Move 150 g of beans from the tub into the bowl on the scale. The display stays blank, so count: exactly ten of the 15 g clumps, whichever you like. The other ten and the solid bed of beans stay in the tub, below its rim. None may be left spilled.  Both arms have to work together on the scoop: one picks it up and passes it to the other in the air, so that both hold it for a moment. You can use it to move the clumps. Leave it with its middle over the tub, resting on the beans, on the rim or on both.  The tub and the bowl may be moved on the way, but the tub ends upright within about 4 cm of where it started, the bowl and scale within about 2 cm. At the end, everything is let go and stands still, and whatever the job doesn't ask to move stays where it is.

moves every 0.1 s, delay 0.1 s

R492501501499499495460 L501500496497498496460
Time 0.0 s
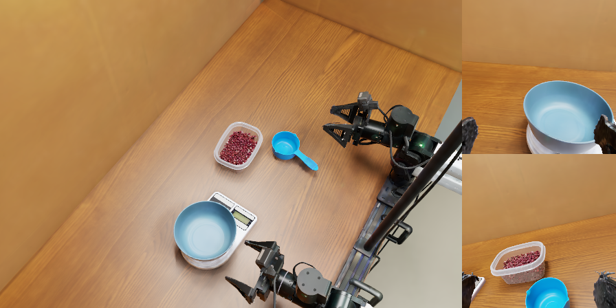C558 R567755438407502537536529588096 L504756335412508548547496588095

R484503502497498489460 L501500492495497491460
R475502502496497483460 L502492486493495488481
R469489503498497483475 L502479483492493488500
R466482505500497483486 L501477481492493487500
R464483507500497482500 L500479481491492486500
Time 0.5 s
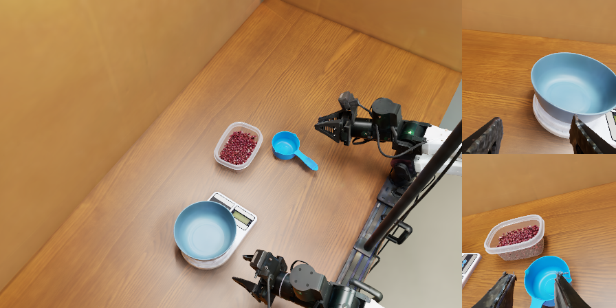C558 R560762437409528531539529588032 L506761331415532542542495590056

R464486507501497482500 L500481481491492486500
R463485507501497482500 L500481482491492486500
R461486507501496482500 L498482481492492488500
R458485507501496483500 L496482482493492489500
R457487507501496483500 L496483485495494492500
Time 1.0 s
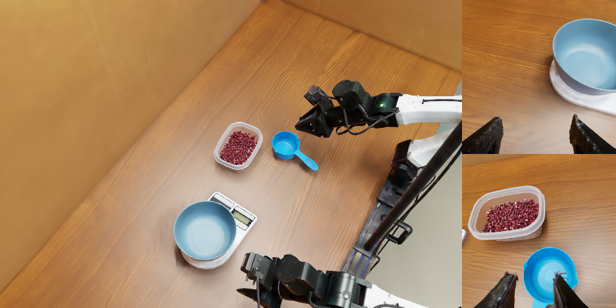C558 R545765439426564522543519588031 L508760323426562526531497595056

R458490507501495483500 L496483489496495495500
R460493507501495483500 L496484493497497499500
R462495506501495483500 L496485496
R472492504502496491500 L496486497499499503500
R474494504502496492500 L496486497500499503500
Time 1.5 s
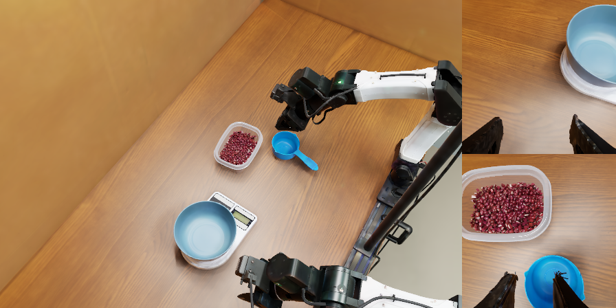C558 R534768440447583514542511590031 L508759321430568521527498596056

R478497504501496490500 L496486498500499503500
R475498504501496490500 L496486498500500503500
R479500503501497492500 L496486499500500503500
R481498502502497495500 L496486499500500503500
R483497502502497496500 L497486500500500503500
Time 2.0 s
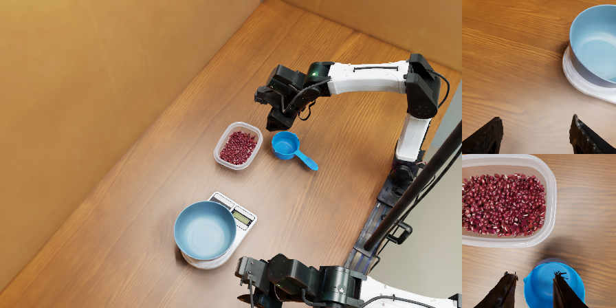C558 R529771441462592510540507591031 L508759320430568520526499596056

R484497502502497496500 L497486500500500503500
R484498502502497497500 L496486499500500503500
R484498501502497497500 L497486500500500503500
R486499501501497497500 L497486500500500503500
R487496501 L496486500500500503500
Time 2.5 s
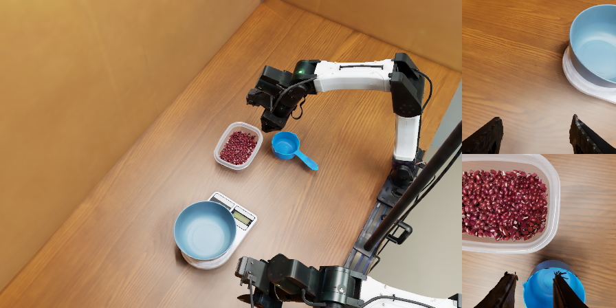C558 R526773442470595508539504592031 L508759320430568520527499596056

R489495501 L497486500500500503500
R491493500502499502500 L497486500500500503500
R491493500 L497486500500500503500
R492493500 L497486500500500503500
R492493500 L496486500500500503500
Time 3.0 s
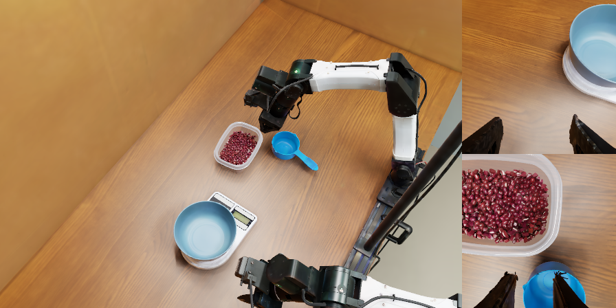C558 R525774442472596508538504592031 L508759320430568520527499596056

R491493500502499502500 L497489500
R491493500502499502500 L498495500
R491493500 L499497500
R491493500502499502500 L499497500
R492493500 L498496499
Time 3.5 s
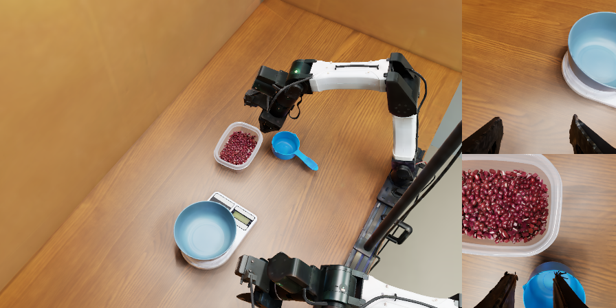C558 R525773442472596508538504592031 L507757320429567520526499596056

R494495500 L498497499
R497498501 L499497499
R497499501 L499496500
R497499501 L499496500
R497499501 L499496500
R497499501 L499496500
R497498501 L499496499
R498499500 L499496499
L499496500
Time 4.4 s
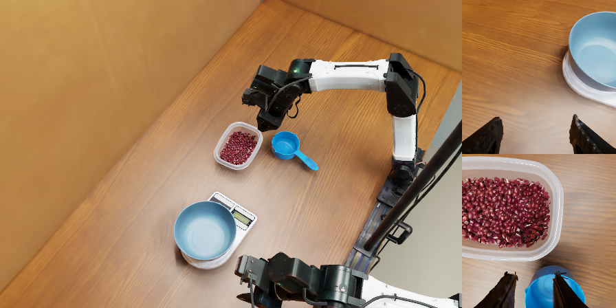C558 R523772442470595509538503593031 L507757320429567520526499596055

L499496500
L499496499
L499496499
L499496500
L499496500
R488502494499499496500 L499496500
R478503489497499492500 L499496500
R478504489497500493500 L499496500
R480505490497502494500 L499496500
R484502493497503495500 L499496500
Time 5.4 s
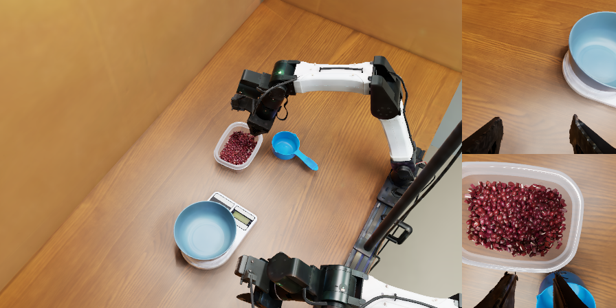C558 R517773438478597506535502594031 L507757320429567520526499596055

R482501493498503496500 L499496500
R486503493498503496500 L499496500
R488503494498503496500 L499496500
R491502496499503497500 L499496499
R492502497499503498500 L499496499
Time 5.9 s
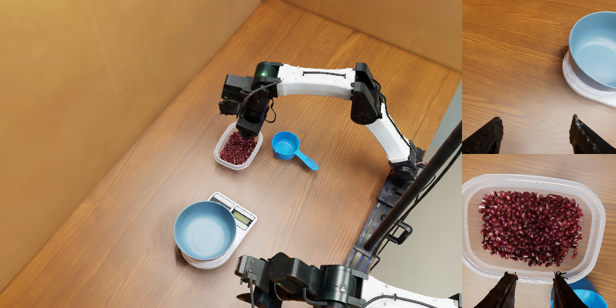C558 R511774435485599504535502594031 L507757320429567520526499596055

R493502497499502497500 L499496500
R493503497499502497500 L499496500
R493504497499502497500 L499496500
R496503498499502498500 L499496500
R498502499 L499496500
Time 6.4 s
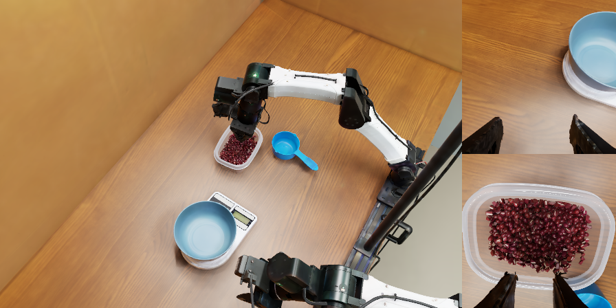C558 R508774434488599503535501594031 L507757320429567520526499596055

L499496500
R502502500 L499496500
R502502500 L499496500
R502502500 L499496500
R502502500 L499496499
R502502500 L499496500
R502502500 L499496500
R502502500 L499496500
R502502500 L499496500
R502502500 L499496500
R502502500 L499496500
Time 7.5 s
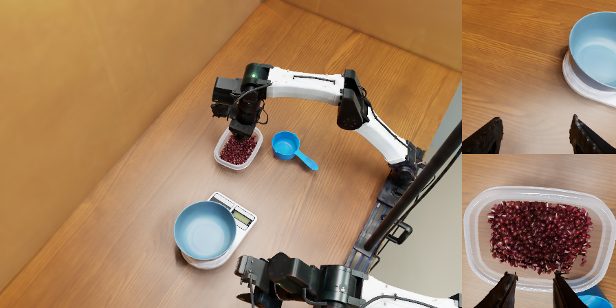C558 R507774434488599503536501593031 L507757320429567520526499597055

R502502500 L499496500
R502502500 L499497500
R502502500
R502502500
R502502500
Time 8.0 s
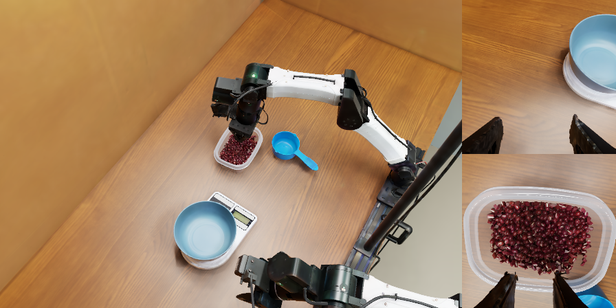C558 R507774434488599503537502593031 L507756320428566520526499597055

R502502500
R502502500
R502502500
R502502500
R502502500
R502502500
R502502500
R498515496499500498495
R494528492499500496495
R493541490498500495492
R494549490498500493493
R497537492498500494495
R499529496499500495500
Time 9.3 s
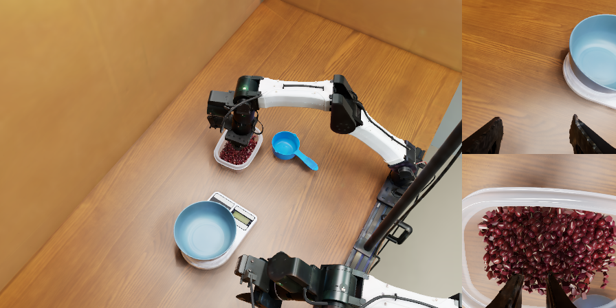C558 R506786432494600502537501593020 L507756320428566520526499597055

R498524497499500497500
R497522498499500498500
R498524498499500497500
R505533497499500494500
R509544496498500491500
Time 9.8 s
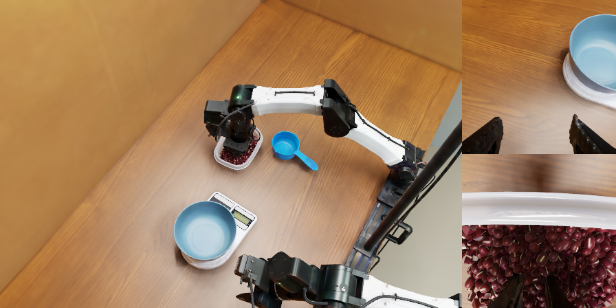C558 R505794431498600501538500593019 L507756320428566520526499597055

R514554495497500487500
R516555494497499487500
R517557494497499486500
R519557494497499486500
R519557494497499486500
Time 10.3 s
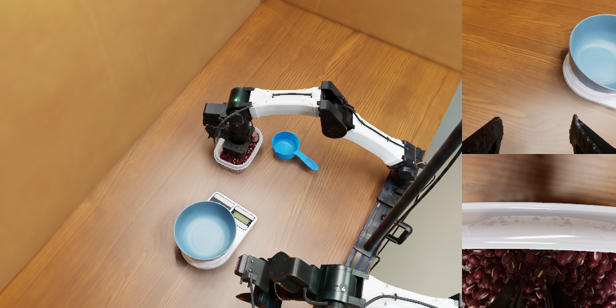C558 R505796432500600501538499593020 L507756320428566520526499597055

R518555493496499487511
R518552493496499487511
R516548492496499488507
R514547490495499489500
R514546490495499489495
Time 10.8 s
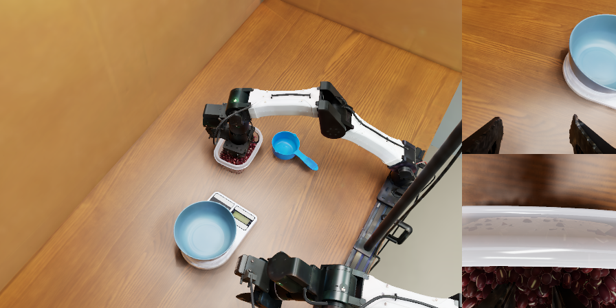C558 R506797433502600503538497592030 L507756320428566520526499597055

R514547490495499489495
R514547490496499489492
R515546491496499489492
R515546492497499489492
R515546493497499489492
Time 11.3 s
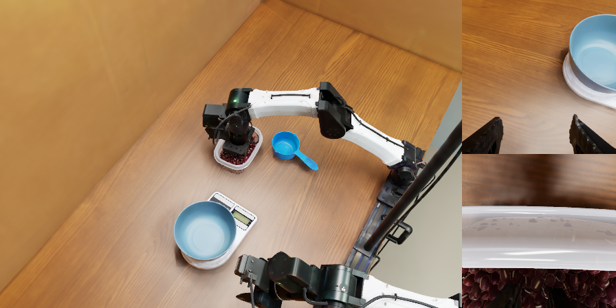C558 R506798432501600501539499592020 L507756320428566520526499597055

R516546493497499489495
R516546493497499489495
R512534494498499492506
R508521495499498495500
R504510495499498498500
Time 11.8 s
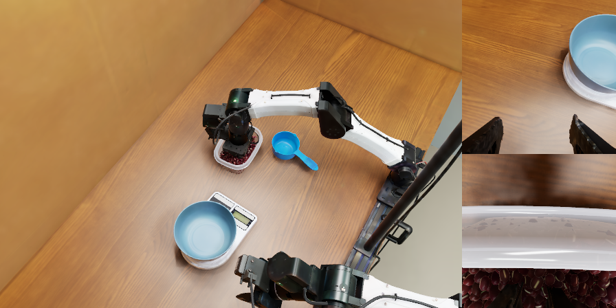C558 R506798432501600501539499592020 L507756320428566520526499597055

R500498496500498501500
R501478495500498504500
R501458494501498506500
R503439487501498509500
R500421482502498513500
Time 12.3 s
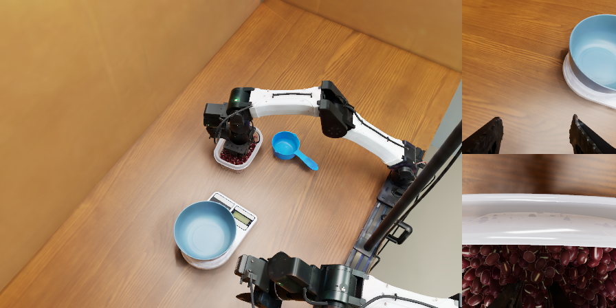C558 R507795431501600501538499592020 L507756320428566520526499597055

R497431485502499512500
R498443486501500515500
R499455489501500518500
R506457487501500519500
R508452483501500520500
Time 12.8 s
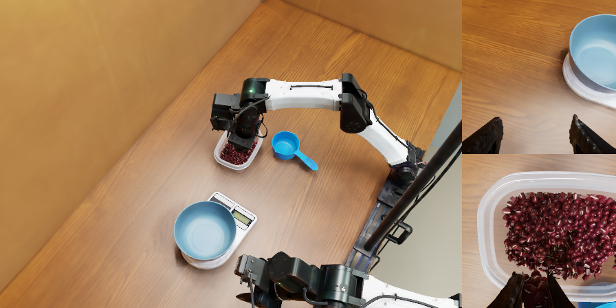C558 R507779426487599503537502593020 L507756320428566520526499597055

R506460487500500515500
R504471492500500509500
R501483497500500505500
R500488498499500503500
R499487498500500504500
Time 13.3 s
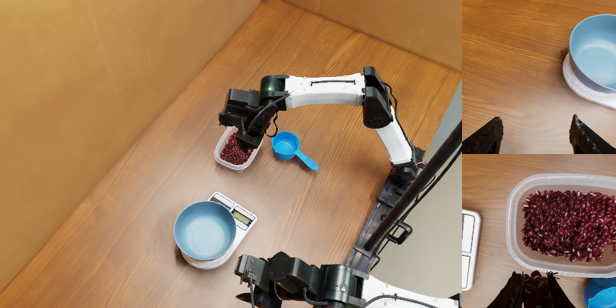C558 R509771423476597504537506593020 L507756320428566520526499597055

R499486498500500504500
R499486498500500504500
R499486498500500504500
R499486498500500504500
R499486498500499504500
R499486498500499504500
R499486498500499504500
R499486498500499504500
R499487498500499504500
R499487498500499504500
R499488498500499504500
R499489498500499503500
R500491498
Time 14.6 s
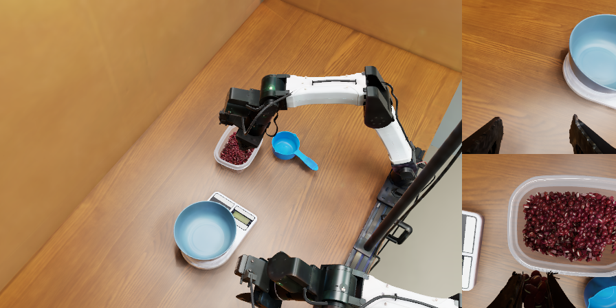C558 R509770423475597504537506593020 L507756320428566520526499597055

R500491498
R500491498
R500491498
R500491498
R500492498
R500494499
R500498499
hold
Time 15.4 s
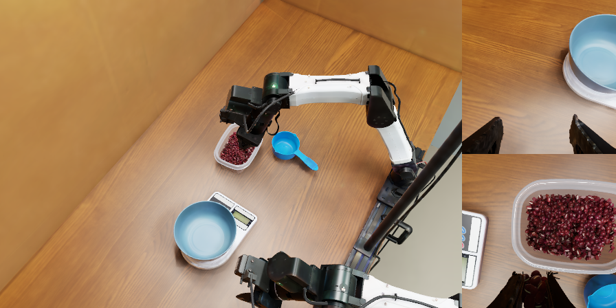C558 R509768422472596504537507593020 L507756320428566520526499597055

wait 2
R494499487500496503500
R488496474501492505500
R485494463501489507500
R484493460501488508500
R484492463501489508500
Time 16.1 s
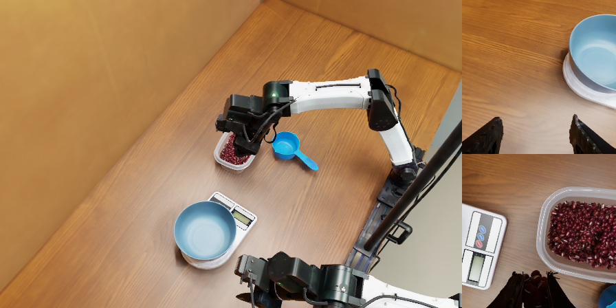C558 R504767413466594502528508596020 L507756320428566520526499597055

R484493465501489507500
R483493464501489507500
R480492463501490508500
R477493463500490509500
R474494463500490509500
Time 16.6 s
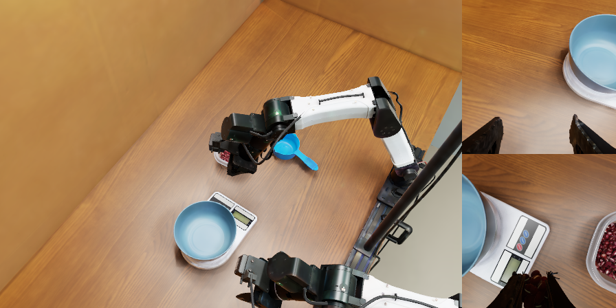C558 R499763397456590496511510599020 L507756320428566520526499597055

R474500464500490508500
R471506464500491507500
R471514463501491506500
R471516463501491505500
R471520464501492506500
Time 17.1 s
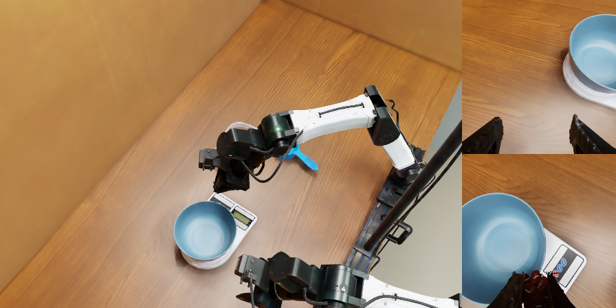C558 R489758381444582488496511599020 L507756320428566520526499597055

R470523465500492507500
R472526467500493507500
R477539473502495500500
R481548479503496494500
R482554482503497491500
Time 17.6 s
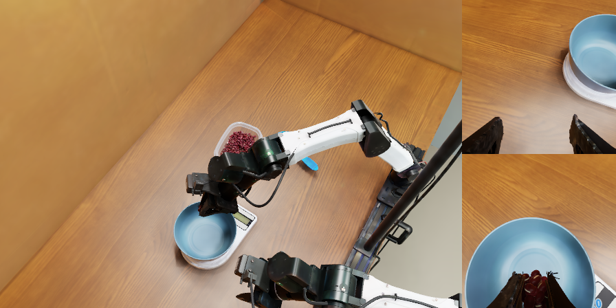C558 R480763366438576482485511598020 L507756320428566520526499597055

R486558488503499491500
R489558492503500491500
R493548495502500493500
R493542496502500494500
R493539497501500495500
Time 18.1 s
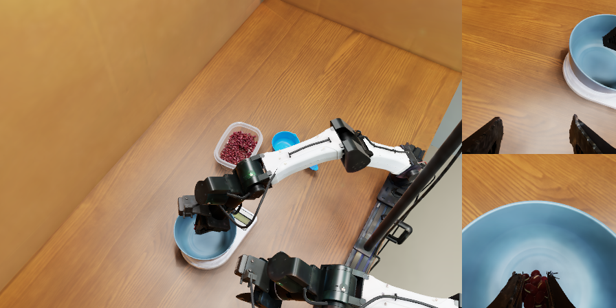C558 R477781362447583483484510598020 L507756320428566520526499597055

R494531498501500496500
R496527499501500496500
R496521499501500497514
R496518499501500498512
R497519499501500498506
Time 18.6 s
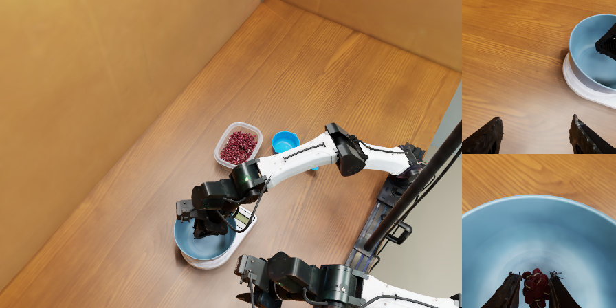C558 R476784362448584483484509598028 L507756320428566520526499597055

R498521500
R498521500501501497500
R498521500501501497500
R499507502500500500500
R500492503499500502500
R505473509499501506500
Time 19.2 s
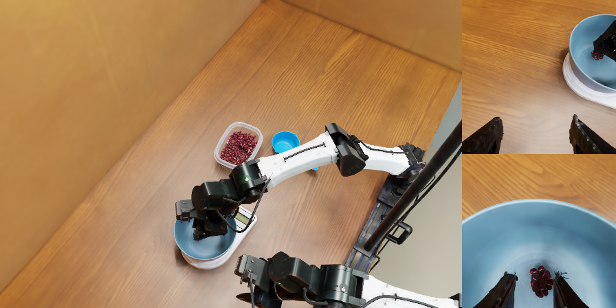C558 R476784361447583483484509598032 L507756320428566520526499597055

R507447514498502510500
R513436528498504508500
R518440541500506503500
R521468549501508496500
R520494553502509491500
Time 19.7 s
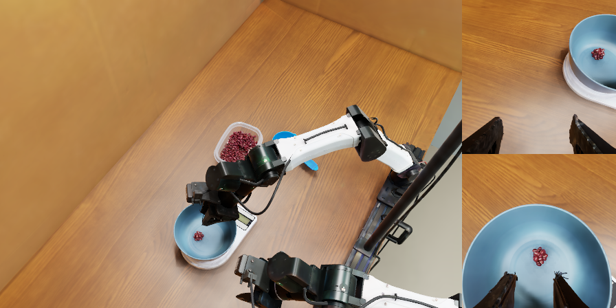C558 R483765367442579483485510598032 L507756320428566520526499597055

R520509550503509488500
R519513547503509488500
R517508546502509490500
R516502547501509491500
R514502549501510492500
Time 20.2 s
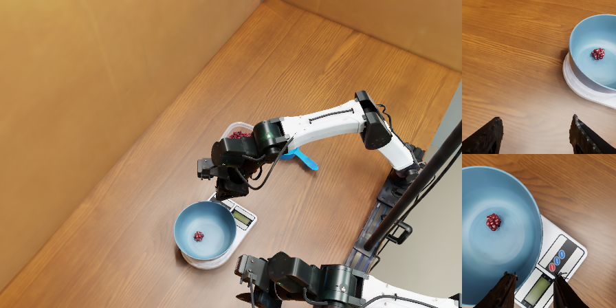C558 R492767384454589492496508600032 L507756320428566520526499597055

R513504549501511492500
R513507549501511491500
R513509549500511490500
R511508549500512491500
R508508549500512492500
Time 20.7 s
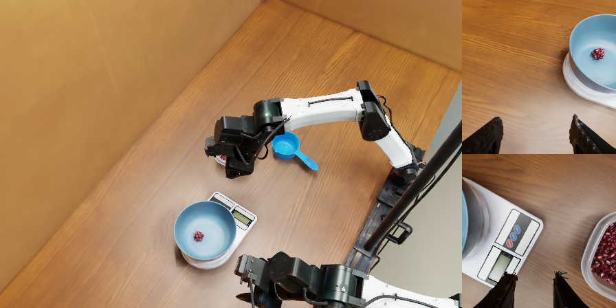C558 R500769402467594499510505599032 L507756320428566520526499597055

R505508548500512492500
R504511548499512492500
R503517545499512491500
R502522534499509491500
R501523529499508492500
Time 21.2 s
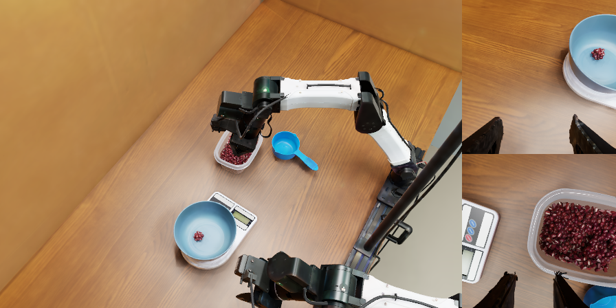C558 R505768419476597503524503597032 L507756320428566520526499597055

R501520526499507493500
R501518527499508493500
R500518526499507494500
R499518523499507495500
R500518519499506495500
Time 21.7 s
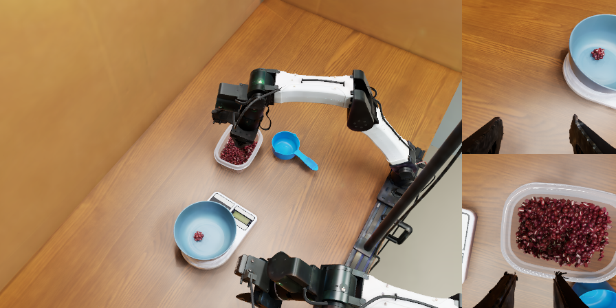C558 R507769426482598503530502595032 L507756320428566520526499597055

R500518518499505495500
R500518518499505495500
R500518518499506494500
R500518518499506494500
R498518515499505496500
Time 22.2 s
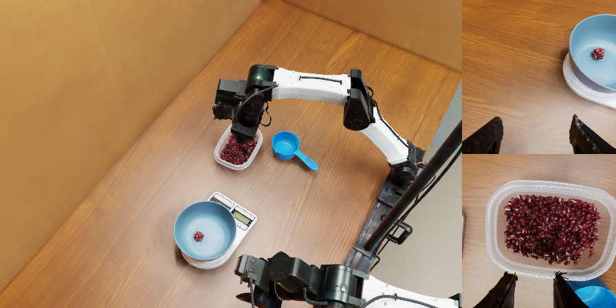C558 R508770430486599503533502594032 L507756320428566520526499597055

R498517513499504497500
R498516511499504497500
R498516510499504497500
R498516510499503497500
R498516510499503497500
R498516510499504497500
R498516510499504497500
R498516510499503497500
R498516510499503497500
R498516510499504497500
R498516510499503497500
R498516510499503497500
R498516510499504497500
R498516510499503497500
R498516510499503497500
R498516510499504497500
R498516510499504497500
R498516510499503497500
R498516510499503497500
R498516510499503497500
R498516510499504497500
R498516510499503497500
R499514508499503497500
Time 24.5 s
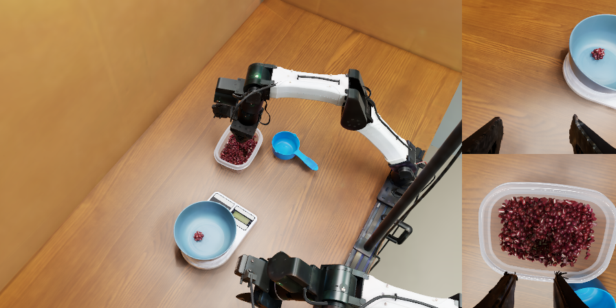C558 R508771431487599503534501594032 L507756320428566520526499597055

R499511506499503498500
R498509505
R499509505499502498500
R491521507500502499495
R483534509500501500495
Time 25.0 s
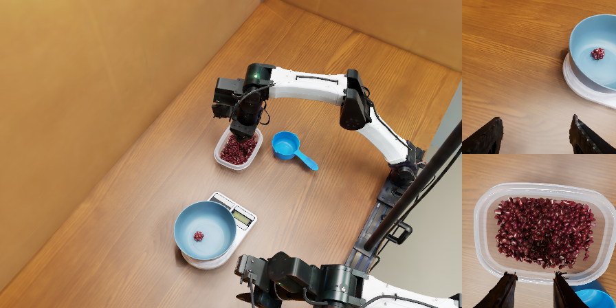C558 R507772432487599503535501594030 L507756320428566520526499597055

R483548509500501498492
R489556508499501495492
R497549507499501493495
R503545506498501492500
R505541505498501492500
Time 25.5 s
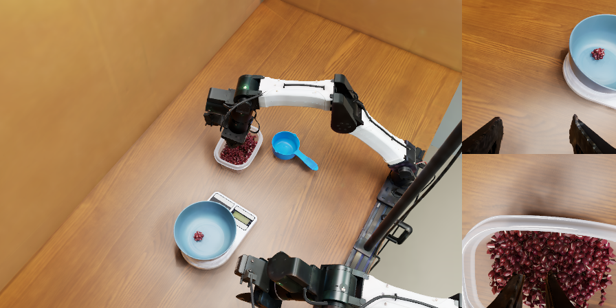C558 R501784433486599503535502594020 L507756320428566520526499597055

R505540505498501492500
R506541505498501492500
R510548504498501490500
R514553503498501488500
R520559502497501485500
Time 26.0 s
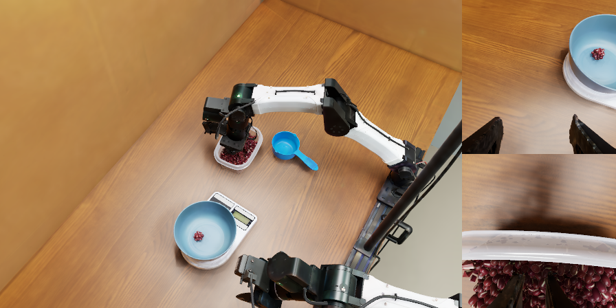C558 R501793433491600503535501594020 L507756320428566520526499597055

R521560502497501485500
R523563502497501484500
R525568501496501483500
R525567501496501483500
R525567501497501483500
R525566501497501483500
R525566501497501483500
R525566501497501483500
R525566501497501483500
R525566501497501483500
R525566501497501483500
R525566500497501483500
R525566500497501483500
R525566500496501483500
R525566500496501483500
R525566500497501483500
R500500500500500500500
hold
R501503500
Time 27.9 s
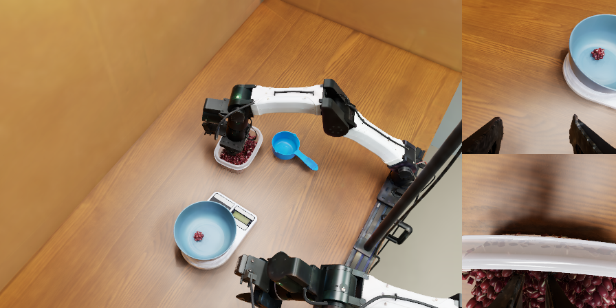C558 R501794433491600502535501594020 L507756320428566520526499597055

R501504501
R501505501
R501489501500502501495
R501474501500503503495
R504453496501504508492
R504433492501505513493
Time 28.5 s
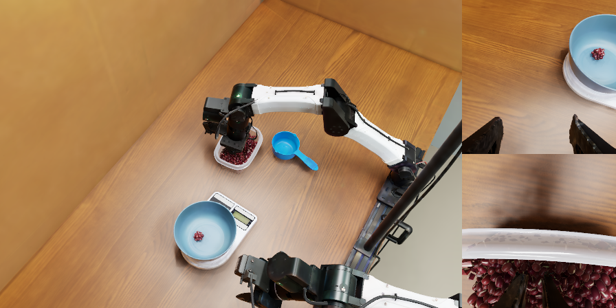C558 R502792433492600502536501593012 L507756320428566520526499597055

R511429482501504515495
R517439472501502515495
R517466472500500508495
R514487479
R508499489499501500500
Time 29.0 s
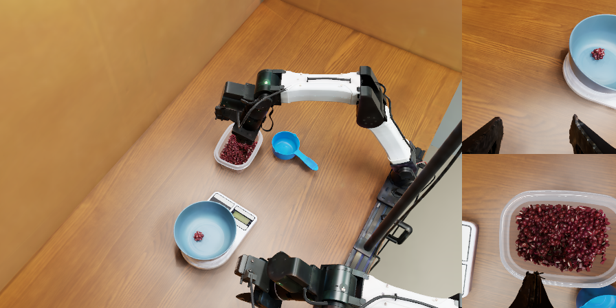C558 R506769426475597504536506593000 L507756320428566520526499597055

R507501493499501500500
R506495491499500502506
R505490491500500504500
R504489492500500503500
R503492494
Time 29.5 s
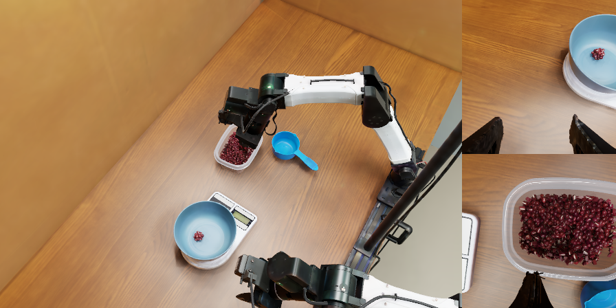C558 R508770424475597504536506593000 L507756320428566520526499597055

R502495496
R502496497
R502496497
R502496496
R502496496
R502496497
R502496496
R502496497
R502496497
R502496497
R502496497
R502496497
R502496497
R502496497
R502496497
R502497497
R502498499
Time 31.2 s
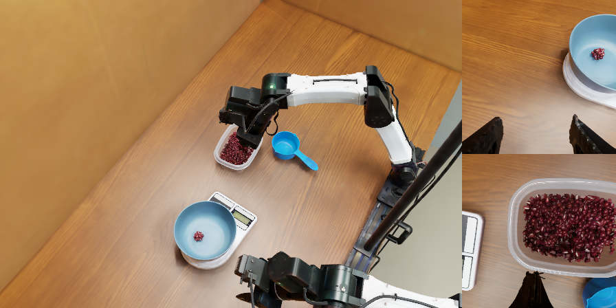C558 R509769423474596504536507593000 L507756320428566520526499597055

hold
hold
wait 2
R500506509500500496531
R499510516500501493531
R494509516500500495516
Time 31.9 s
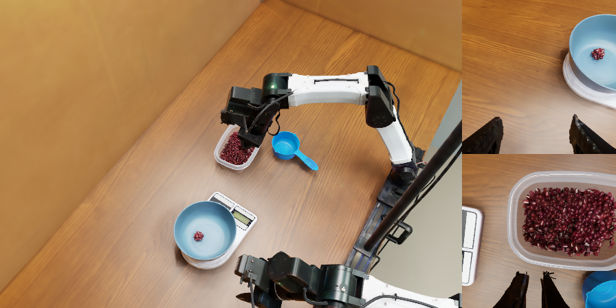C558 R511768422476597503537506593022 L507756320428566520526499597055

R489516520500500495500
R492522522500500493500
R492523522500500493500
R492521520500499494500
R492518518500499495500
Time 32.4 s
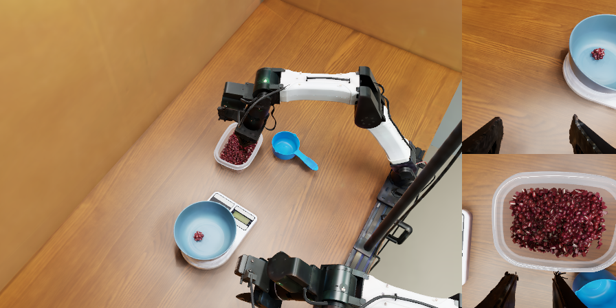C558 R510770427483598503538504592030 L507756320428566520526499597055

R492517517500499495500
R493517517500499495500
R493518517500499495500
R494519516500500495500
R495518514500500496500
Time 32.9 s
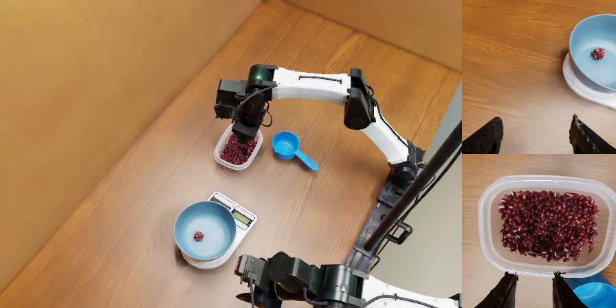C558 R509772431488599503538502593030 L507756320428566520526499597055

R495516511
R496515510
R495514510
R496515509
R496515509
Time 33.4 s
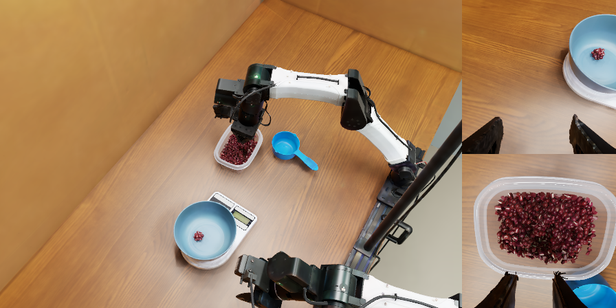C558 R509772431489599503538502593030 L507756320428566520526499597055

R496515509
R496515509
R496515509
R496515509
R496515509
R498514508
R499509505
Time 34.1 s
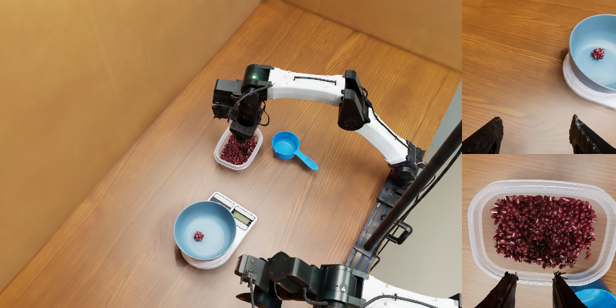C558 R508774432490599503538501593030 L507756320428566520526499597055

R498502502
R498500501
R498500501
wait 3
R491512496500499501495
R483524491500499502495
R486523490499499501492
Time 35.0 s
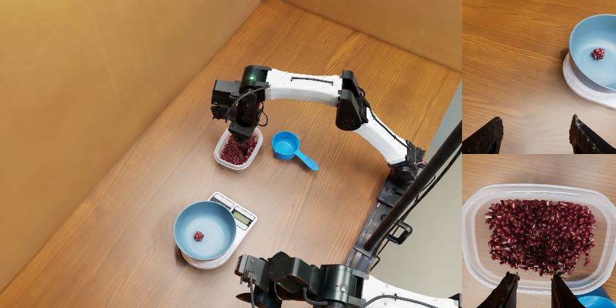C558 R506777433489599503537501593027 L507756320428566520526499597055

R492530488499499498493
R492535485499499497500
R494537484499499496500
R500540485498500493500
R504537488498500492500
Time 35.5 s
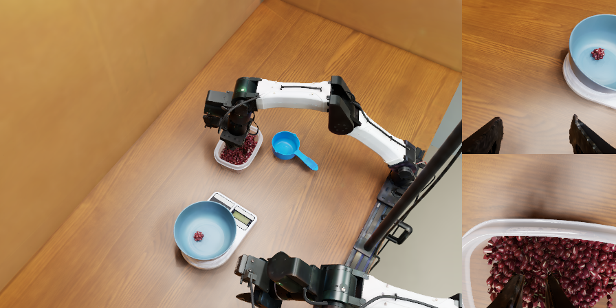C558 R501787433488599503536502593020 L507756320428566520526499597055

R504533490499501493500
R503529491499500495500
R506536490498500492500
R512550489498500489500
R517562489497500485500
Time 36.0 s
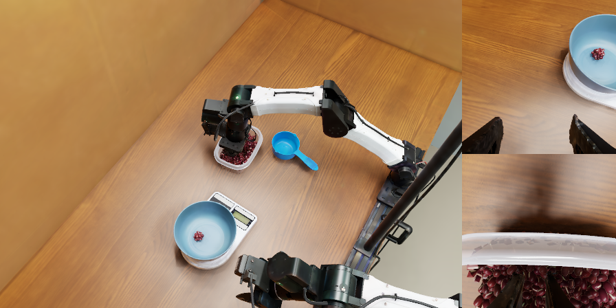C558 R501794432492600502537501593020 L507756320428566520526499597055

R519562489498500485500
R522566488497500484500
R524571488497500482500
R524571488497500482500
R524570488497500483500
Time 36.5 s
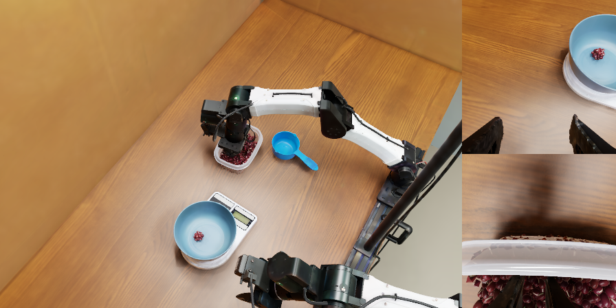C558 R500795432492600502537501593020 L507756320428566520526499597055

R525570488497500483500
R525570488497500483500
R525570488497500483500
R525570488497500483500
R525570488497500483500
R525570488497500483500
R525570488497500483500
R525570488497500483500
R525570488497500483500
R525570488497500483500
R525570488497500483500
R500500500500500500500
hold
R500503499
R501505497
R501505496
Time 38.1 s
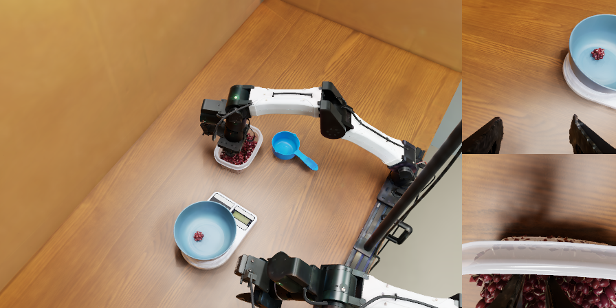C558 R500794432492600502537502593019 L507756320428566520526499597055

R502490496500500501495
R501475496500501503495
R506453492501502507492
R508432488502503512493
R516425478502502515495
R520428471502501518495
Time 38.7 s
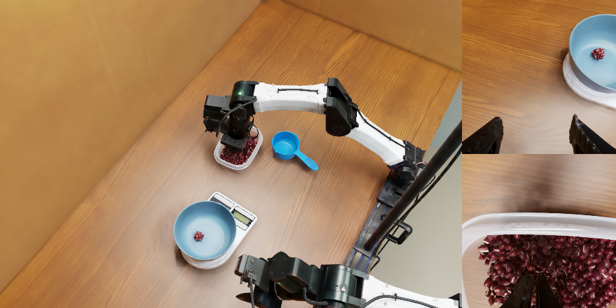C558 R502786431488599501538503593007 L507756320428566520526499597055

R521451470501499512495
R517474476500499505500
R512489484
R511494487500500501500
R510489486500500503506
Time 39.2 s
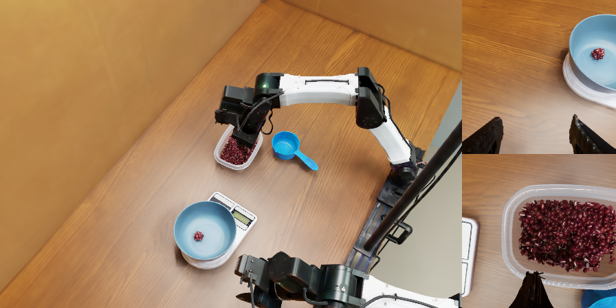C558 R507773425477597502536506593000 L507756320428566520526499597055

R509483486501500504500
R507480488501500505500
R505482491501500504500
R505485493501500503500
R505487493
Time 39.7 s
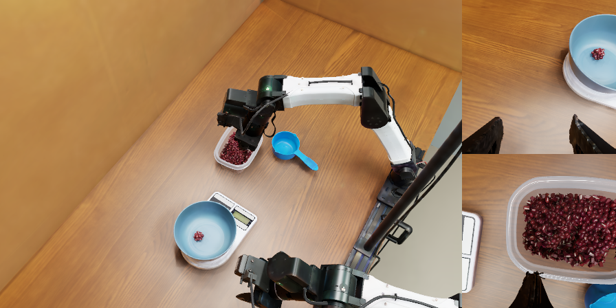C558 R508772423476597502536507593000 L507756320428566520526499597055

R505487493
R505487493
R505487493
R505487493
R505487493
R505487493
R504488495
R503492498
R502498500
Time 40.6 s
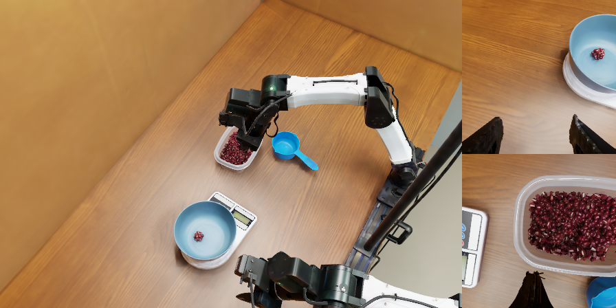C558 R509769421473596502535507593000 L507756320428566520526499597055

R502502500
R501502500
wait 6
R500507509500501496531
R499511517500501493531
R496510517500500494516
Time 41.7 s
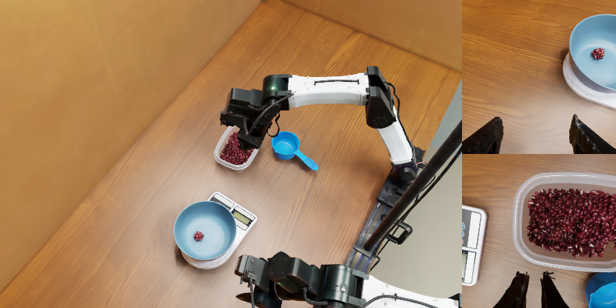C558 R510769421476597503536506593022 L507756320428566520526499597055

R491515520500500494500
R494519522500500493500
R493519522500500493500
R494518520500499494500
R494516518500499495500
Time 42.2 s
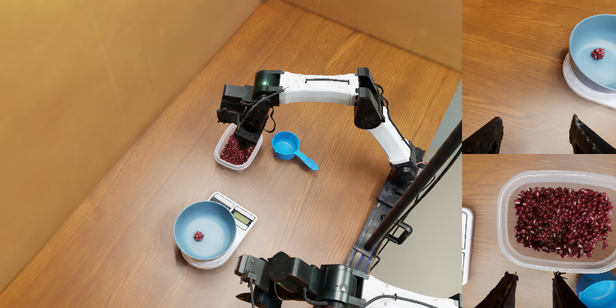C558 R509771425483598503537504593030 L507756320428566520526499597055

R495515517499499495500
R495515517499500495500
R495516517499500495500
R496516516499500495500
R496515513500499496500
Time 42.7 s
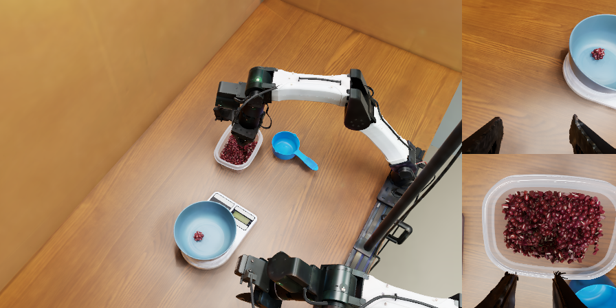C558 R509772429487599503537502593030 L507756320428566520526499597055

R497513511
R497512509
R498512509
R498512509
R498512509
R498513509
R498512509
R498512509
R498512509
R498512509
R498512509
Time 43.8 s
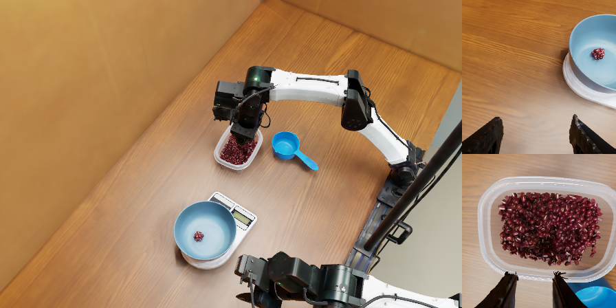C558 R508773430488599503536502593030 L507756320428566520526499597055

R499511508
R499507505
R499502502
hold
hold
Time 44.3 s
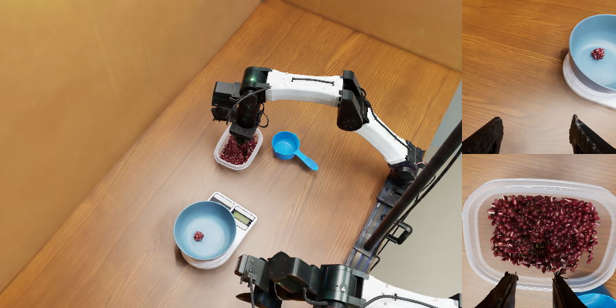C558 R508776432491600503536501593030 L507756320428566520526499597055

hold
R496513497499500499495
R493526493499499498495
R492539492498499496495
R496547491498499493500
R501539491498499493500
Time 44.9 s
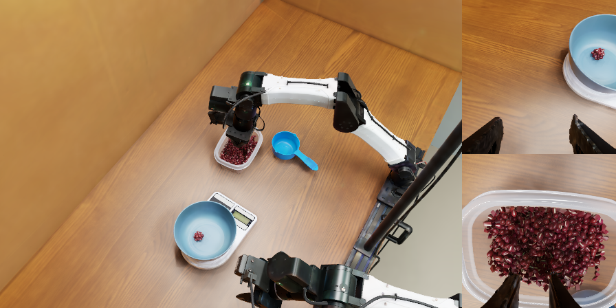C558 R505782432491600502536501593024 L507756320428566520526499597055

R503533491498499494500
R503527491498499495500
R503528491498499494500
R504531491498499494500
R507537490498499492500
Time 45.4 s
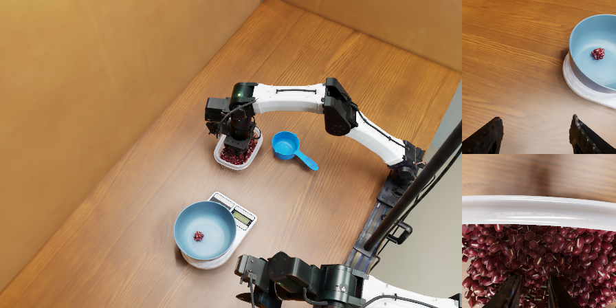C558 R506793432498600501536500593024 L507756320428566520526499597055

R512541489497499490500
R517548489497499487500
R516544489497499488500
R518548488497499487500
R521553488497499486500
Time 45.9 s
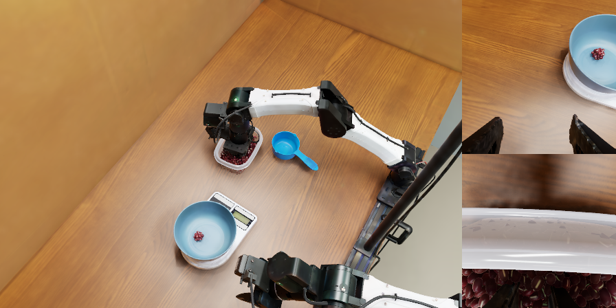C558 R506798432501600500536499593024 L507756320428566520526499597055

R521554488497499486500
R522555488497499485500
R522554488497499485507
R521552488497499486507
R520551488497499487505
R519550487496499487500
R519550487496499487495
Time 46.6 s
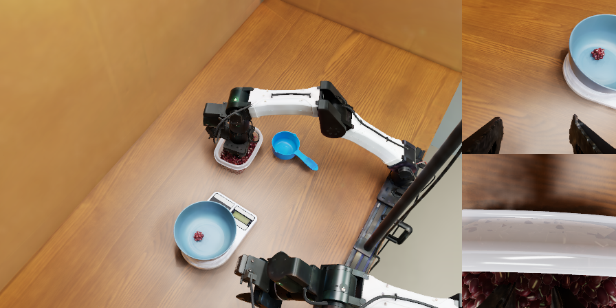C558 R506798433501600502536498593029 L507756320428566520526499597055

R519550487496499487495
R519550487496499487492
R520550488497499487492
R520550489497499487492
R521550490498499487492
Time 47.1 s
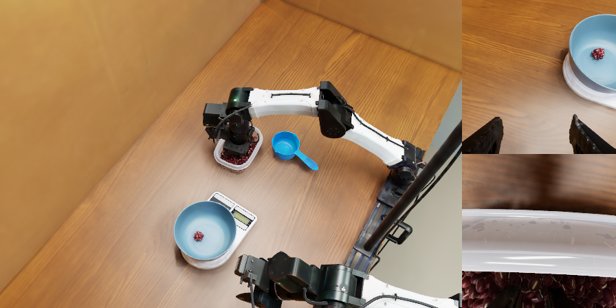C558 R506798432501600500536500593020 L507756320428566520526499597055

R521550490498499487495
R521550490498499486495
R516537491499499490506
R511524492499499493500
R507512493500499496500
R502500493501499500500
R504480493501499502500
R505462492502499505500
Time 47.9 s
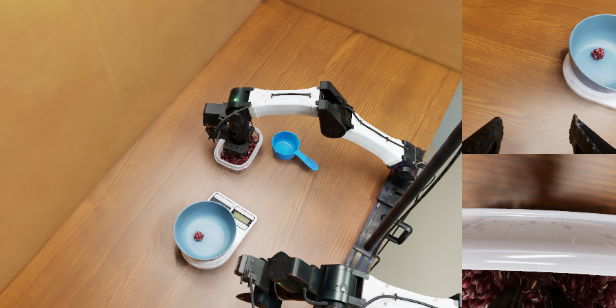C558 R506797432501600500536500593019 L507756320428566520526499597055

R507443486502500507500
R505425480502500511500
R504428475502500515500
R503441474502501519500
R507455474501501518500
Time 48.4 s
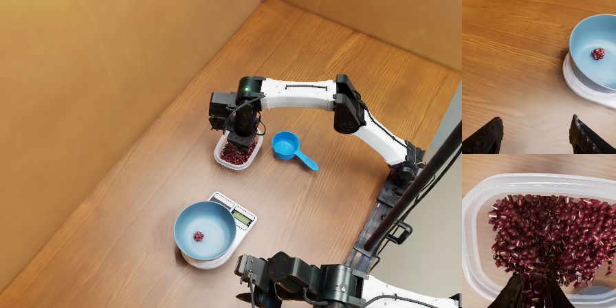C558 R507780428490599502535502594019 L507756320428566520526499597055

R512463475500502516500
R511474481499501510500
R508481486499501506500
R504488491499501503500
R504491491
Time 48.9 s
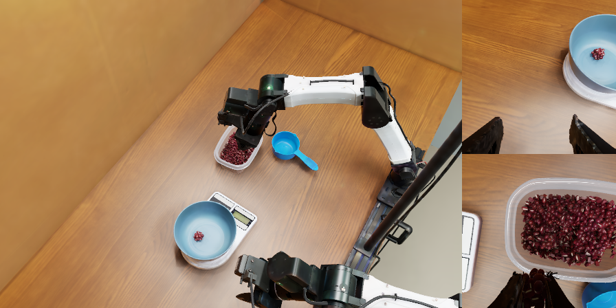C558 R508771423475597503535506593019 L507756320428566520526499597055

R504490491
R504490491
R504490491
R504490491
R504490491
R504490491
R504490491
R503490492
R502491495
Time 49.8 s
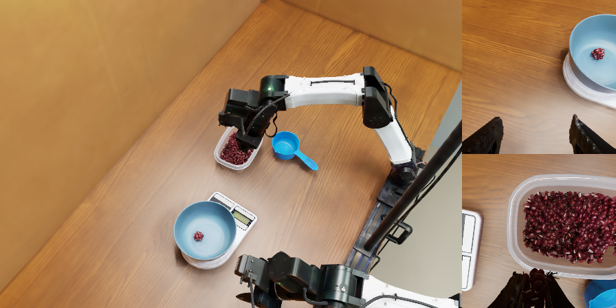C558 R509771422475597503536506593019 L507756320428566520526499597055

R501495498
hold
hold
hold
R494497486500496503500
R487494472500493506500
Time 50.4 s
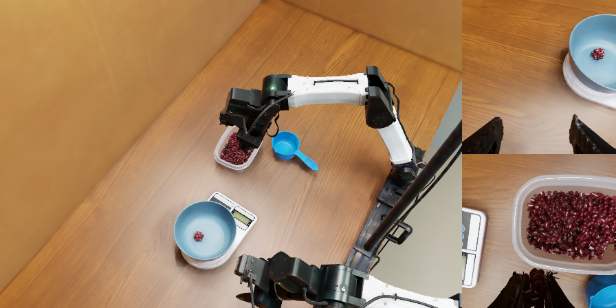C558 R509769421474596503536507593019 L507756320428566520526499597055

R489494475500493505500
R489494472500492505500
R485492471500492507500
R481490464501490508500
R486492472501492506500
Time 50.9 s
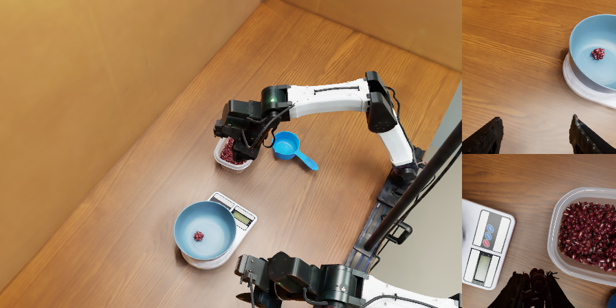C558 R504768410466594500526509596019 L507756320428566520526499597055

R483491473501492507500
R478489472500492509500
R475489465500490510500
R480493472501492507500
R481499472501492505500
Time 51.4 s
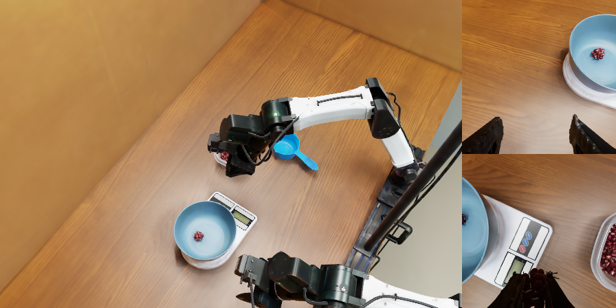C558 R498764396457590495514512598019 L507756320428566520526499597055

R478503471501492506500
R474506464501490507500
R481510472501492503500
R481512472502492503500
R477511469501492505500
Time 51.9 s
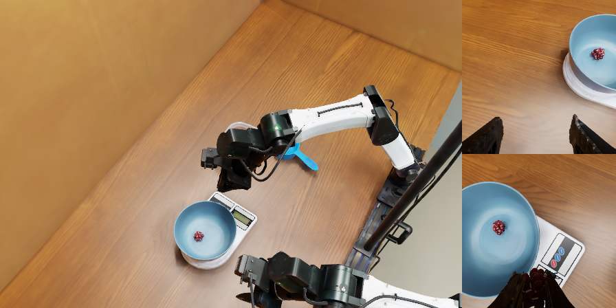C558 R493761383449586490503513599019 L507756320428566520526499597055

R474510462501491506500
R481512471501493504500
R481517472501493504500
R479520471501493506500
R477525464501492507500
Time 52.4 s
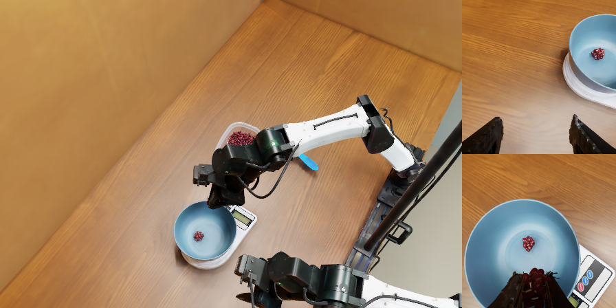C558 R486760371442580484493515599019 L507756320428566520526499597055

R485525472502493503500
R489537478503495497500
R487545483504497494500
R484552482504497493500
R489544485504497494500
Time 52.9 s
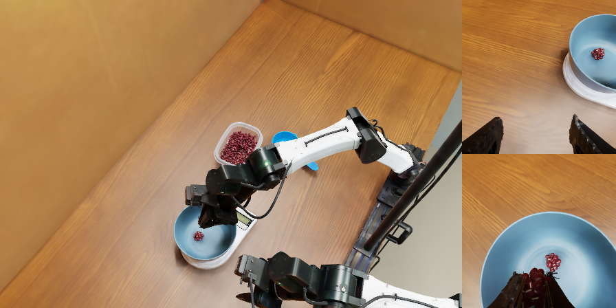C558 R481767360441578479486515598019 L507756320428566520526499597055

R492544490504498494500
R492544493503498494500
R491542496503499495500
R494546497504499494500
R495545496504499494500
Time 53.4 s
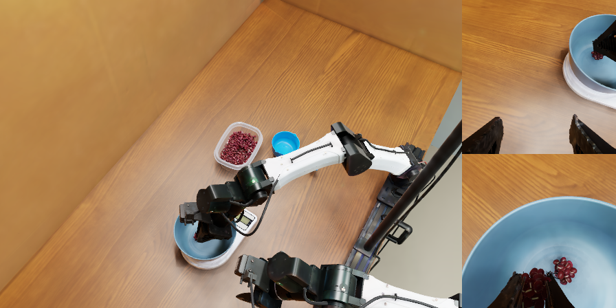C558 R479780356447583480485514598019 L507756320428566520526499597055

R495534496503499496500
R496524497502499498500
R497517499502499499514
R497514500502499499512
R497515500502499499507
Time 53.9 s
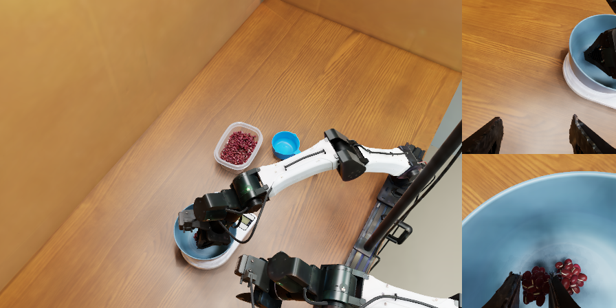C558 R479787355450585481485513598028 L507756320428566520526499597055

R496514500
R497515500
R496514500
R498500502501499501500
R498485503500500504500
R502464510499500508500
R505442516498501512500
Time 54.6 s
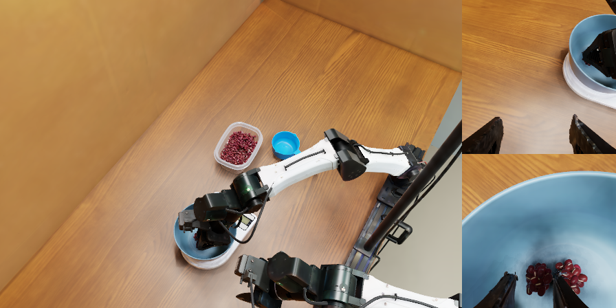C558 R479787356450584481485513598031 L507756320428566520526499597055

R507438526499502509500
R509447534501504504500
R511467543503505498500
R512491550504507494500
R512501551504507492500
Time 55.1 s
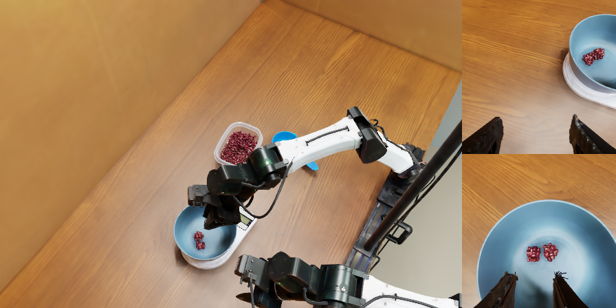C558 R484766363444581482488514598031 L507756320428567520526499597055

R514502550504507491500
R508499536503504495500
R508497536503504496500
R511499539503505494500
R514501546503507492500
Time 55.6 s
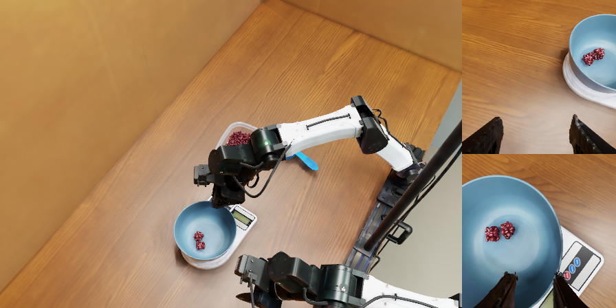C558 R490768378453588489497511599031 L507756320428567520526499597055

R508499538502505495500
R508500537502505495500
R511502539502506493500
R513504545502507492500
R507501536501506496500
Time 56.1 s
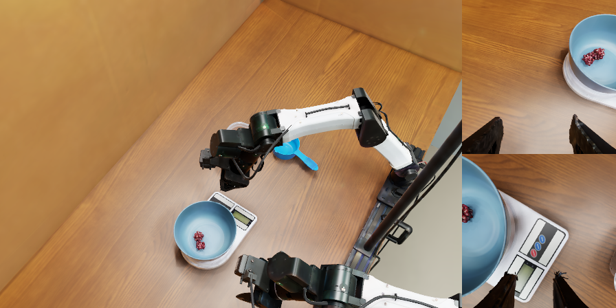C558 R496769392463593495507508599031 L507756320428567520526499597055

R506501536501506496500
R511503538501506493500
R513505544501507492500
R505502536501506496500
R503503536501506496500
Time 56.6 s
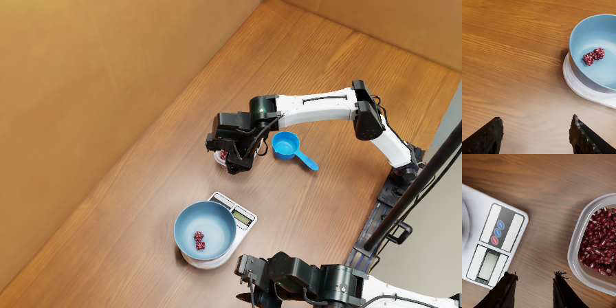C558 R501772407473596500519505598031 L507756320428567520526499597055

R506505537500506494500
R506507542500507493500
R502510537500506494500
R501516531500505494500
R502520526499504493500
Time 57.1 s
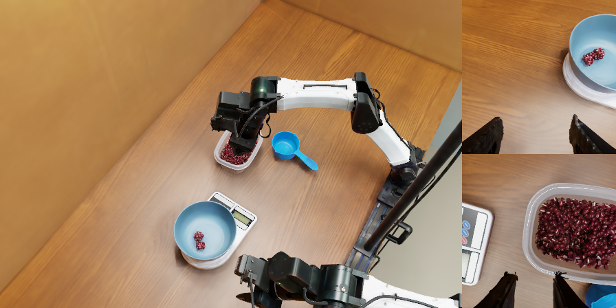C558 R505769420479598502529504596031 L507756320428567520526499597055

R502520525499503493500
R501518525499503494500
R500516521499503495500
R499515517499502495500
R499515515499502495500
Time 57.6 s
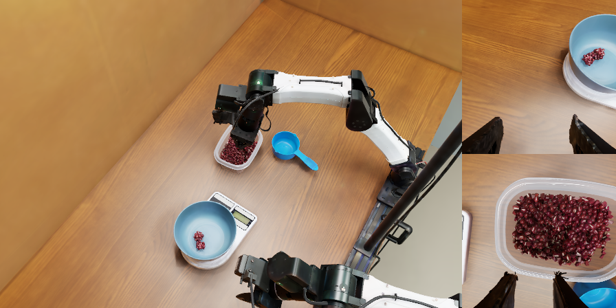C558 R507771426485599503534503594031 L507756320428567520526499597055

R499516516499502496500
R499517516499502496500
R500516516499502495500
R499516513499501496500
R498516511499500497500
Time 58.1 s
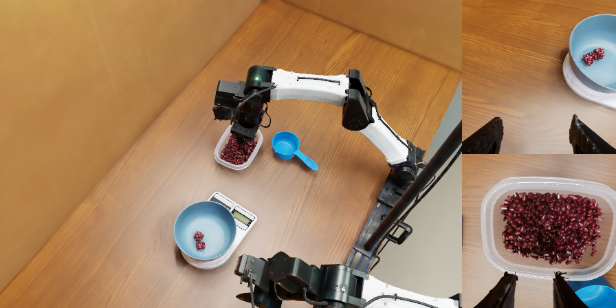C558 R508772430488599503536502593031 L507756320428567520526499597055

R498515509
R497515508
R497515508
R497515508
R497515508
R497515508
R497515508
R497515508
R497515508
R497515508
R497515508
R497515508
R499513507
R498509505
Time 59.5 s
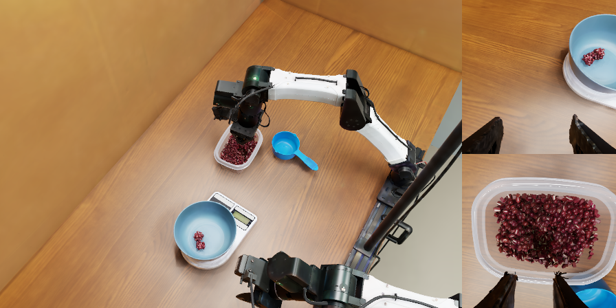C558 R508774431489599503537502593031 L507756320428567520526499597055

R498508504
R498508504
R498508504
R498508504
R498508504
R498508504
R498507504
R499504503
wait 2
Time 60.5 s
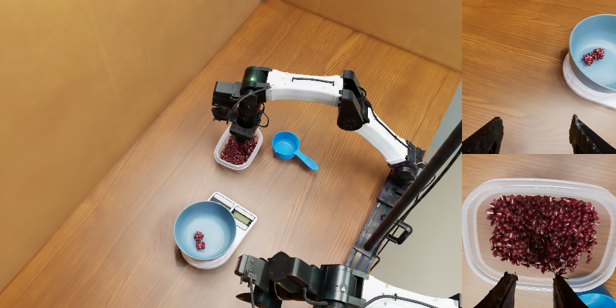C558 R508776432491600502537501593031 L507756320428567520526499597055

hold
R492512501500500501495
R485525502500500501495
R486539501500499499492
R490546500499499496492
R497536499499499496495
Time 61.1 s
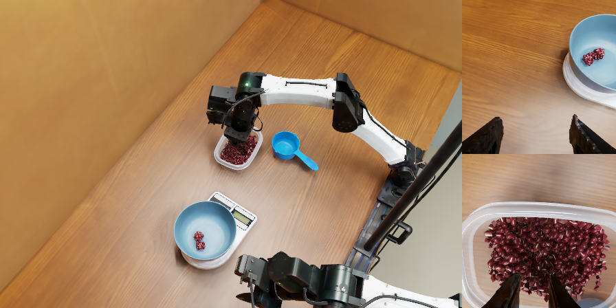C558 R503783433488599503536502593022 L507756320428567520526499597055

R502532498499499495500
R504528497499500495500
R506529497499500494500
R507533497499500493500
R513540496498500490500
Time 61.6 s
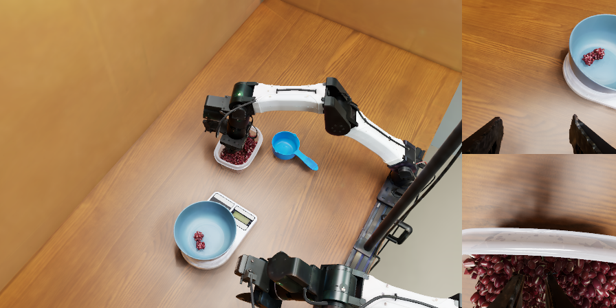C558 R501793434490600502536501593019 L507756320428567520526499597055

R517548495498500487500
R522560494497500484500
R522560493497499484500
R524561491496499484500
R526564491496499483500
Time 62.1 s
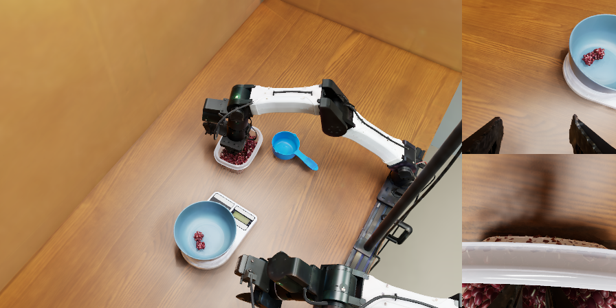C558 R502796435493600502536500593020 L507756320428567520526499597055

R526565491496499483500
R526565490496499483500
R526565490496499483511
R526563490496499483511
R524556492498499485507
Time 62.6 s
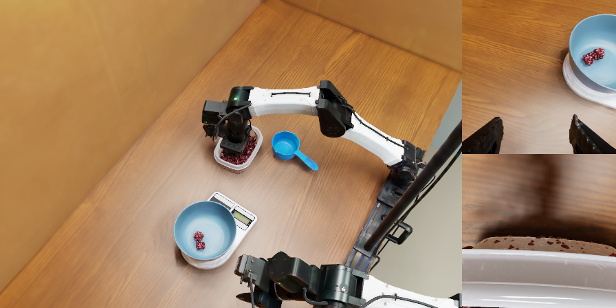C558 R502798434495600500536502593026 L507756320428567520526499597055

R500500500500500500500
R500500500
R500502499
R501503500
R501503500
R501490500501501501495
R500478500501502503495
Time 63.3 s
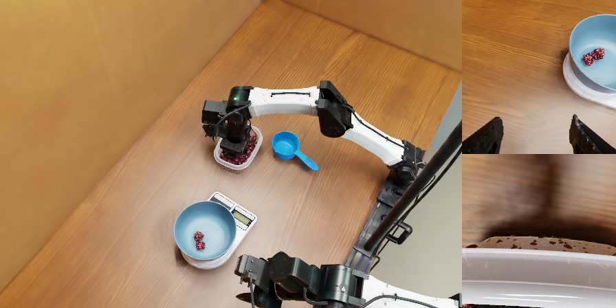C558 R502798433495600500536502593028 L507756320428567520526499597055

R501458498502503507492
R501439497502504510492
R506425490503504513492
R509420482503503515492
R516434474502501514495
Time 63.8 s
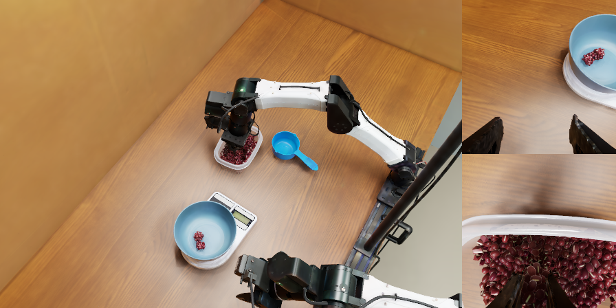C558 R502785433487599501538504592020 L507756320428567520526499597055

R518452467502499512495
R518472469501499507506
R515483477501500503500
R511487486501501503500
R510487489501501503500
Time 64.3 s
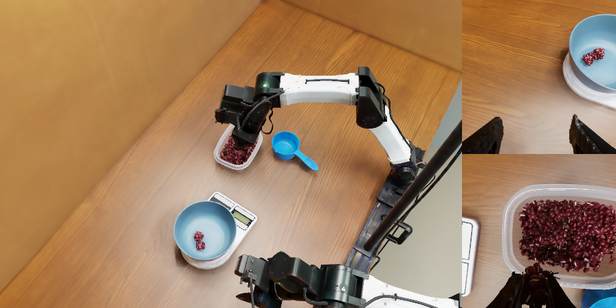C558 R507772425476597502537507593020 L507756320428567520526499597055

R509484488501500504500
R507482489502500504500
R506483491502500503500
R505486493501500503500
R505487494
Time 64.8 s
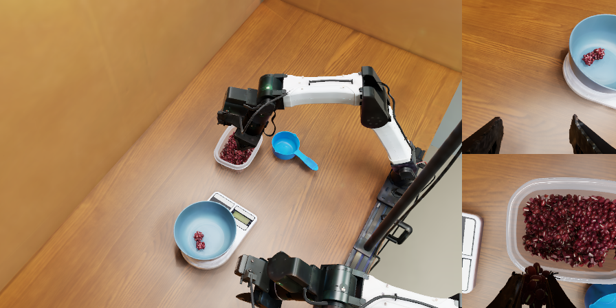C558 R508772423475597502536508593020 L507756320428567520526499597055

R505487495
R505486494
R505486494
R505486495
R505486495
R505486494
R505486494
R505486495
R505486495
R505486494
R505486494
R505486495
R505486495
R505486494
R505486494
R505486495
R505486495
R505486495
R505486494
R505486494
R504488495
R504492495
R504494495
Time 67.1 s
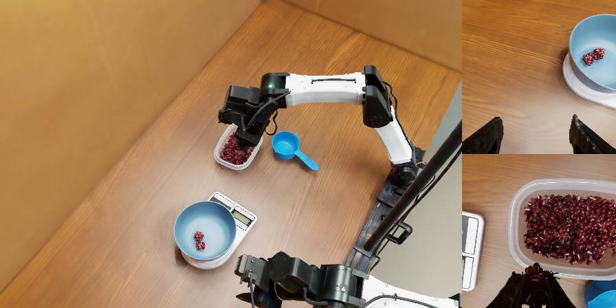C558 R508770423474597502536508593020 L507756320428567520526499597055

R503493495
R503492495
R503492495
R497490482502497504500
R492488469502493507500
R488486458502490509500
R489485455502489510500
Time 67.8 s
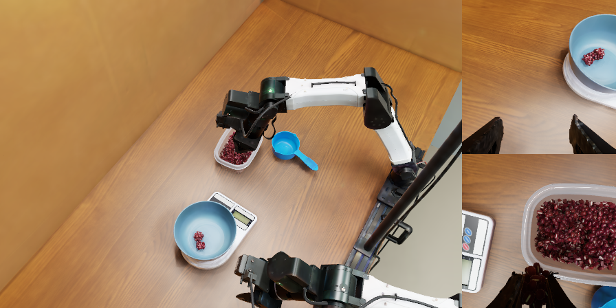C558 R505770418470595501531509595020 L507756320428567520526499597055

R490484458502489510500
R490485459502489509500
R489485459502488509500
R488486459502488510500
R485486459502489511500
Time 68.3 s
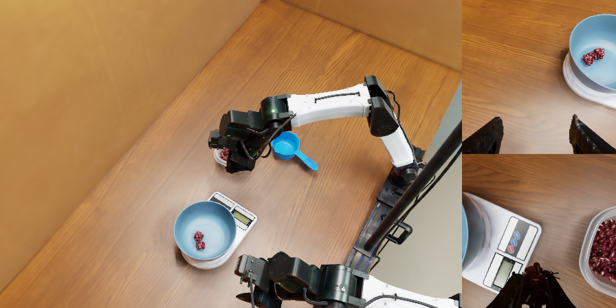C558 R498767400458591496515511598020 L507756320428567520526499597055

R484488459502489510500
R483491460502490509500
R478493461501490510500
R473498461501491510500
R474505462501491508500
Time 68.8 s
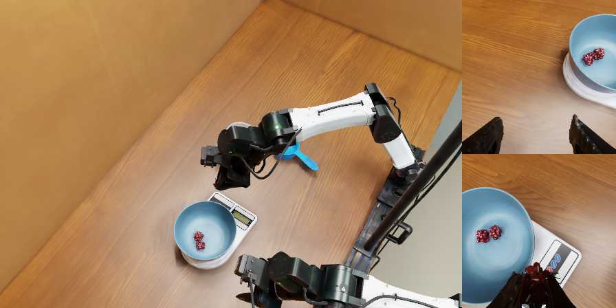C558 R490761384445583489500513599020 L507756320428567520526499597055

R474512462502492507500
R473514462501492509500
R473515463501492509500
R478526469502494503500
R482536473503495498500
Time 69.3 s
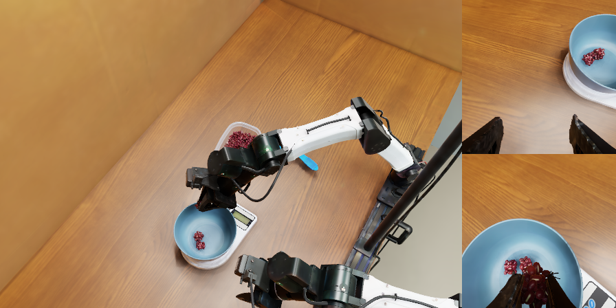C558 R479764370436575482487513598020 L507756320428567520526499597055

R484541476503496495500
R489546481504498493500
R493547485504498493500
R496537489503499495500
R498532491503499495500
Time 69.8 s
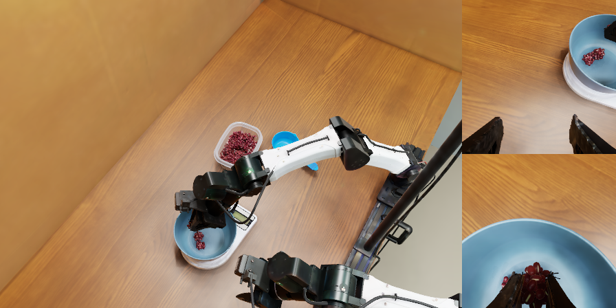C558 R474780364442579482485512598020 L507756320428567520526499597055

R497528492502499496500
R497520492
R500515493
R501510493502499499514
R501506493501499499511
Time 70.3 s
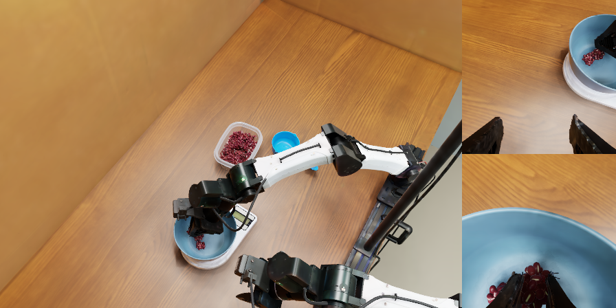C558 R473786363445582482485511598023 L507756320428567520526499597055

R501507493501499499505
R501508493
R502509494
R502509494
R502510494
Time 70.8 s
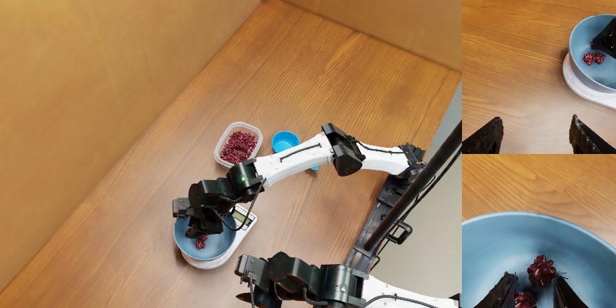C558 R473786363445582482485511598031 L507756320428567520526499597055

R503496495501499501500
R504482497500499504500
R509462503499500508500
R514440509498501512500
R519433518499502509500
R522439526501503504500
R524458530502504498500
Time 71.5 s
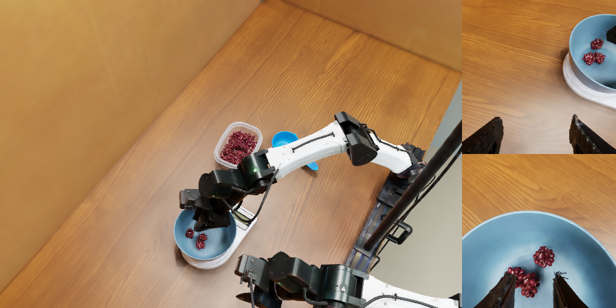C558 R477773365439577481484512598031 L507756320428567520526499597055

R526482538503506493500
R527495540503507491500
R529497540503507491500
R527494540503507492500
R525491541502508492500
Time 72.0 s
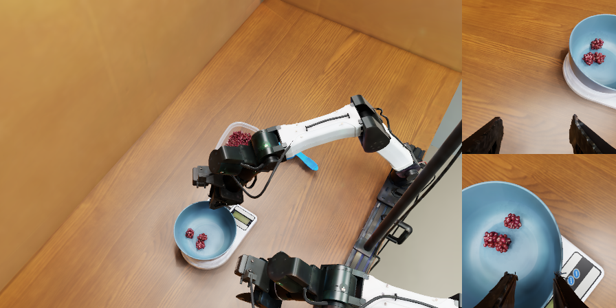C558 R488769379449585488493510599031 L507756320428567520526499597055

R523492542502508493500
R520495543502509492500
R519498544502509491500
R517498543502509492500
R512497543501510494500
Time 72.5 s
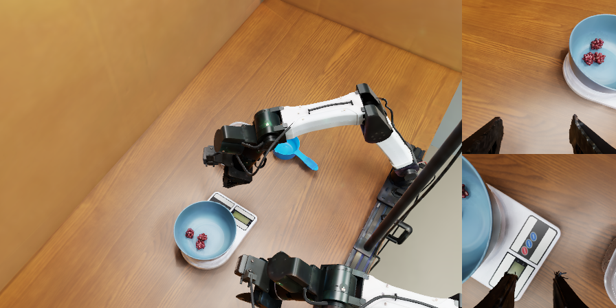C558 R497771396462593495505507600031 L507756320428567520526499597055

R510496543501510494500
R508497543501510493500
R506500543500511493500
R507509543500511491500
R508516540500510490500
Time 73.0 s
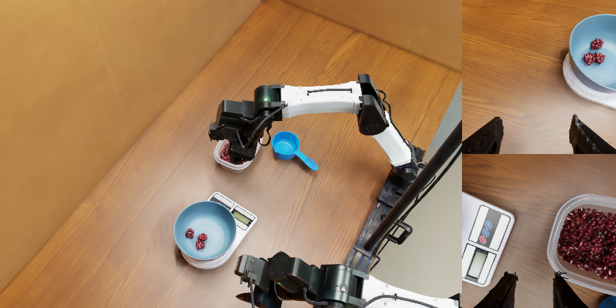C558 R503769413472596500520505598031 L507756320428567520526499597055

R505515529500508492500
R503512524500506494500
R503509521500506494500
R503509521500506494500
R503510520500506495500
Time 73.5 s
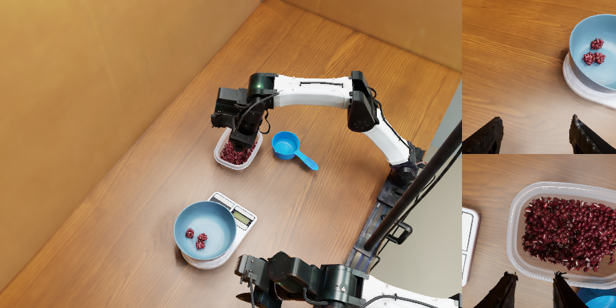C558 R506772424482598502529503596031 L507756320428567520526499597055

R502511517500505496500
R503510514500504496500
R502509512500504496500
R502509512500504496500
R502509512500504496500
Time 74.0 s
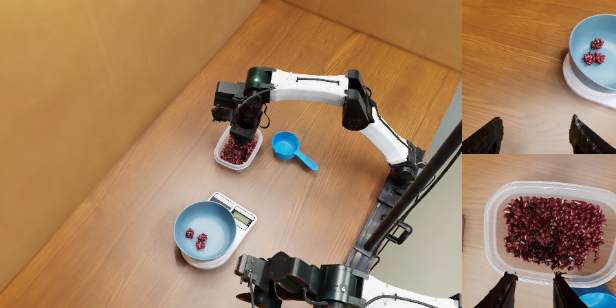C558 R507773430486599502533503594031 L507756320428567520526499597055

R502509512500504496500
R502509509500503497500
R501508507500502498500
R501508505500502498500
R501508504500502498500
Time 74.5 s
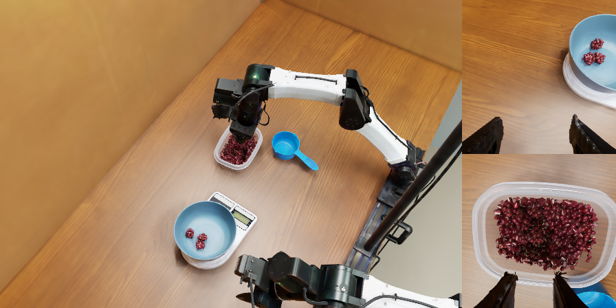C558 R508773432488599502536502593031 L507756320428567520526499597055

R501508503
R501508503
R501508503500502498500
R501508503
R501508503
R501508503
R501507503
R501507503
R500507503
R500505503
R500504502
R500503503
R500503503
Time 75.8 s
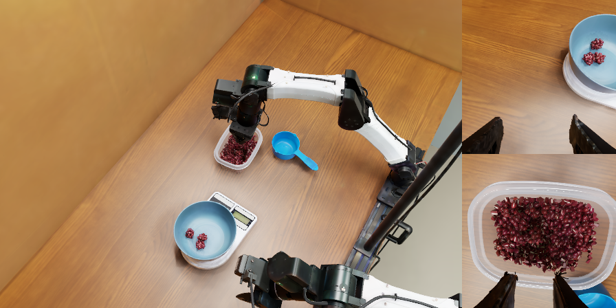C558 R508774432489599502536502593031 L507756320428567520526499597055

R500503503
R500503502
R500503502
R500503502
R500503502
R500503502
R500502502
R500501502
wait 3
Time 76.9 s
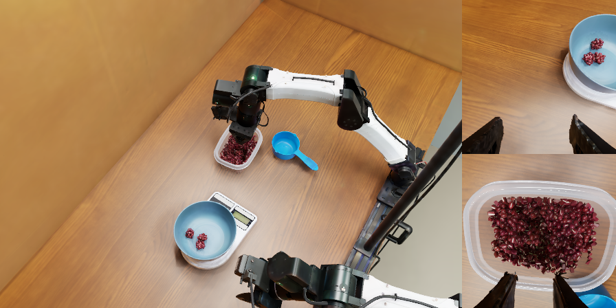C558 R508775433490599502537502593031 L507756320428567520526499597055

hold
hold
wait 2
R499504498501494499495
R498508497501487498495
R497512495502480498494
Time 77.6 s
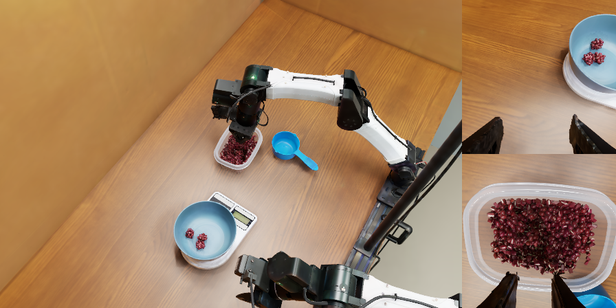C558 R507776433490599502535501594027 L507756320428567520526499597055

R497515493502475498500
R496517492502472498500
R497521491502470496500
R499532490502470494500
R498537489501470494500
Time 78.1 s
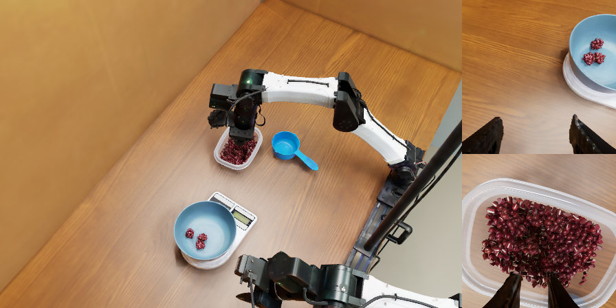C558 R506781433492600502511499599023 L507756320428567520526499597055

R499535489500477494500
R503535488499484493500
R503533488499490494500
R503529488499493495500
R508533488498495492500
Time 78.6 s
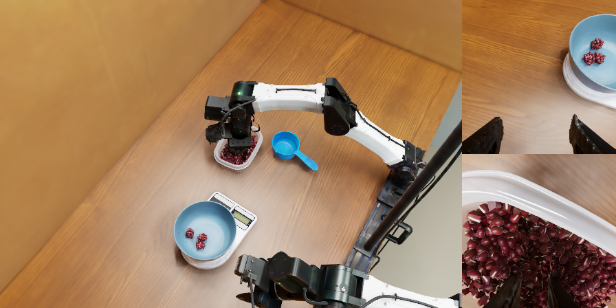C558 R505792434496600501492499600023 L507756320428567520526499597055

R515544487498495488500
R516545487498495488500
R517545487497495487500
R517545487497495487500
R518545487497496487500
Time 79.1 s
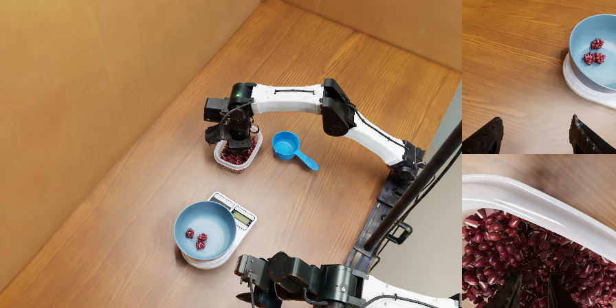C558 R505793433497600501491499600023 L507756320428567520526499597055

R517544487498496488508
R517543487498496488508
R517543486497496488500
R517542485496496488500
R517542484496496488495
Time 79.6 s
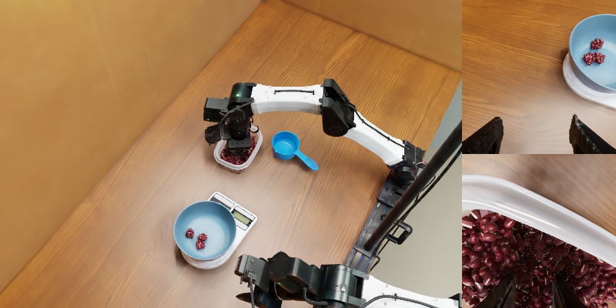C558 R504793434497600503491497600030 L507756320428567520526499597055

R517542485496496488495
R517542485496496488492
R517542486497496488492
R517542487497496488492
R517542488498496488492
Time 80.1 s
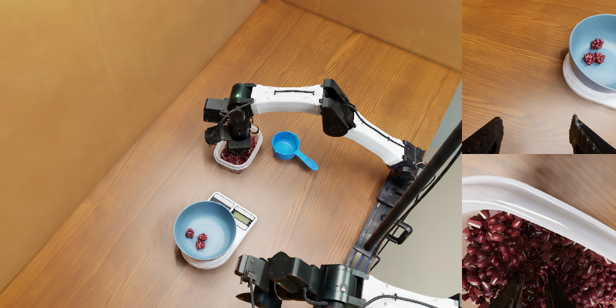C558 R504794433497600501491499600019 L507756320428567520526499597055

R517542489498496489492
R517542490498496489494
R518542492498497488495
R518541493498497488495
R517541494499497488495
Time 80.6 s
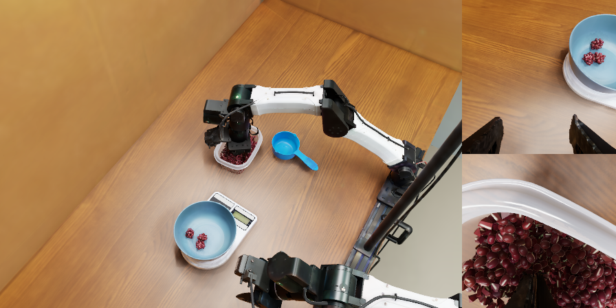C558 R504794431497600499490500600002 L507756320428567520526499597055

R517541495500497488500
R517541494500497488500
R518541495499497488500
R512527497500497492506
R506512497501497496500
R507493496502497499500
R509474495502497501500
R511455490502498504500
R510437485502498508500
R505438482501505512500
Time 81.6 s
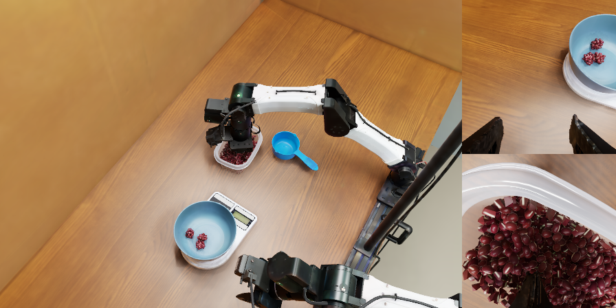C558 R506790431498600501490499599000 L507756320428567520526499597055

R503448480499512513500
R505465480497518511500
R506476481495521510500
R507477481494522510500
R507473480494522511500
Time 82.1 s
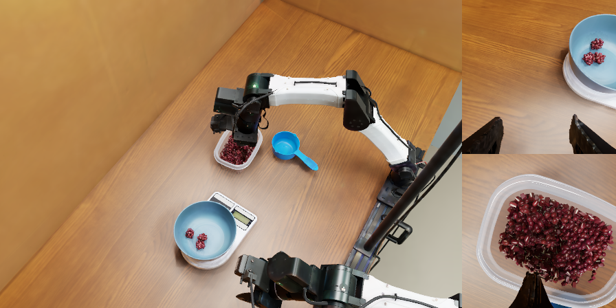C558 R507777429485599503509499600000 L507756320428567520526499597055

R506469479494522512500
R506469479494523512500
R505476482495516508500
R505482485497509505500
R504487488498503503500
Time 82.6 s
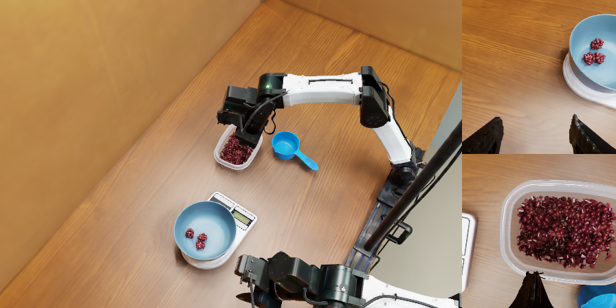C558 R508771425476597504535505594000 L507756320428567520526499597055

R504488489499501503500
R504488489499499503500
R504488489500498503500
R504488489500498503500
R504488489500498503500
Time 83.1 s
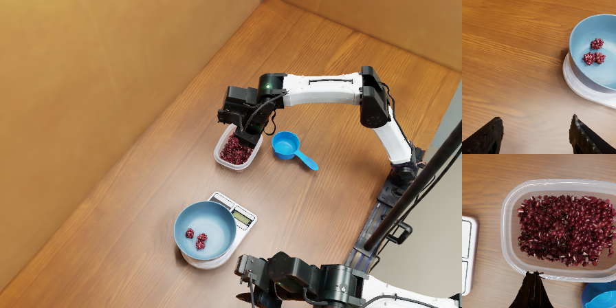C558 R508771425476597504538506592000 L507756320428567520526499597055

R504488490500498503500
R504488490500498503500
R504488490500498503500
R504487490500498503500
R504487490500497503500
R504487490500497503500
R504487490500497503500
R504487490500497503500
R504487490500497503500
R502488491500498503500
R501491494500498503500
R500497497
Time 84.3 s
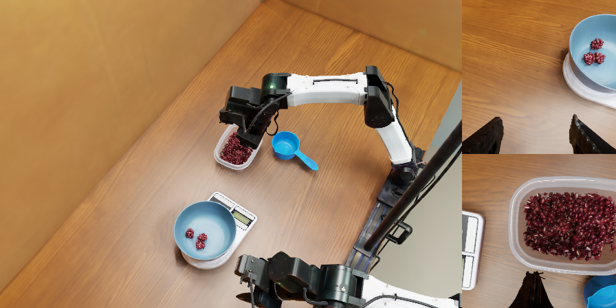C558 R509769423474596504537507593000 L507756320428567520526499597055

R501501499
R501501499
hold
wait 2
R499505507500500496531
R498510515500500493531
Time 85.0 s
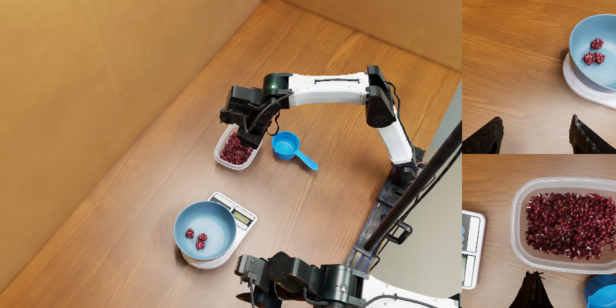C558 R509768422474596503537507593007 L507756320428567520526499597055

R495509515500500494516
R492518518500500493500
R496523521499501491500
R495522522499501492500
R495520520499501493500
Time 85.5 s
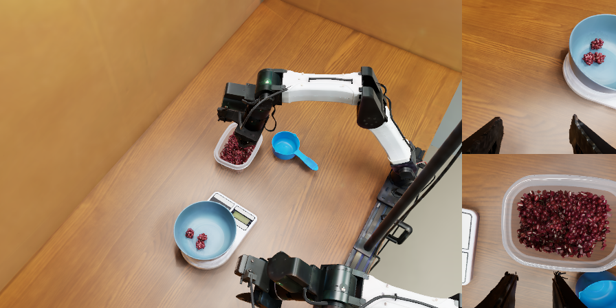C558 R509769426481598503537504593030 L507756320428567520526499597055

R494518516499500494500
R495517514499500495500
R496518514499500495500
R497518515499501494500
R496518515499501494500
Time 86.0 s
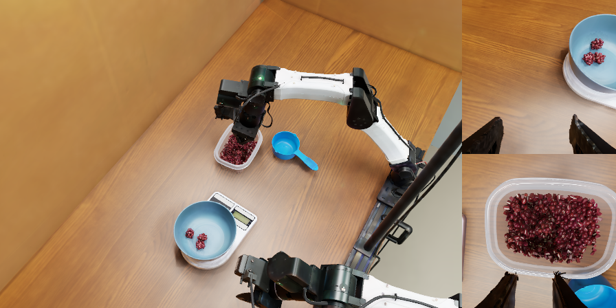C558 R508771429485599503536502593030 L507756320428567520526499597055

R496518512499501495500
R497517510499501496500
R498515508499501497500
R498514508
R499514508499501497500
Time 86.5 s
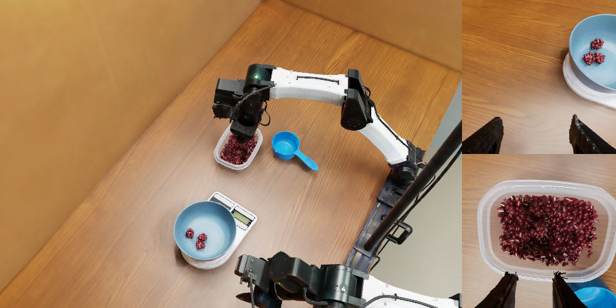C558 R508772431487599503536502593030 L507756320428567520526499597055

R499514508499501497500
R499514508499501497500
R499514508499501497500
R499514508499501497500
R499513507
R499508503
R499503500
hold
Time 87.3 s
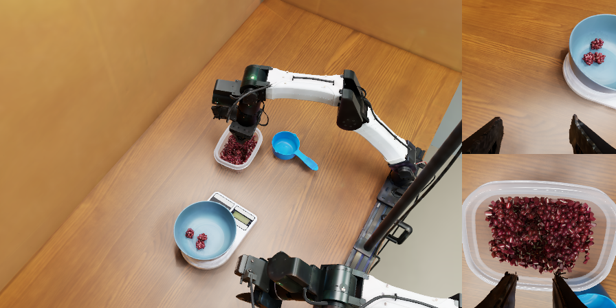C558 R508775433490599503537501593030 L507756320428567520526499597055

hold
R497505498499505500495
R495511496499509500495
R492523493498515499495
R491533491497520497500
R496543491496519494500
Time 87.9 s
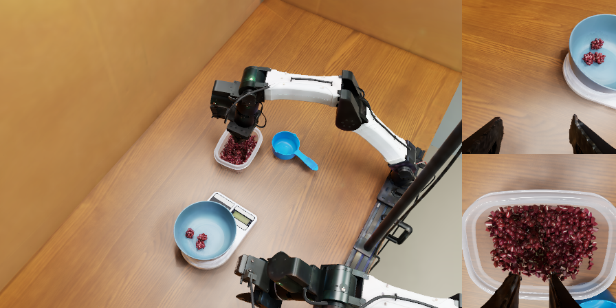C558 R506778434489599503544502590024 L507756320428567520526499597055

R498547490497516492500
R500539489497510493500
R501532489498506494500
R500525490499503496500
R500522491499501496500
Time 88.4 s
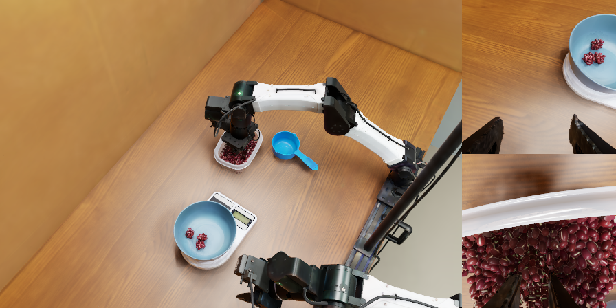C558 R505793433497600501558501581024 L507756320428567520526499597055

R506532490498501493500
R512544490498501489500
R514545490498501489500
R513537490499500490500
R515541490498500489500
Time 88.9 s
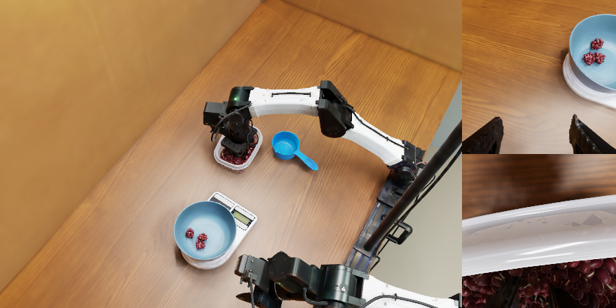C558 R506797433500600500558500581024 L507756320428567520526499597055

R516541490498500489500
R516542490498500489500
R515541490498500489507
R515539490498500489507
R515538490499500490505
R515538491499500490500
R515538491499500490495
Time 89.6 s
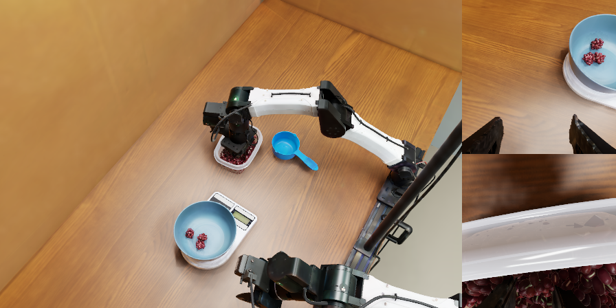C558 R505798433500600500558500581029 L507756320428567520526499597055

R515537491499500490495
R515537490499500490492
R516538490499500489492
R516538490499500489492
R516538490499500489492
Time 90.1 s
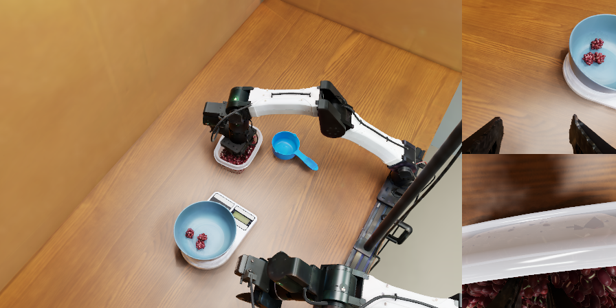C558 R505798433500600500558500581021 L507756320428567520526499597055

R516537490499500489495
R516537490499500489495
R508517492500500495506
R501496493500500500500
R503477492501501503500
R504459491501501505500
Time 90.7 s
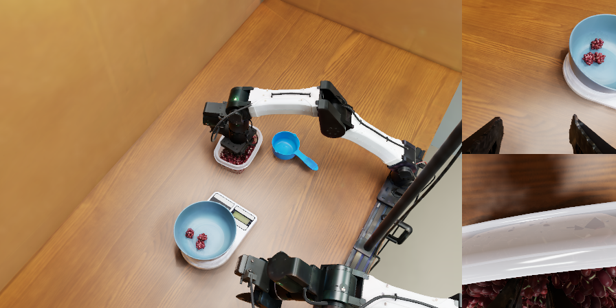C558 R505798433500600500558500581020 L507756320428567520526499597055

R506440486502501507500
R505424480502501510500
R502431478503496514500
R500444479504491516500
R504460481504488514500
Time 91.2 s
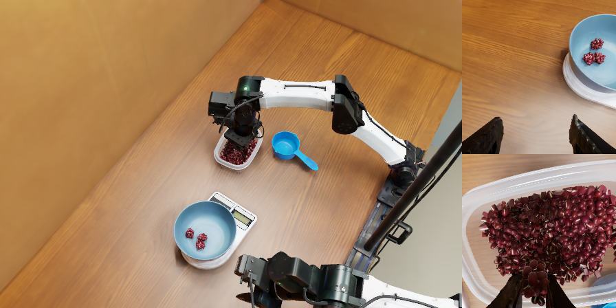C558 R506779428489599502556505582020 L507756320428567520526499597055

R509471482504485511500
R510474482505484510500
R509471482505483511500
R507474485504487509500
R506479489503491506500
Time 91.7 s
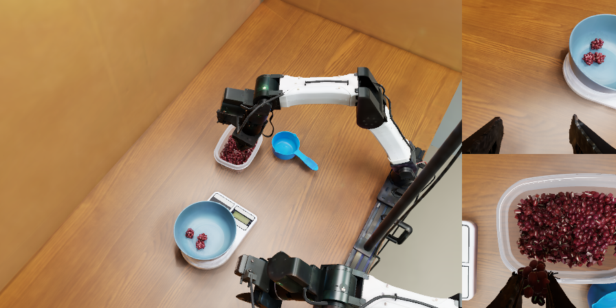C558 R508773424477597503542508590020 L507756320428567520526499597055

R505486492502495503500
R504490492501497502500
R503490492501498502500
R503490492501498502500
R503490492501498502500
R503490492501498502500
R503490493501498502500
R503490492501498502500
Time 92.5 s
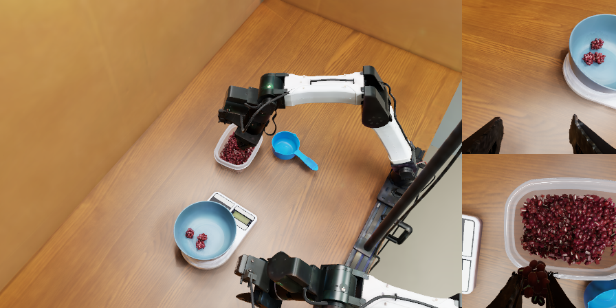C558 R508771424475597503538507592020 L507756320428567520526499597055

R503490494
R503490495
R504490496
R504490496
R503490496
R503490496
R503490496
R503490496
R503490496
R503490496
R502491497
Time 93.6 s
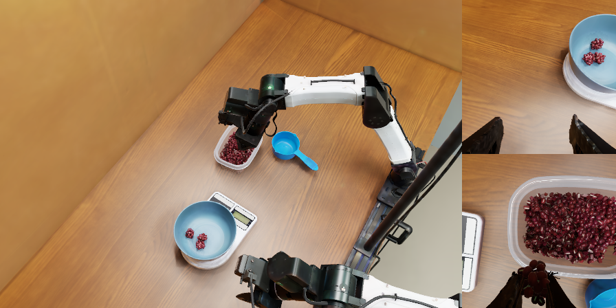C558 R508770423475597503537507593020 L507756320428567520526499597055

R502495499
hold
R500502501
hold
hold
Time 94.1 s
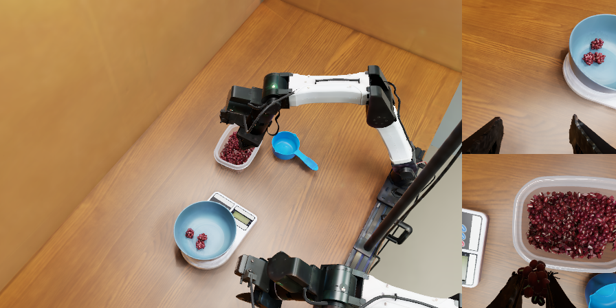C558 R509768422473596503537508593020 L507756320428567520526499597055

R494499488501496503500
R488497475501493506500
R486495463501489508500
R486493459501488508500
R486492461501489508500
R485492463501489508500
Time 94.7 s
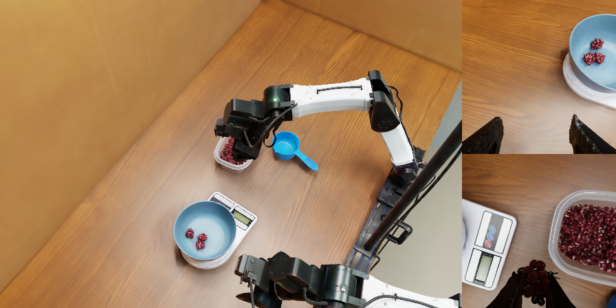C558 R503766410463593500524509597020 L507756320428567520526499597055

R485494463500490508500
R485494464500490508500
R483496464500490508500
R481497464500490508500
R479499464500491508500
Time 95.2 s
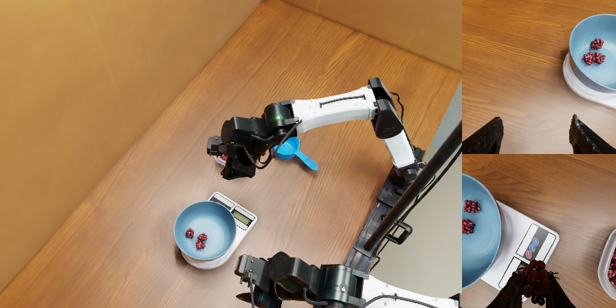C558 R496763393451587494508511599020 L507756320428567520526499597055

R475502464500491508500
R471505464500492508500
R469510465500492507500
R468519467501493506500
R467523467500493507500
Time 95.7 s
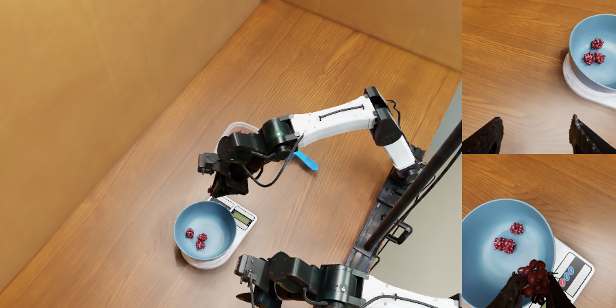C558 R487759378440579486493512599020 L507756320428567520526499597055

R467525468500494507500
R473535473501495501500
R476543477502496496500
R478549480503497494500
R484555486503498492500
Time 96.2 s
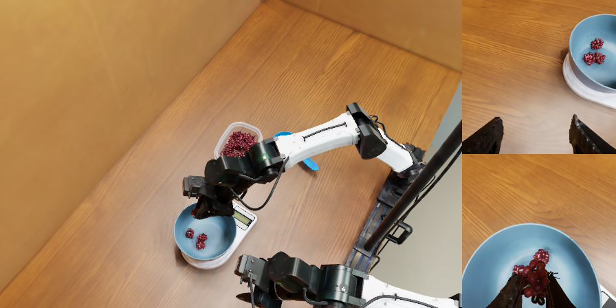C558 R477766366436575481485512598020 L507756320428567520526499597055

R488558490503499491500
R492547495502500492500
R493541496502500494500
R493537496501500495500
R494530497501500496500
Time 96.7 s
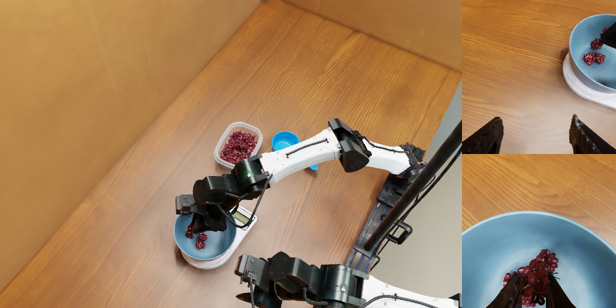C558 R474780363443580482484510598020 L507756320428567520526499597055

R496526498501500496500
R497522499501501497514
R496518498500501498511
R497518498500500498506
R497518498
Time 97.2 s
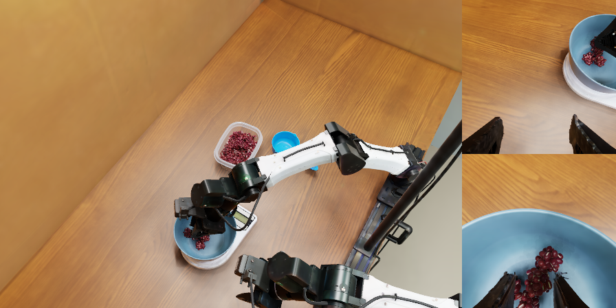C558 R474783362444581483484510598032 L507756320428567520526499597055

R497518499
R497518499
R498504500499500500500
R499490502499501503500
R504471508498501507500
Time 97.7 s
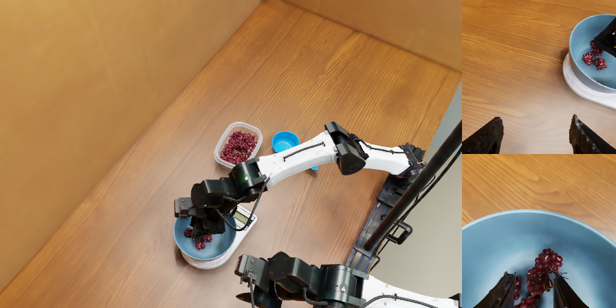C558 R474783362444581483484510598031 L507756320428567520526499597055

R511451515497501511500
R515445524498503508500
R519452531500504501500
R520471535501505496500
R520493542502507491500
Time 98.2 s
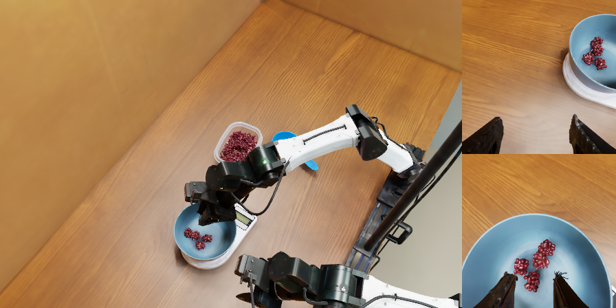C558 R481766366438576482484511598031 L507756320428567520526499597055

R522505544502508489500
R523506543502508489500
R521503544501508490500
R519501545501509491500
R518501546501509491500
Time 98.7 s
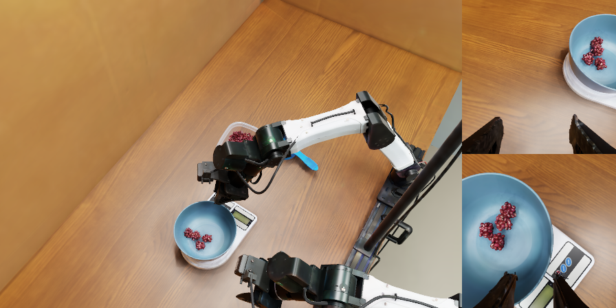C558 R491767381450586490494508599031 L507756320428567520526499597055

R516505546500510490500
R514507547500511490500
R512508547500511490500
R510507547499511491500
R507505546499512492500
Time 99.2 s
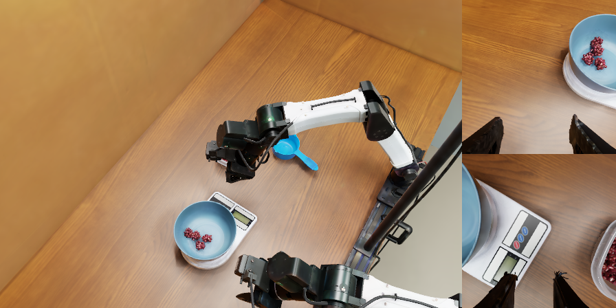C558 R500769399464593498507505600031 L507756320428567520526499597055

R504505546499512492500
R503509545499512492500
R502517546498512490500
R504524544498512488500
R501524533498509491500
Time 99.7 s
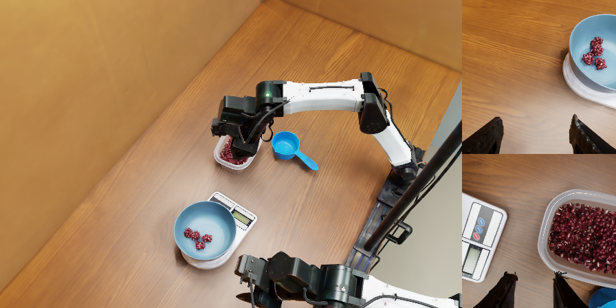C558 R505768418476597503523503597031 L507756320428567520526499597055

R500520527498508493500
R500517524498507493500
R500517524498508493500
R499519524498508494500
R499519521498507494500
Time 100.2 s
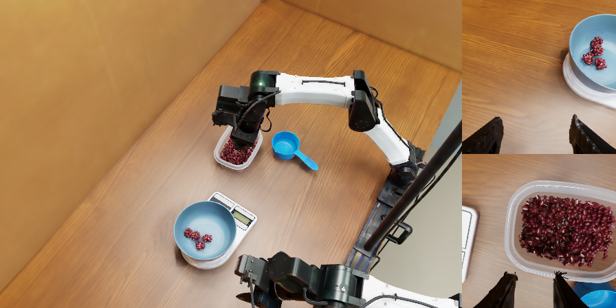C558 R507770425482598503529502596031 L507756320428567520526499597055

R499517518498506495500
R499517517498506496500
R500517516498506495500
R500517516498506495500
R499518515498506495500
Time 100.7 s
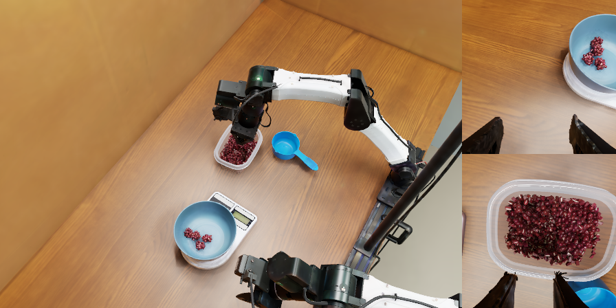C558 R508771429486599504532501595031 L507756320428567520526499597055

R499517513498505496500
R498517511498504496500
R498516509498504497500
R498516508498504497500
R498516508498504497500
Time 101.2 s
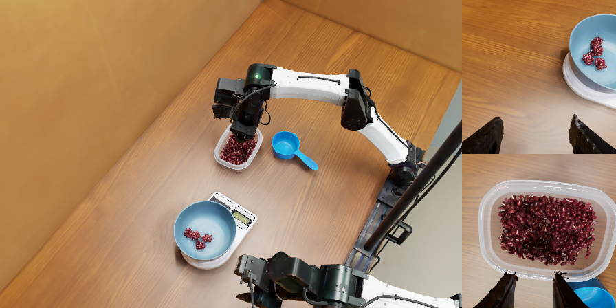C558 R508771431487599504534501594031 L507756320428567520526499597055

R498516508498504497500
R498516508498504497500
R498516508498504497500
R498516508498504497500
R499515506498503497500
R500509503
hold
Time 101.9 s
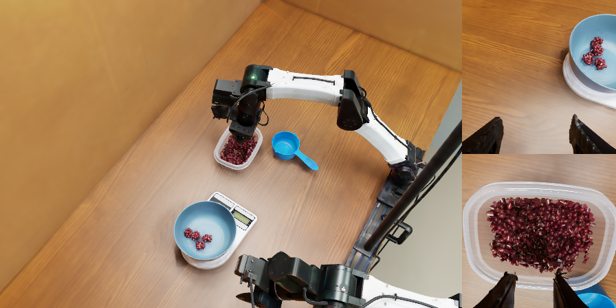C558 R508775433490599503537501593031 L507756320428567520526499597055

R499499499
hold
R499499499
R499499499
hold
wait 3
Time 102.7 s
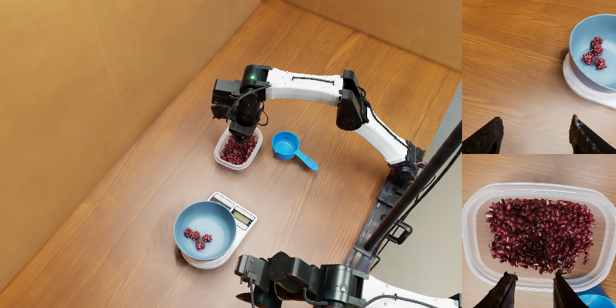C558 R508775433490599503537501593031 L507756320428567520526499597055

hold
R493509495500500501495
R485517491500500502495
R480529486500499502492
R480537483500499500493
R487530482
R493530483499498497500
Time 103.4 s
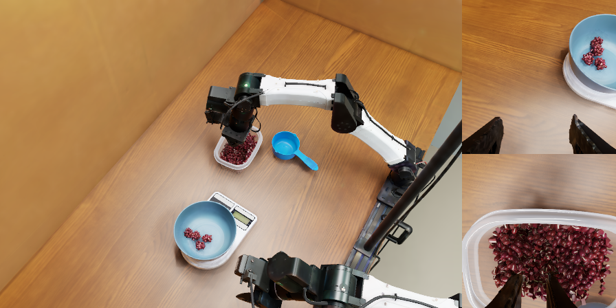C558 R501783432487599503538502592021 L507756320428567520526499597055

R494530488500498497500
R497530491500498497500
R499530491500498496500
R502526491500498496500
R503525491500498495500
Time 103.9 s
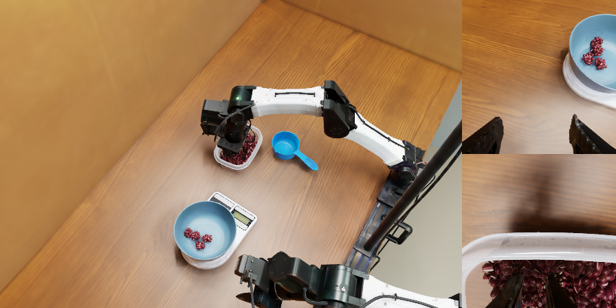C558 R499792430489599502538502593021 L507756320428567520526499597055

R509537490499498492500
R514549490499498488500
R515550490499498488500
R516552490499498487500
R518555490499498486500
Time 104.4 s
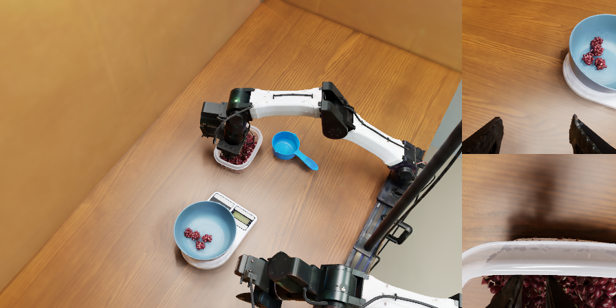C558 R499794430490599501538503593020 L507756320428567520526499597055

R518556490499498486500
R519556490499498486500
R518555490499498487510
R518554490499498487510
R517553490499498487506
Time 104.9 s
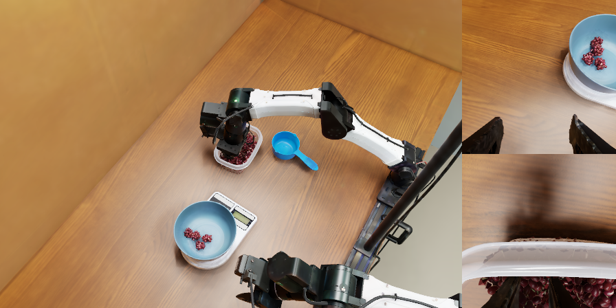C558 R499795431490600502538502592027 L507756320428567520526499597055

R516552488498498488500
R516552488498498488495
R516552488498498488495
R516552488498498488492
R516552489499498488492
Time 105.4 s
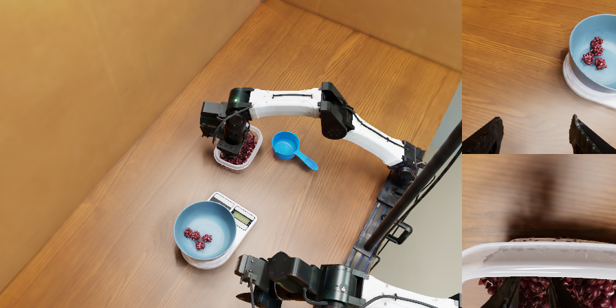C558 R499795430490600501538503592024 L507756320428567520526499597055

R517552490499498487492
R518552491500498487492
R518552493500498487493
R518552494501498487494
R519552495501498487495
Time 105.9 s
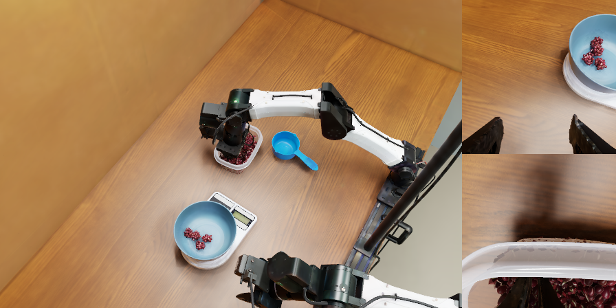C558 R498795429489599499537505593010 L507756320428567520526499597055

R519552496501499487495
R519552496501499486495
R520553497502499486500
R520552498502499486500
R521553498502499486500
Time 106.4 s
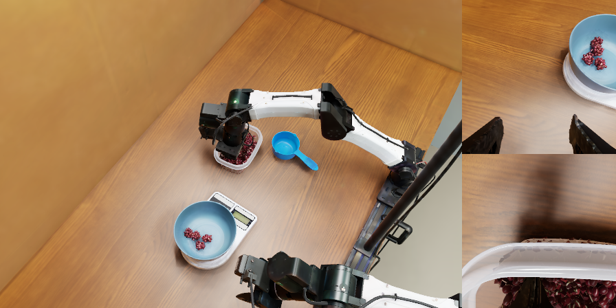C558 R498794428489599498537506593000 L507756320428567520526499597055

R520552498502499486500
R514533499503499491500
R508514500503499496500
R510494500504499498500
R512474499504500500500
R517454496504500501500
R520435493504500503500
R517432489504500510500
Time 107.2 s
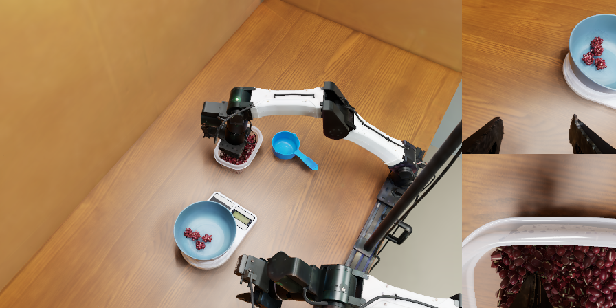C558 R502790428493600499538504592000 L507756320428567520526499597055

R513437486505499516500
R517449483504499516500
R521459482504498513500
R517474487503499508500
R511483492503499505500
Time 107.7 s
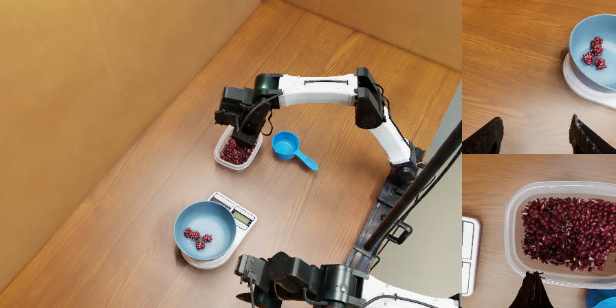C558 R507772424476597501537508592000 L507756320428567520526499597055

R506490495503499503500
R505492495502499501500
R504489496503499502500
R503489496503499502500
R503489496503499502500
R503489496503499503500
R503489496503499503500
R503489495502499502500
R503489495503498502500
R503489495503498502500
R503489496503498502500
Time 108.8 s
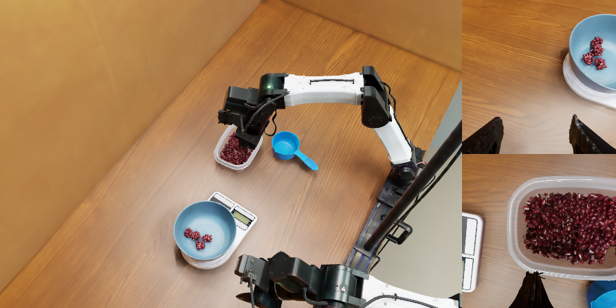C558 R508771423475597501538509592000 L507756320428567520526499597055

R503489495503498503500
R503489495503498503500
R503489495503498502500
R504489495503498502500
R503489496503498502500
R503489495503498502500
R503489495503498502500
R503489496503498502500
R503489496503498503500
R503489495503498503500
R503489495503498502500
R504489495503498502500
R502494504503498499531
R502499512503499495531
R498499512503498497518
R496507515503498496500
R499509517502498494500
R498508518502498495500
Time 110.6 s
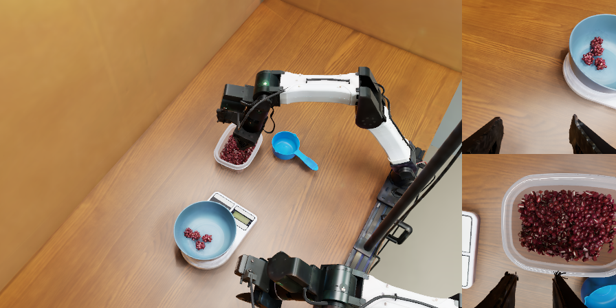C558 R508771425481598501538507592030 L507756320428567520526499597055

R497507516503498496500
R498505512503498497500
R498504510502497497500
R499504511502498497500
R499505512502498497500
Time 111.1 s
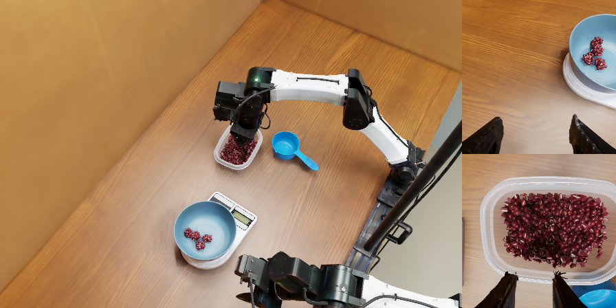C558 R508774430487599501539505592030 L507756320428567520526499597055

R499505511502498497500
R500504508503497498500
R499502505503497499500
R500500504503498500500
R500500504503498500500
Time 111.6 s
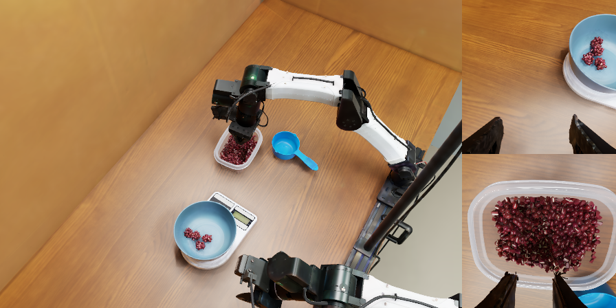C558 R507775432490599500539504592030 L507756320428567520526499597055

R501501504502498500500
R501501504502498500500
R501501504503498500500
R501501504502498500500
R501501503
R502501503502498499500
R502501503
R501501503
R501501503
R501501503
R501501503
R501501503
R501501503
R501501504
R501501503
R501501503
R501501503
R501501503
R501501503
R501501503
R501501503
R501501502
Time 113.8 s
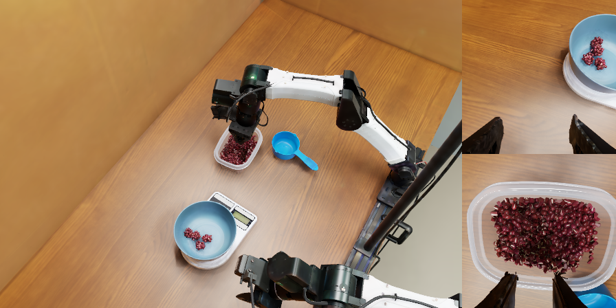C558 R507775432489599501537503593030 L507756320428567520526499597055

R500501502
hold
R503513509501500497495
R505526516500501495495
R506538519499501492500
R508548517499500490500
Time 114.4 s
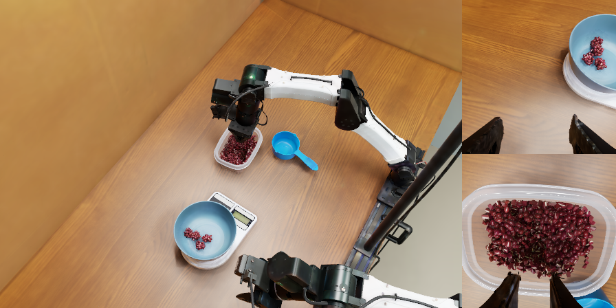C558 R508778435491600501537502593026 L507756320428567520526499597055

R508542510499499491500
R506534504499499493500
R505528500499499494500
R504528500499499495500
R504529500499499495500
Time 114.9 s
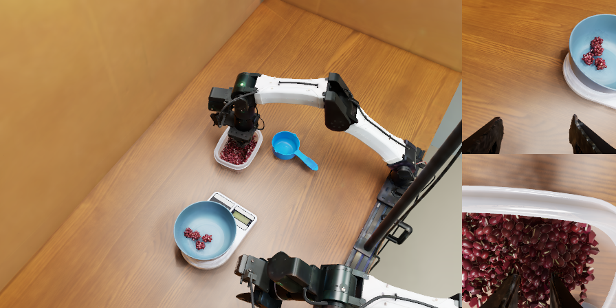C558 R509791439500600500538500593026 L507756320428567520526499597055

R509536499498500492500
R515545497497500488500
R515543497497500489500
R514540497498500490500
R516544497497500489500
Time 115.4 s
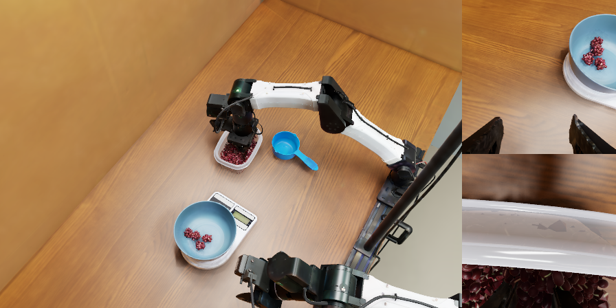C558 R510797439504600499537499593026 L507756320428567520526499597055

R516545497497500489500
R516545497497500488500
R516544497497500489505
R516543497498500490505
R516542497498500490500
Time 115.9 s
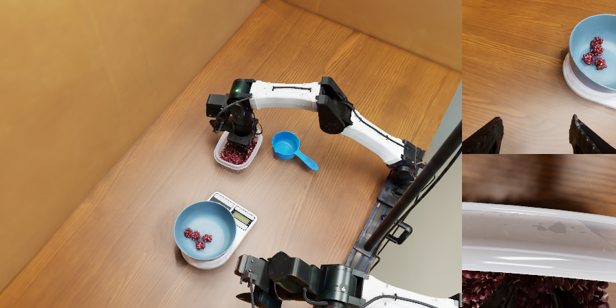C558 R509797439505600499537500593029 L507756320428567520526499597055

R516541497498500490500
R516541497498500490495
R516541497498500490495
R516541497498500490492
R517541497498500489492
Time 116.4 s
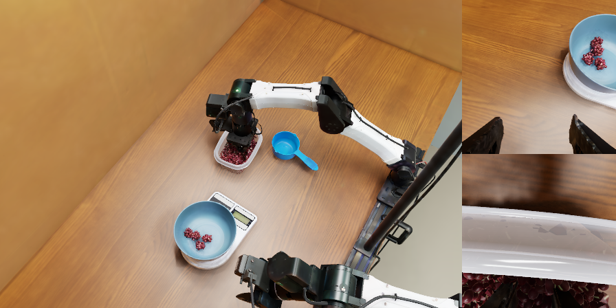C558 R509797439504600499537500593025 L507756320428567520526499597055

R517541497498500489492
R517540498498501489492
R517540498498501489495
R517540498498501489495
R510520499500501494506
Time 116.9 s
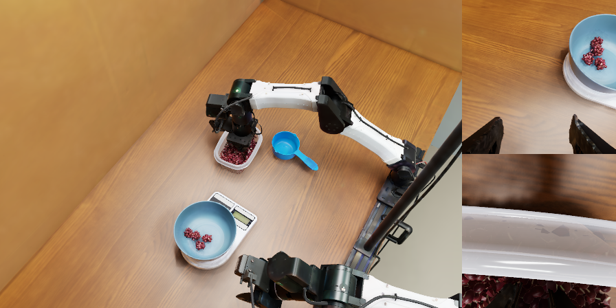C558 R509797439504600498537500593021 L507756320428567520526499597055

R504499501501501500500
R505486500501501501500
R506474499502501502500
R504460494502501505500
R501446489503501509500
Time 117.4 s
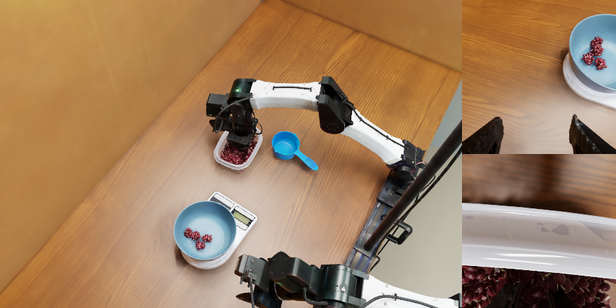C558 R509796439504600499537500593021 L507756320428567520526499597055

R497438480502501511500
R497437473502501511500
R496445465502500514500
R495451462502500519500
R501453462502501520500
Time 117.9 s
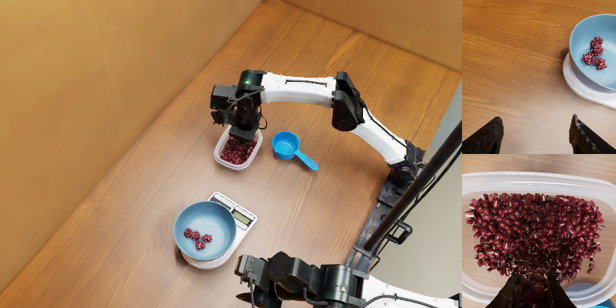C558 R508781433493600501537502593021 L507756320428567520526499597055

R505455463501501520500
R506467473500501513500
R507479483500502507500
R505489492500502503500
R505492494
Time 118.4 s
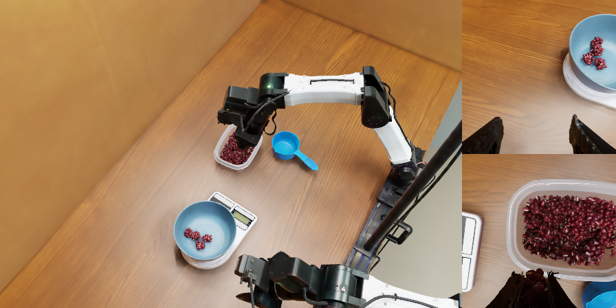C558 R508771424475597503536507593021 L507756320428567520526499597055

R503489494
R503489493
R503489494
R503489494
R503489494
R503489493
R503489493
R503489494
R503489494
R503488495500500503500
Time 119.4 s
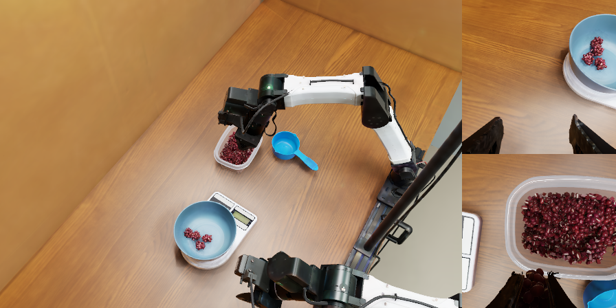C558 R508771423476597503537507593021 L507756320428567520526499597055

R502488495500500503500
R502488495500500503500
R502488495500500503500
R502488495500500503500
R502488495500500503500
R501490495
R500494496
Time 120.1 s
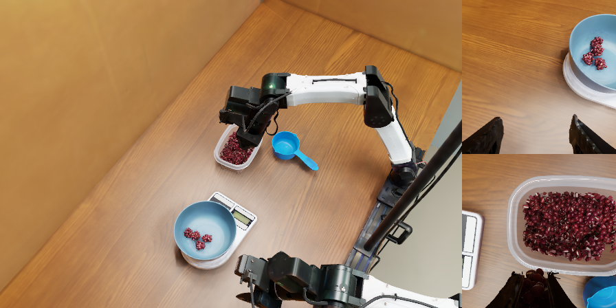C558 R509769423474596503537507593021 L507756320428567520526499597055

R500500498
R500502499
R500502499
R500502499
R495500487501496502500
R489498474501492505500
R485496463501489507500
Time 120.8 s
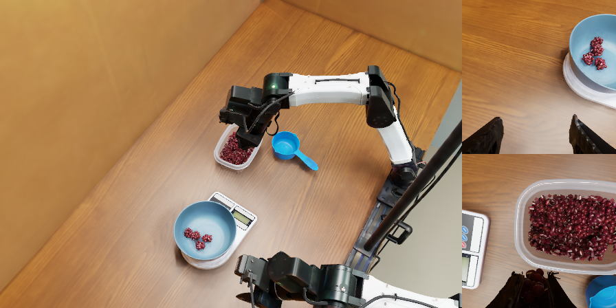C558 R508768420471596503535508593021 L507756320428567520526499597055

R485493460501488507500
R486492463501488507500
R485492464501488508500
R483491463501488508500
R484492463501488508500
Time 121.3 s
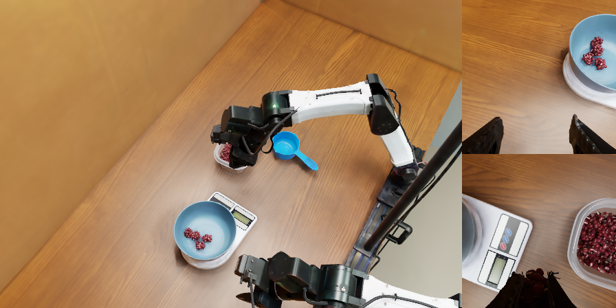C558 R500766402460592498518510598021 L507756320428567520526499597055

R481492462501488508500
R478493463501488509500
R476494464501489509500
R473501464501490508500
R471507463501490507500
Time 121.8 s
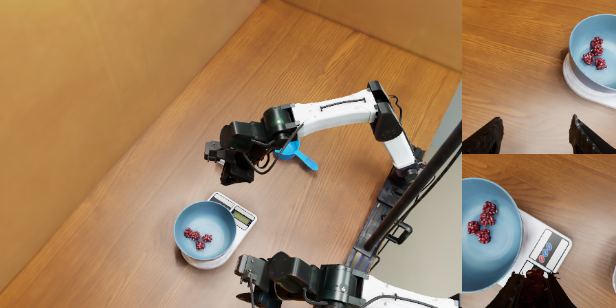C558 R494760388449586491504512599021 L507756320428567520526499597055

R471514464502490505500
R471520466502491505500
R469522466502491507500
R470523468502492508500
R475534472502493503500
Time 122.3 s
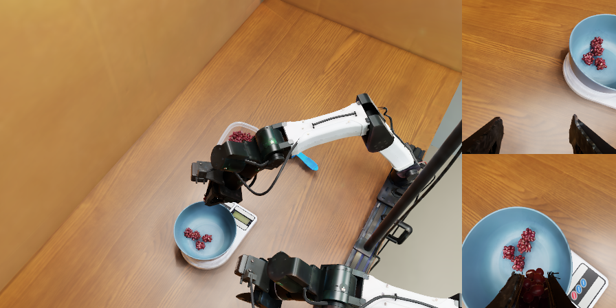C558 R483760373439578484491513599021 L507756320428567520526499597055

R479544477503494498500
R480549481503496495500
R484554485503497494500
R488556489503498494500
R492545493503498495500
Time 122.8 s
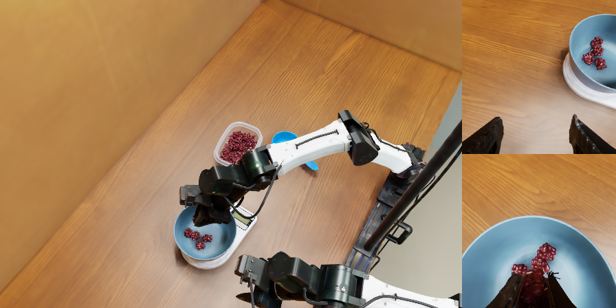C558 R477775364442579482485512598021 L507756320428567520526499597055

R492539495502498496500
R491534496502499497500
R492527496
R494523497
R495519498501499499514
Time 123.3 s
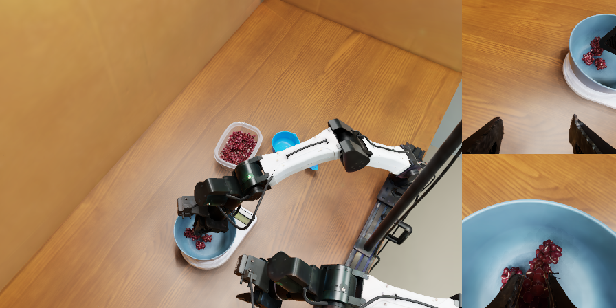C558 R476783363445582483485511598021 L507756320428567520526499597055

R494516498501499499511
R495517499501499499505
R496517499
R497518499
R497519499502499498500
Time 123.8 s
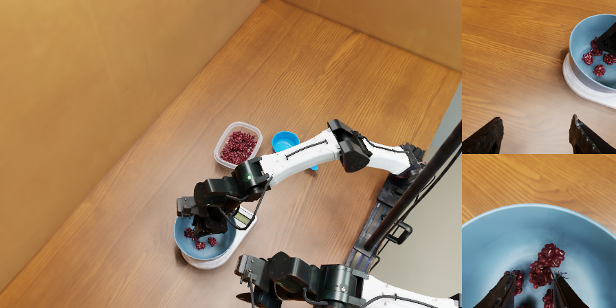C558 R476782362444581482485511598032 L507756320428567520526499597055

R499505501501499499500
R500492503501499501500
R505472509500500504500
R509453516500500507500
R515449526500502505500
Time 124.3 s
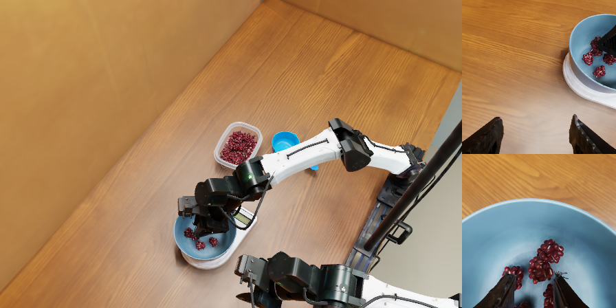C558 R477781363444581482485511598032 L507756320428567520526499597055

R516453532501503501500
R518471537503504496500
R518492543503506492500
R519502544503506491500
R521504544503506491500
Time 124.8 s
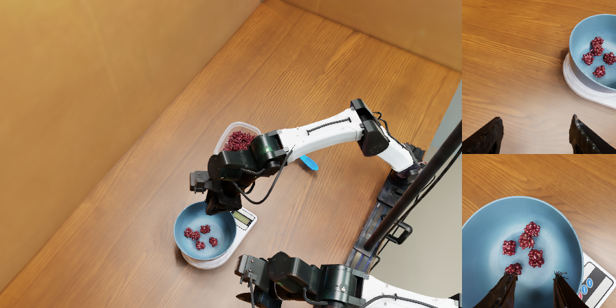C558 R486766373445583486490510599032 L507756320428567520526499597055

R519502545503507491500
R518501546502507491500
R516502545502508491500
R515505547502508491500
R514507547501508491500
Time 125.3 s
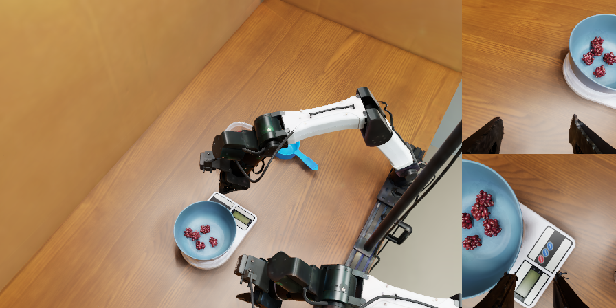C558 R494767389457590494501508600032 L507756320428567520526499597055

R513506546501509492500
R512507547501509491500
R512507546500509491500
R509506545500509492500
R505507546500510493500
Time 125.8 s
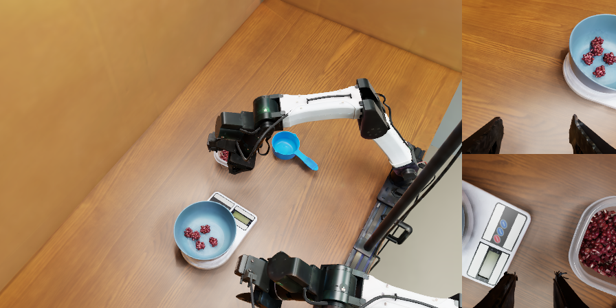C558 R502770406471596500515505599032 L507756320428567520526499597055

R504511545499510492500
R504516543499509491500
R501520532499507492500
R501521527499506492500
R501519524499505492500
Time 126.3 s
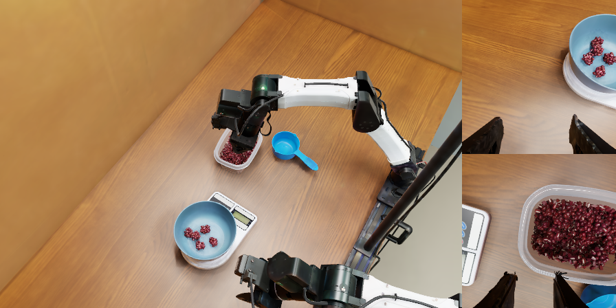C558 R505769421478598503527503596032 L507756320428567520526499597055

R501518524499505493500
R501518524499505494500
R501518521499505495500
R500517518499504495500
R500517517499504495500
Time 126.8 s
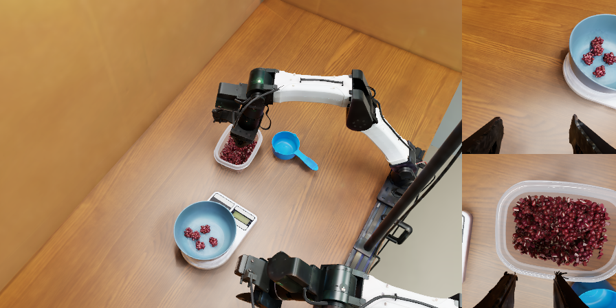C558 R507770427484599503532502595032 L507756320428567520526499597055

R500517517499504495500
R500518517499504495500
R500517516499503495500
R499517513499503495500
R499516511499502496500
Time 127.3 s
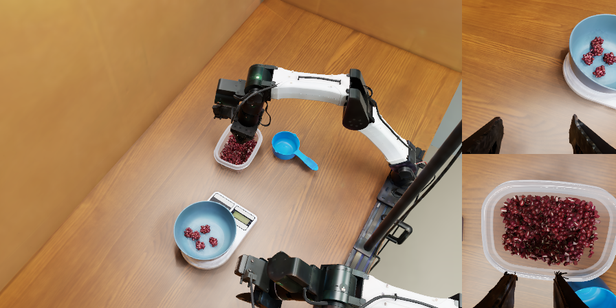C558 R508771431487599503535502594032 L507756320428567520526499597055

R498516509499502497500
R499516509499502497500
R499516509499502497500
R499516509499502496500
R499516509499502497500
R499516509499502497500
R499516509499502497500
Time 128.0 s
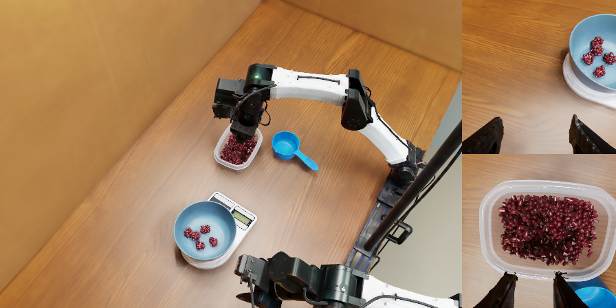C558 R508771431487599503535502594032 L507756320428567520526499597055

R499516509499502496500
R499516509499502496500
R499516509499502497500
R499516509499502497500
R499516509499502497500
R499516509499502497500
R500516509499502497500
R500516509499502497500
R500517508499502496500
R500517508499502496500
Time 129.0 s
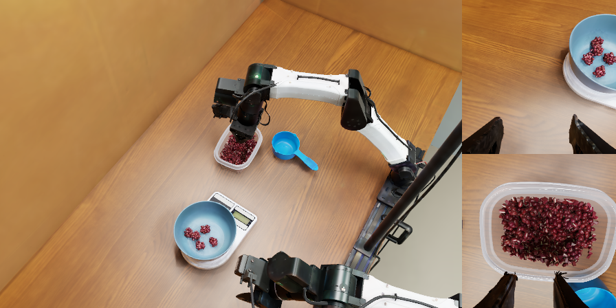C558 R508771431487599503535502593032 L507756320428567520526499597055

R500516508499502496500
R500516508499502496500
R500516508499502496500
R499516508499502497500
R499516508499502497500
R500514507499501497500
R499512506
R499512505
R499512505
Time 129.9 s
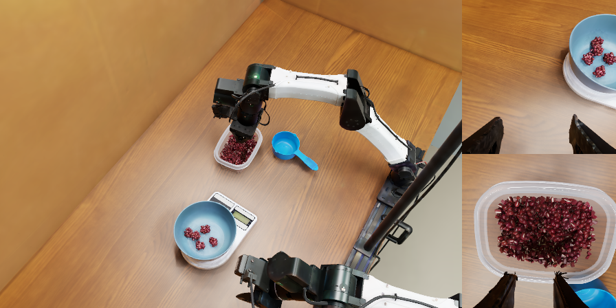C558 R508772432488599503536502593032 L507756320428567520526499597055

R499511505
R499511505
R500523512499500496500
R502535518499500493500
R503549519498499491500
R504557516497499489500
R505547510498498491500
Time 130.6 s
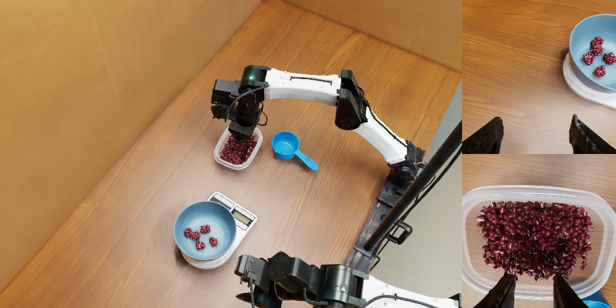C558 R507779436492600503538501593032 L507756320428567520526499597055

R505541505498498491500
R505537503498498492500
R503536503498498493500
R503535503498499494500
R507541503497499492500
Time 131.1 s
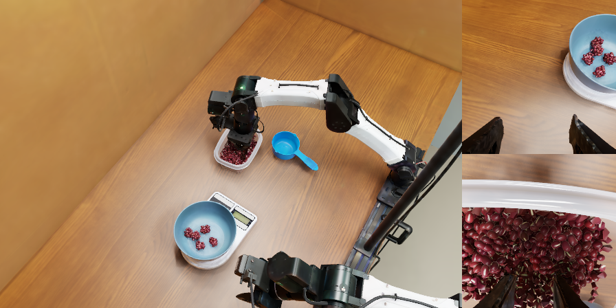C558 R508791436500600501537499593032 L507756320428567520526499597055

R513548501497499489500
R514546501497499489500
R514539501497499490500
R515539500497499489500
R515540501497499489500
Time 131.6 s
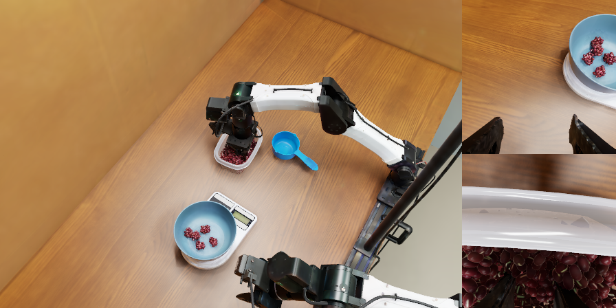C558 R509797436503600500536499593032 L507756320428567520526499597055

R515540501497499490500
R515538501497499490500
R515537501497500490500
R514536501497500490500
R514535501497500491500
R514535501497499491495
R514535501497499491495
R514535501497499490492
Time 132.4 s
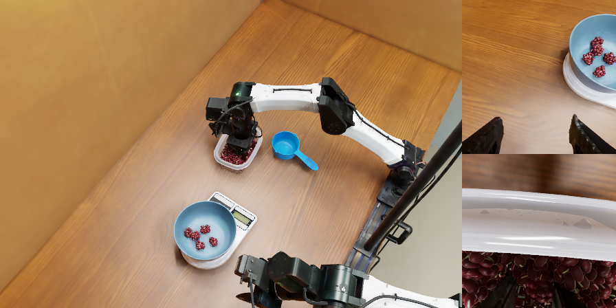C558 R509797436503600499536499593028 L507756320428567520526499597055

R515535502498500490492
R514535503499500491492
R515535505500499490492
R516535505500499490492
R516535506500499490492
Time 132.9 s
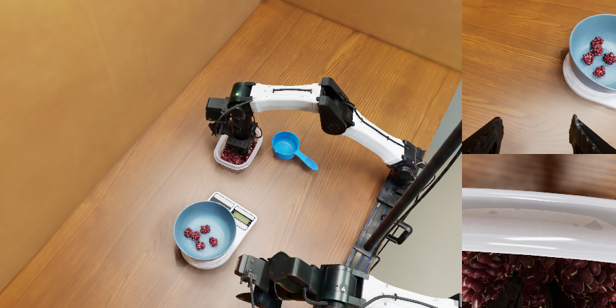C558 R508797435503600497536502593019 L507756320428567520526499597055

R516535506500499490495
R516535506500499490506
R509516507502499495500
R503498509503499500500
R504478507503500502500
R504458504504500505500
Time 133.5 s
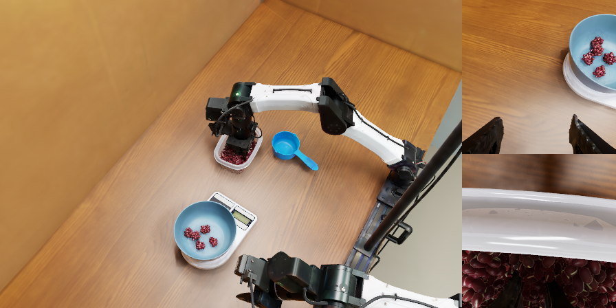C558 R508797435503600497536502593019 L507756320428567520526499597055

R502441492505500508500
R499429480504500511500
R498437473503501515500
R497452468502500518500
R501464468501500518500
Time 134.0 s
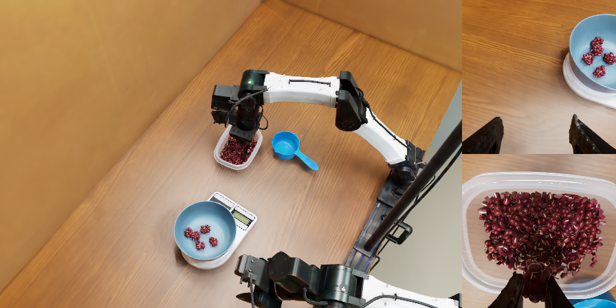C558 R508778431490599502536502593019 L507756320428567520526499597055

R506470471500501516500
R506481480499501510500
R505489488499501504500
R503496495
R502499497
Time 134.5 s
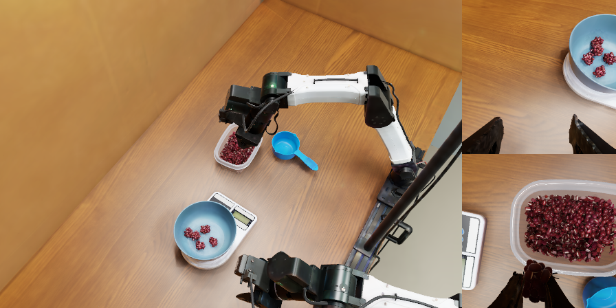C558 R508768423473596503536507593019 L507756320428567520526499597055

R502499497
R502499497
R502499497
R502499497
R502499497
R501498497
R501498497
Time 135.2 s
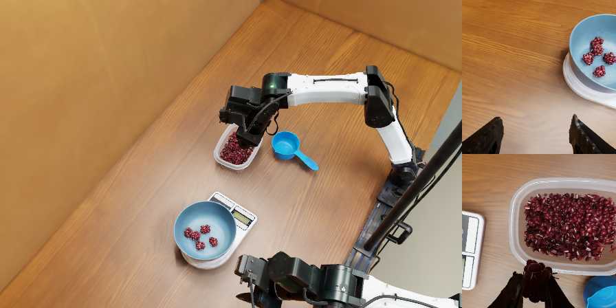C558 R509769423474596503537507593019 L507756320428567520526499597055

R501497497
R500497497
R500496498
R500496498
R500496498
R500496498
R500496498
R500497498
R500497499
R500498499
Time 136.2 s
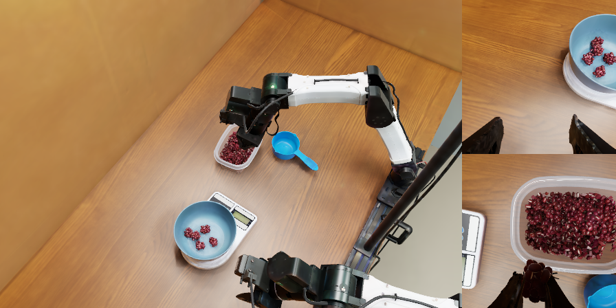C558 R509769422474596503537507593019 L507756320428567520526499597055

hold
hold
hold
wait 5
R494498487500497503500
R488496474501493505500
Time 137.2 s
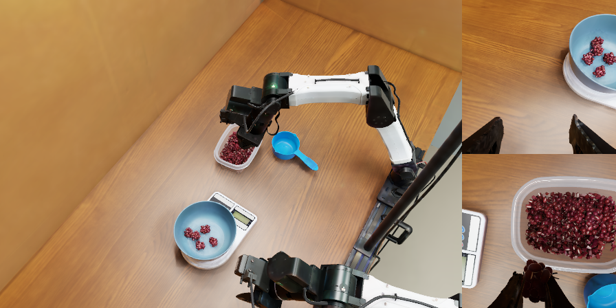C558 R509768422473596503536507593019 L507756320428567520526499597055

R484494463501490507500
R483493461501489507500
R484492464501490507500
R483492465501490507500
R481491464501490508500
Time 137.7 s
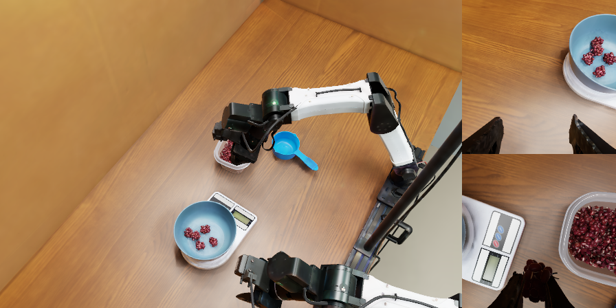C558 R502766407463593499523510597019 L507756320428567520526499597055

R479491463501490509500
R476491463500490509500
R475493463500490509500
R473498464501490508500
R473507464501490506500
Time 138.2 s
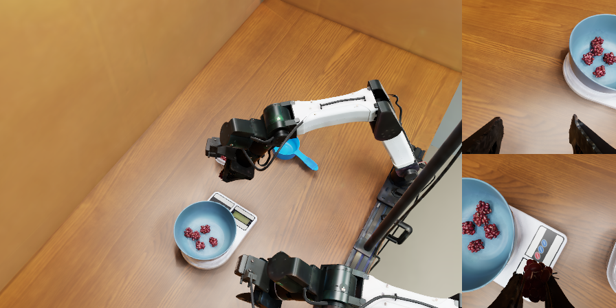C558 R495760390451587493508513599019 L507756320428567520526499597055

R472514463501491505500
R473516464501491505500
R472519464501492506500
R472521464501492507500
R473525465501492507500
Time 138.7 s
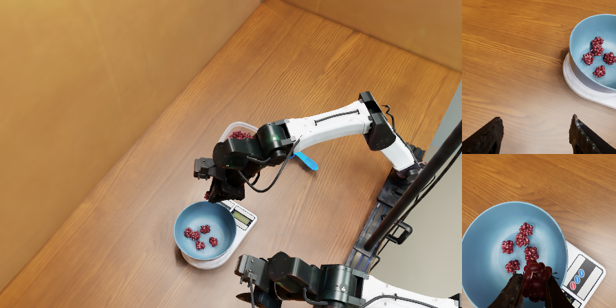C558 R486759374441579485495515599019 L507756320428567520526499597055

R477537471502494502500
R480547477503495497500
R481553481503496495500
R484556487503498494500
R487557490503498494500
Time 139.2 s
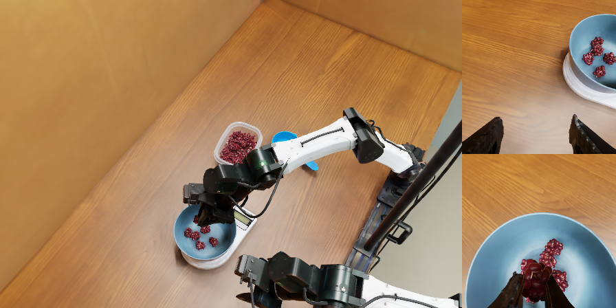C558 R479770362441578480488515598019 L507756320428567520526499597055

R489546494503499495500
R490540495502499496500
R491537496502499497500
R492529497
R494525498
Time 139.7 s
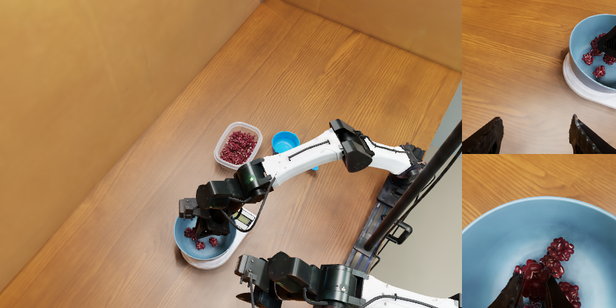C558 R477782360445581481487514598019 L507756320428567520526499597055

R495519499502500499514
R495517499502500499513
R495517500502500499507
R496518501
R495518501
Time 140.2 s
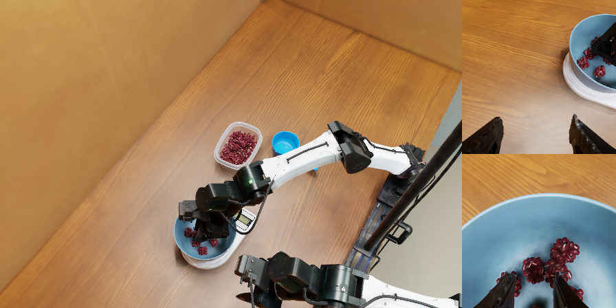C558 R477783359444581481487514598031 L507756320428567520526499597055

R496518501
R498504503502500500500
R499490505501500501500
R503470512501501504500
R507451518500501507500
R512446529501503505500
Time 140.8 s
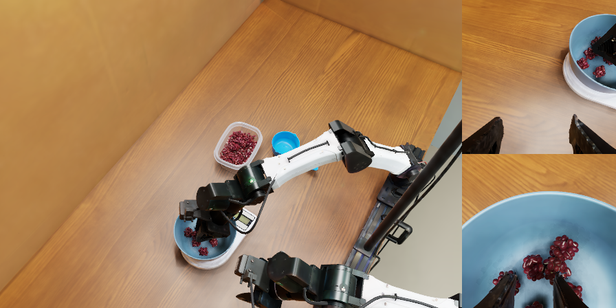C558 R478781360444581481487514598031 L507756320428567520526499597055

R513453535502504501500
R514472542503505496500
R514493548504506492500
R515502549504507491500
R517503548504506491500
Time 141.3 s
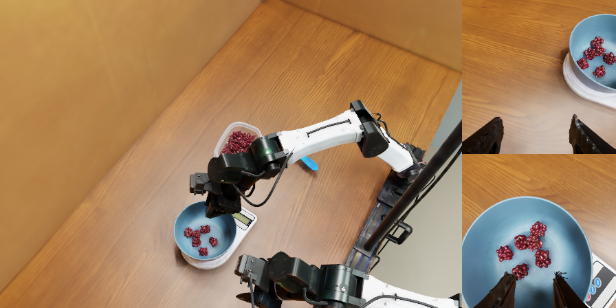C558 R486766371446583485492513599031 L507756320428567520526499597055

R517501548504507491500
R516501548503507491500
R515503548503507492500
R515505549503508491500
R515507550503508490500
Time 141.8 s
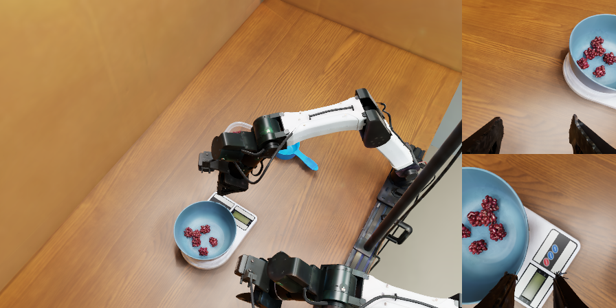C558 R493767388457590493504510599031 L507756320428567520526499597055

R513507549502508491500
R510506549502508492500
R510507549501508492500
R509507548501508492500
R507507549501509492500
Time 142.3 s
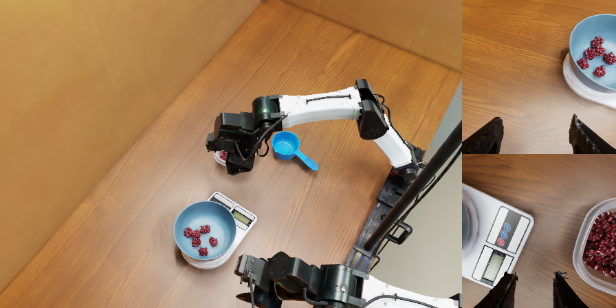C558 R501770405470595499517506598031 L507756320428567520526499597055

R505509548501509491500
R504515545500508491500
R501521534500506492500
R502523530500505492500
R502520527500504492500
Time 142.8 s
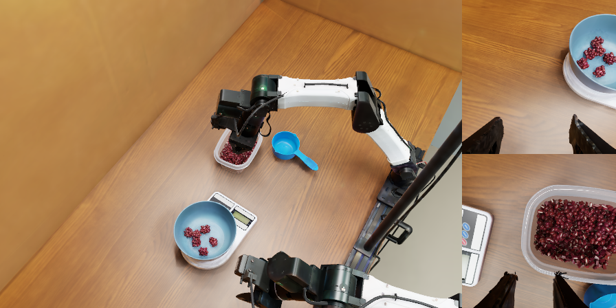C558 R505769420478598502529504596031 L507756320428567520526499597055

R502518527500504493500
R501519526499504493500
R501519523499503494500
R500519519499502494500
R500518518500502494500
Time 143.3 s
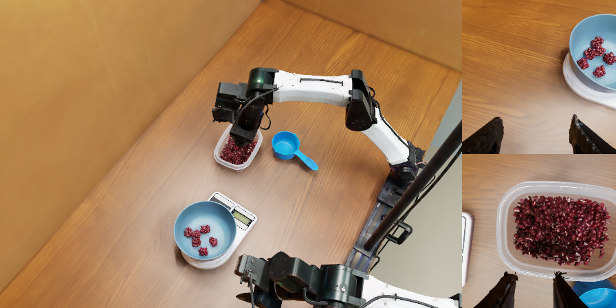C558 R507770427484599503534503594031 L507756320428567520526499597055

R500517517500502495500
R500518518500502495500
R501518518499502495500
R500518515499502495500
R500517512500501495500
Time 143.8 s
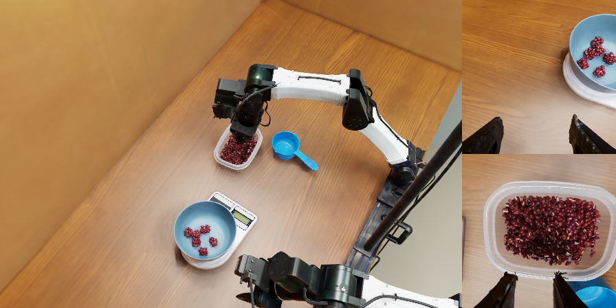C558 R508771430486599503536502593031 L507756320428567520526499597055

R499516510500500496500
R498516509500500496500
R498516509500500496500
R498516509500500496500
R499517509500500496500
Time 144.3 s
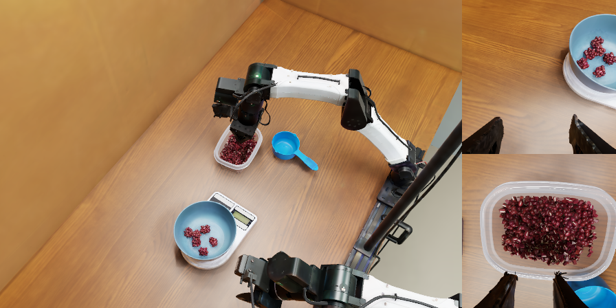C558 R508771431487599503537502593031 L507756320428567520526499597055

R499517509500500496500
R499517509500500496500
R499517509499500496500
R499517509500500496500
R499517509500500496500
R499517509500500496500
R499517509499500496500
R499517509499500496500
R500515508500501497500
R500511507
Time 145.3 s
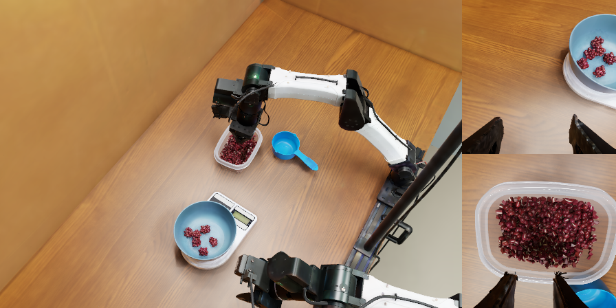C558 R507772431488599503537502593031 L507756320428567520526499597055

R500510506
R501510506
R501510506
R501510506
R501510506
R501510506
R501510505
R501510505
R501509504
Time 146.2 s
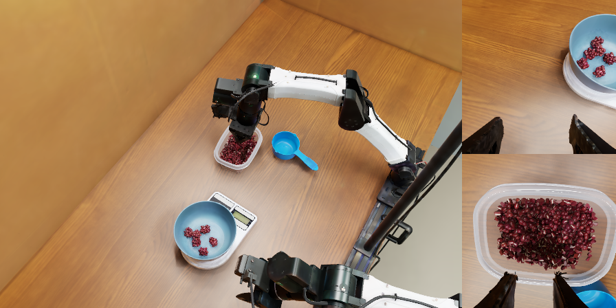C558 R507773432488599503537502593031 L507756320428567520526499597055

R501509503
R501509503
R496522509500500497495
R492535515500500497495
R492547516499499496500
R495551514499499494500
R500543508499499493500
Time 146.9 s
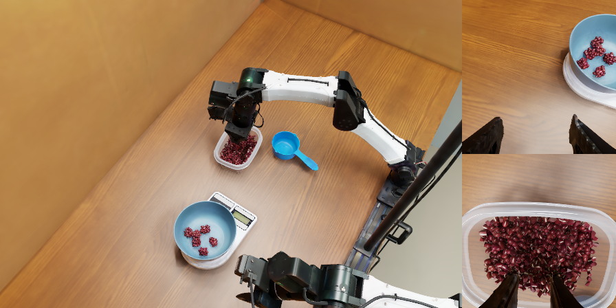C558 R504781436488599503538502593027 L507756320428567520526499597055

R502538504499499493500
R502534502499499494500
R502531502499499495500
R503531501499500494500
R509538500498500491500
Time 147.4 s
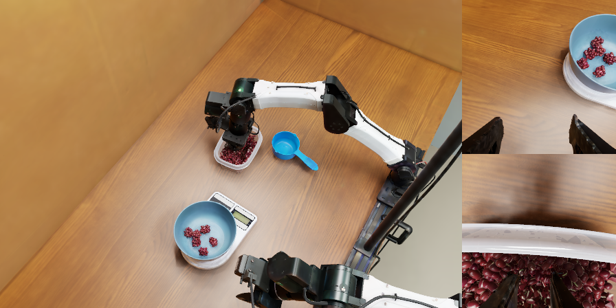C558 R503793437494600502537501593027 L507756320428567520526499597055

R513545499497500489500
R513542499498500490500
R515543499498500489500
R517546499497500488500
R517546498497500488500
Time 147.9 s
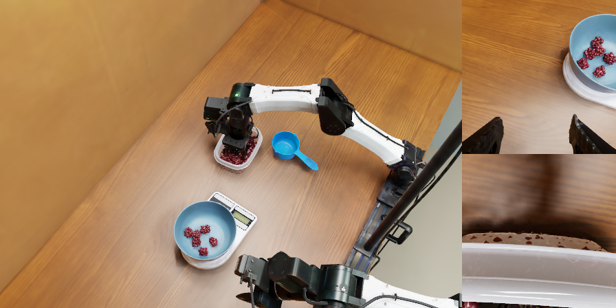C558 R504798437497600501537500593027 L507756320428567520526499597055

R517547498497500488500
R517546499497500488504
R516544499497500489500
R516543499498500489500
R516542499498500489500
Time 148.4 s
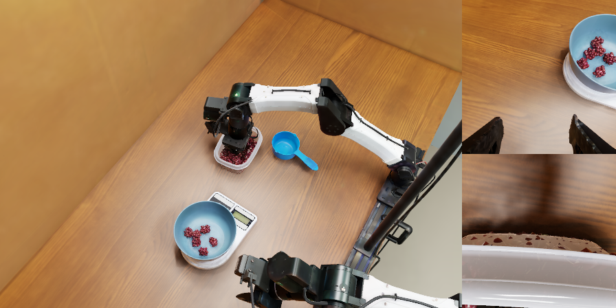C558 R504798437497600501537500593029 L507756320428567520526499597055

R516542499498500489495
R516542499498500489495
R516542499498500489492
R517543499498500489492
R517542499498500489492
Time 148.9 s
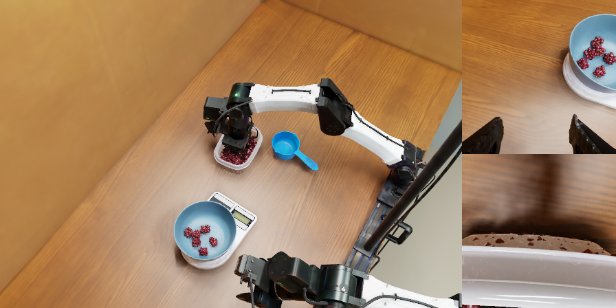C558 R504798437497600500537501593022 L507756320428567520526499597055

R518543500499500488492
R518543500499500488492
R518542501499500488495
R518542501499500488506
R510521502500500494500
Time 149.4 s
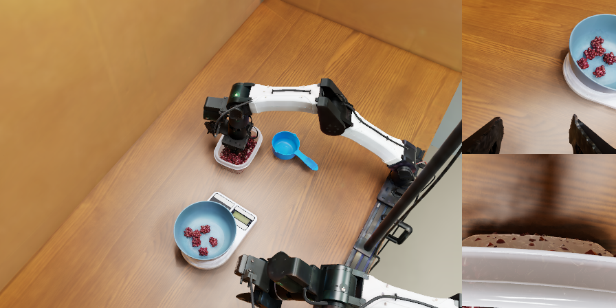C558 R504798436497600500537502593018 L507756320428567520526499597055

R503500504501500499500
R504487503502500500500
R505474502502500502500
R505459497502500504500
R504446493503500506500
R502437485503501508500
R502437479503501509500
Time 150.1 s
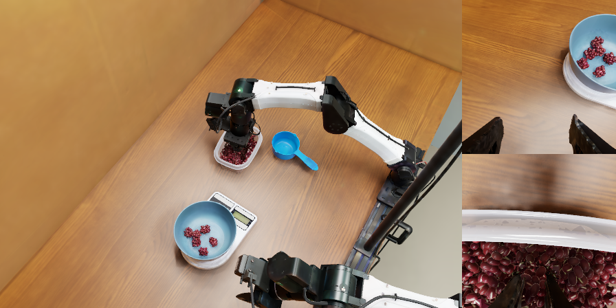C558 R506791436496600500537502593018 L507756320428567520526499597055

R502444472503501512500
R504451468502500515500
R509456469502501516500
R512460470501501515500
R510470479501501510500
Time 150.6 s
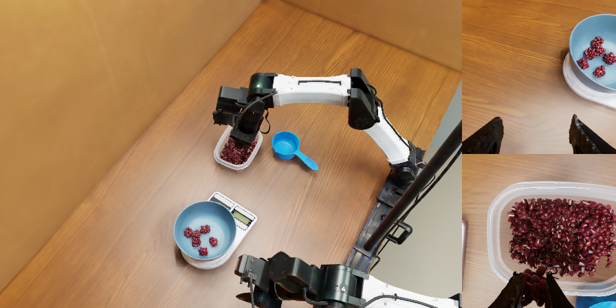C558 R507774426480598502536505593018 L507756320428567520526499597055

R507481487500501505500
R503490494500502503500
R502494496
R502491496
R502490496
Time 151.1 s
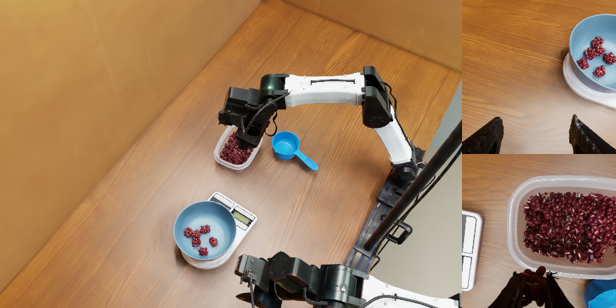C558 R508771423475597502536507593018 L507756320428567520526499597055

R502489496
R502489496
R501488496
R501488497
R501488496
R501488496
R501488496
R501488496
R501488496
R501489497
R501492497
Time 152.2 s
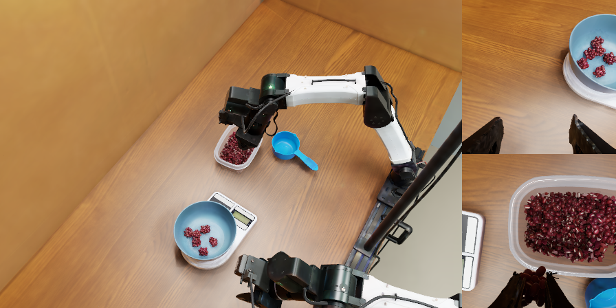C558 R508770423474596502537508593018 L507756320428567520526499597055

R501497499
hold
hold
hold
hold
hold
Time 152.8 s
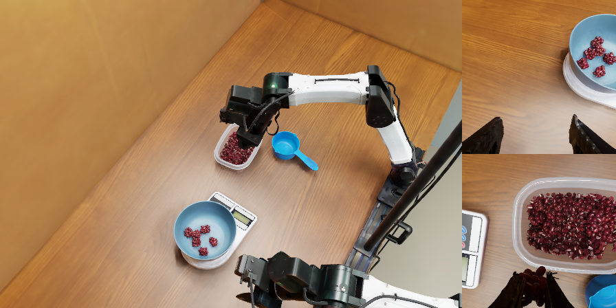C558 R509768422473596503537508593018 L507756320428567520526499597055

hold
R494497487501496502500
R487495474501492505500
R482493463501490507500
R481492460501489508500
R481491462501489508500
R487493477500493505500
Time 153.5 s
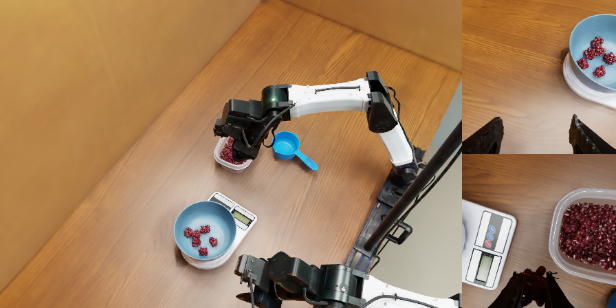C558 R503767410465594500526509596018 L507756320428567520526499597055

R485493477500493505500
R480491473500492507500
R475490464500489510500
R481497472501491506500
R482502474501492504500
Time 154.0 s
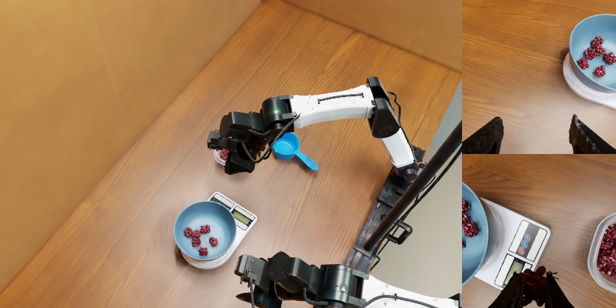C558 R498762397456590496515512598018 L507756320428567520526499597055

R478503472500492505500
R474506464500490506500
R482511473501492503500
R482513472501492503500
R478512470501492504500
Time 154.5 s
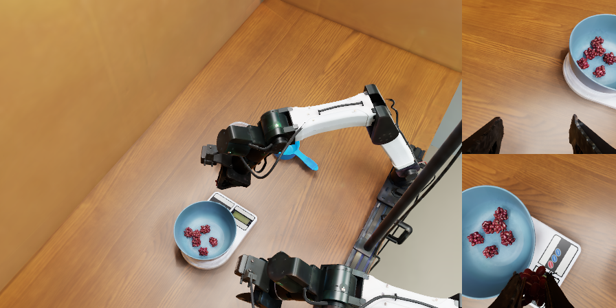C558 R492760385448585491504513599019 L507756320428567520526499597055

R475512463500491505500
R481514472501493503500
R482518473501493503500
R479519471500493505500
R475521464500492507500
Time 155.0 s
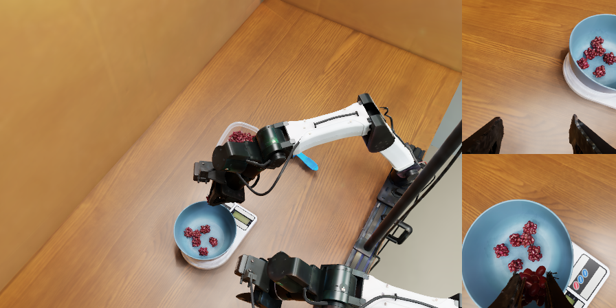C558 R486760373442580485494515599019 L507756320428567520526499597055

R483522473501493503500
R486533478502495499500
R484539481502496497500
R482546479502496497500
R487540483502496497500
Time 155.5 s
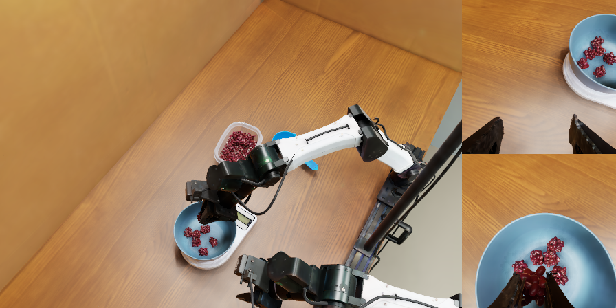C558 R480766362439577480487515598019 L507756320428567520526499597055

R490543488503497496500
R490544492502498496500
R489541495502499496500
R492544495502499495500
R492541495502499496500
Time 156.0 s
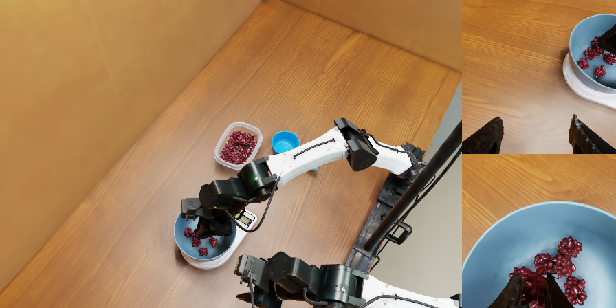C558 R478779358443580480486514598019 L507756320428567520526499597055

R494531496502499497500
R494522497
R494515498501499499514
R494514498501499499513
R495516499501499499507
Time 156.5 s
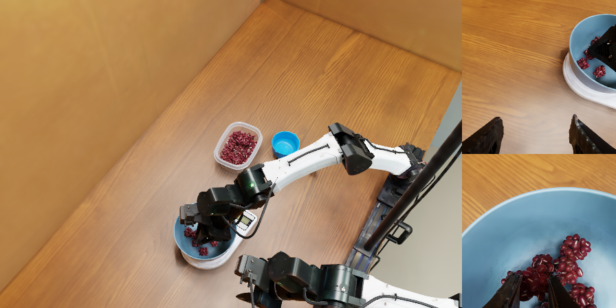C558 R478783357445581481486514598027 L507756320428567520526499597055

R496517499
R496518499
R497519499501499498500
R498505501501499499500
R500490503500499501500
R504470511500500504500
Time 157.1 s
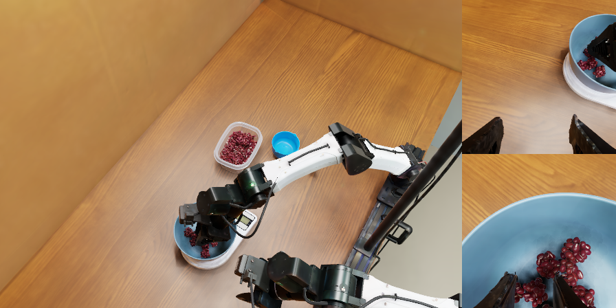C558 R478783357444581481486514598031 L507756320428567520526499597055

R507450518499500507500
R510446529500502505500
R511453536501503501500
R513471544503505495500
R513492549504506492500
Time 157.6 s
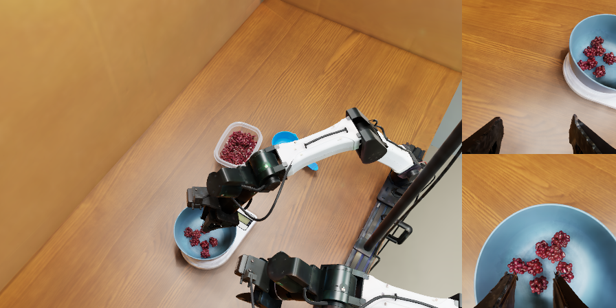C558 R484766365443581483488513598031 L507756320428567520526499597055

R511498548503506492500
R512495547503506493500
R508494534502504496500
R508496534501504495500
R512502538502505493500
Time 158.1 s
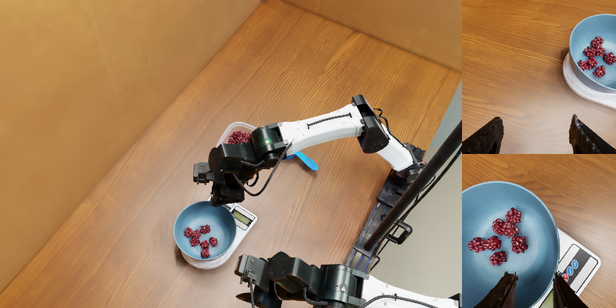C558 R489766378451586489497511599031 L507756320428567520526499597055

R514504546502507491500
R509500536501505495500
R509500536501505495500
R512502538501505493500
R514505545501507491500
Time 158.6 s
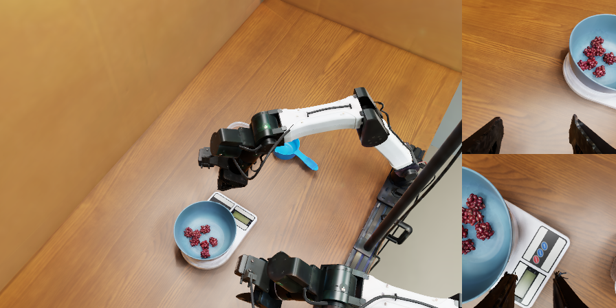C558 R495768392461592496507508599031 L507756320428567520526499597055

R508503535501505494500
R506503534500505495500
R508504536500506494500
R510506543500507492500
R504504535500506495500
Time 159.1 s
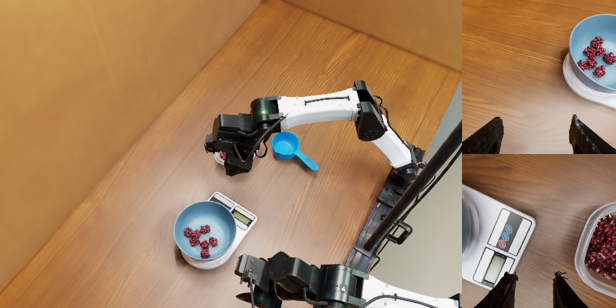C558 R500770405470595500517505598031 L507756320428567520526499597055

R502505535500506495500
R504510537499506493500
R506514541499507491500
R503518536499506492500
R502521530499505492500
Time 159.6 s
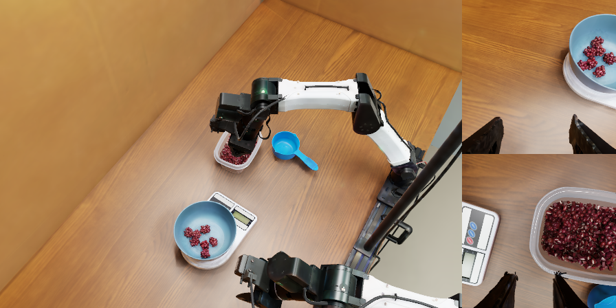C558 R504768419477597503528504596031 L507756320428567520526499597055

R502520524498504493500
R502518524498503493500
R502518524498503494500
R500517521498503495500
R500517516498502495500
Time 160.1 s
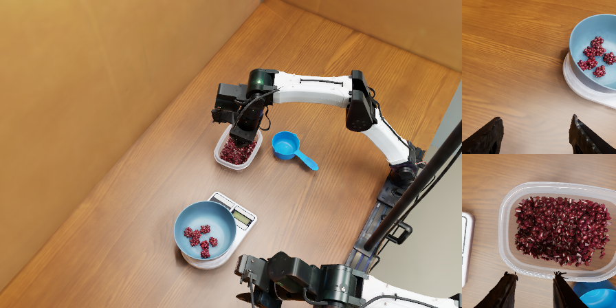C558 R507770427483599504534502594031 L507756320428567520526499597055

R500517514498502495500
R500517515498502495500
R500517516498502495500
R500517516498502495500
R500516513498501496500
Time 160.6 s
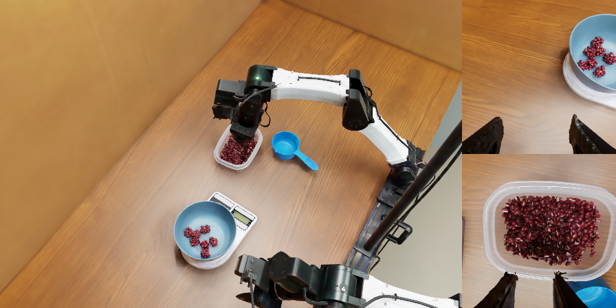C558 R508771431487599504537502593031 L507756320428567520526499597055

R499516510498500496500
R499515508499500497500
R498515507499500497500
R499515507498500497500
R499515507498500497500
R498515507498500497500
R498515507499500497500
R498515507499500497500
R498515507498500497500
R498515507498500497500
R498515507499500497500
R498515507499500497500
R498515507498500497500
R498515507499500497500
R498515507499500497500
R499515507498500497500
R498515507498500497500
R498515507499500497500
R498515507499500497500
R498515507498500497500
R498515507498500497500
R498515507499500497500
R498515507499500497500
R498515507498500497500
R491524503499499498495
R484533500499499499495
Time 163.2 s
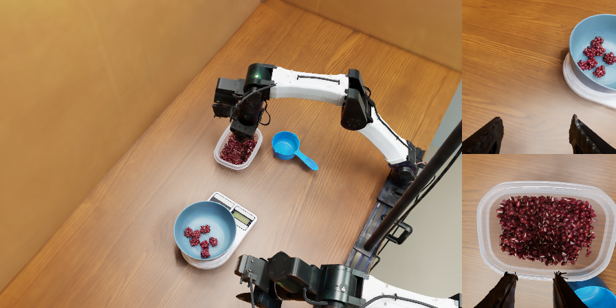C558 R508771431487599504537502593030 L507756320428567520526499597055

R480546496498499498495
R483556494498499495500
R489551492498499494500
R496550493497499492500
R499551495497499491500
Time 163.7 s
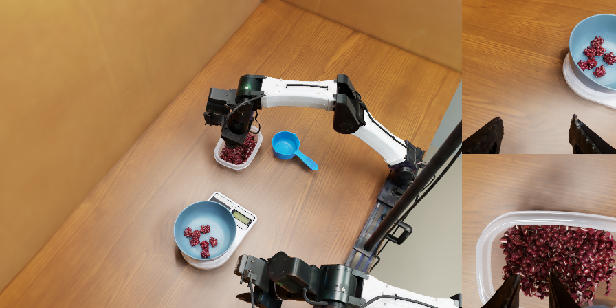C558 R500781430483599504536502593024 L507756320428567520526499597055

R501551498497500491500
R502549498497500491500
R503543498498500492500
R503540498498500493500
R509549497497500490500
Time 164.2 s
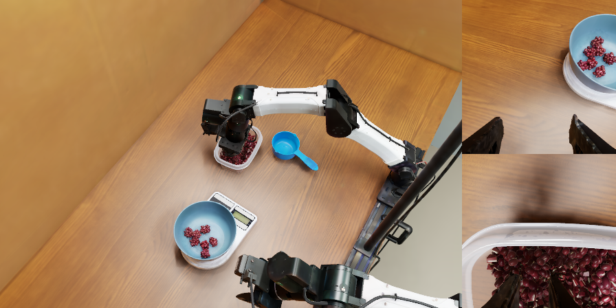C558 R499791430488599503536501593024 L507756320428567520526499597055

R516559496497500486500
R518560496497500485500
R517553496497500487500
R517550497497500487500
R518550497497500487500
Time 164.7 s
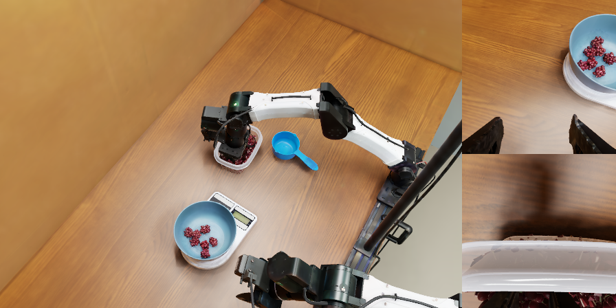C558 R501798430493600502536501593024 L507756320428567520526499597055

R518551497497500487500
R517549497497500487507
R517548497497500487507
R516547496497500488500
R515546495496500489500
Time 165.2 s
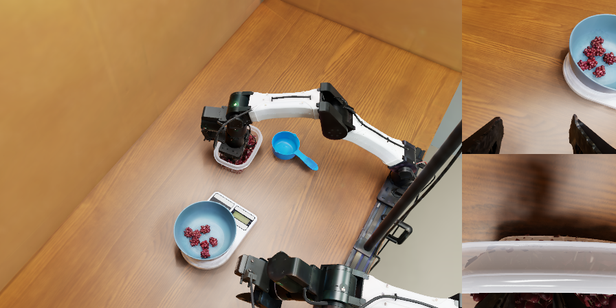C558 R501798430493600504536499593030 L507756320428567520526499597055

R515546495496500489495
R515546495496500488495
R515546495496500488492
R515546496497500488492
R515546497497500489492
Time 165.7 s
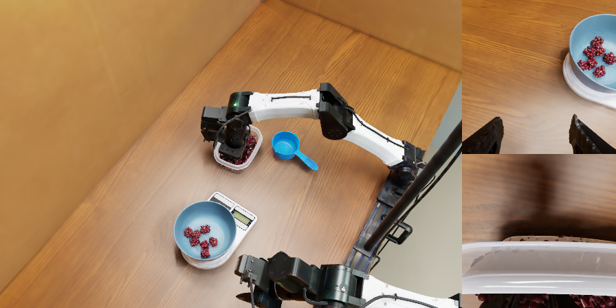C558 R500798429493600502536501593022 L507756320428567520526499597055

R516546499497500488492
R517546499497500488495
R516546499498500488495
R509525500498500493506
R501504501499500499500
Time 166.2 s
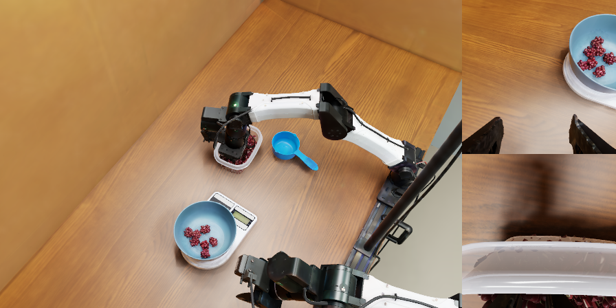C558 R500798429493600502536501593019 L507756320428567520526499597055

R502483501500500501500
R504462500500501504500
R508442495501502506500
R511426490501503508500
R513436487501502510500
R513455485500501511500
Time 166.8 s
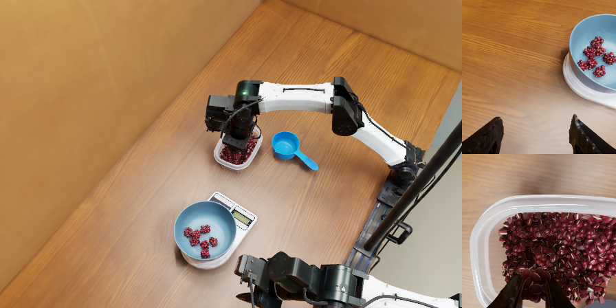C558 R503780427487599503537502593019 L507756320428567520526499597055

R515473487500500510500
R517481487499500509500
R512488491499500505500
R507493495
R501499498
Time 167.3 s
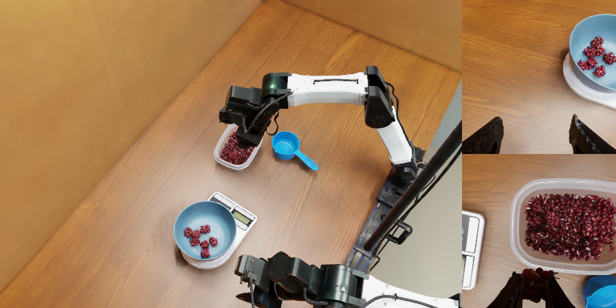C558 R509768423473596504536506593019 L507756320428567520526499597055

R501504499
R500503499
R500503499
R499502499
R499502499
R499502499
R499502499
R499502499
R499502499
R499502499
R499502499
R499502499
R499502499
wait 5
R493499487500497503500
R488497475500493505500
R484495463500490507500
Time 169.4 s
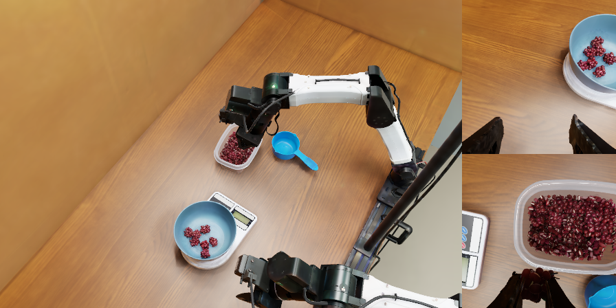C558 R507767421471596503535507593019 L507756320428567520526499597055

R485495458501489507500
R485494460501489507500
R485494461501489507500
R484494463501489507500
R482493463501489508500
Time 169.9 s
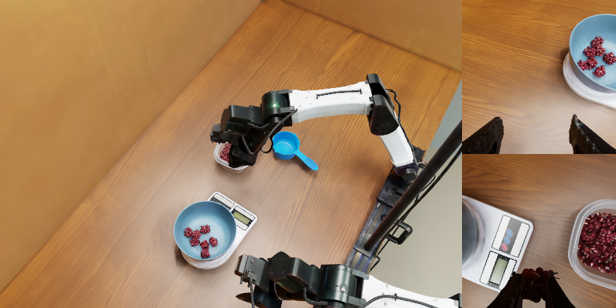C558 R500765404460592498521511597019 L507756320428567520526499597055

R479494462501489508500
R478498461501489508500
R478502461501490507500
R479503462501490507500
R477502462501491507500
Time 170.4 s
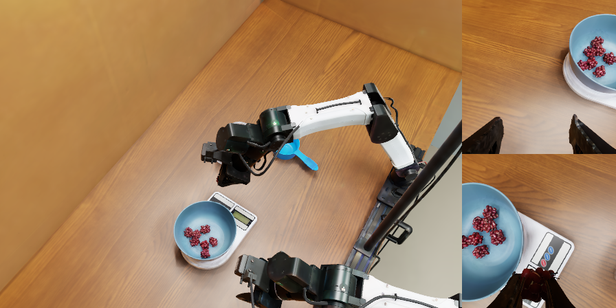C558 R492762387450586492506513599019 L507756320428567520526499597055

R477502463501491507500
R476507463501491508500
R476512463501491509500
R477515465501492508500
R482526470502493503500
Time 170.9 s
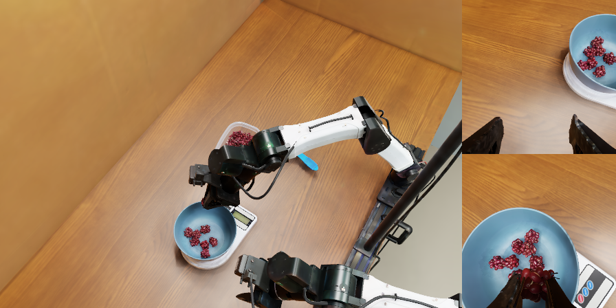C558 R483763371440579484493515599019 L507756320428567520526499597055

R484534476502495499500
R485539479503496498500
R488543485503497497500
R491545489503498496500
R494535493502498497500
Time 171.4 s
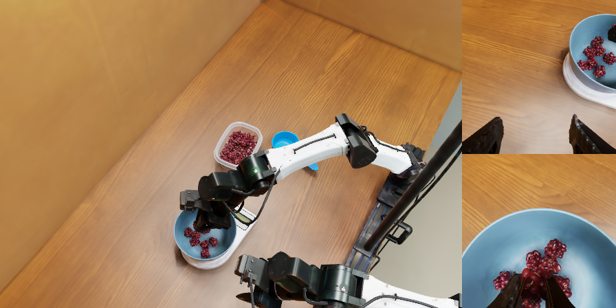C558 R478777362443580481488515598019 L507756320428567520526499597055

R494528495
R494524496502499499500
R496519497
R498517498502499498500
R499511498502499499514
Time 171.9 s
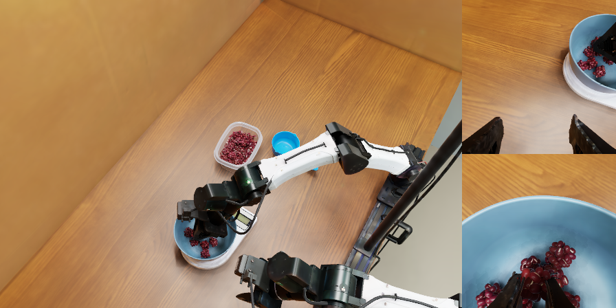C558 R476786360445582482488514598019 L507756320428567520526499597055

R499506498501499500512
R499505498501499500506
R499505499
R499505499
R499505499
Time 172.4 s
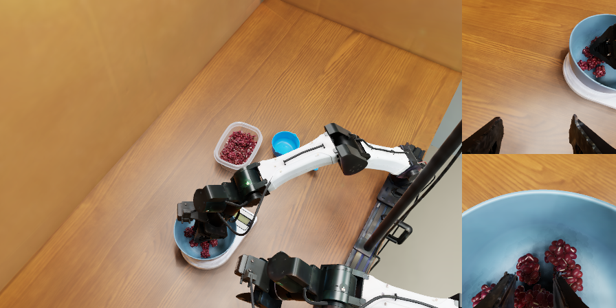C558 R476786360445582482488514598031 L507756320428567520526499597055

R501491500501499501500
R502477502501499503500
R506457509500500506500
R509437515499500510500
R514433526500502507500
R516440533502503503500
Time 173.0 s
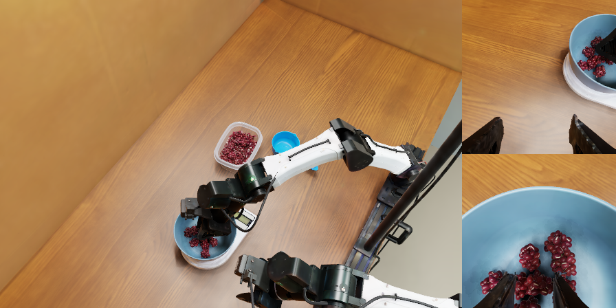C558 R479779361444581481488514598031 L507756320428567520526499597055

R518459540503504498500
R518479546504506495500
R519489547504506493500
R521491547504506493500
R521491547504506493500
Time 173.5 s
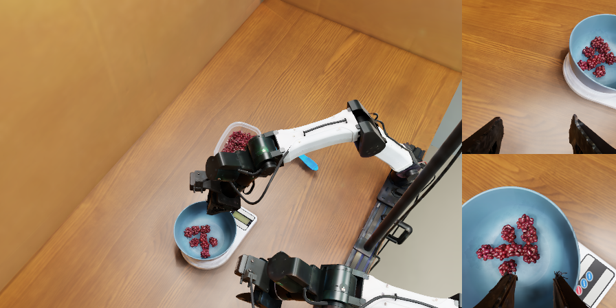C558 R486769375449585487495512599031 L507756320428567520526499597055

R520490548503507493500
R520491548503507493500
R518494548503507493500
R518496548503507493500
R517497547502507493500
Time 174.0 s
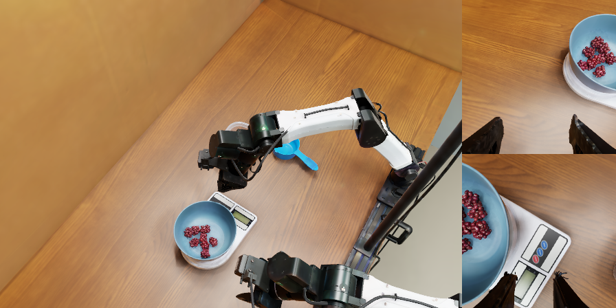C558 R494770392461592495507509599031 L507756320428567520526499597055

R516497548502508493500
R515497548502508493500
R513497547501508494500
R510497547501508494500
R510500547501508493500
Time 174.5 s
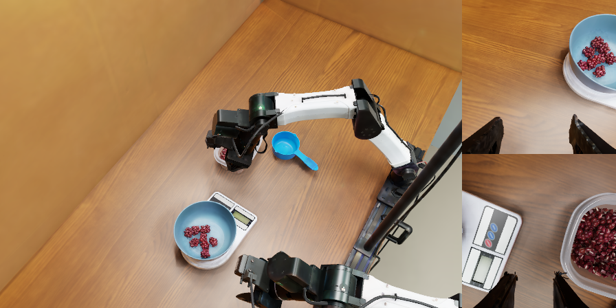C558 R501772410474596500521505598031 L507756320428567520526499597055

R508505543501507493500
R505512532501505494500
R505514527500504493500
R506511525500503494500
R505509525500503495500
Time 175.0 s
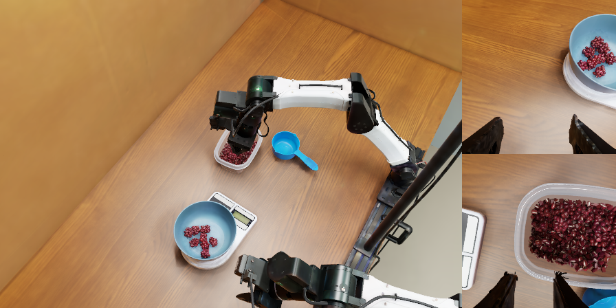C558 R505772422482598502531504595031 L507756320428567520526499597055

R505508524500503495500
R503508520500503496500
R502509517500502496500
R503509515500502496500
R503508516500501496500
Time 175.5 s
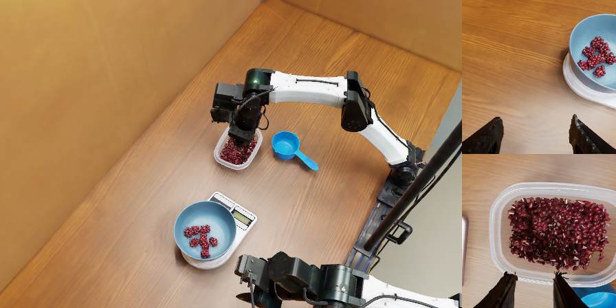C558 R506773428486599503535503594031 L507756320428567520526499597055

R504508516500501496500
R503508516500502497500
R503508513
R502507510
R502507508
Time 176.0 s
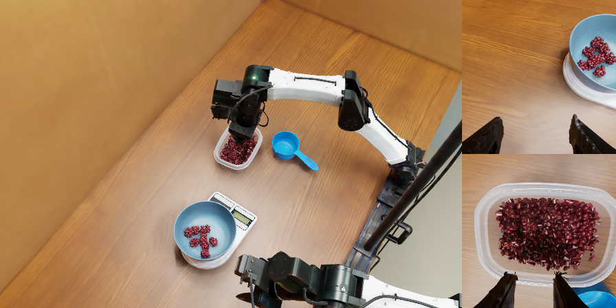C558 R507773431488599503537502593031 L507756320428567520526499597055

R502507507
R502507507
R502507507
R502507507
R502507507
R502507507
R502507507
R502507507
R502507507
R502507507
R501506506
R501504504
R500502503
R500501503
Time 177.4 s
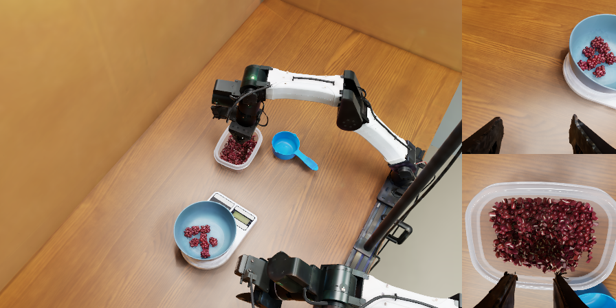C558 R507775432489599502538502593031 L507756320428567520526499597055

R500501503
R500501503
R500501503
R500501503
R501501503
R501502503
R501502503
R501502503
R493514497
R486526492500499500500
R487524492
R491530491500499498500
R491534487500499497500
R492536485499498496500
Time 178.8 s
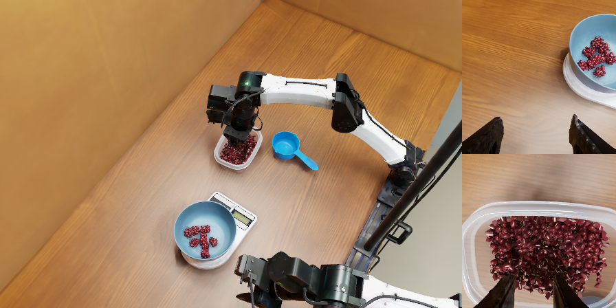C558 R503781433487599503537502593031 L507756320428567520526499597055

R499539487499499493500
R500535490499499494500
R500528493500500496500
R500526493500500496500
R506534492499500493500
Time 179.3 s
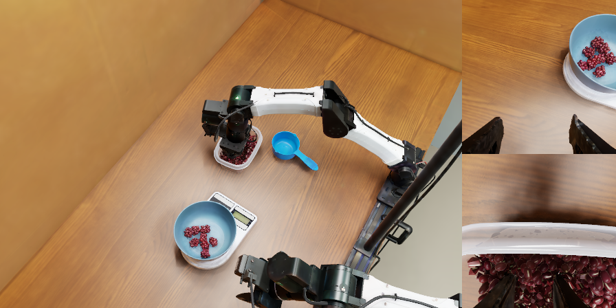C558 R501794431493600501536501593031 L507756320428567520526499597055

R511544491498500490500
R510536491499500491500
R511536491499500491500
R513539491499500490500
R513540491499500490500
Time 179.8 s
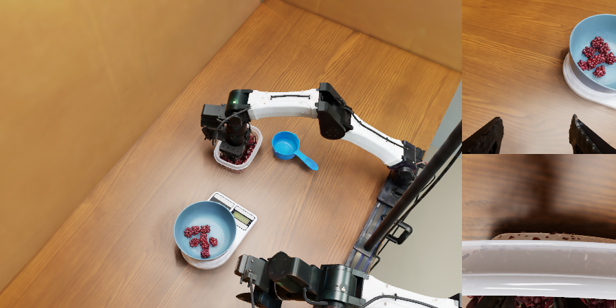C558 R502798431496600501536501593031 L507756320428567520526499597055

R513540491499500490500
R513539491499500490500
R513538491499500490500
R512537491499500491500
R512536491499500491500
R512536491499500491495
R512536491499500491495
R512536491499500491492
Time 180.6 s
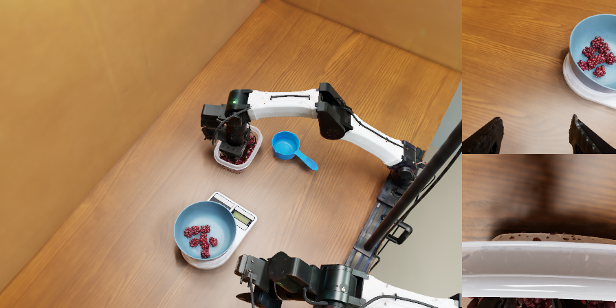C558 R502798431496600501536501593028 L507756320428567520526499597055

R513536492499500491492
R513536493499500491492
R514536494500500490492
R514536494500500490495
R514536494500500490495
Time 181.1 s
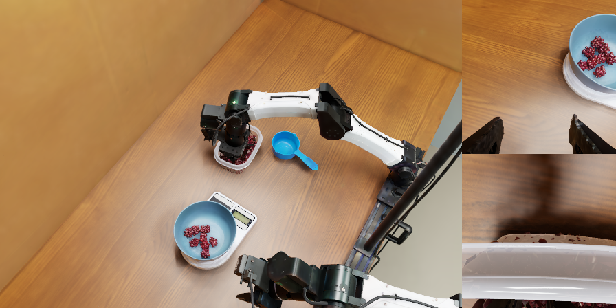C558 R501798430495600500536502593020 L507756320428567520526499597055

R508518495501500495506
R502500496501500499500
R504480495502501502500
R505460495502501504500
R510439490502502506500
R510421486502502509500
R509423483503502514500
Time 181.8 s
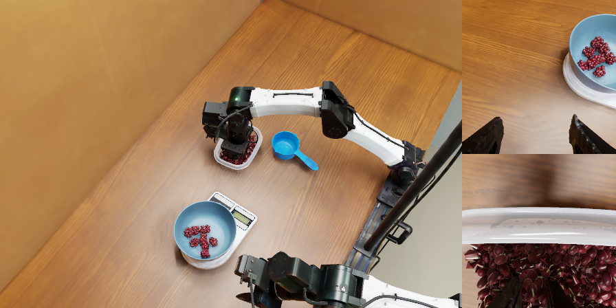C558 R504791430495600500537502593020 L507756320428567520526499597055

R509436481503500517500
R513452480503500516500
R518463480502500514500
R515474485502500509500
R510481490501500505500
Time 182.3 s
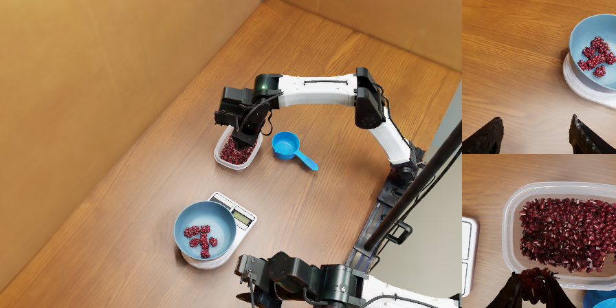C558 R508771424476597502536507593020 L507756320428567520526499597055

R505486494501501503500
R504490495
R503490495
R503490495
R504490495
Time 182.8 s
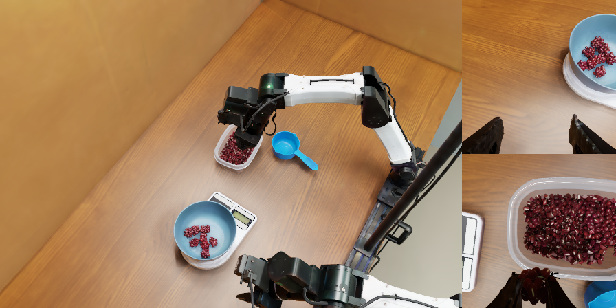C558 R508771423475597502537508593020 L507756320428567520526499597055

R504490495
R504490495
R503490495
R503490495
R502489496
R502489497
R502489497502500503500
R502489497502500503500
R502489497
R502489497
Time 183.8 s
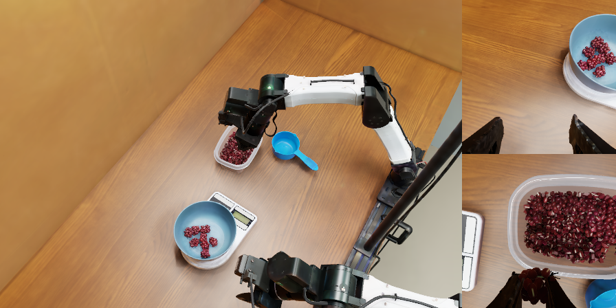C558 R508771423475597502537508593020 L507756320428567520526499597055

R502489498
R501490498
R501493499
R501494499
R501494499
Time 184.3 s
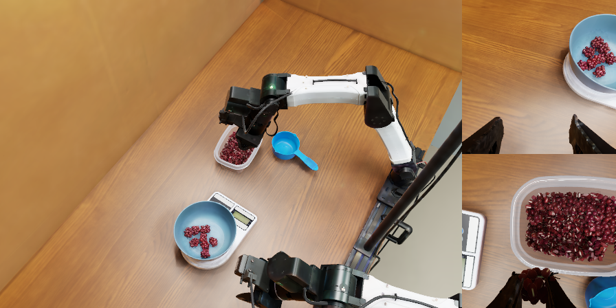C558 R509769422474596503537507593020 L507756320428567520526499597055

R501494499
R501494499
R501494499
R501495499
R500497499
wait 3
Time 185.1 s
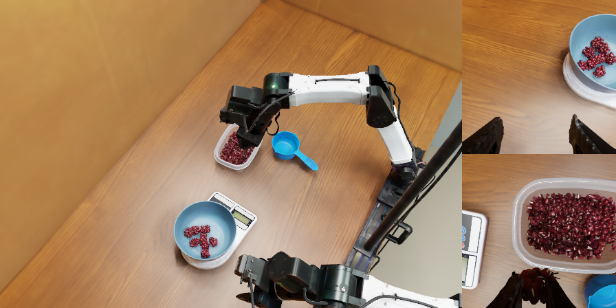C558 R509768422473596503537507593020 L507756320428567520526499597055

R495499487500496502500
R489496473500492505500
R486494462500490507500
R485492459500489508500
R486492461500489508500
R486493462500489508500
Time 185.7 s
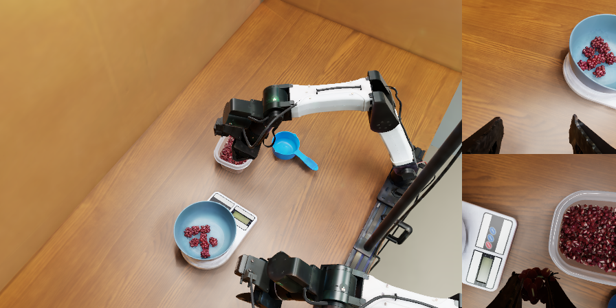C558 R503766410463593501526510596020 L507756320428567520526499597055

R486494462500489508500
R486494461500489508500
R484494462500489508500
R482496463500489507500
R480498464501490507500
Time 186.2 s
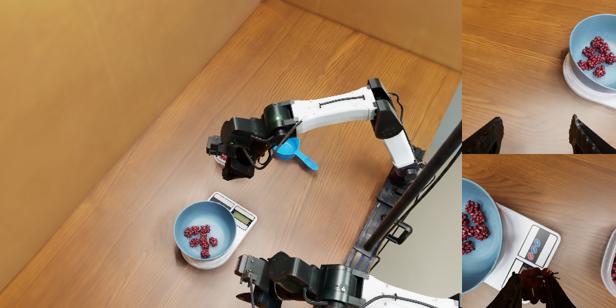C558 R496763393452587494511513599020 L507756320428567520526499597055

R474500464500490508500
R469505463500491508500
R469513465501491506500
R468521466501492506500
R467523467500492507500
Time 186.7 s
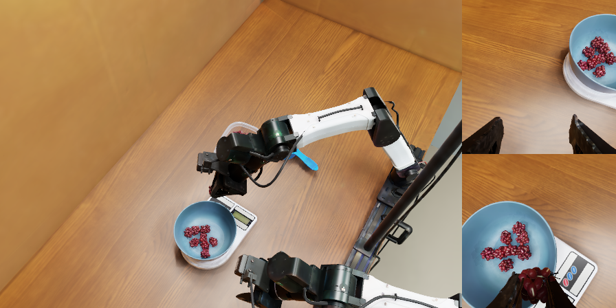C558 R487759378440579486498515599020 L507756320428567520526499597055

R468524468500493507500
R473535473502494502500
R477544477503495496500
R479550480503496493500
R484556486504497492500
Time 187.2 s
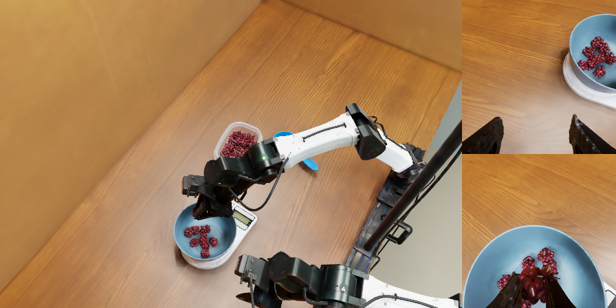C558 R476768365437576481489516598020 L507756320428567520526499597055

R489558490503498492500
R493548494503498493500
R494542496503499493500
R494538497503499494500
R494530497502499496500
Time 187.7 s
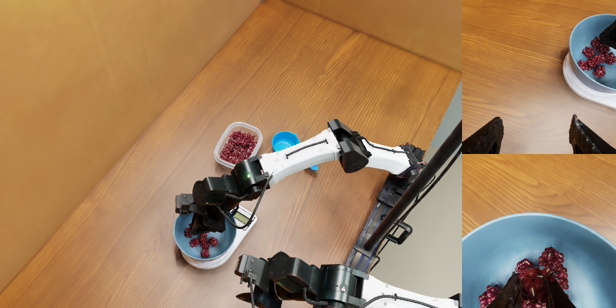C558 R474781362443580482489514598020 L507756320428567520526499597055

R496526498502499496500
R497521499501499497514
R497518499501499498511
R497518499501499498505
R497518499
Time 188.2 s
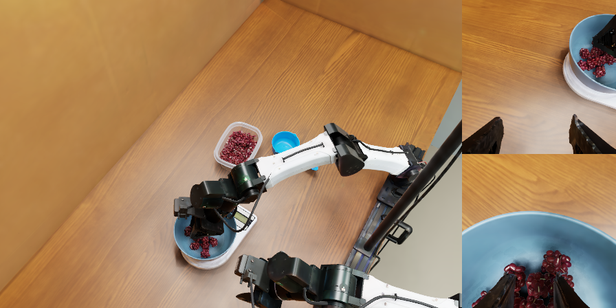C558 R474783362444581483490514599032 L507756320428567520526499597055

R497518499
R497518499
R499504501500499501500
R500490503500499503500
R507472510499499506500
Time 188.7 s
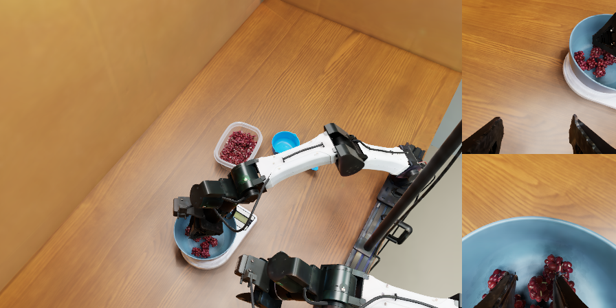C558 R473784362443581483489514598031 L507756320428567520526499597055

R512447516498500511500
R516436524499501509500
R520441530500502503500
R522460536502503497500
R524486543503505492500
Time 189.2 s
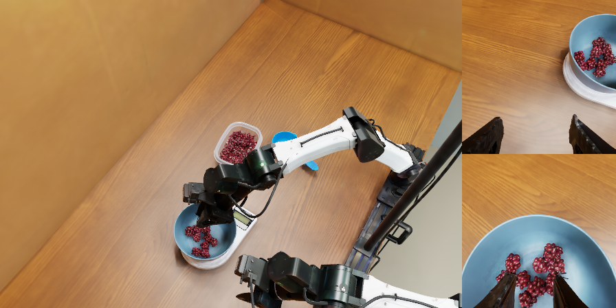C558 R480768366438577482489514598031 L507756320428567520526499597055

R525499544503505490500
R526501544503505490500
R525497544503506491500
R523494545502506491500
R522494546502506492500
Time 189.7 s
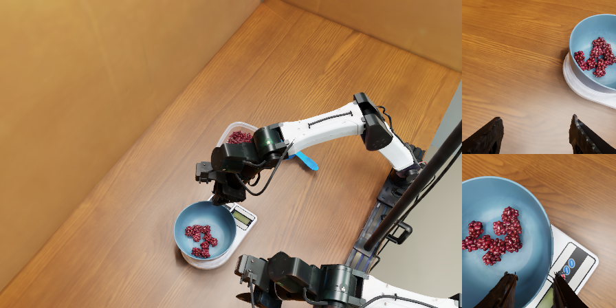C558 R490768381450586490499511599031 L507756320428567520526499597055

R518498548502507492500
R518501548501508491500
R517502547501508491500
R514502547501508491500
R512501547500508491500
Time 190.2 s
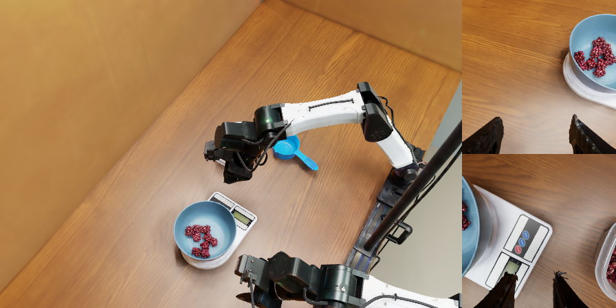C558 R498770399464593498512507599031 L507756320428567520526499597055

R508501546500508492500
R505505546500509492500
R507514546499509490500
R507519544499508489500
R504517533499506492500
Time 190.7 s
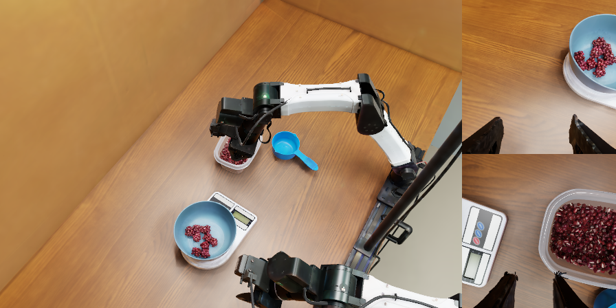C558 R504769416475597502525504597031 L507756320428567520526499597055

R502514528499504493500
R503512524499504493500
R503512524498504494500
R503513524498504495500
R503513521498503495500
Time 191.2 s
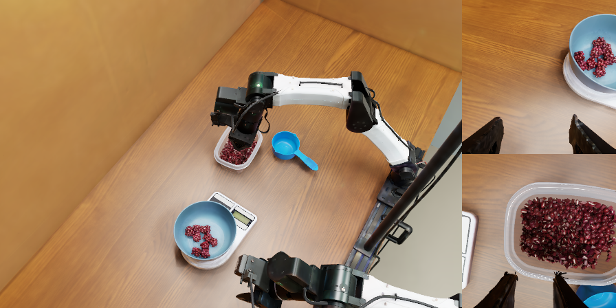C558 R506771425483598503532502595031 L507756320428567520526499597055

R502512517498502495500
R502512514498502495500
R502512514498502496500
R502512515498502496500
R503511515498502496500
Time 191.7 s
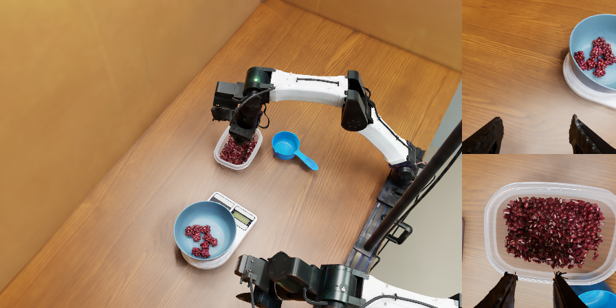C558 R507772430486599504535502594031 L507756320428567520526499597055

R502511512498502496500
R501511509498501497500
R500510507
R500510506
R500510506
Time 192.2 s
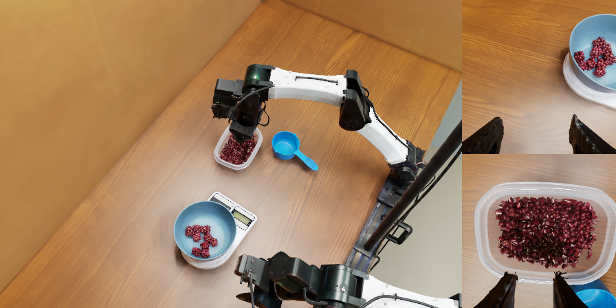C558 R507772431488599504537501593031 L507756320428567520526499597055

R500510507
R500510507
R500511506499500497500
R501511506499500497500
R501511506499500497500
R501511506499500497500
R501511506499500497500
R501511506499500497500
R501511506498500497500
R501511506499500497500
R501509506
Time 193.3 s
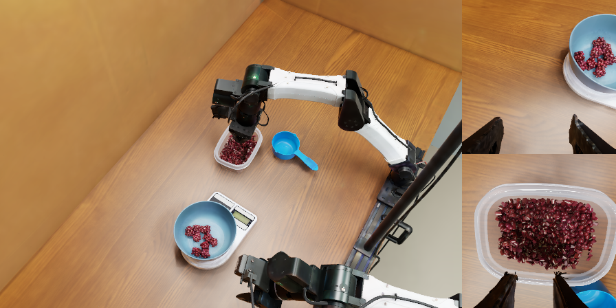C558 R507773432488599503537501593031 L507756320428567520526499597055

R501506505
R501506505
R501506505
R501506505
R501506505
R501506505
R501506505
R501506505
R501506505
R501505504
R501503503
R500501501
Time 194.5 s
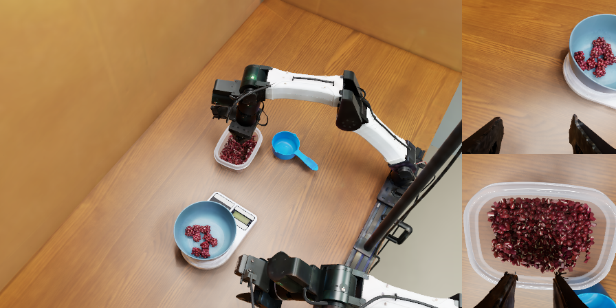C558 R508775433490599503537501593031 L507756320428567520526499597055

hold
hold
R491512503499500502495
R483524507500500503495
R486524507500500502492
R491532505499500499493
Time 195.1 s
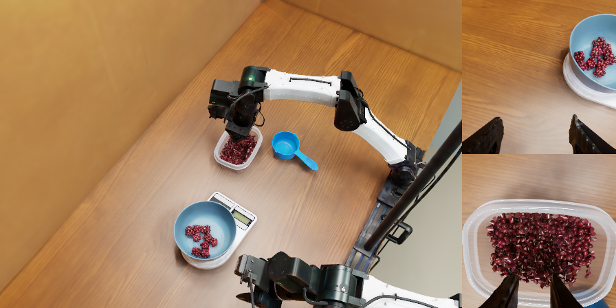C558 R504778435487599504537501593025 L507756320428567520526499597055

R491535504
R494536503499500497500
R502540501498500493500
R503537500498500493500
R502530500498500496500
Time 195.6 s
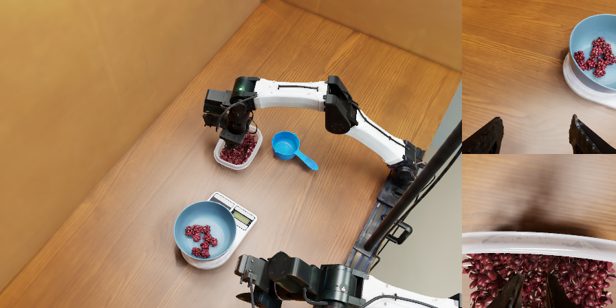C558 R501791436489599503537501593020 L507756320428567520526499597055

R500525500498500497500
R505531499498500495500
R510543498498500491500
R510539498498500492500
R510539498498500491500
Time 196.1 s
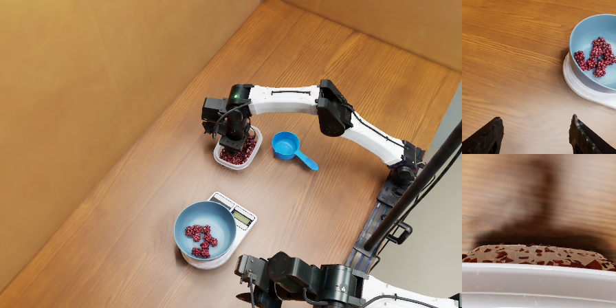C558 R501798436493600502537501593020 L507756320428567520526499597055

R512542497498500491500
R512543497498500491500
R513544497498500491500
R513543497498500491511
R512542497498500491511
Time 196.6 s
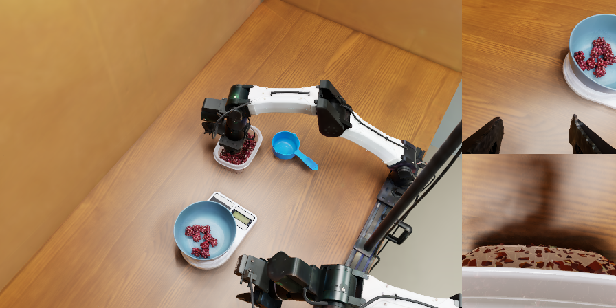C558 R501798437494600502537501593022 L507756320428567520526499597055

R512540496498500491506
R511539494498500492500
R511539494497500492495
R511539494497500492495
R511539494497500492492
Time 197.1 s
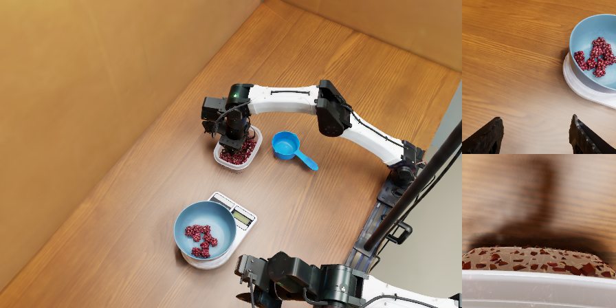C558 R501798437493600502537501593027 L507756320428567520526499597055

R512539495498500491492
R512539495498500491492
R513539496499500491492
R513539496499500491495
R513539496499500491495
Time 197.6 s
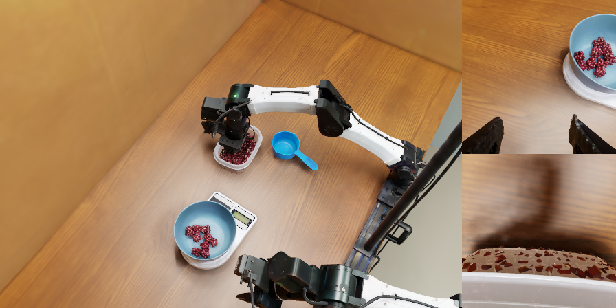C558 R500798437493600501537502593020 L507756320428567520526499597055

R508519498500500496506
R502499499501500500500
R503486498501500501500
R504473497502500503500
R505458494502500505500
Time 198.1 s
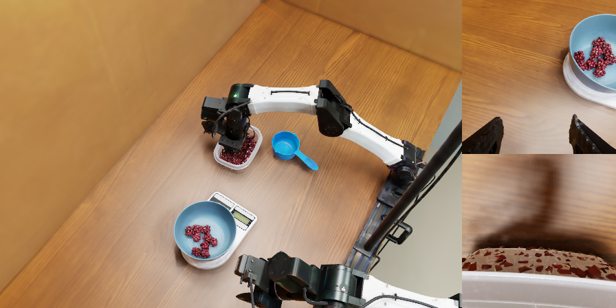C558 R500798437493600501537502593020 L507756320428567520526499597055

R505444490503500506500
R506435483503500507500
R506432478503501508500
R506438471502500512500
R508444467502500515500
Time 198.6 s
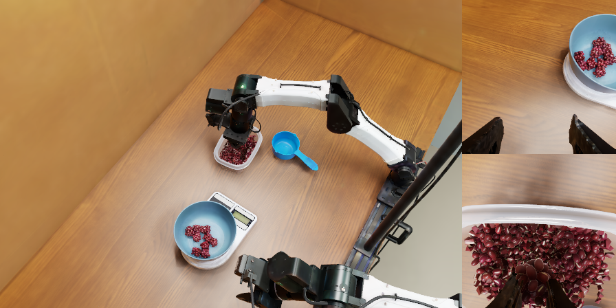C558 R504783433490599502537502593020 L507756320428567520526499597055

R515451467501501515500
R519456467500501514500
R514469476499501510500
R509479484499501506500
R505488490499501503500
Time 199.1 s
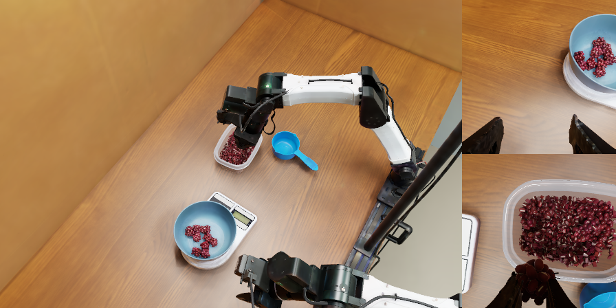C558 R508771425475597503536506593020 L507756320428567520526499597055

R505491491
R504490491
R504490491
R504490491
R504490491
R503490492
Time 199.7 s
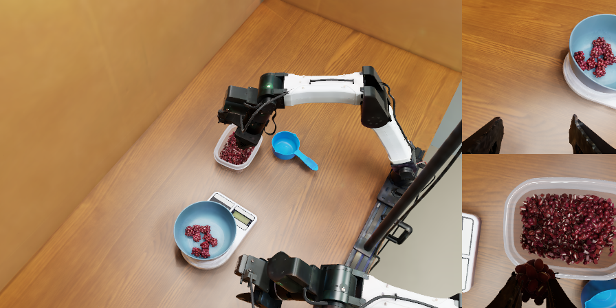C558 R508771424476597503536506593020 L507756320428567520526499597055

R501490495500500503500
R500493498
R500498499
hold
hold
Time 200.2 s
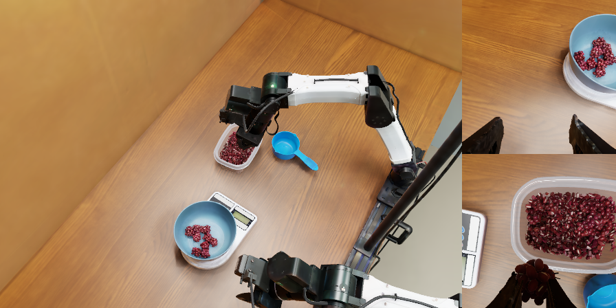C558 R509768423474596503536507593020 L507756320428567520526499597055

R494497487501496503500
R489495475501491506500
R485492464502487508500
R485491460502485508500
R486490463503485508500
R486491464503485508500
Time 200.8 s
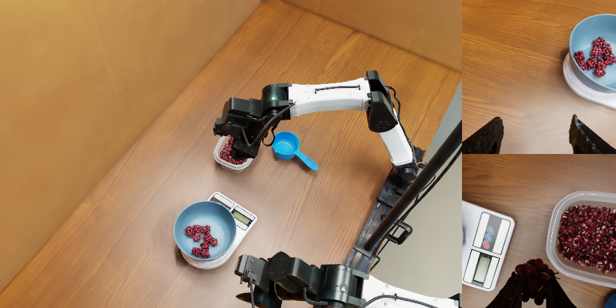C558 R503767411465593500524509597020 L507756320428567520526499597055

R485491464503484508500
R485492464503485508500
R483492463503485509500
R480493463503485509500
R479495462504485509500
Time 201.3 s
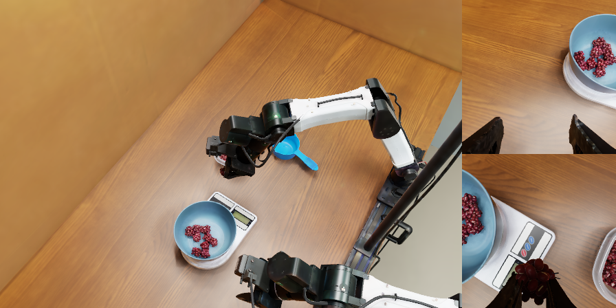C558 R496764395454588494504509600020 L507756320428567520526499597055

R482498474503489506500
R479502474503489506500
R476509472503489506500
R473512464504488507500
R480514471504490504500
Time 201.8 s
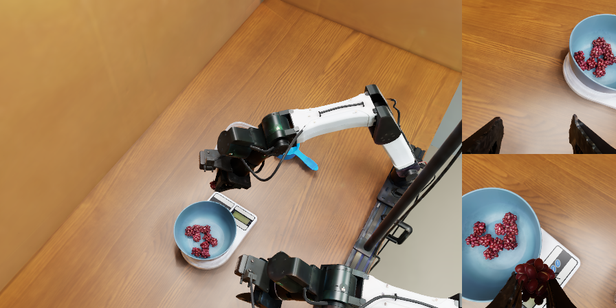C558 R490759382444582488489507599020 L507756320428567520526499597055

R479515472504490505500
R474515472503490508500
R471517467504489509500
R480519474504491505500
R483529477505493500500
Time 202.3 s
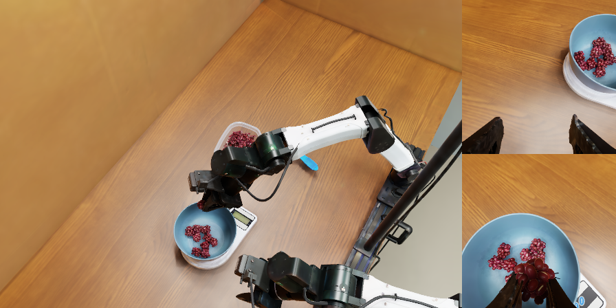C558 R482761368437575481475503597020 L507756320428567520526499597055

R482536480504494498500
R479544478505494497500
R486540483504495497500
R491544488504497495500
R492545493504498494500
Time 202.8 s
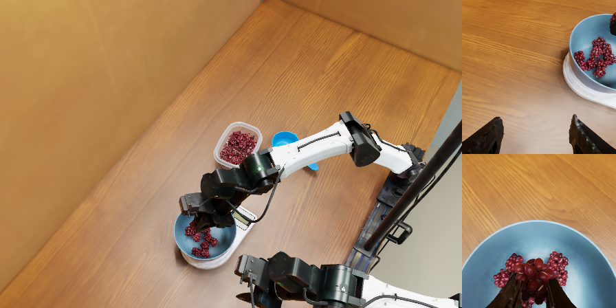C558 R477771360439577479469501595020 L507756320428567520526499597055

R490544494504499494500
R493547495504499493500
R494545496504499493500
R495533497503499496500
R495522499502499498500
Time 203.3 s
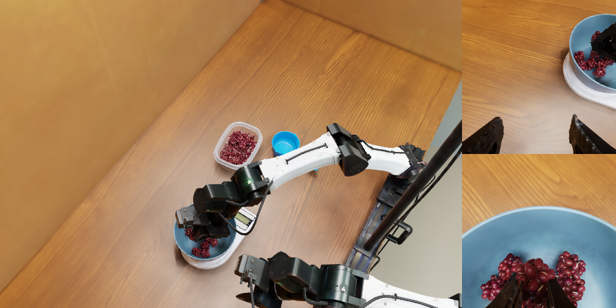C558 R476783358445581481468501595020 L507756320428567520526499597055

R496515499502499499514
R496514499502499499511
R496514499502499499505
R497515499
R497517500
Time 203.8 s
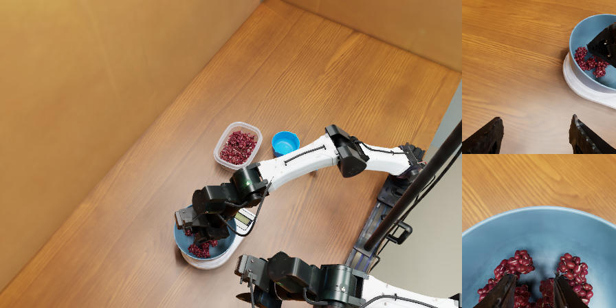C558 R475783358445581480468501595032 L507756320428567520526499597055

R497517500
R499502501502499501500
R500488503501499504500
R505469511500500508500
R510446518499501512500
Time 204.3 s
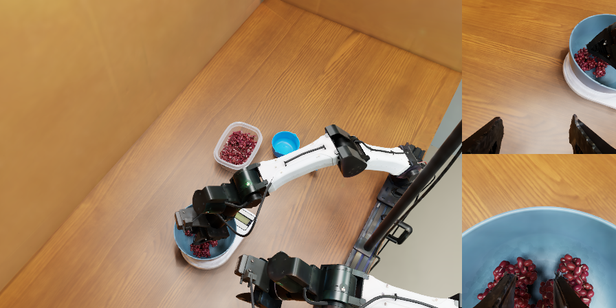C558 R476784358444581480468501595032 L507756320428567520526499597055

R512440528500502510500
R514448535502502506500
R515469543504503500500
R518493549506504495500
R519503549506504493500
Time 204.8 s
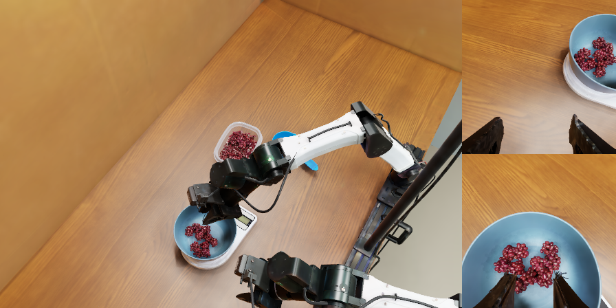C558 R482765366438576480469499595032 L507756320428567520526499597055

R521504547506504493500
R514499534504503497500
R514496534504503497500
R518497537504503496500
R522499544505504495500
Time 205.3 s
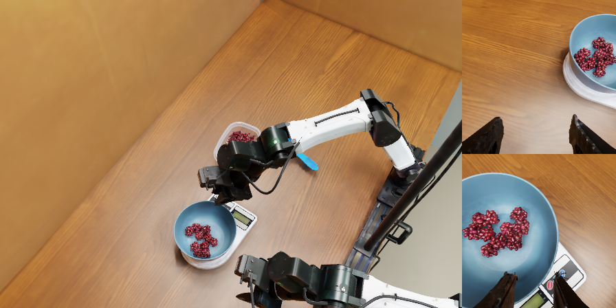C558 R490766380444582487474497597032 L507756320428567520526499597055

R515498535504503497500
R516498534504503496500
R521501535504503495500
R526503542504504494500
R517500534503503496500
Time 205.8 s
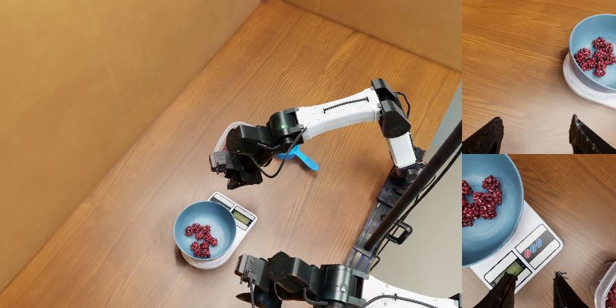C558 R499766392449586493479496598031 L507756320428567520526499597055

R517499532503503496500
R521501533503504495500
R528503540503505493500
R519501532503504496500
R519500532503504496500
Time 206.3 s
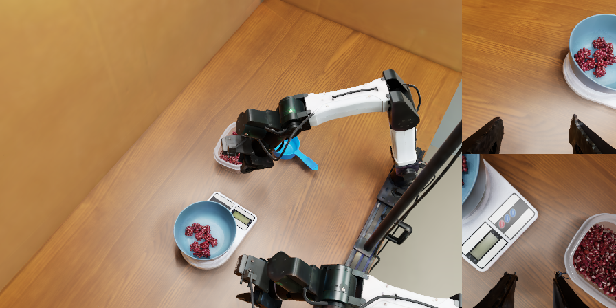C558 R509766406456590498485495599031 L507756320428567520526499597055

R522502533502504494500
R528503540503505493500
R519502532502504495500
R520502530502504495500
R523503532502505494500
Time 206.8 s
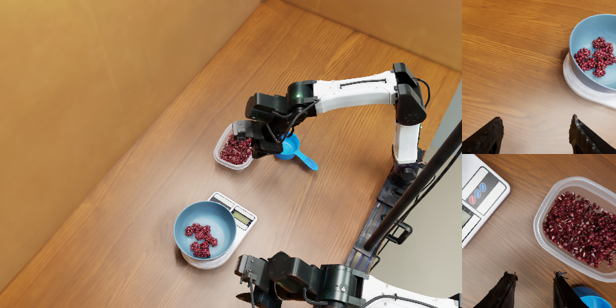C558 R516766416461592502491494599031 L507756320428567520526499597055

R529504539501506493500
R520502530501504495500
R520502529501505495500
R523505531501505494500
R529506538501507493500
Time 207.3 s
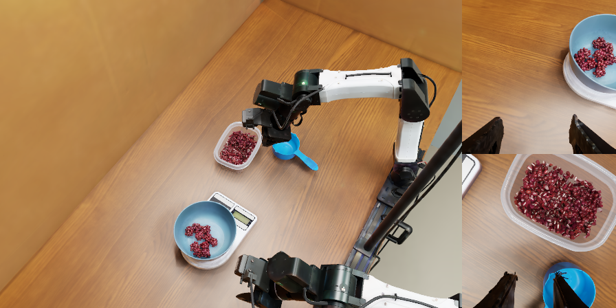C558 R525766427468595505498494600031 L507756320428567520526499597055

R521504530501505495500
R521507528500505494508
R523512529499506493508
R527516534499507492505
R522513527499505494500
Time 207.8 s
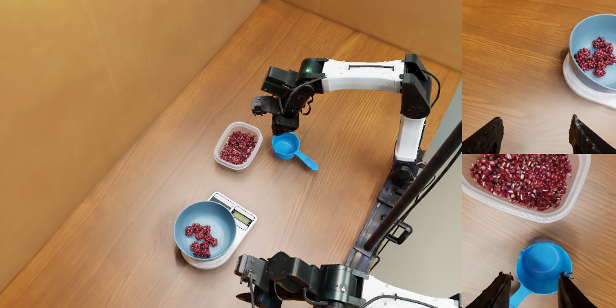C558 R533769439476597507508494599039 L507756320428567520526499597055

R518514521499503494500
R515516517499502494500
R515517517499502494500
R514518515499502494500
R511517514499502495500
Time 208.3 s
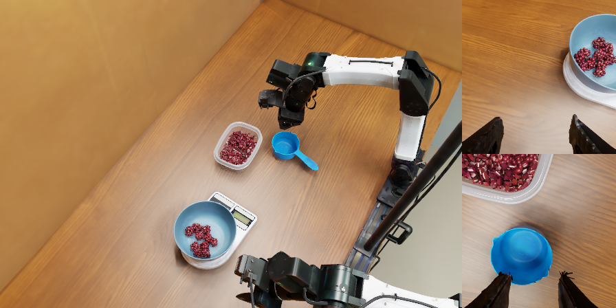C558 R539772446481598508514495599039 L507756320428567520526499597055

R509517512499502495500
R508516512499502495500
R508517511499501495500
R508519511498501495500
R509520511498501494500
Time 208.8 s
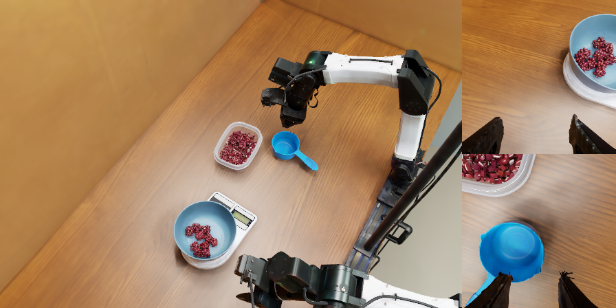C558 R541774448482598508516495598039 L507756320428567520526499597055

R507518509498501494500
R506517507498500495500
R505516506499500495500
R505515506499500495500
R505515506499500495500
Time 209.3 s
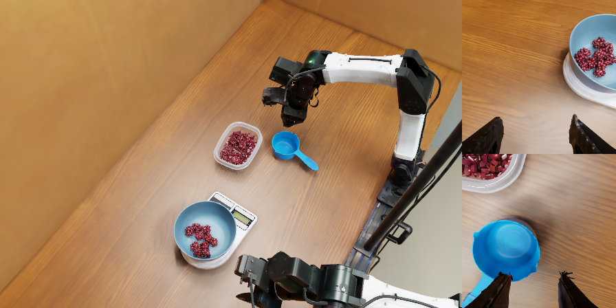C558 R542775449483598508517495598039 L507756320428567520526499597055

R504515506499500496500
R504515506499500496500
R505515505498500495500
R505514505498500495500
R505514505498500495500
R505514506499500495500
R505514506499500495500
R505514506498500495500
R505514505498500495500
R504514505498500495500
R505514505499500495500
R504514506499500495500
R505513505499500496500
R505514505498500496500
R505514505498500495500
R504513505499500496500
R504513506499500496500
R504513506499500496500
R504513505499500496500
R504513505499500496500
R506528506497500492500
R507543507495500487500
R508541506495500488500
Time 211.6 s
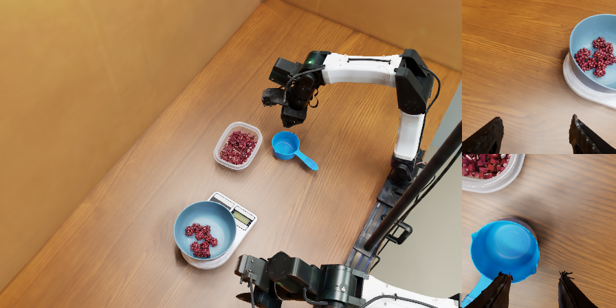C558 R542777449485599507517496598039 L507756320428567520526499597055

R508544506495500488500
R506544506495500489500
R506541506495500490500
R507541505495500490500
R505538506496500492500
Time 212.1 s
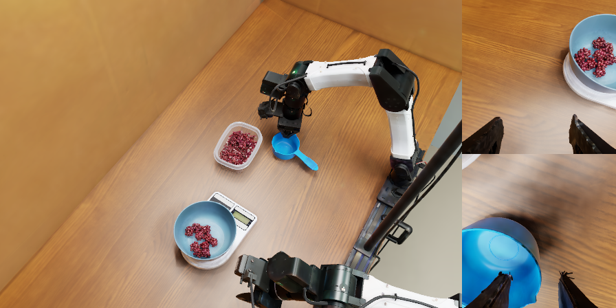C558 R544791450497600501517499599039 L507756320428567520526499597055

R505531505497499493500 L499499506499505499500
R507523504497499494500 L499499513498510499500
R506514505498500496492 L498497522497517498500
R505512505499500496492 L498493530497523498500
R505497505499500496484 L497488535497526499500
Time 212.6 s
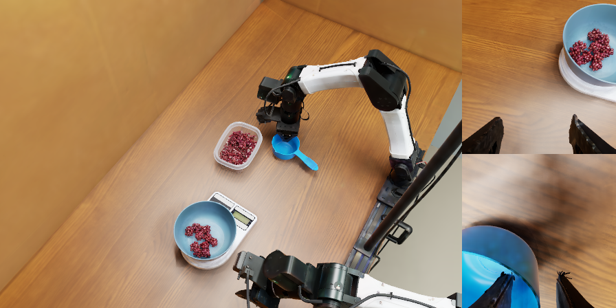C558 R544796450501600500517500599034 L507758322432570523534501594055

R504482504499500497484 L497487538497528500500
R500483505500500498484 L498488529498521501500
R493473507501500502488 L498488525499518502500
R494463506501500502490 L498487524499517502500
R492454505502500503494 L498487527499519501500
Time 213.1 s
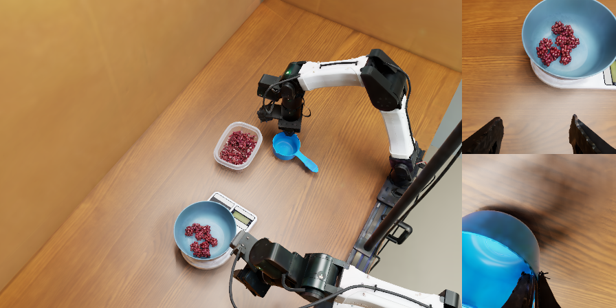C558 R546791449506600497517502599006 L506757332443574536557504582055

R490462506503500505495 L498488522500515502500
R489469506503506505500 L499488526499518501500
R492473503501513502500 L498487533499522501500
R492477502501520501496 L497486540498526500500
R490480502502524502496 L499489542498527500500
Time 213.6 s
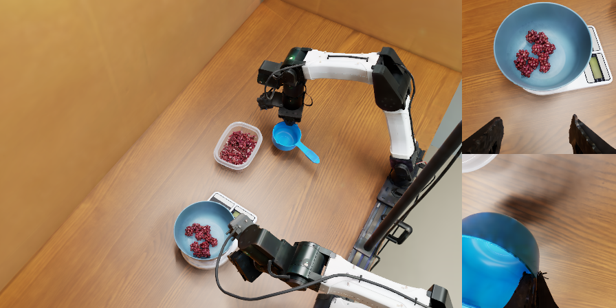C558 R544778449504600498523501597005 L505755341454577544573505568055

R491485501501526501496 L500488543498528500500
R491487499501527501496 L501488543498528500500
R489488498501528501496 L500488545499528500500
R488490497500528501496 L500490546499528500500
R486491496500528501496 L501491548499529500500
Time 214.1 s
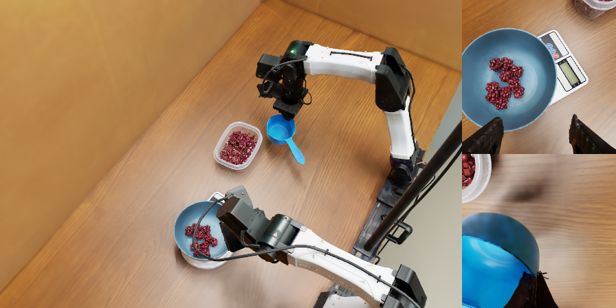C558 R542772449503600499552499585005 L503754357473582551591505540055

R484494494500529500496 L501492549500529500500
R483498492499529499496 L501492549500528500500
R481502491498529498496 L501493549501528499500
R485506494498521498496 L502493536502521500500
R484507494498521498496 L502495536502521499500
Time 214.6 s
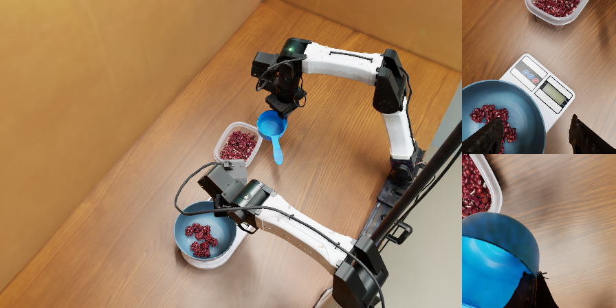C558 R537767445500600500577500563005 L501754375493584553600504508055

R482506492498522498496 L503495540502522499500
R483507493498518498496 L502495538503519499500
R482508491498519498496 L503499538503520498500
R482509491498520498496 L503497538503520498500
R482509492499519498496 L502497539503519498500
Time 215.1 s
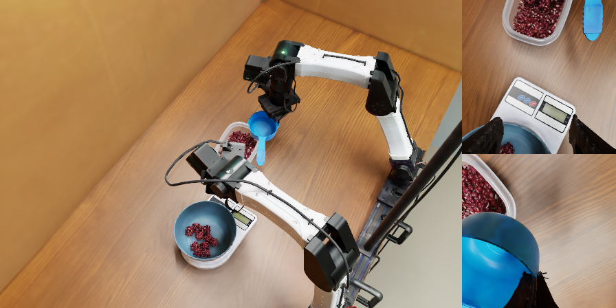C558 R532766442500600500590500544005 L500754387506585552599501486055

R485510493498517497496 L504499535503517498500
R488510495498515497496 L503498531504515498500
R489510497499512498496 L503497527504513498500
R491509497499510498496 L504498523503512498500
R492509497499508497496 L505498520503510498500
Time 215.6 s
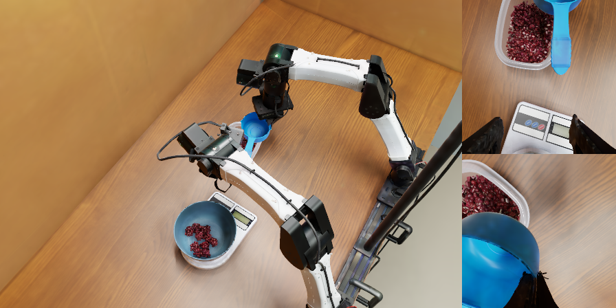C558 R527766439499600499597501526005 L499755399517585549595500468055

R493510498499507497496 L505499518503509498500
R493511499499506497496 L505499516503507497500
R493511499499505497496 L505499515503507497500
R493510499499505497496 L505500515503507497500
R494511498499504497496 L506500515503507497500
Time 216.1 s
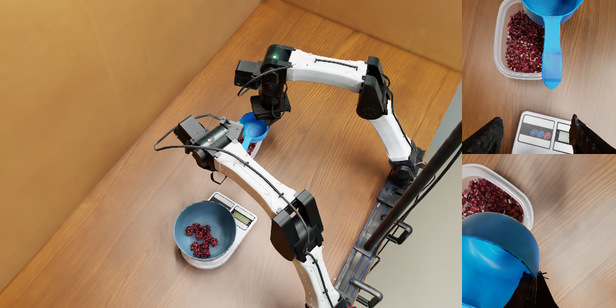C558 R526765438499600499598501519005 L498755403520585549593499462055

R495511499499503497496 L506500512503505497500
R495511500499502497496 L507499509503504497500
R495510500 L506499507502503498500
R496511500 L506499507502503498500
R496511500 L506498507502503498500
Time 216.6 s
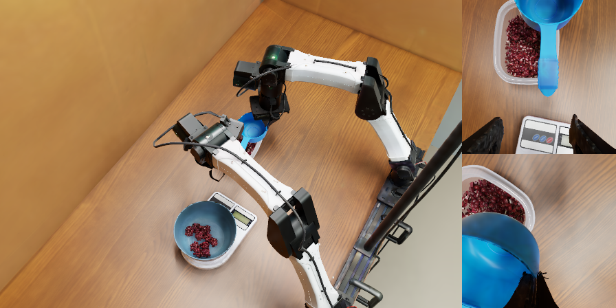C558 R526765438499600499599501516005 L498755405522585549592499460055

R496511500 L505499506502503498500
R496511500 L505500506502503497500
R496511500 L505500506502503497500
R496511500 L505500506502502497500
R496511500 L505500506502502497500
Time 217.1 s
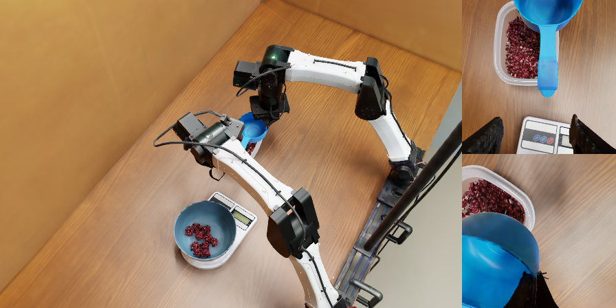C558 R526765437499600499599501515005 L498755405522585549591500459055

R496511500 L505500505502502497500
R496511500 L505500505502502497500
R496511500 L505500505502502497500
R496511500 L505500505502502497500
R498509500 L506500505502502497500
R499505500 L505501505501502498500
L503501504
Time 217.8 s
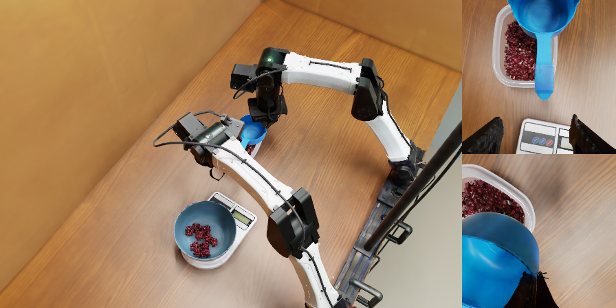C558 R525768438502600498599499515005 L499755405524584549591499459055

L503501504
L502500503
L503499503
L502499503
L502500502
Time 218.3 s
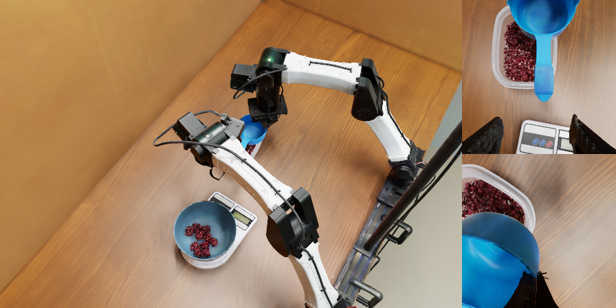C558 R525768438502600498599499515005 L499755406524584549591499458055

L502500502
L503500502
L503500502
L503500502
L502500502
L505510505502500498500
L507521509504500497500
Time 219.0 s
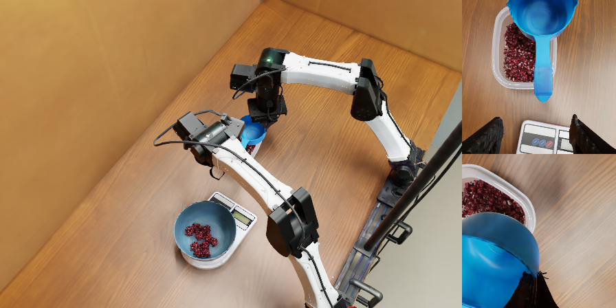C558 R525768438502600498599498515005 L499755406524583550591499458055

L512533509505499495500
L517532506505498494500
L516514502504498495500
L515504503503498496500
L511498506505498498500
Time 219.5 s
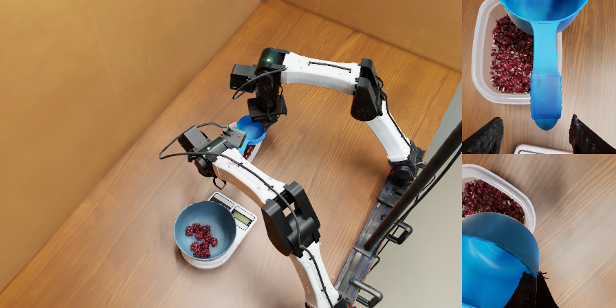C558 R525768438502600498599498515005 L502771410527580554591497458055

L511502506504498498500
L511502503502498498500
L510500503
L509500502
L508500502
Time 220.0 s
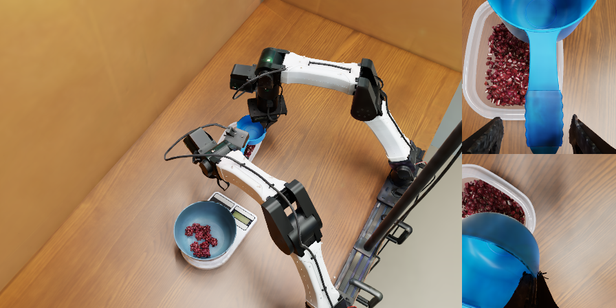C558 R525768438502600498599498515005 L504775413528578556591498458055

L507500501
L506499501
L505499499
L504498498
L503498497499499499492
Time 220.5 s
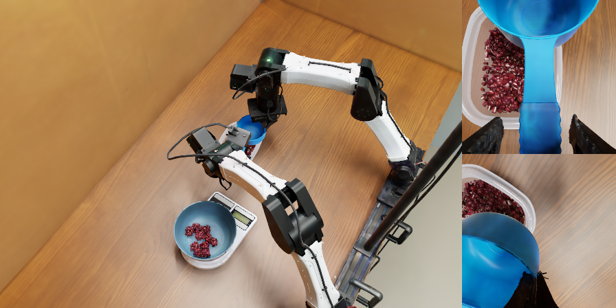C558 R525768438502600498599498515005 L505776415528578557591498458055

L503498497499499499492
L503498498500499499484
L503498498500499499484
L503498497499499499484
L503498497499499499484
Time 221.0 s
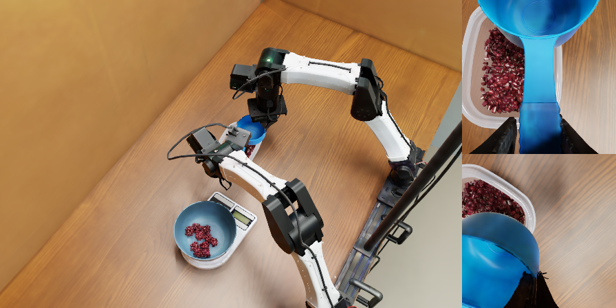C558 R525768438502600498599498515005 L505776415528578557591498458031

L503498498500499499484
L502498498500498500486
L502498498500498499486
L502498498500498499492
L502498498500499499492
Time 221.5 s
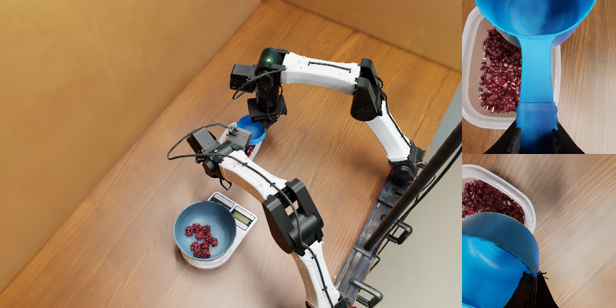C558 R525768438502600498599498515005 L505776415528578556591497458022

L501494499500499500492
L499491501501498501490
L499492501
L499492501
L499492501
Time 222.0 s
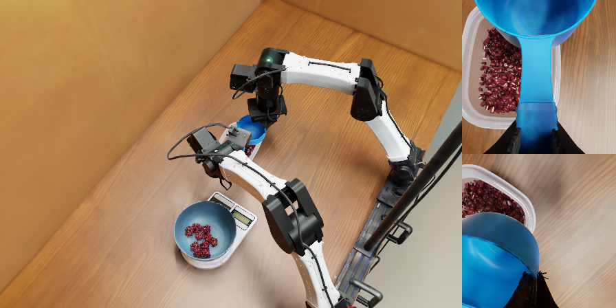C558 R525768438502600498599498515005 L505776415528578556591497458022

L499492501
L499492501
L499492501
L499492501
L499492501
L499492501
L499492501
L499492501
L499492501
L499492501
L499492501
L499492501
L499493501
L499493501
L500494501
L500494501
L500494501
L500494501
L500494501
L500494501
L500494500
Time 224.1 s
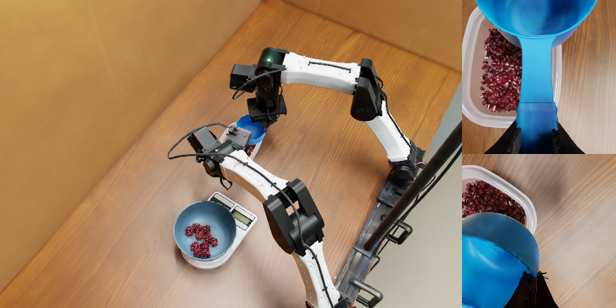C558 R524768438501600498599499516005 L505776415527578556591498459022

L500495501
L501495501
L501495501
R501500500500500500536 L501495500
R501500500500500500536 L501495501
R501500500500500500522 L501497500
L502503499500503499490
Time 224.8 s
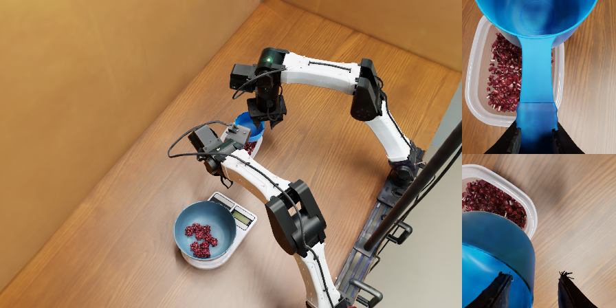C558 R524768438501600498599499516039 L505773415525578558592499462022

L502507499500504499490
L502507499500504499490
R501489500501500503500 L502507499500504499490
R500477500503500507500 L502507499500504499490
R500462501504500512500 L502507499500504499490
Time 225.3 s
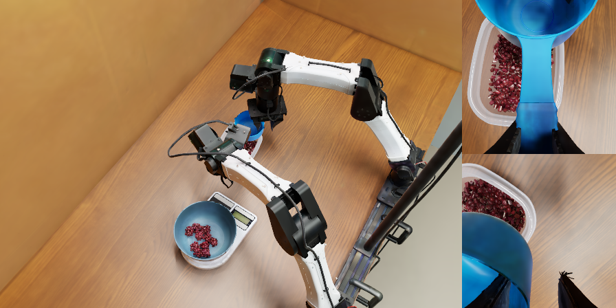C558 R525768437502600498599499516039 L505772415524578558593499462022

R500448502506500516500 L502507499500504499490
R499447502506501517500 L501507499500504499490
R509457513506500513500 L501507499500503500490
R518469523506500509500 L499507499
R517480522505500505500 L499508499
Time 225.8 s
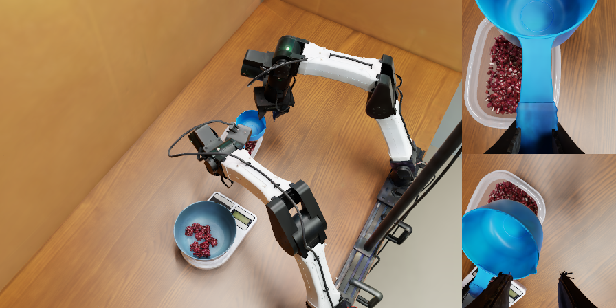C558 R526755437488599502598512516039 L506772415526577558592499461022

R519485528504501504500 L492505497496502501490
R518488528504500503500 L486502496494502502490
R518489526504500503500 L482502499494503504490
R514488522504500503500 L479508498493503504490
R511488516504500503500 L477513494491502504490
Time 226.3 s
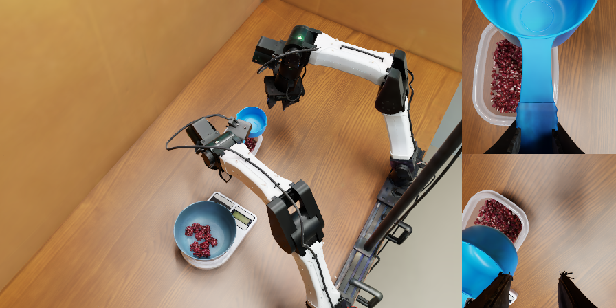C558 R532754446487599504598512516039 L505767415527579555591498458022

R509488514504500503500 L476515494492501504490
R508489513504500503500 L477514494493501504490
R507488513504500504500 L480514494494501504490
R506488511504501504500 L481515494494501503490
R505488510504501503500 L482515494493501502490
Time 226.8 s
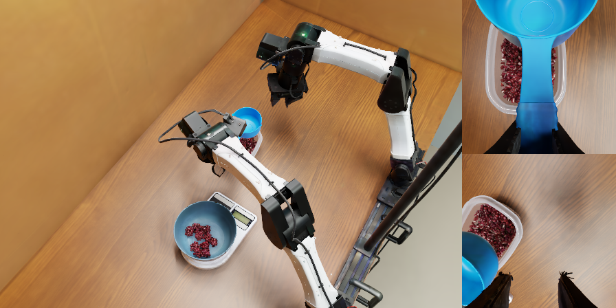C558 R535754448487599504598512517039 L500765415526582550590498455022

R504488509503501503500 L481516494493501502490
R503488509503501503500 L482516495493501502490
R503488509503501503500 L485517495494501502490
R503488509503502503500 L487518495496500502490
R503488509503502503500 L489519494496500501490
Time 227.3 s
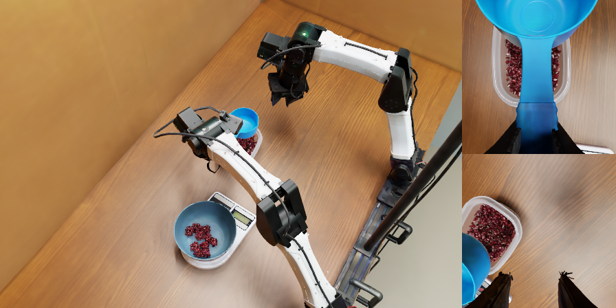C558 R535753448487599504598512518039 L498764415526585546589498454022

R503488508503502503500 L490519494496499501490
R503488509503502503500 L490519494496499501490
R503488509503502503500 L490519494495499500490
R503488509503501503500 L491519493495499500490
R503488509503501503500 L491519493495499500490
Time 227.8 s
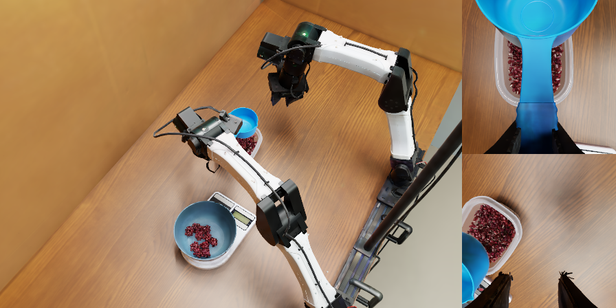C558 R535753448487599504598512518039 L497764415525585547589499454022

R503488509503502503500 L491519494495499500490
R503488508503502503500 L491519494496499500490
R503488508503502503500 L491519494496499500490
R503488508503502503500 L492519493496499499490
R503488509503502503500 L492519494496499499490
R503488508503502503500 L492519494496499499490
R503488508503502503500 L492519494496499500490
R503488508503502503500 L492519494496499500490
R503488508503502503500 L492519493495499499490
R503488508503502503500 L493519493495499499490
R503488508503501503500 L492519493495499499490
R502489506503501503500 L492519493495499499490
R500492504502500502500 L492519493495499499490
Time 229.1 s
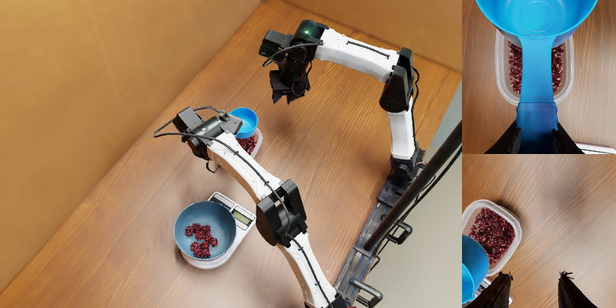C558 R536752450486599505598513517039 L497764415525585547589499454022

R499495502 L492519493496499499490
R499496502 L492519494496499499490
R499496502 L493518494496500500490
R499496502 L495517495496500500490
R499496502 L496517496496500499490
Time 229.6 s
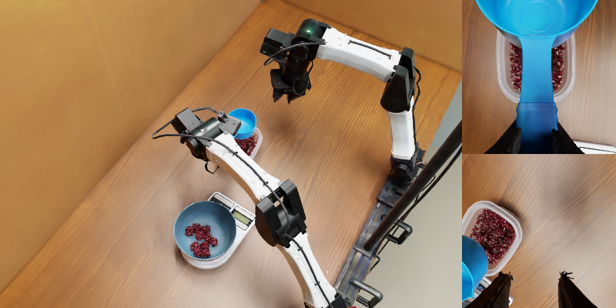C558 R536751450485599506598514516039 L496765414525585547589499454022

R499496502 L496517496496500499490
R499496502 L496517496496500499490
R499497502 L496516496496500499490
R500498501 L496515496496500499490
R500500501 L495515496496500500490
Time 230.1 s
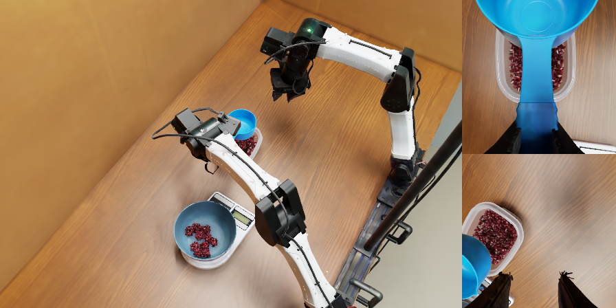C558 R535751450484599506598514517039 L496765414525585546589499454022

L495514497
L495512497
L495512497
L495512497
L496515496496499500490
L496518495495499501490
L497518495495499501490
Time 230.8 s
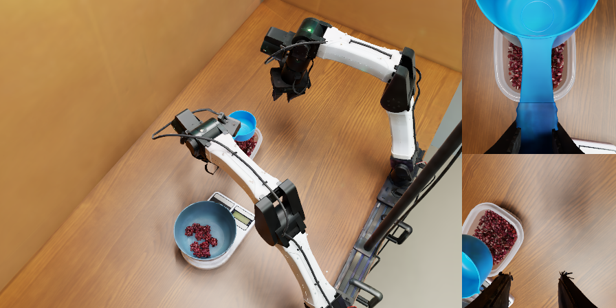C558 R536751450484599507598514517039 L496766414525586545589498454022

L498521494494498500490
L499522493493498500490
L500519494494498500490
L500519495495499500490
L500520495496499500490
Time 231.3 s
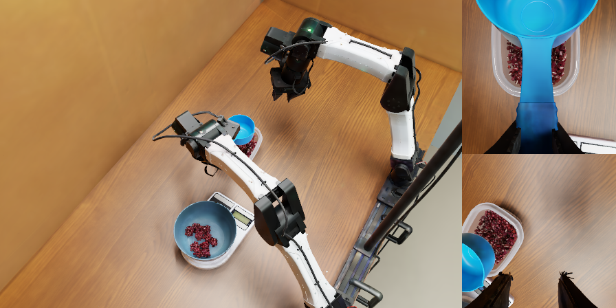C558 R536751450484599507598514517039 L495769413523587543589498455022

L500518496496499500490
L501517496497499500490
L500516497
L501515495497499499490
L501512495497499500490
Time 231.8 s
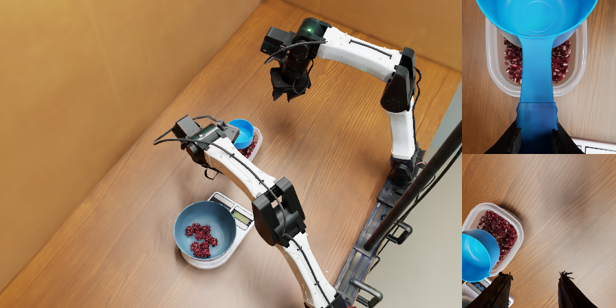C558 R536751450484599507598514517039 L495774412523588542589498455022

L501513496
L501513496
L501512496
L501512497
L501513496
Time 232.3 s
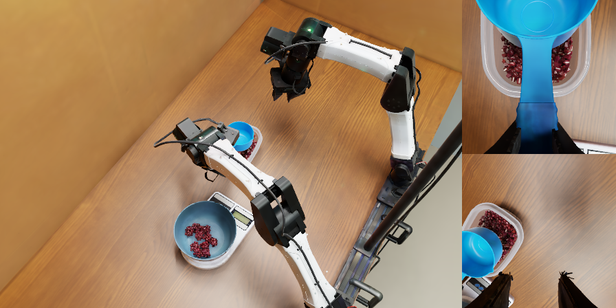C558 R536751450484599507598514517039 L495777412523588541589498455022

L501513495
L501513496
L502512496
L502512496
L501513495
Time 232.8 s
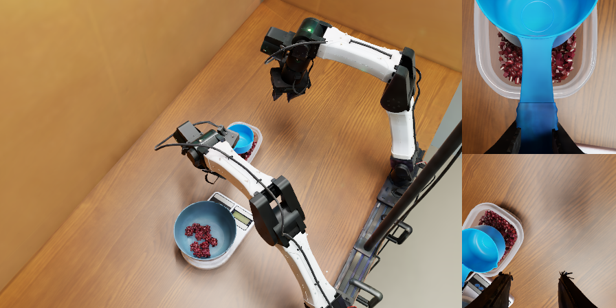C558 R536751450484599507598514517039 L495780412523588541589497455022

L501512495
L501512495
L501512496
L501512496
L502513496
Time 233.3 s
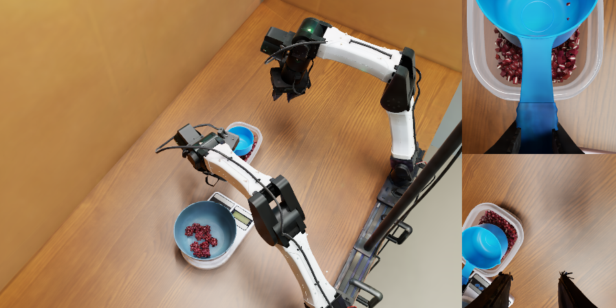C558 R536751450484599507598514517039 L495783412523588541589498455022

L502515496
L502515495
L501515495
L502516494497499499490
L503517494497499499490
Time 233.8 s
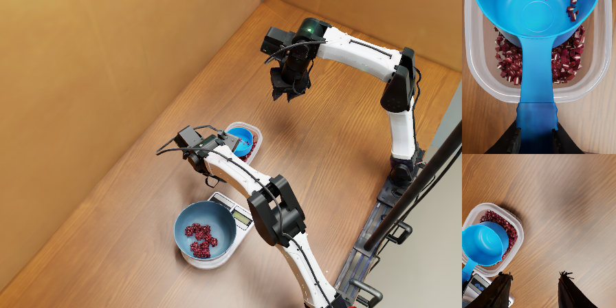C558 R536751450484599507598514517039 L495785413522588542589499455022

L503519493496499499490
L503520492495499499490
L503521491495499499490
L503523491495499499490
L503525490494499499490
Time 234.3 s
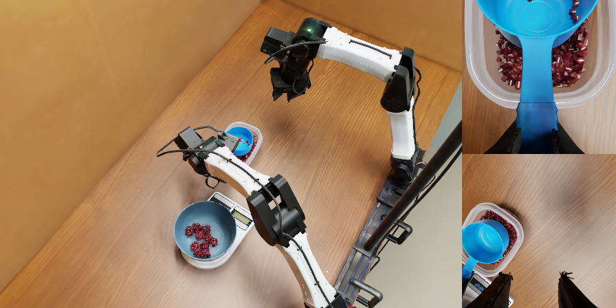C558 R536751450484599507598514517039 L495786414523587545589500455022

L503525489493499499490
L500500500500500500490
hold
hold
hold
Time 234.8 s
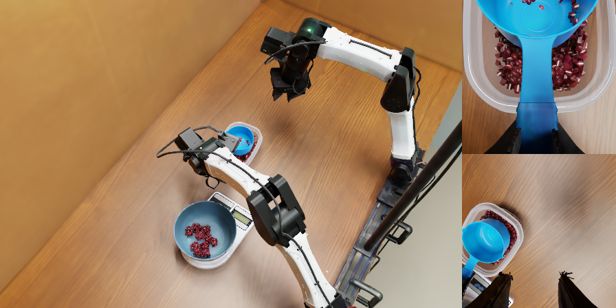C558 R536751450485599507598514517039 L495786414524586546589500455022

hold
hold
L499502499499500501529
L499502499499500501529
L500501499499500500517
L500501499
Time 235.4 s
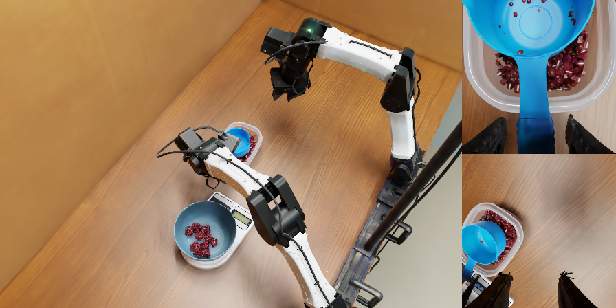C558 R536751450485599507598514517039 L495786414523586545589500455049

hold
hold
L498490497
L496478494
L492466492
L489457490503500502500
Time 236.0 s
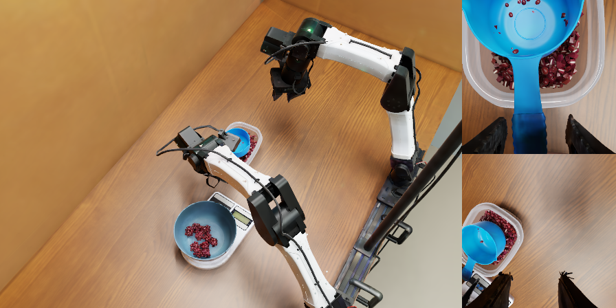C558 R536751450485599507598514517039 L496784413525587543589497455049

L486453488504500503500
L487450488504500504500
L489453492505501504500
L491458494506501504500
L494471497505501503500
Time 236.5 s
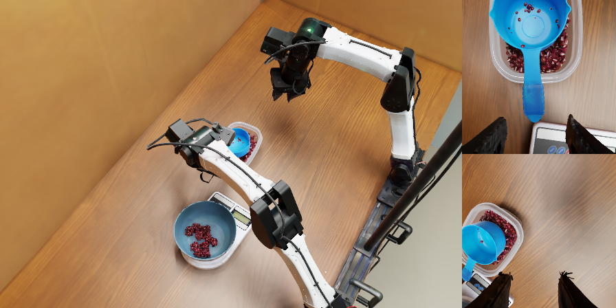C558 R536751450485599507598514517039 L492770409525587542589496455049

L496482497504501502500
L498486499504501502500
L499489499503500501500
L499489498503500501500
L499489498
L499489498
L499489498
L499489498
L499489498
L499489498
L499490498
L500490498
L500490498
L500490498
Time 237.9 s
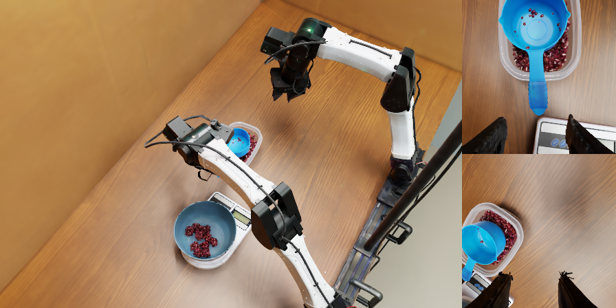C558 R536751450485599507598514517039 L491766408523587543589498455049

L500491498
L500492498
L500492498
L500492498
L500492498
L500492498
L500493498
L501497499
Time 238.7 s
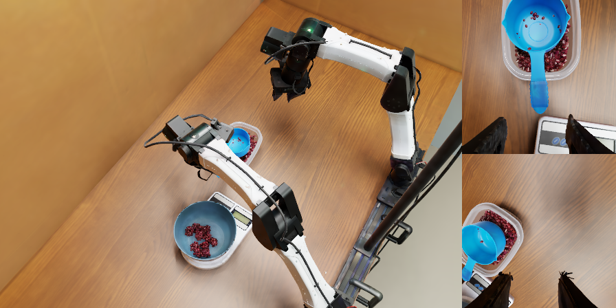C558 R536751450485599507598514517039 L491764408522587545589500455049

L501502500
L501504500
L501504500
L501504500
L501504500
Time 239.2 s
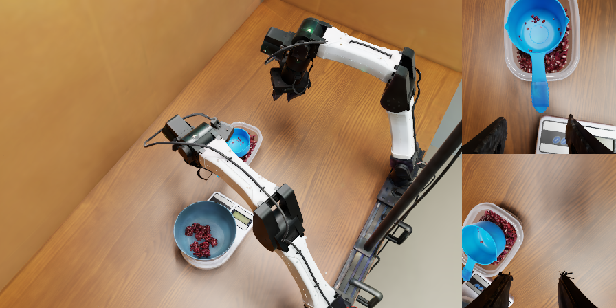C558 R536751450485599507598514517039 L491763408522586546589501455049

L501504500
L501504500
L501504500
L501504500
L501504499
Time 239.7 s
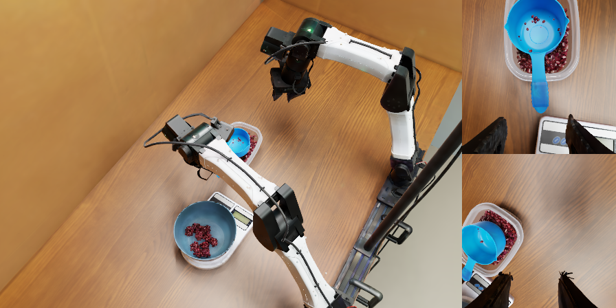C558 R536751450484599507598514517039 L491763408522586546589501455049

L501504499
L501504499
L501504499
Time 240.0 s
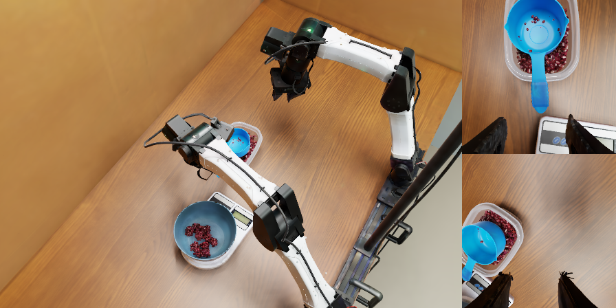C558 R536751450484599507598514517039 L491763408522586546589501455049

done
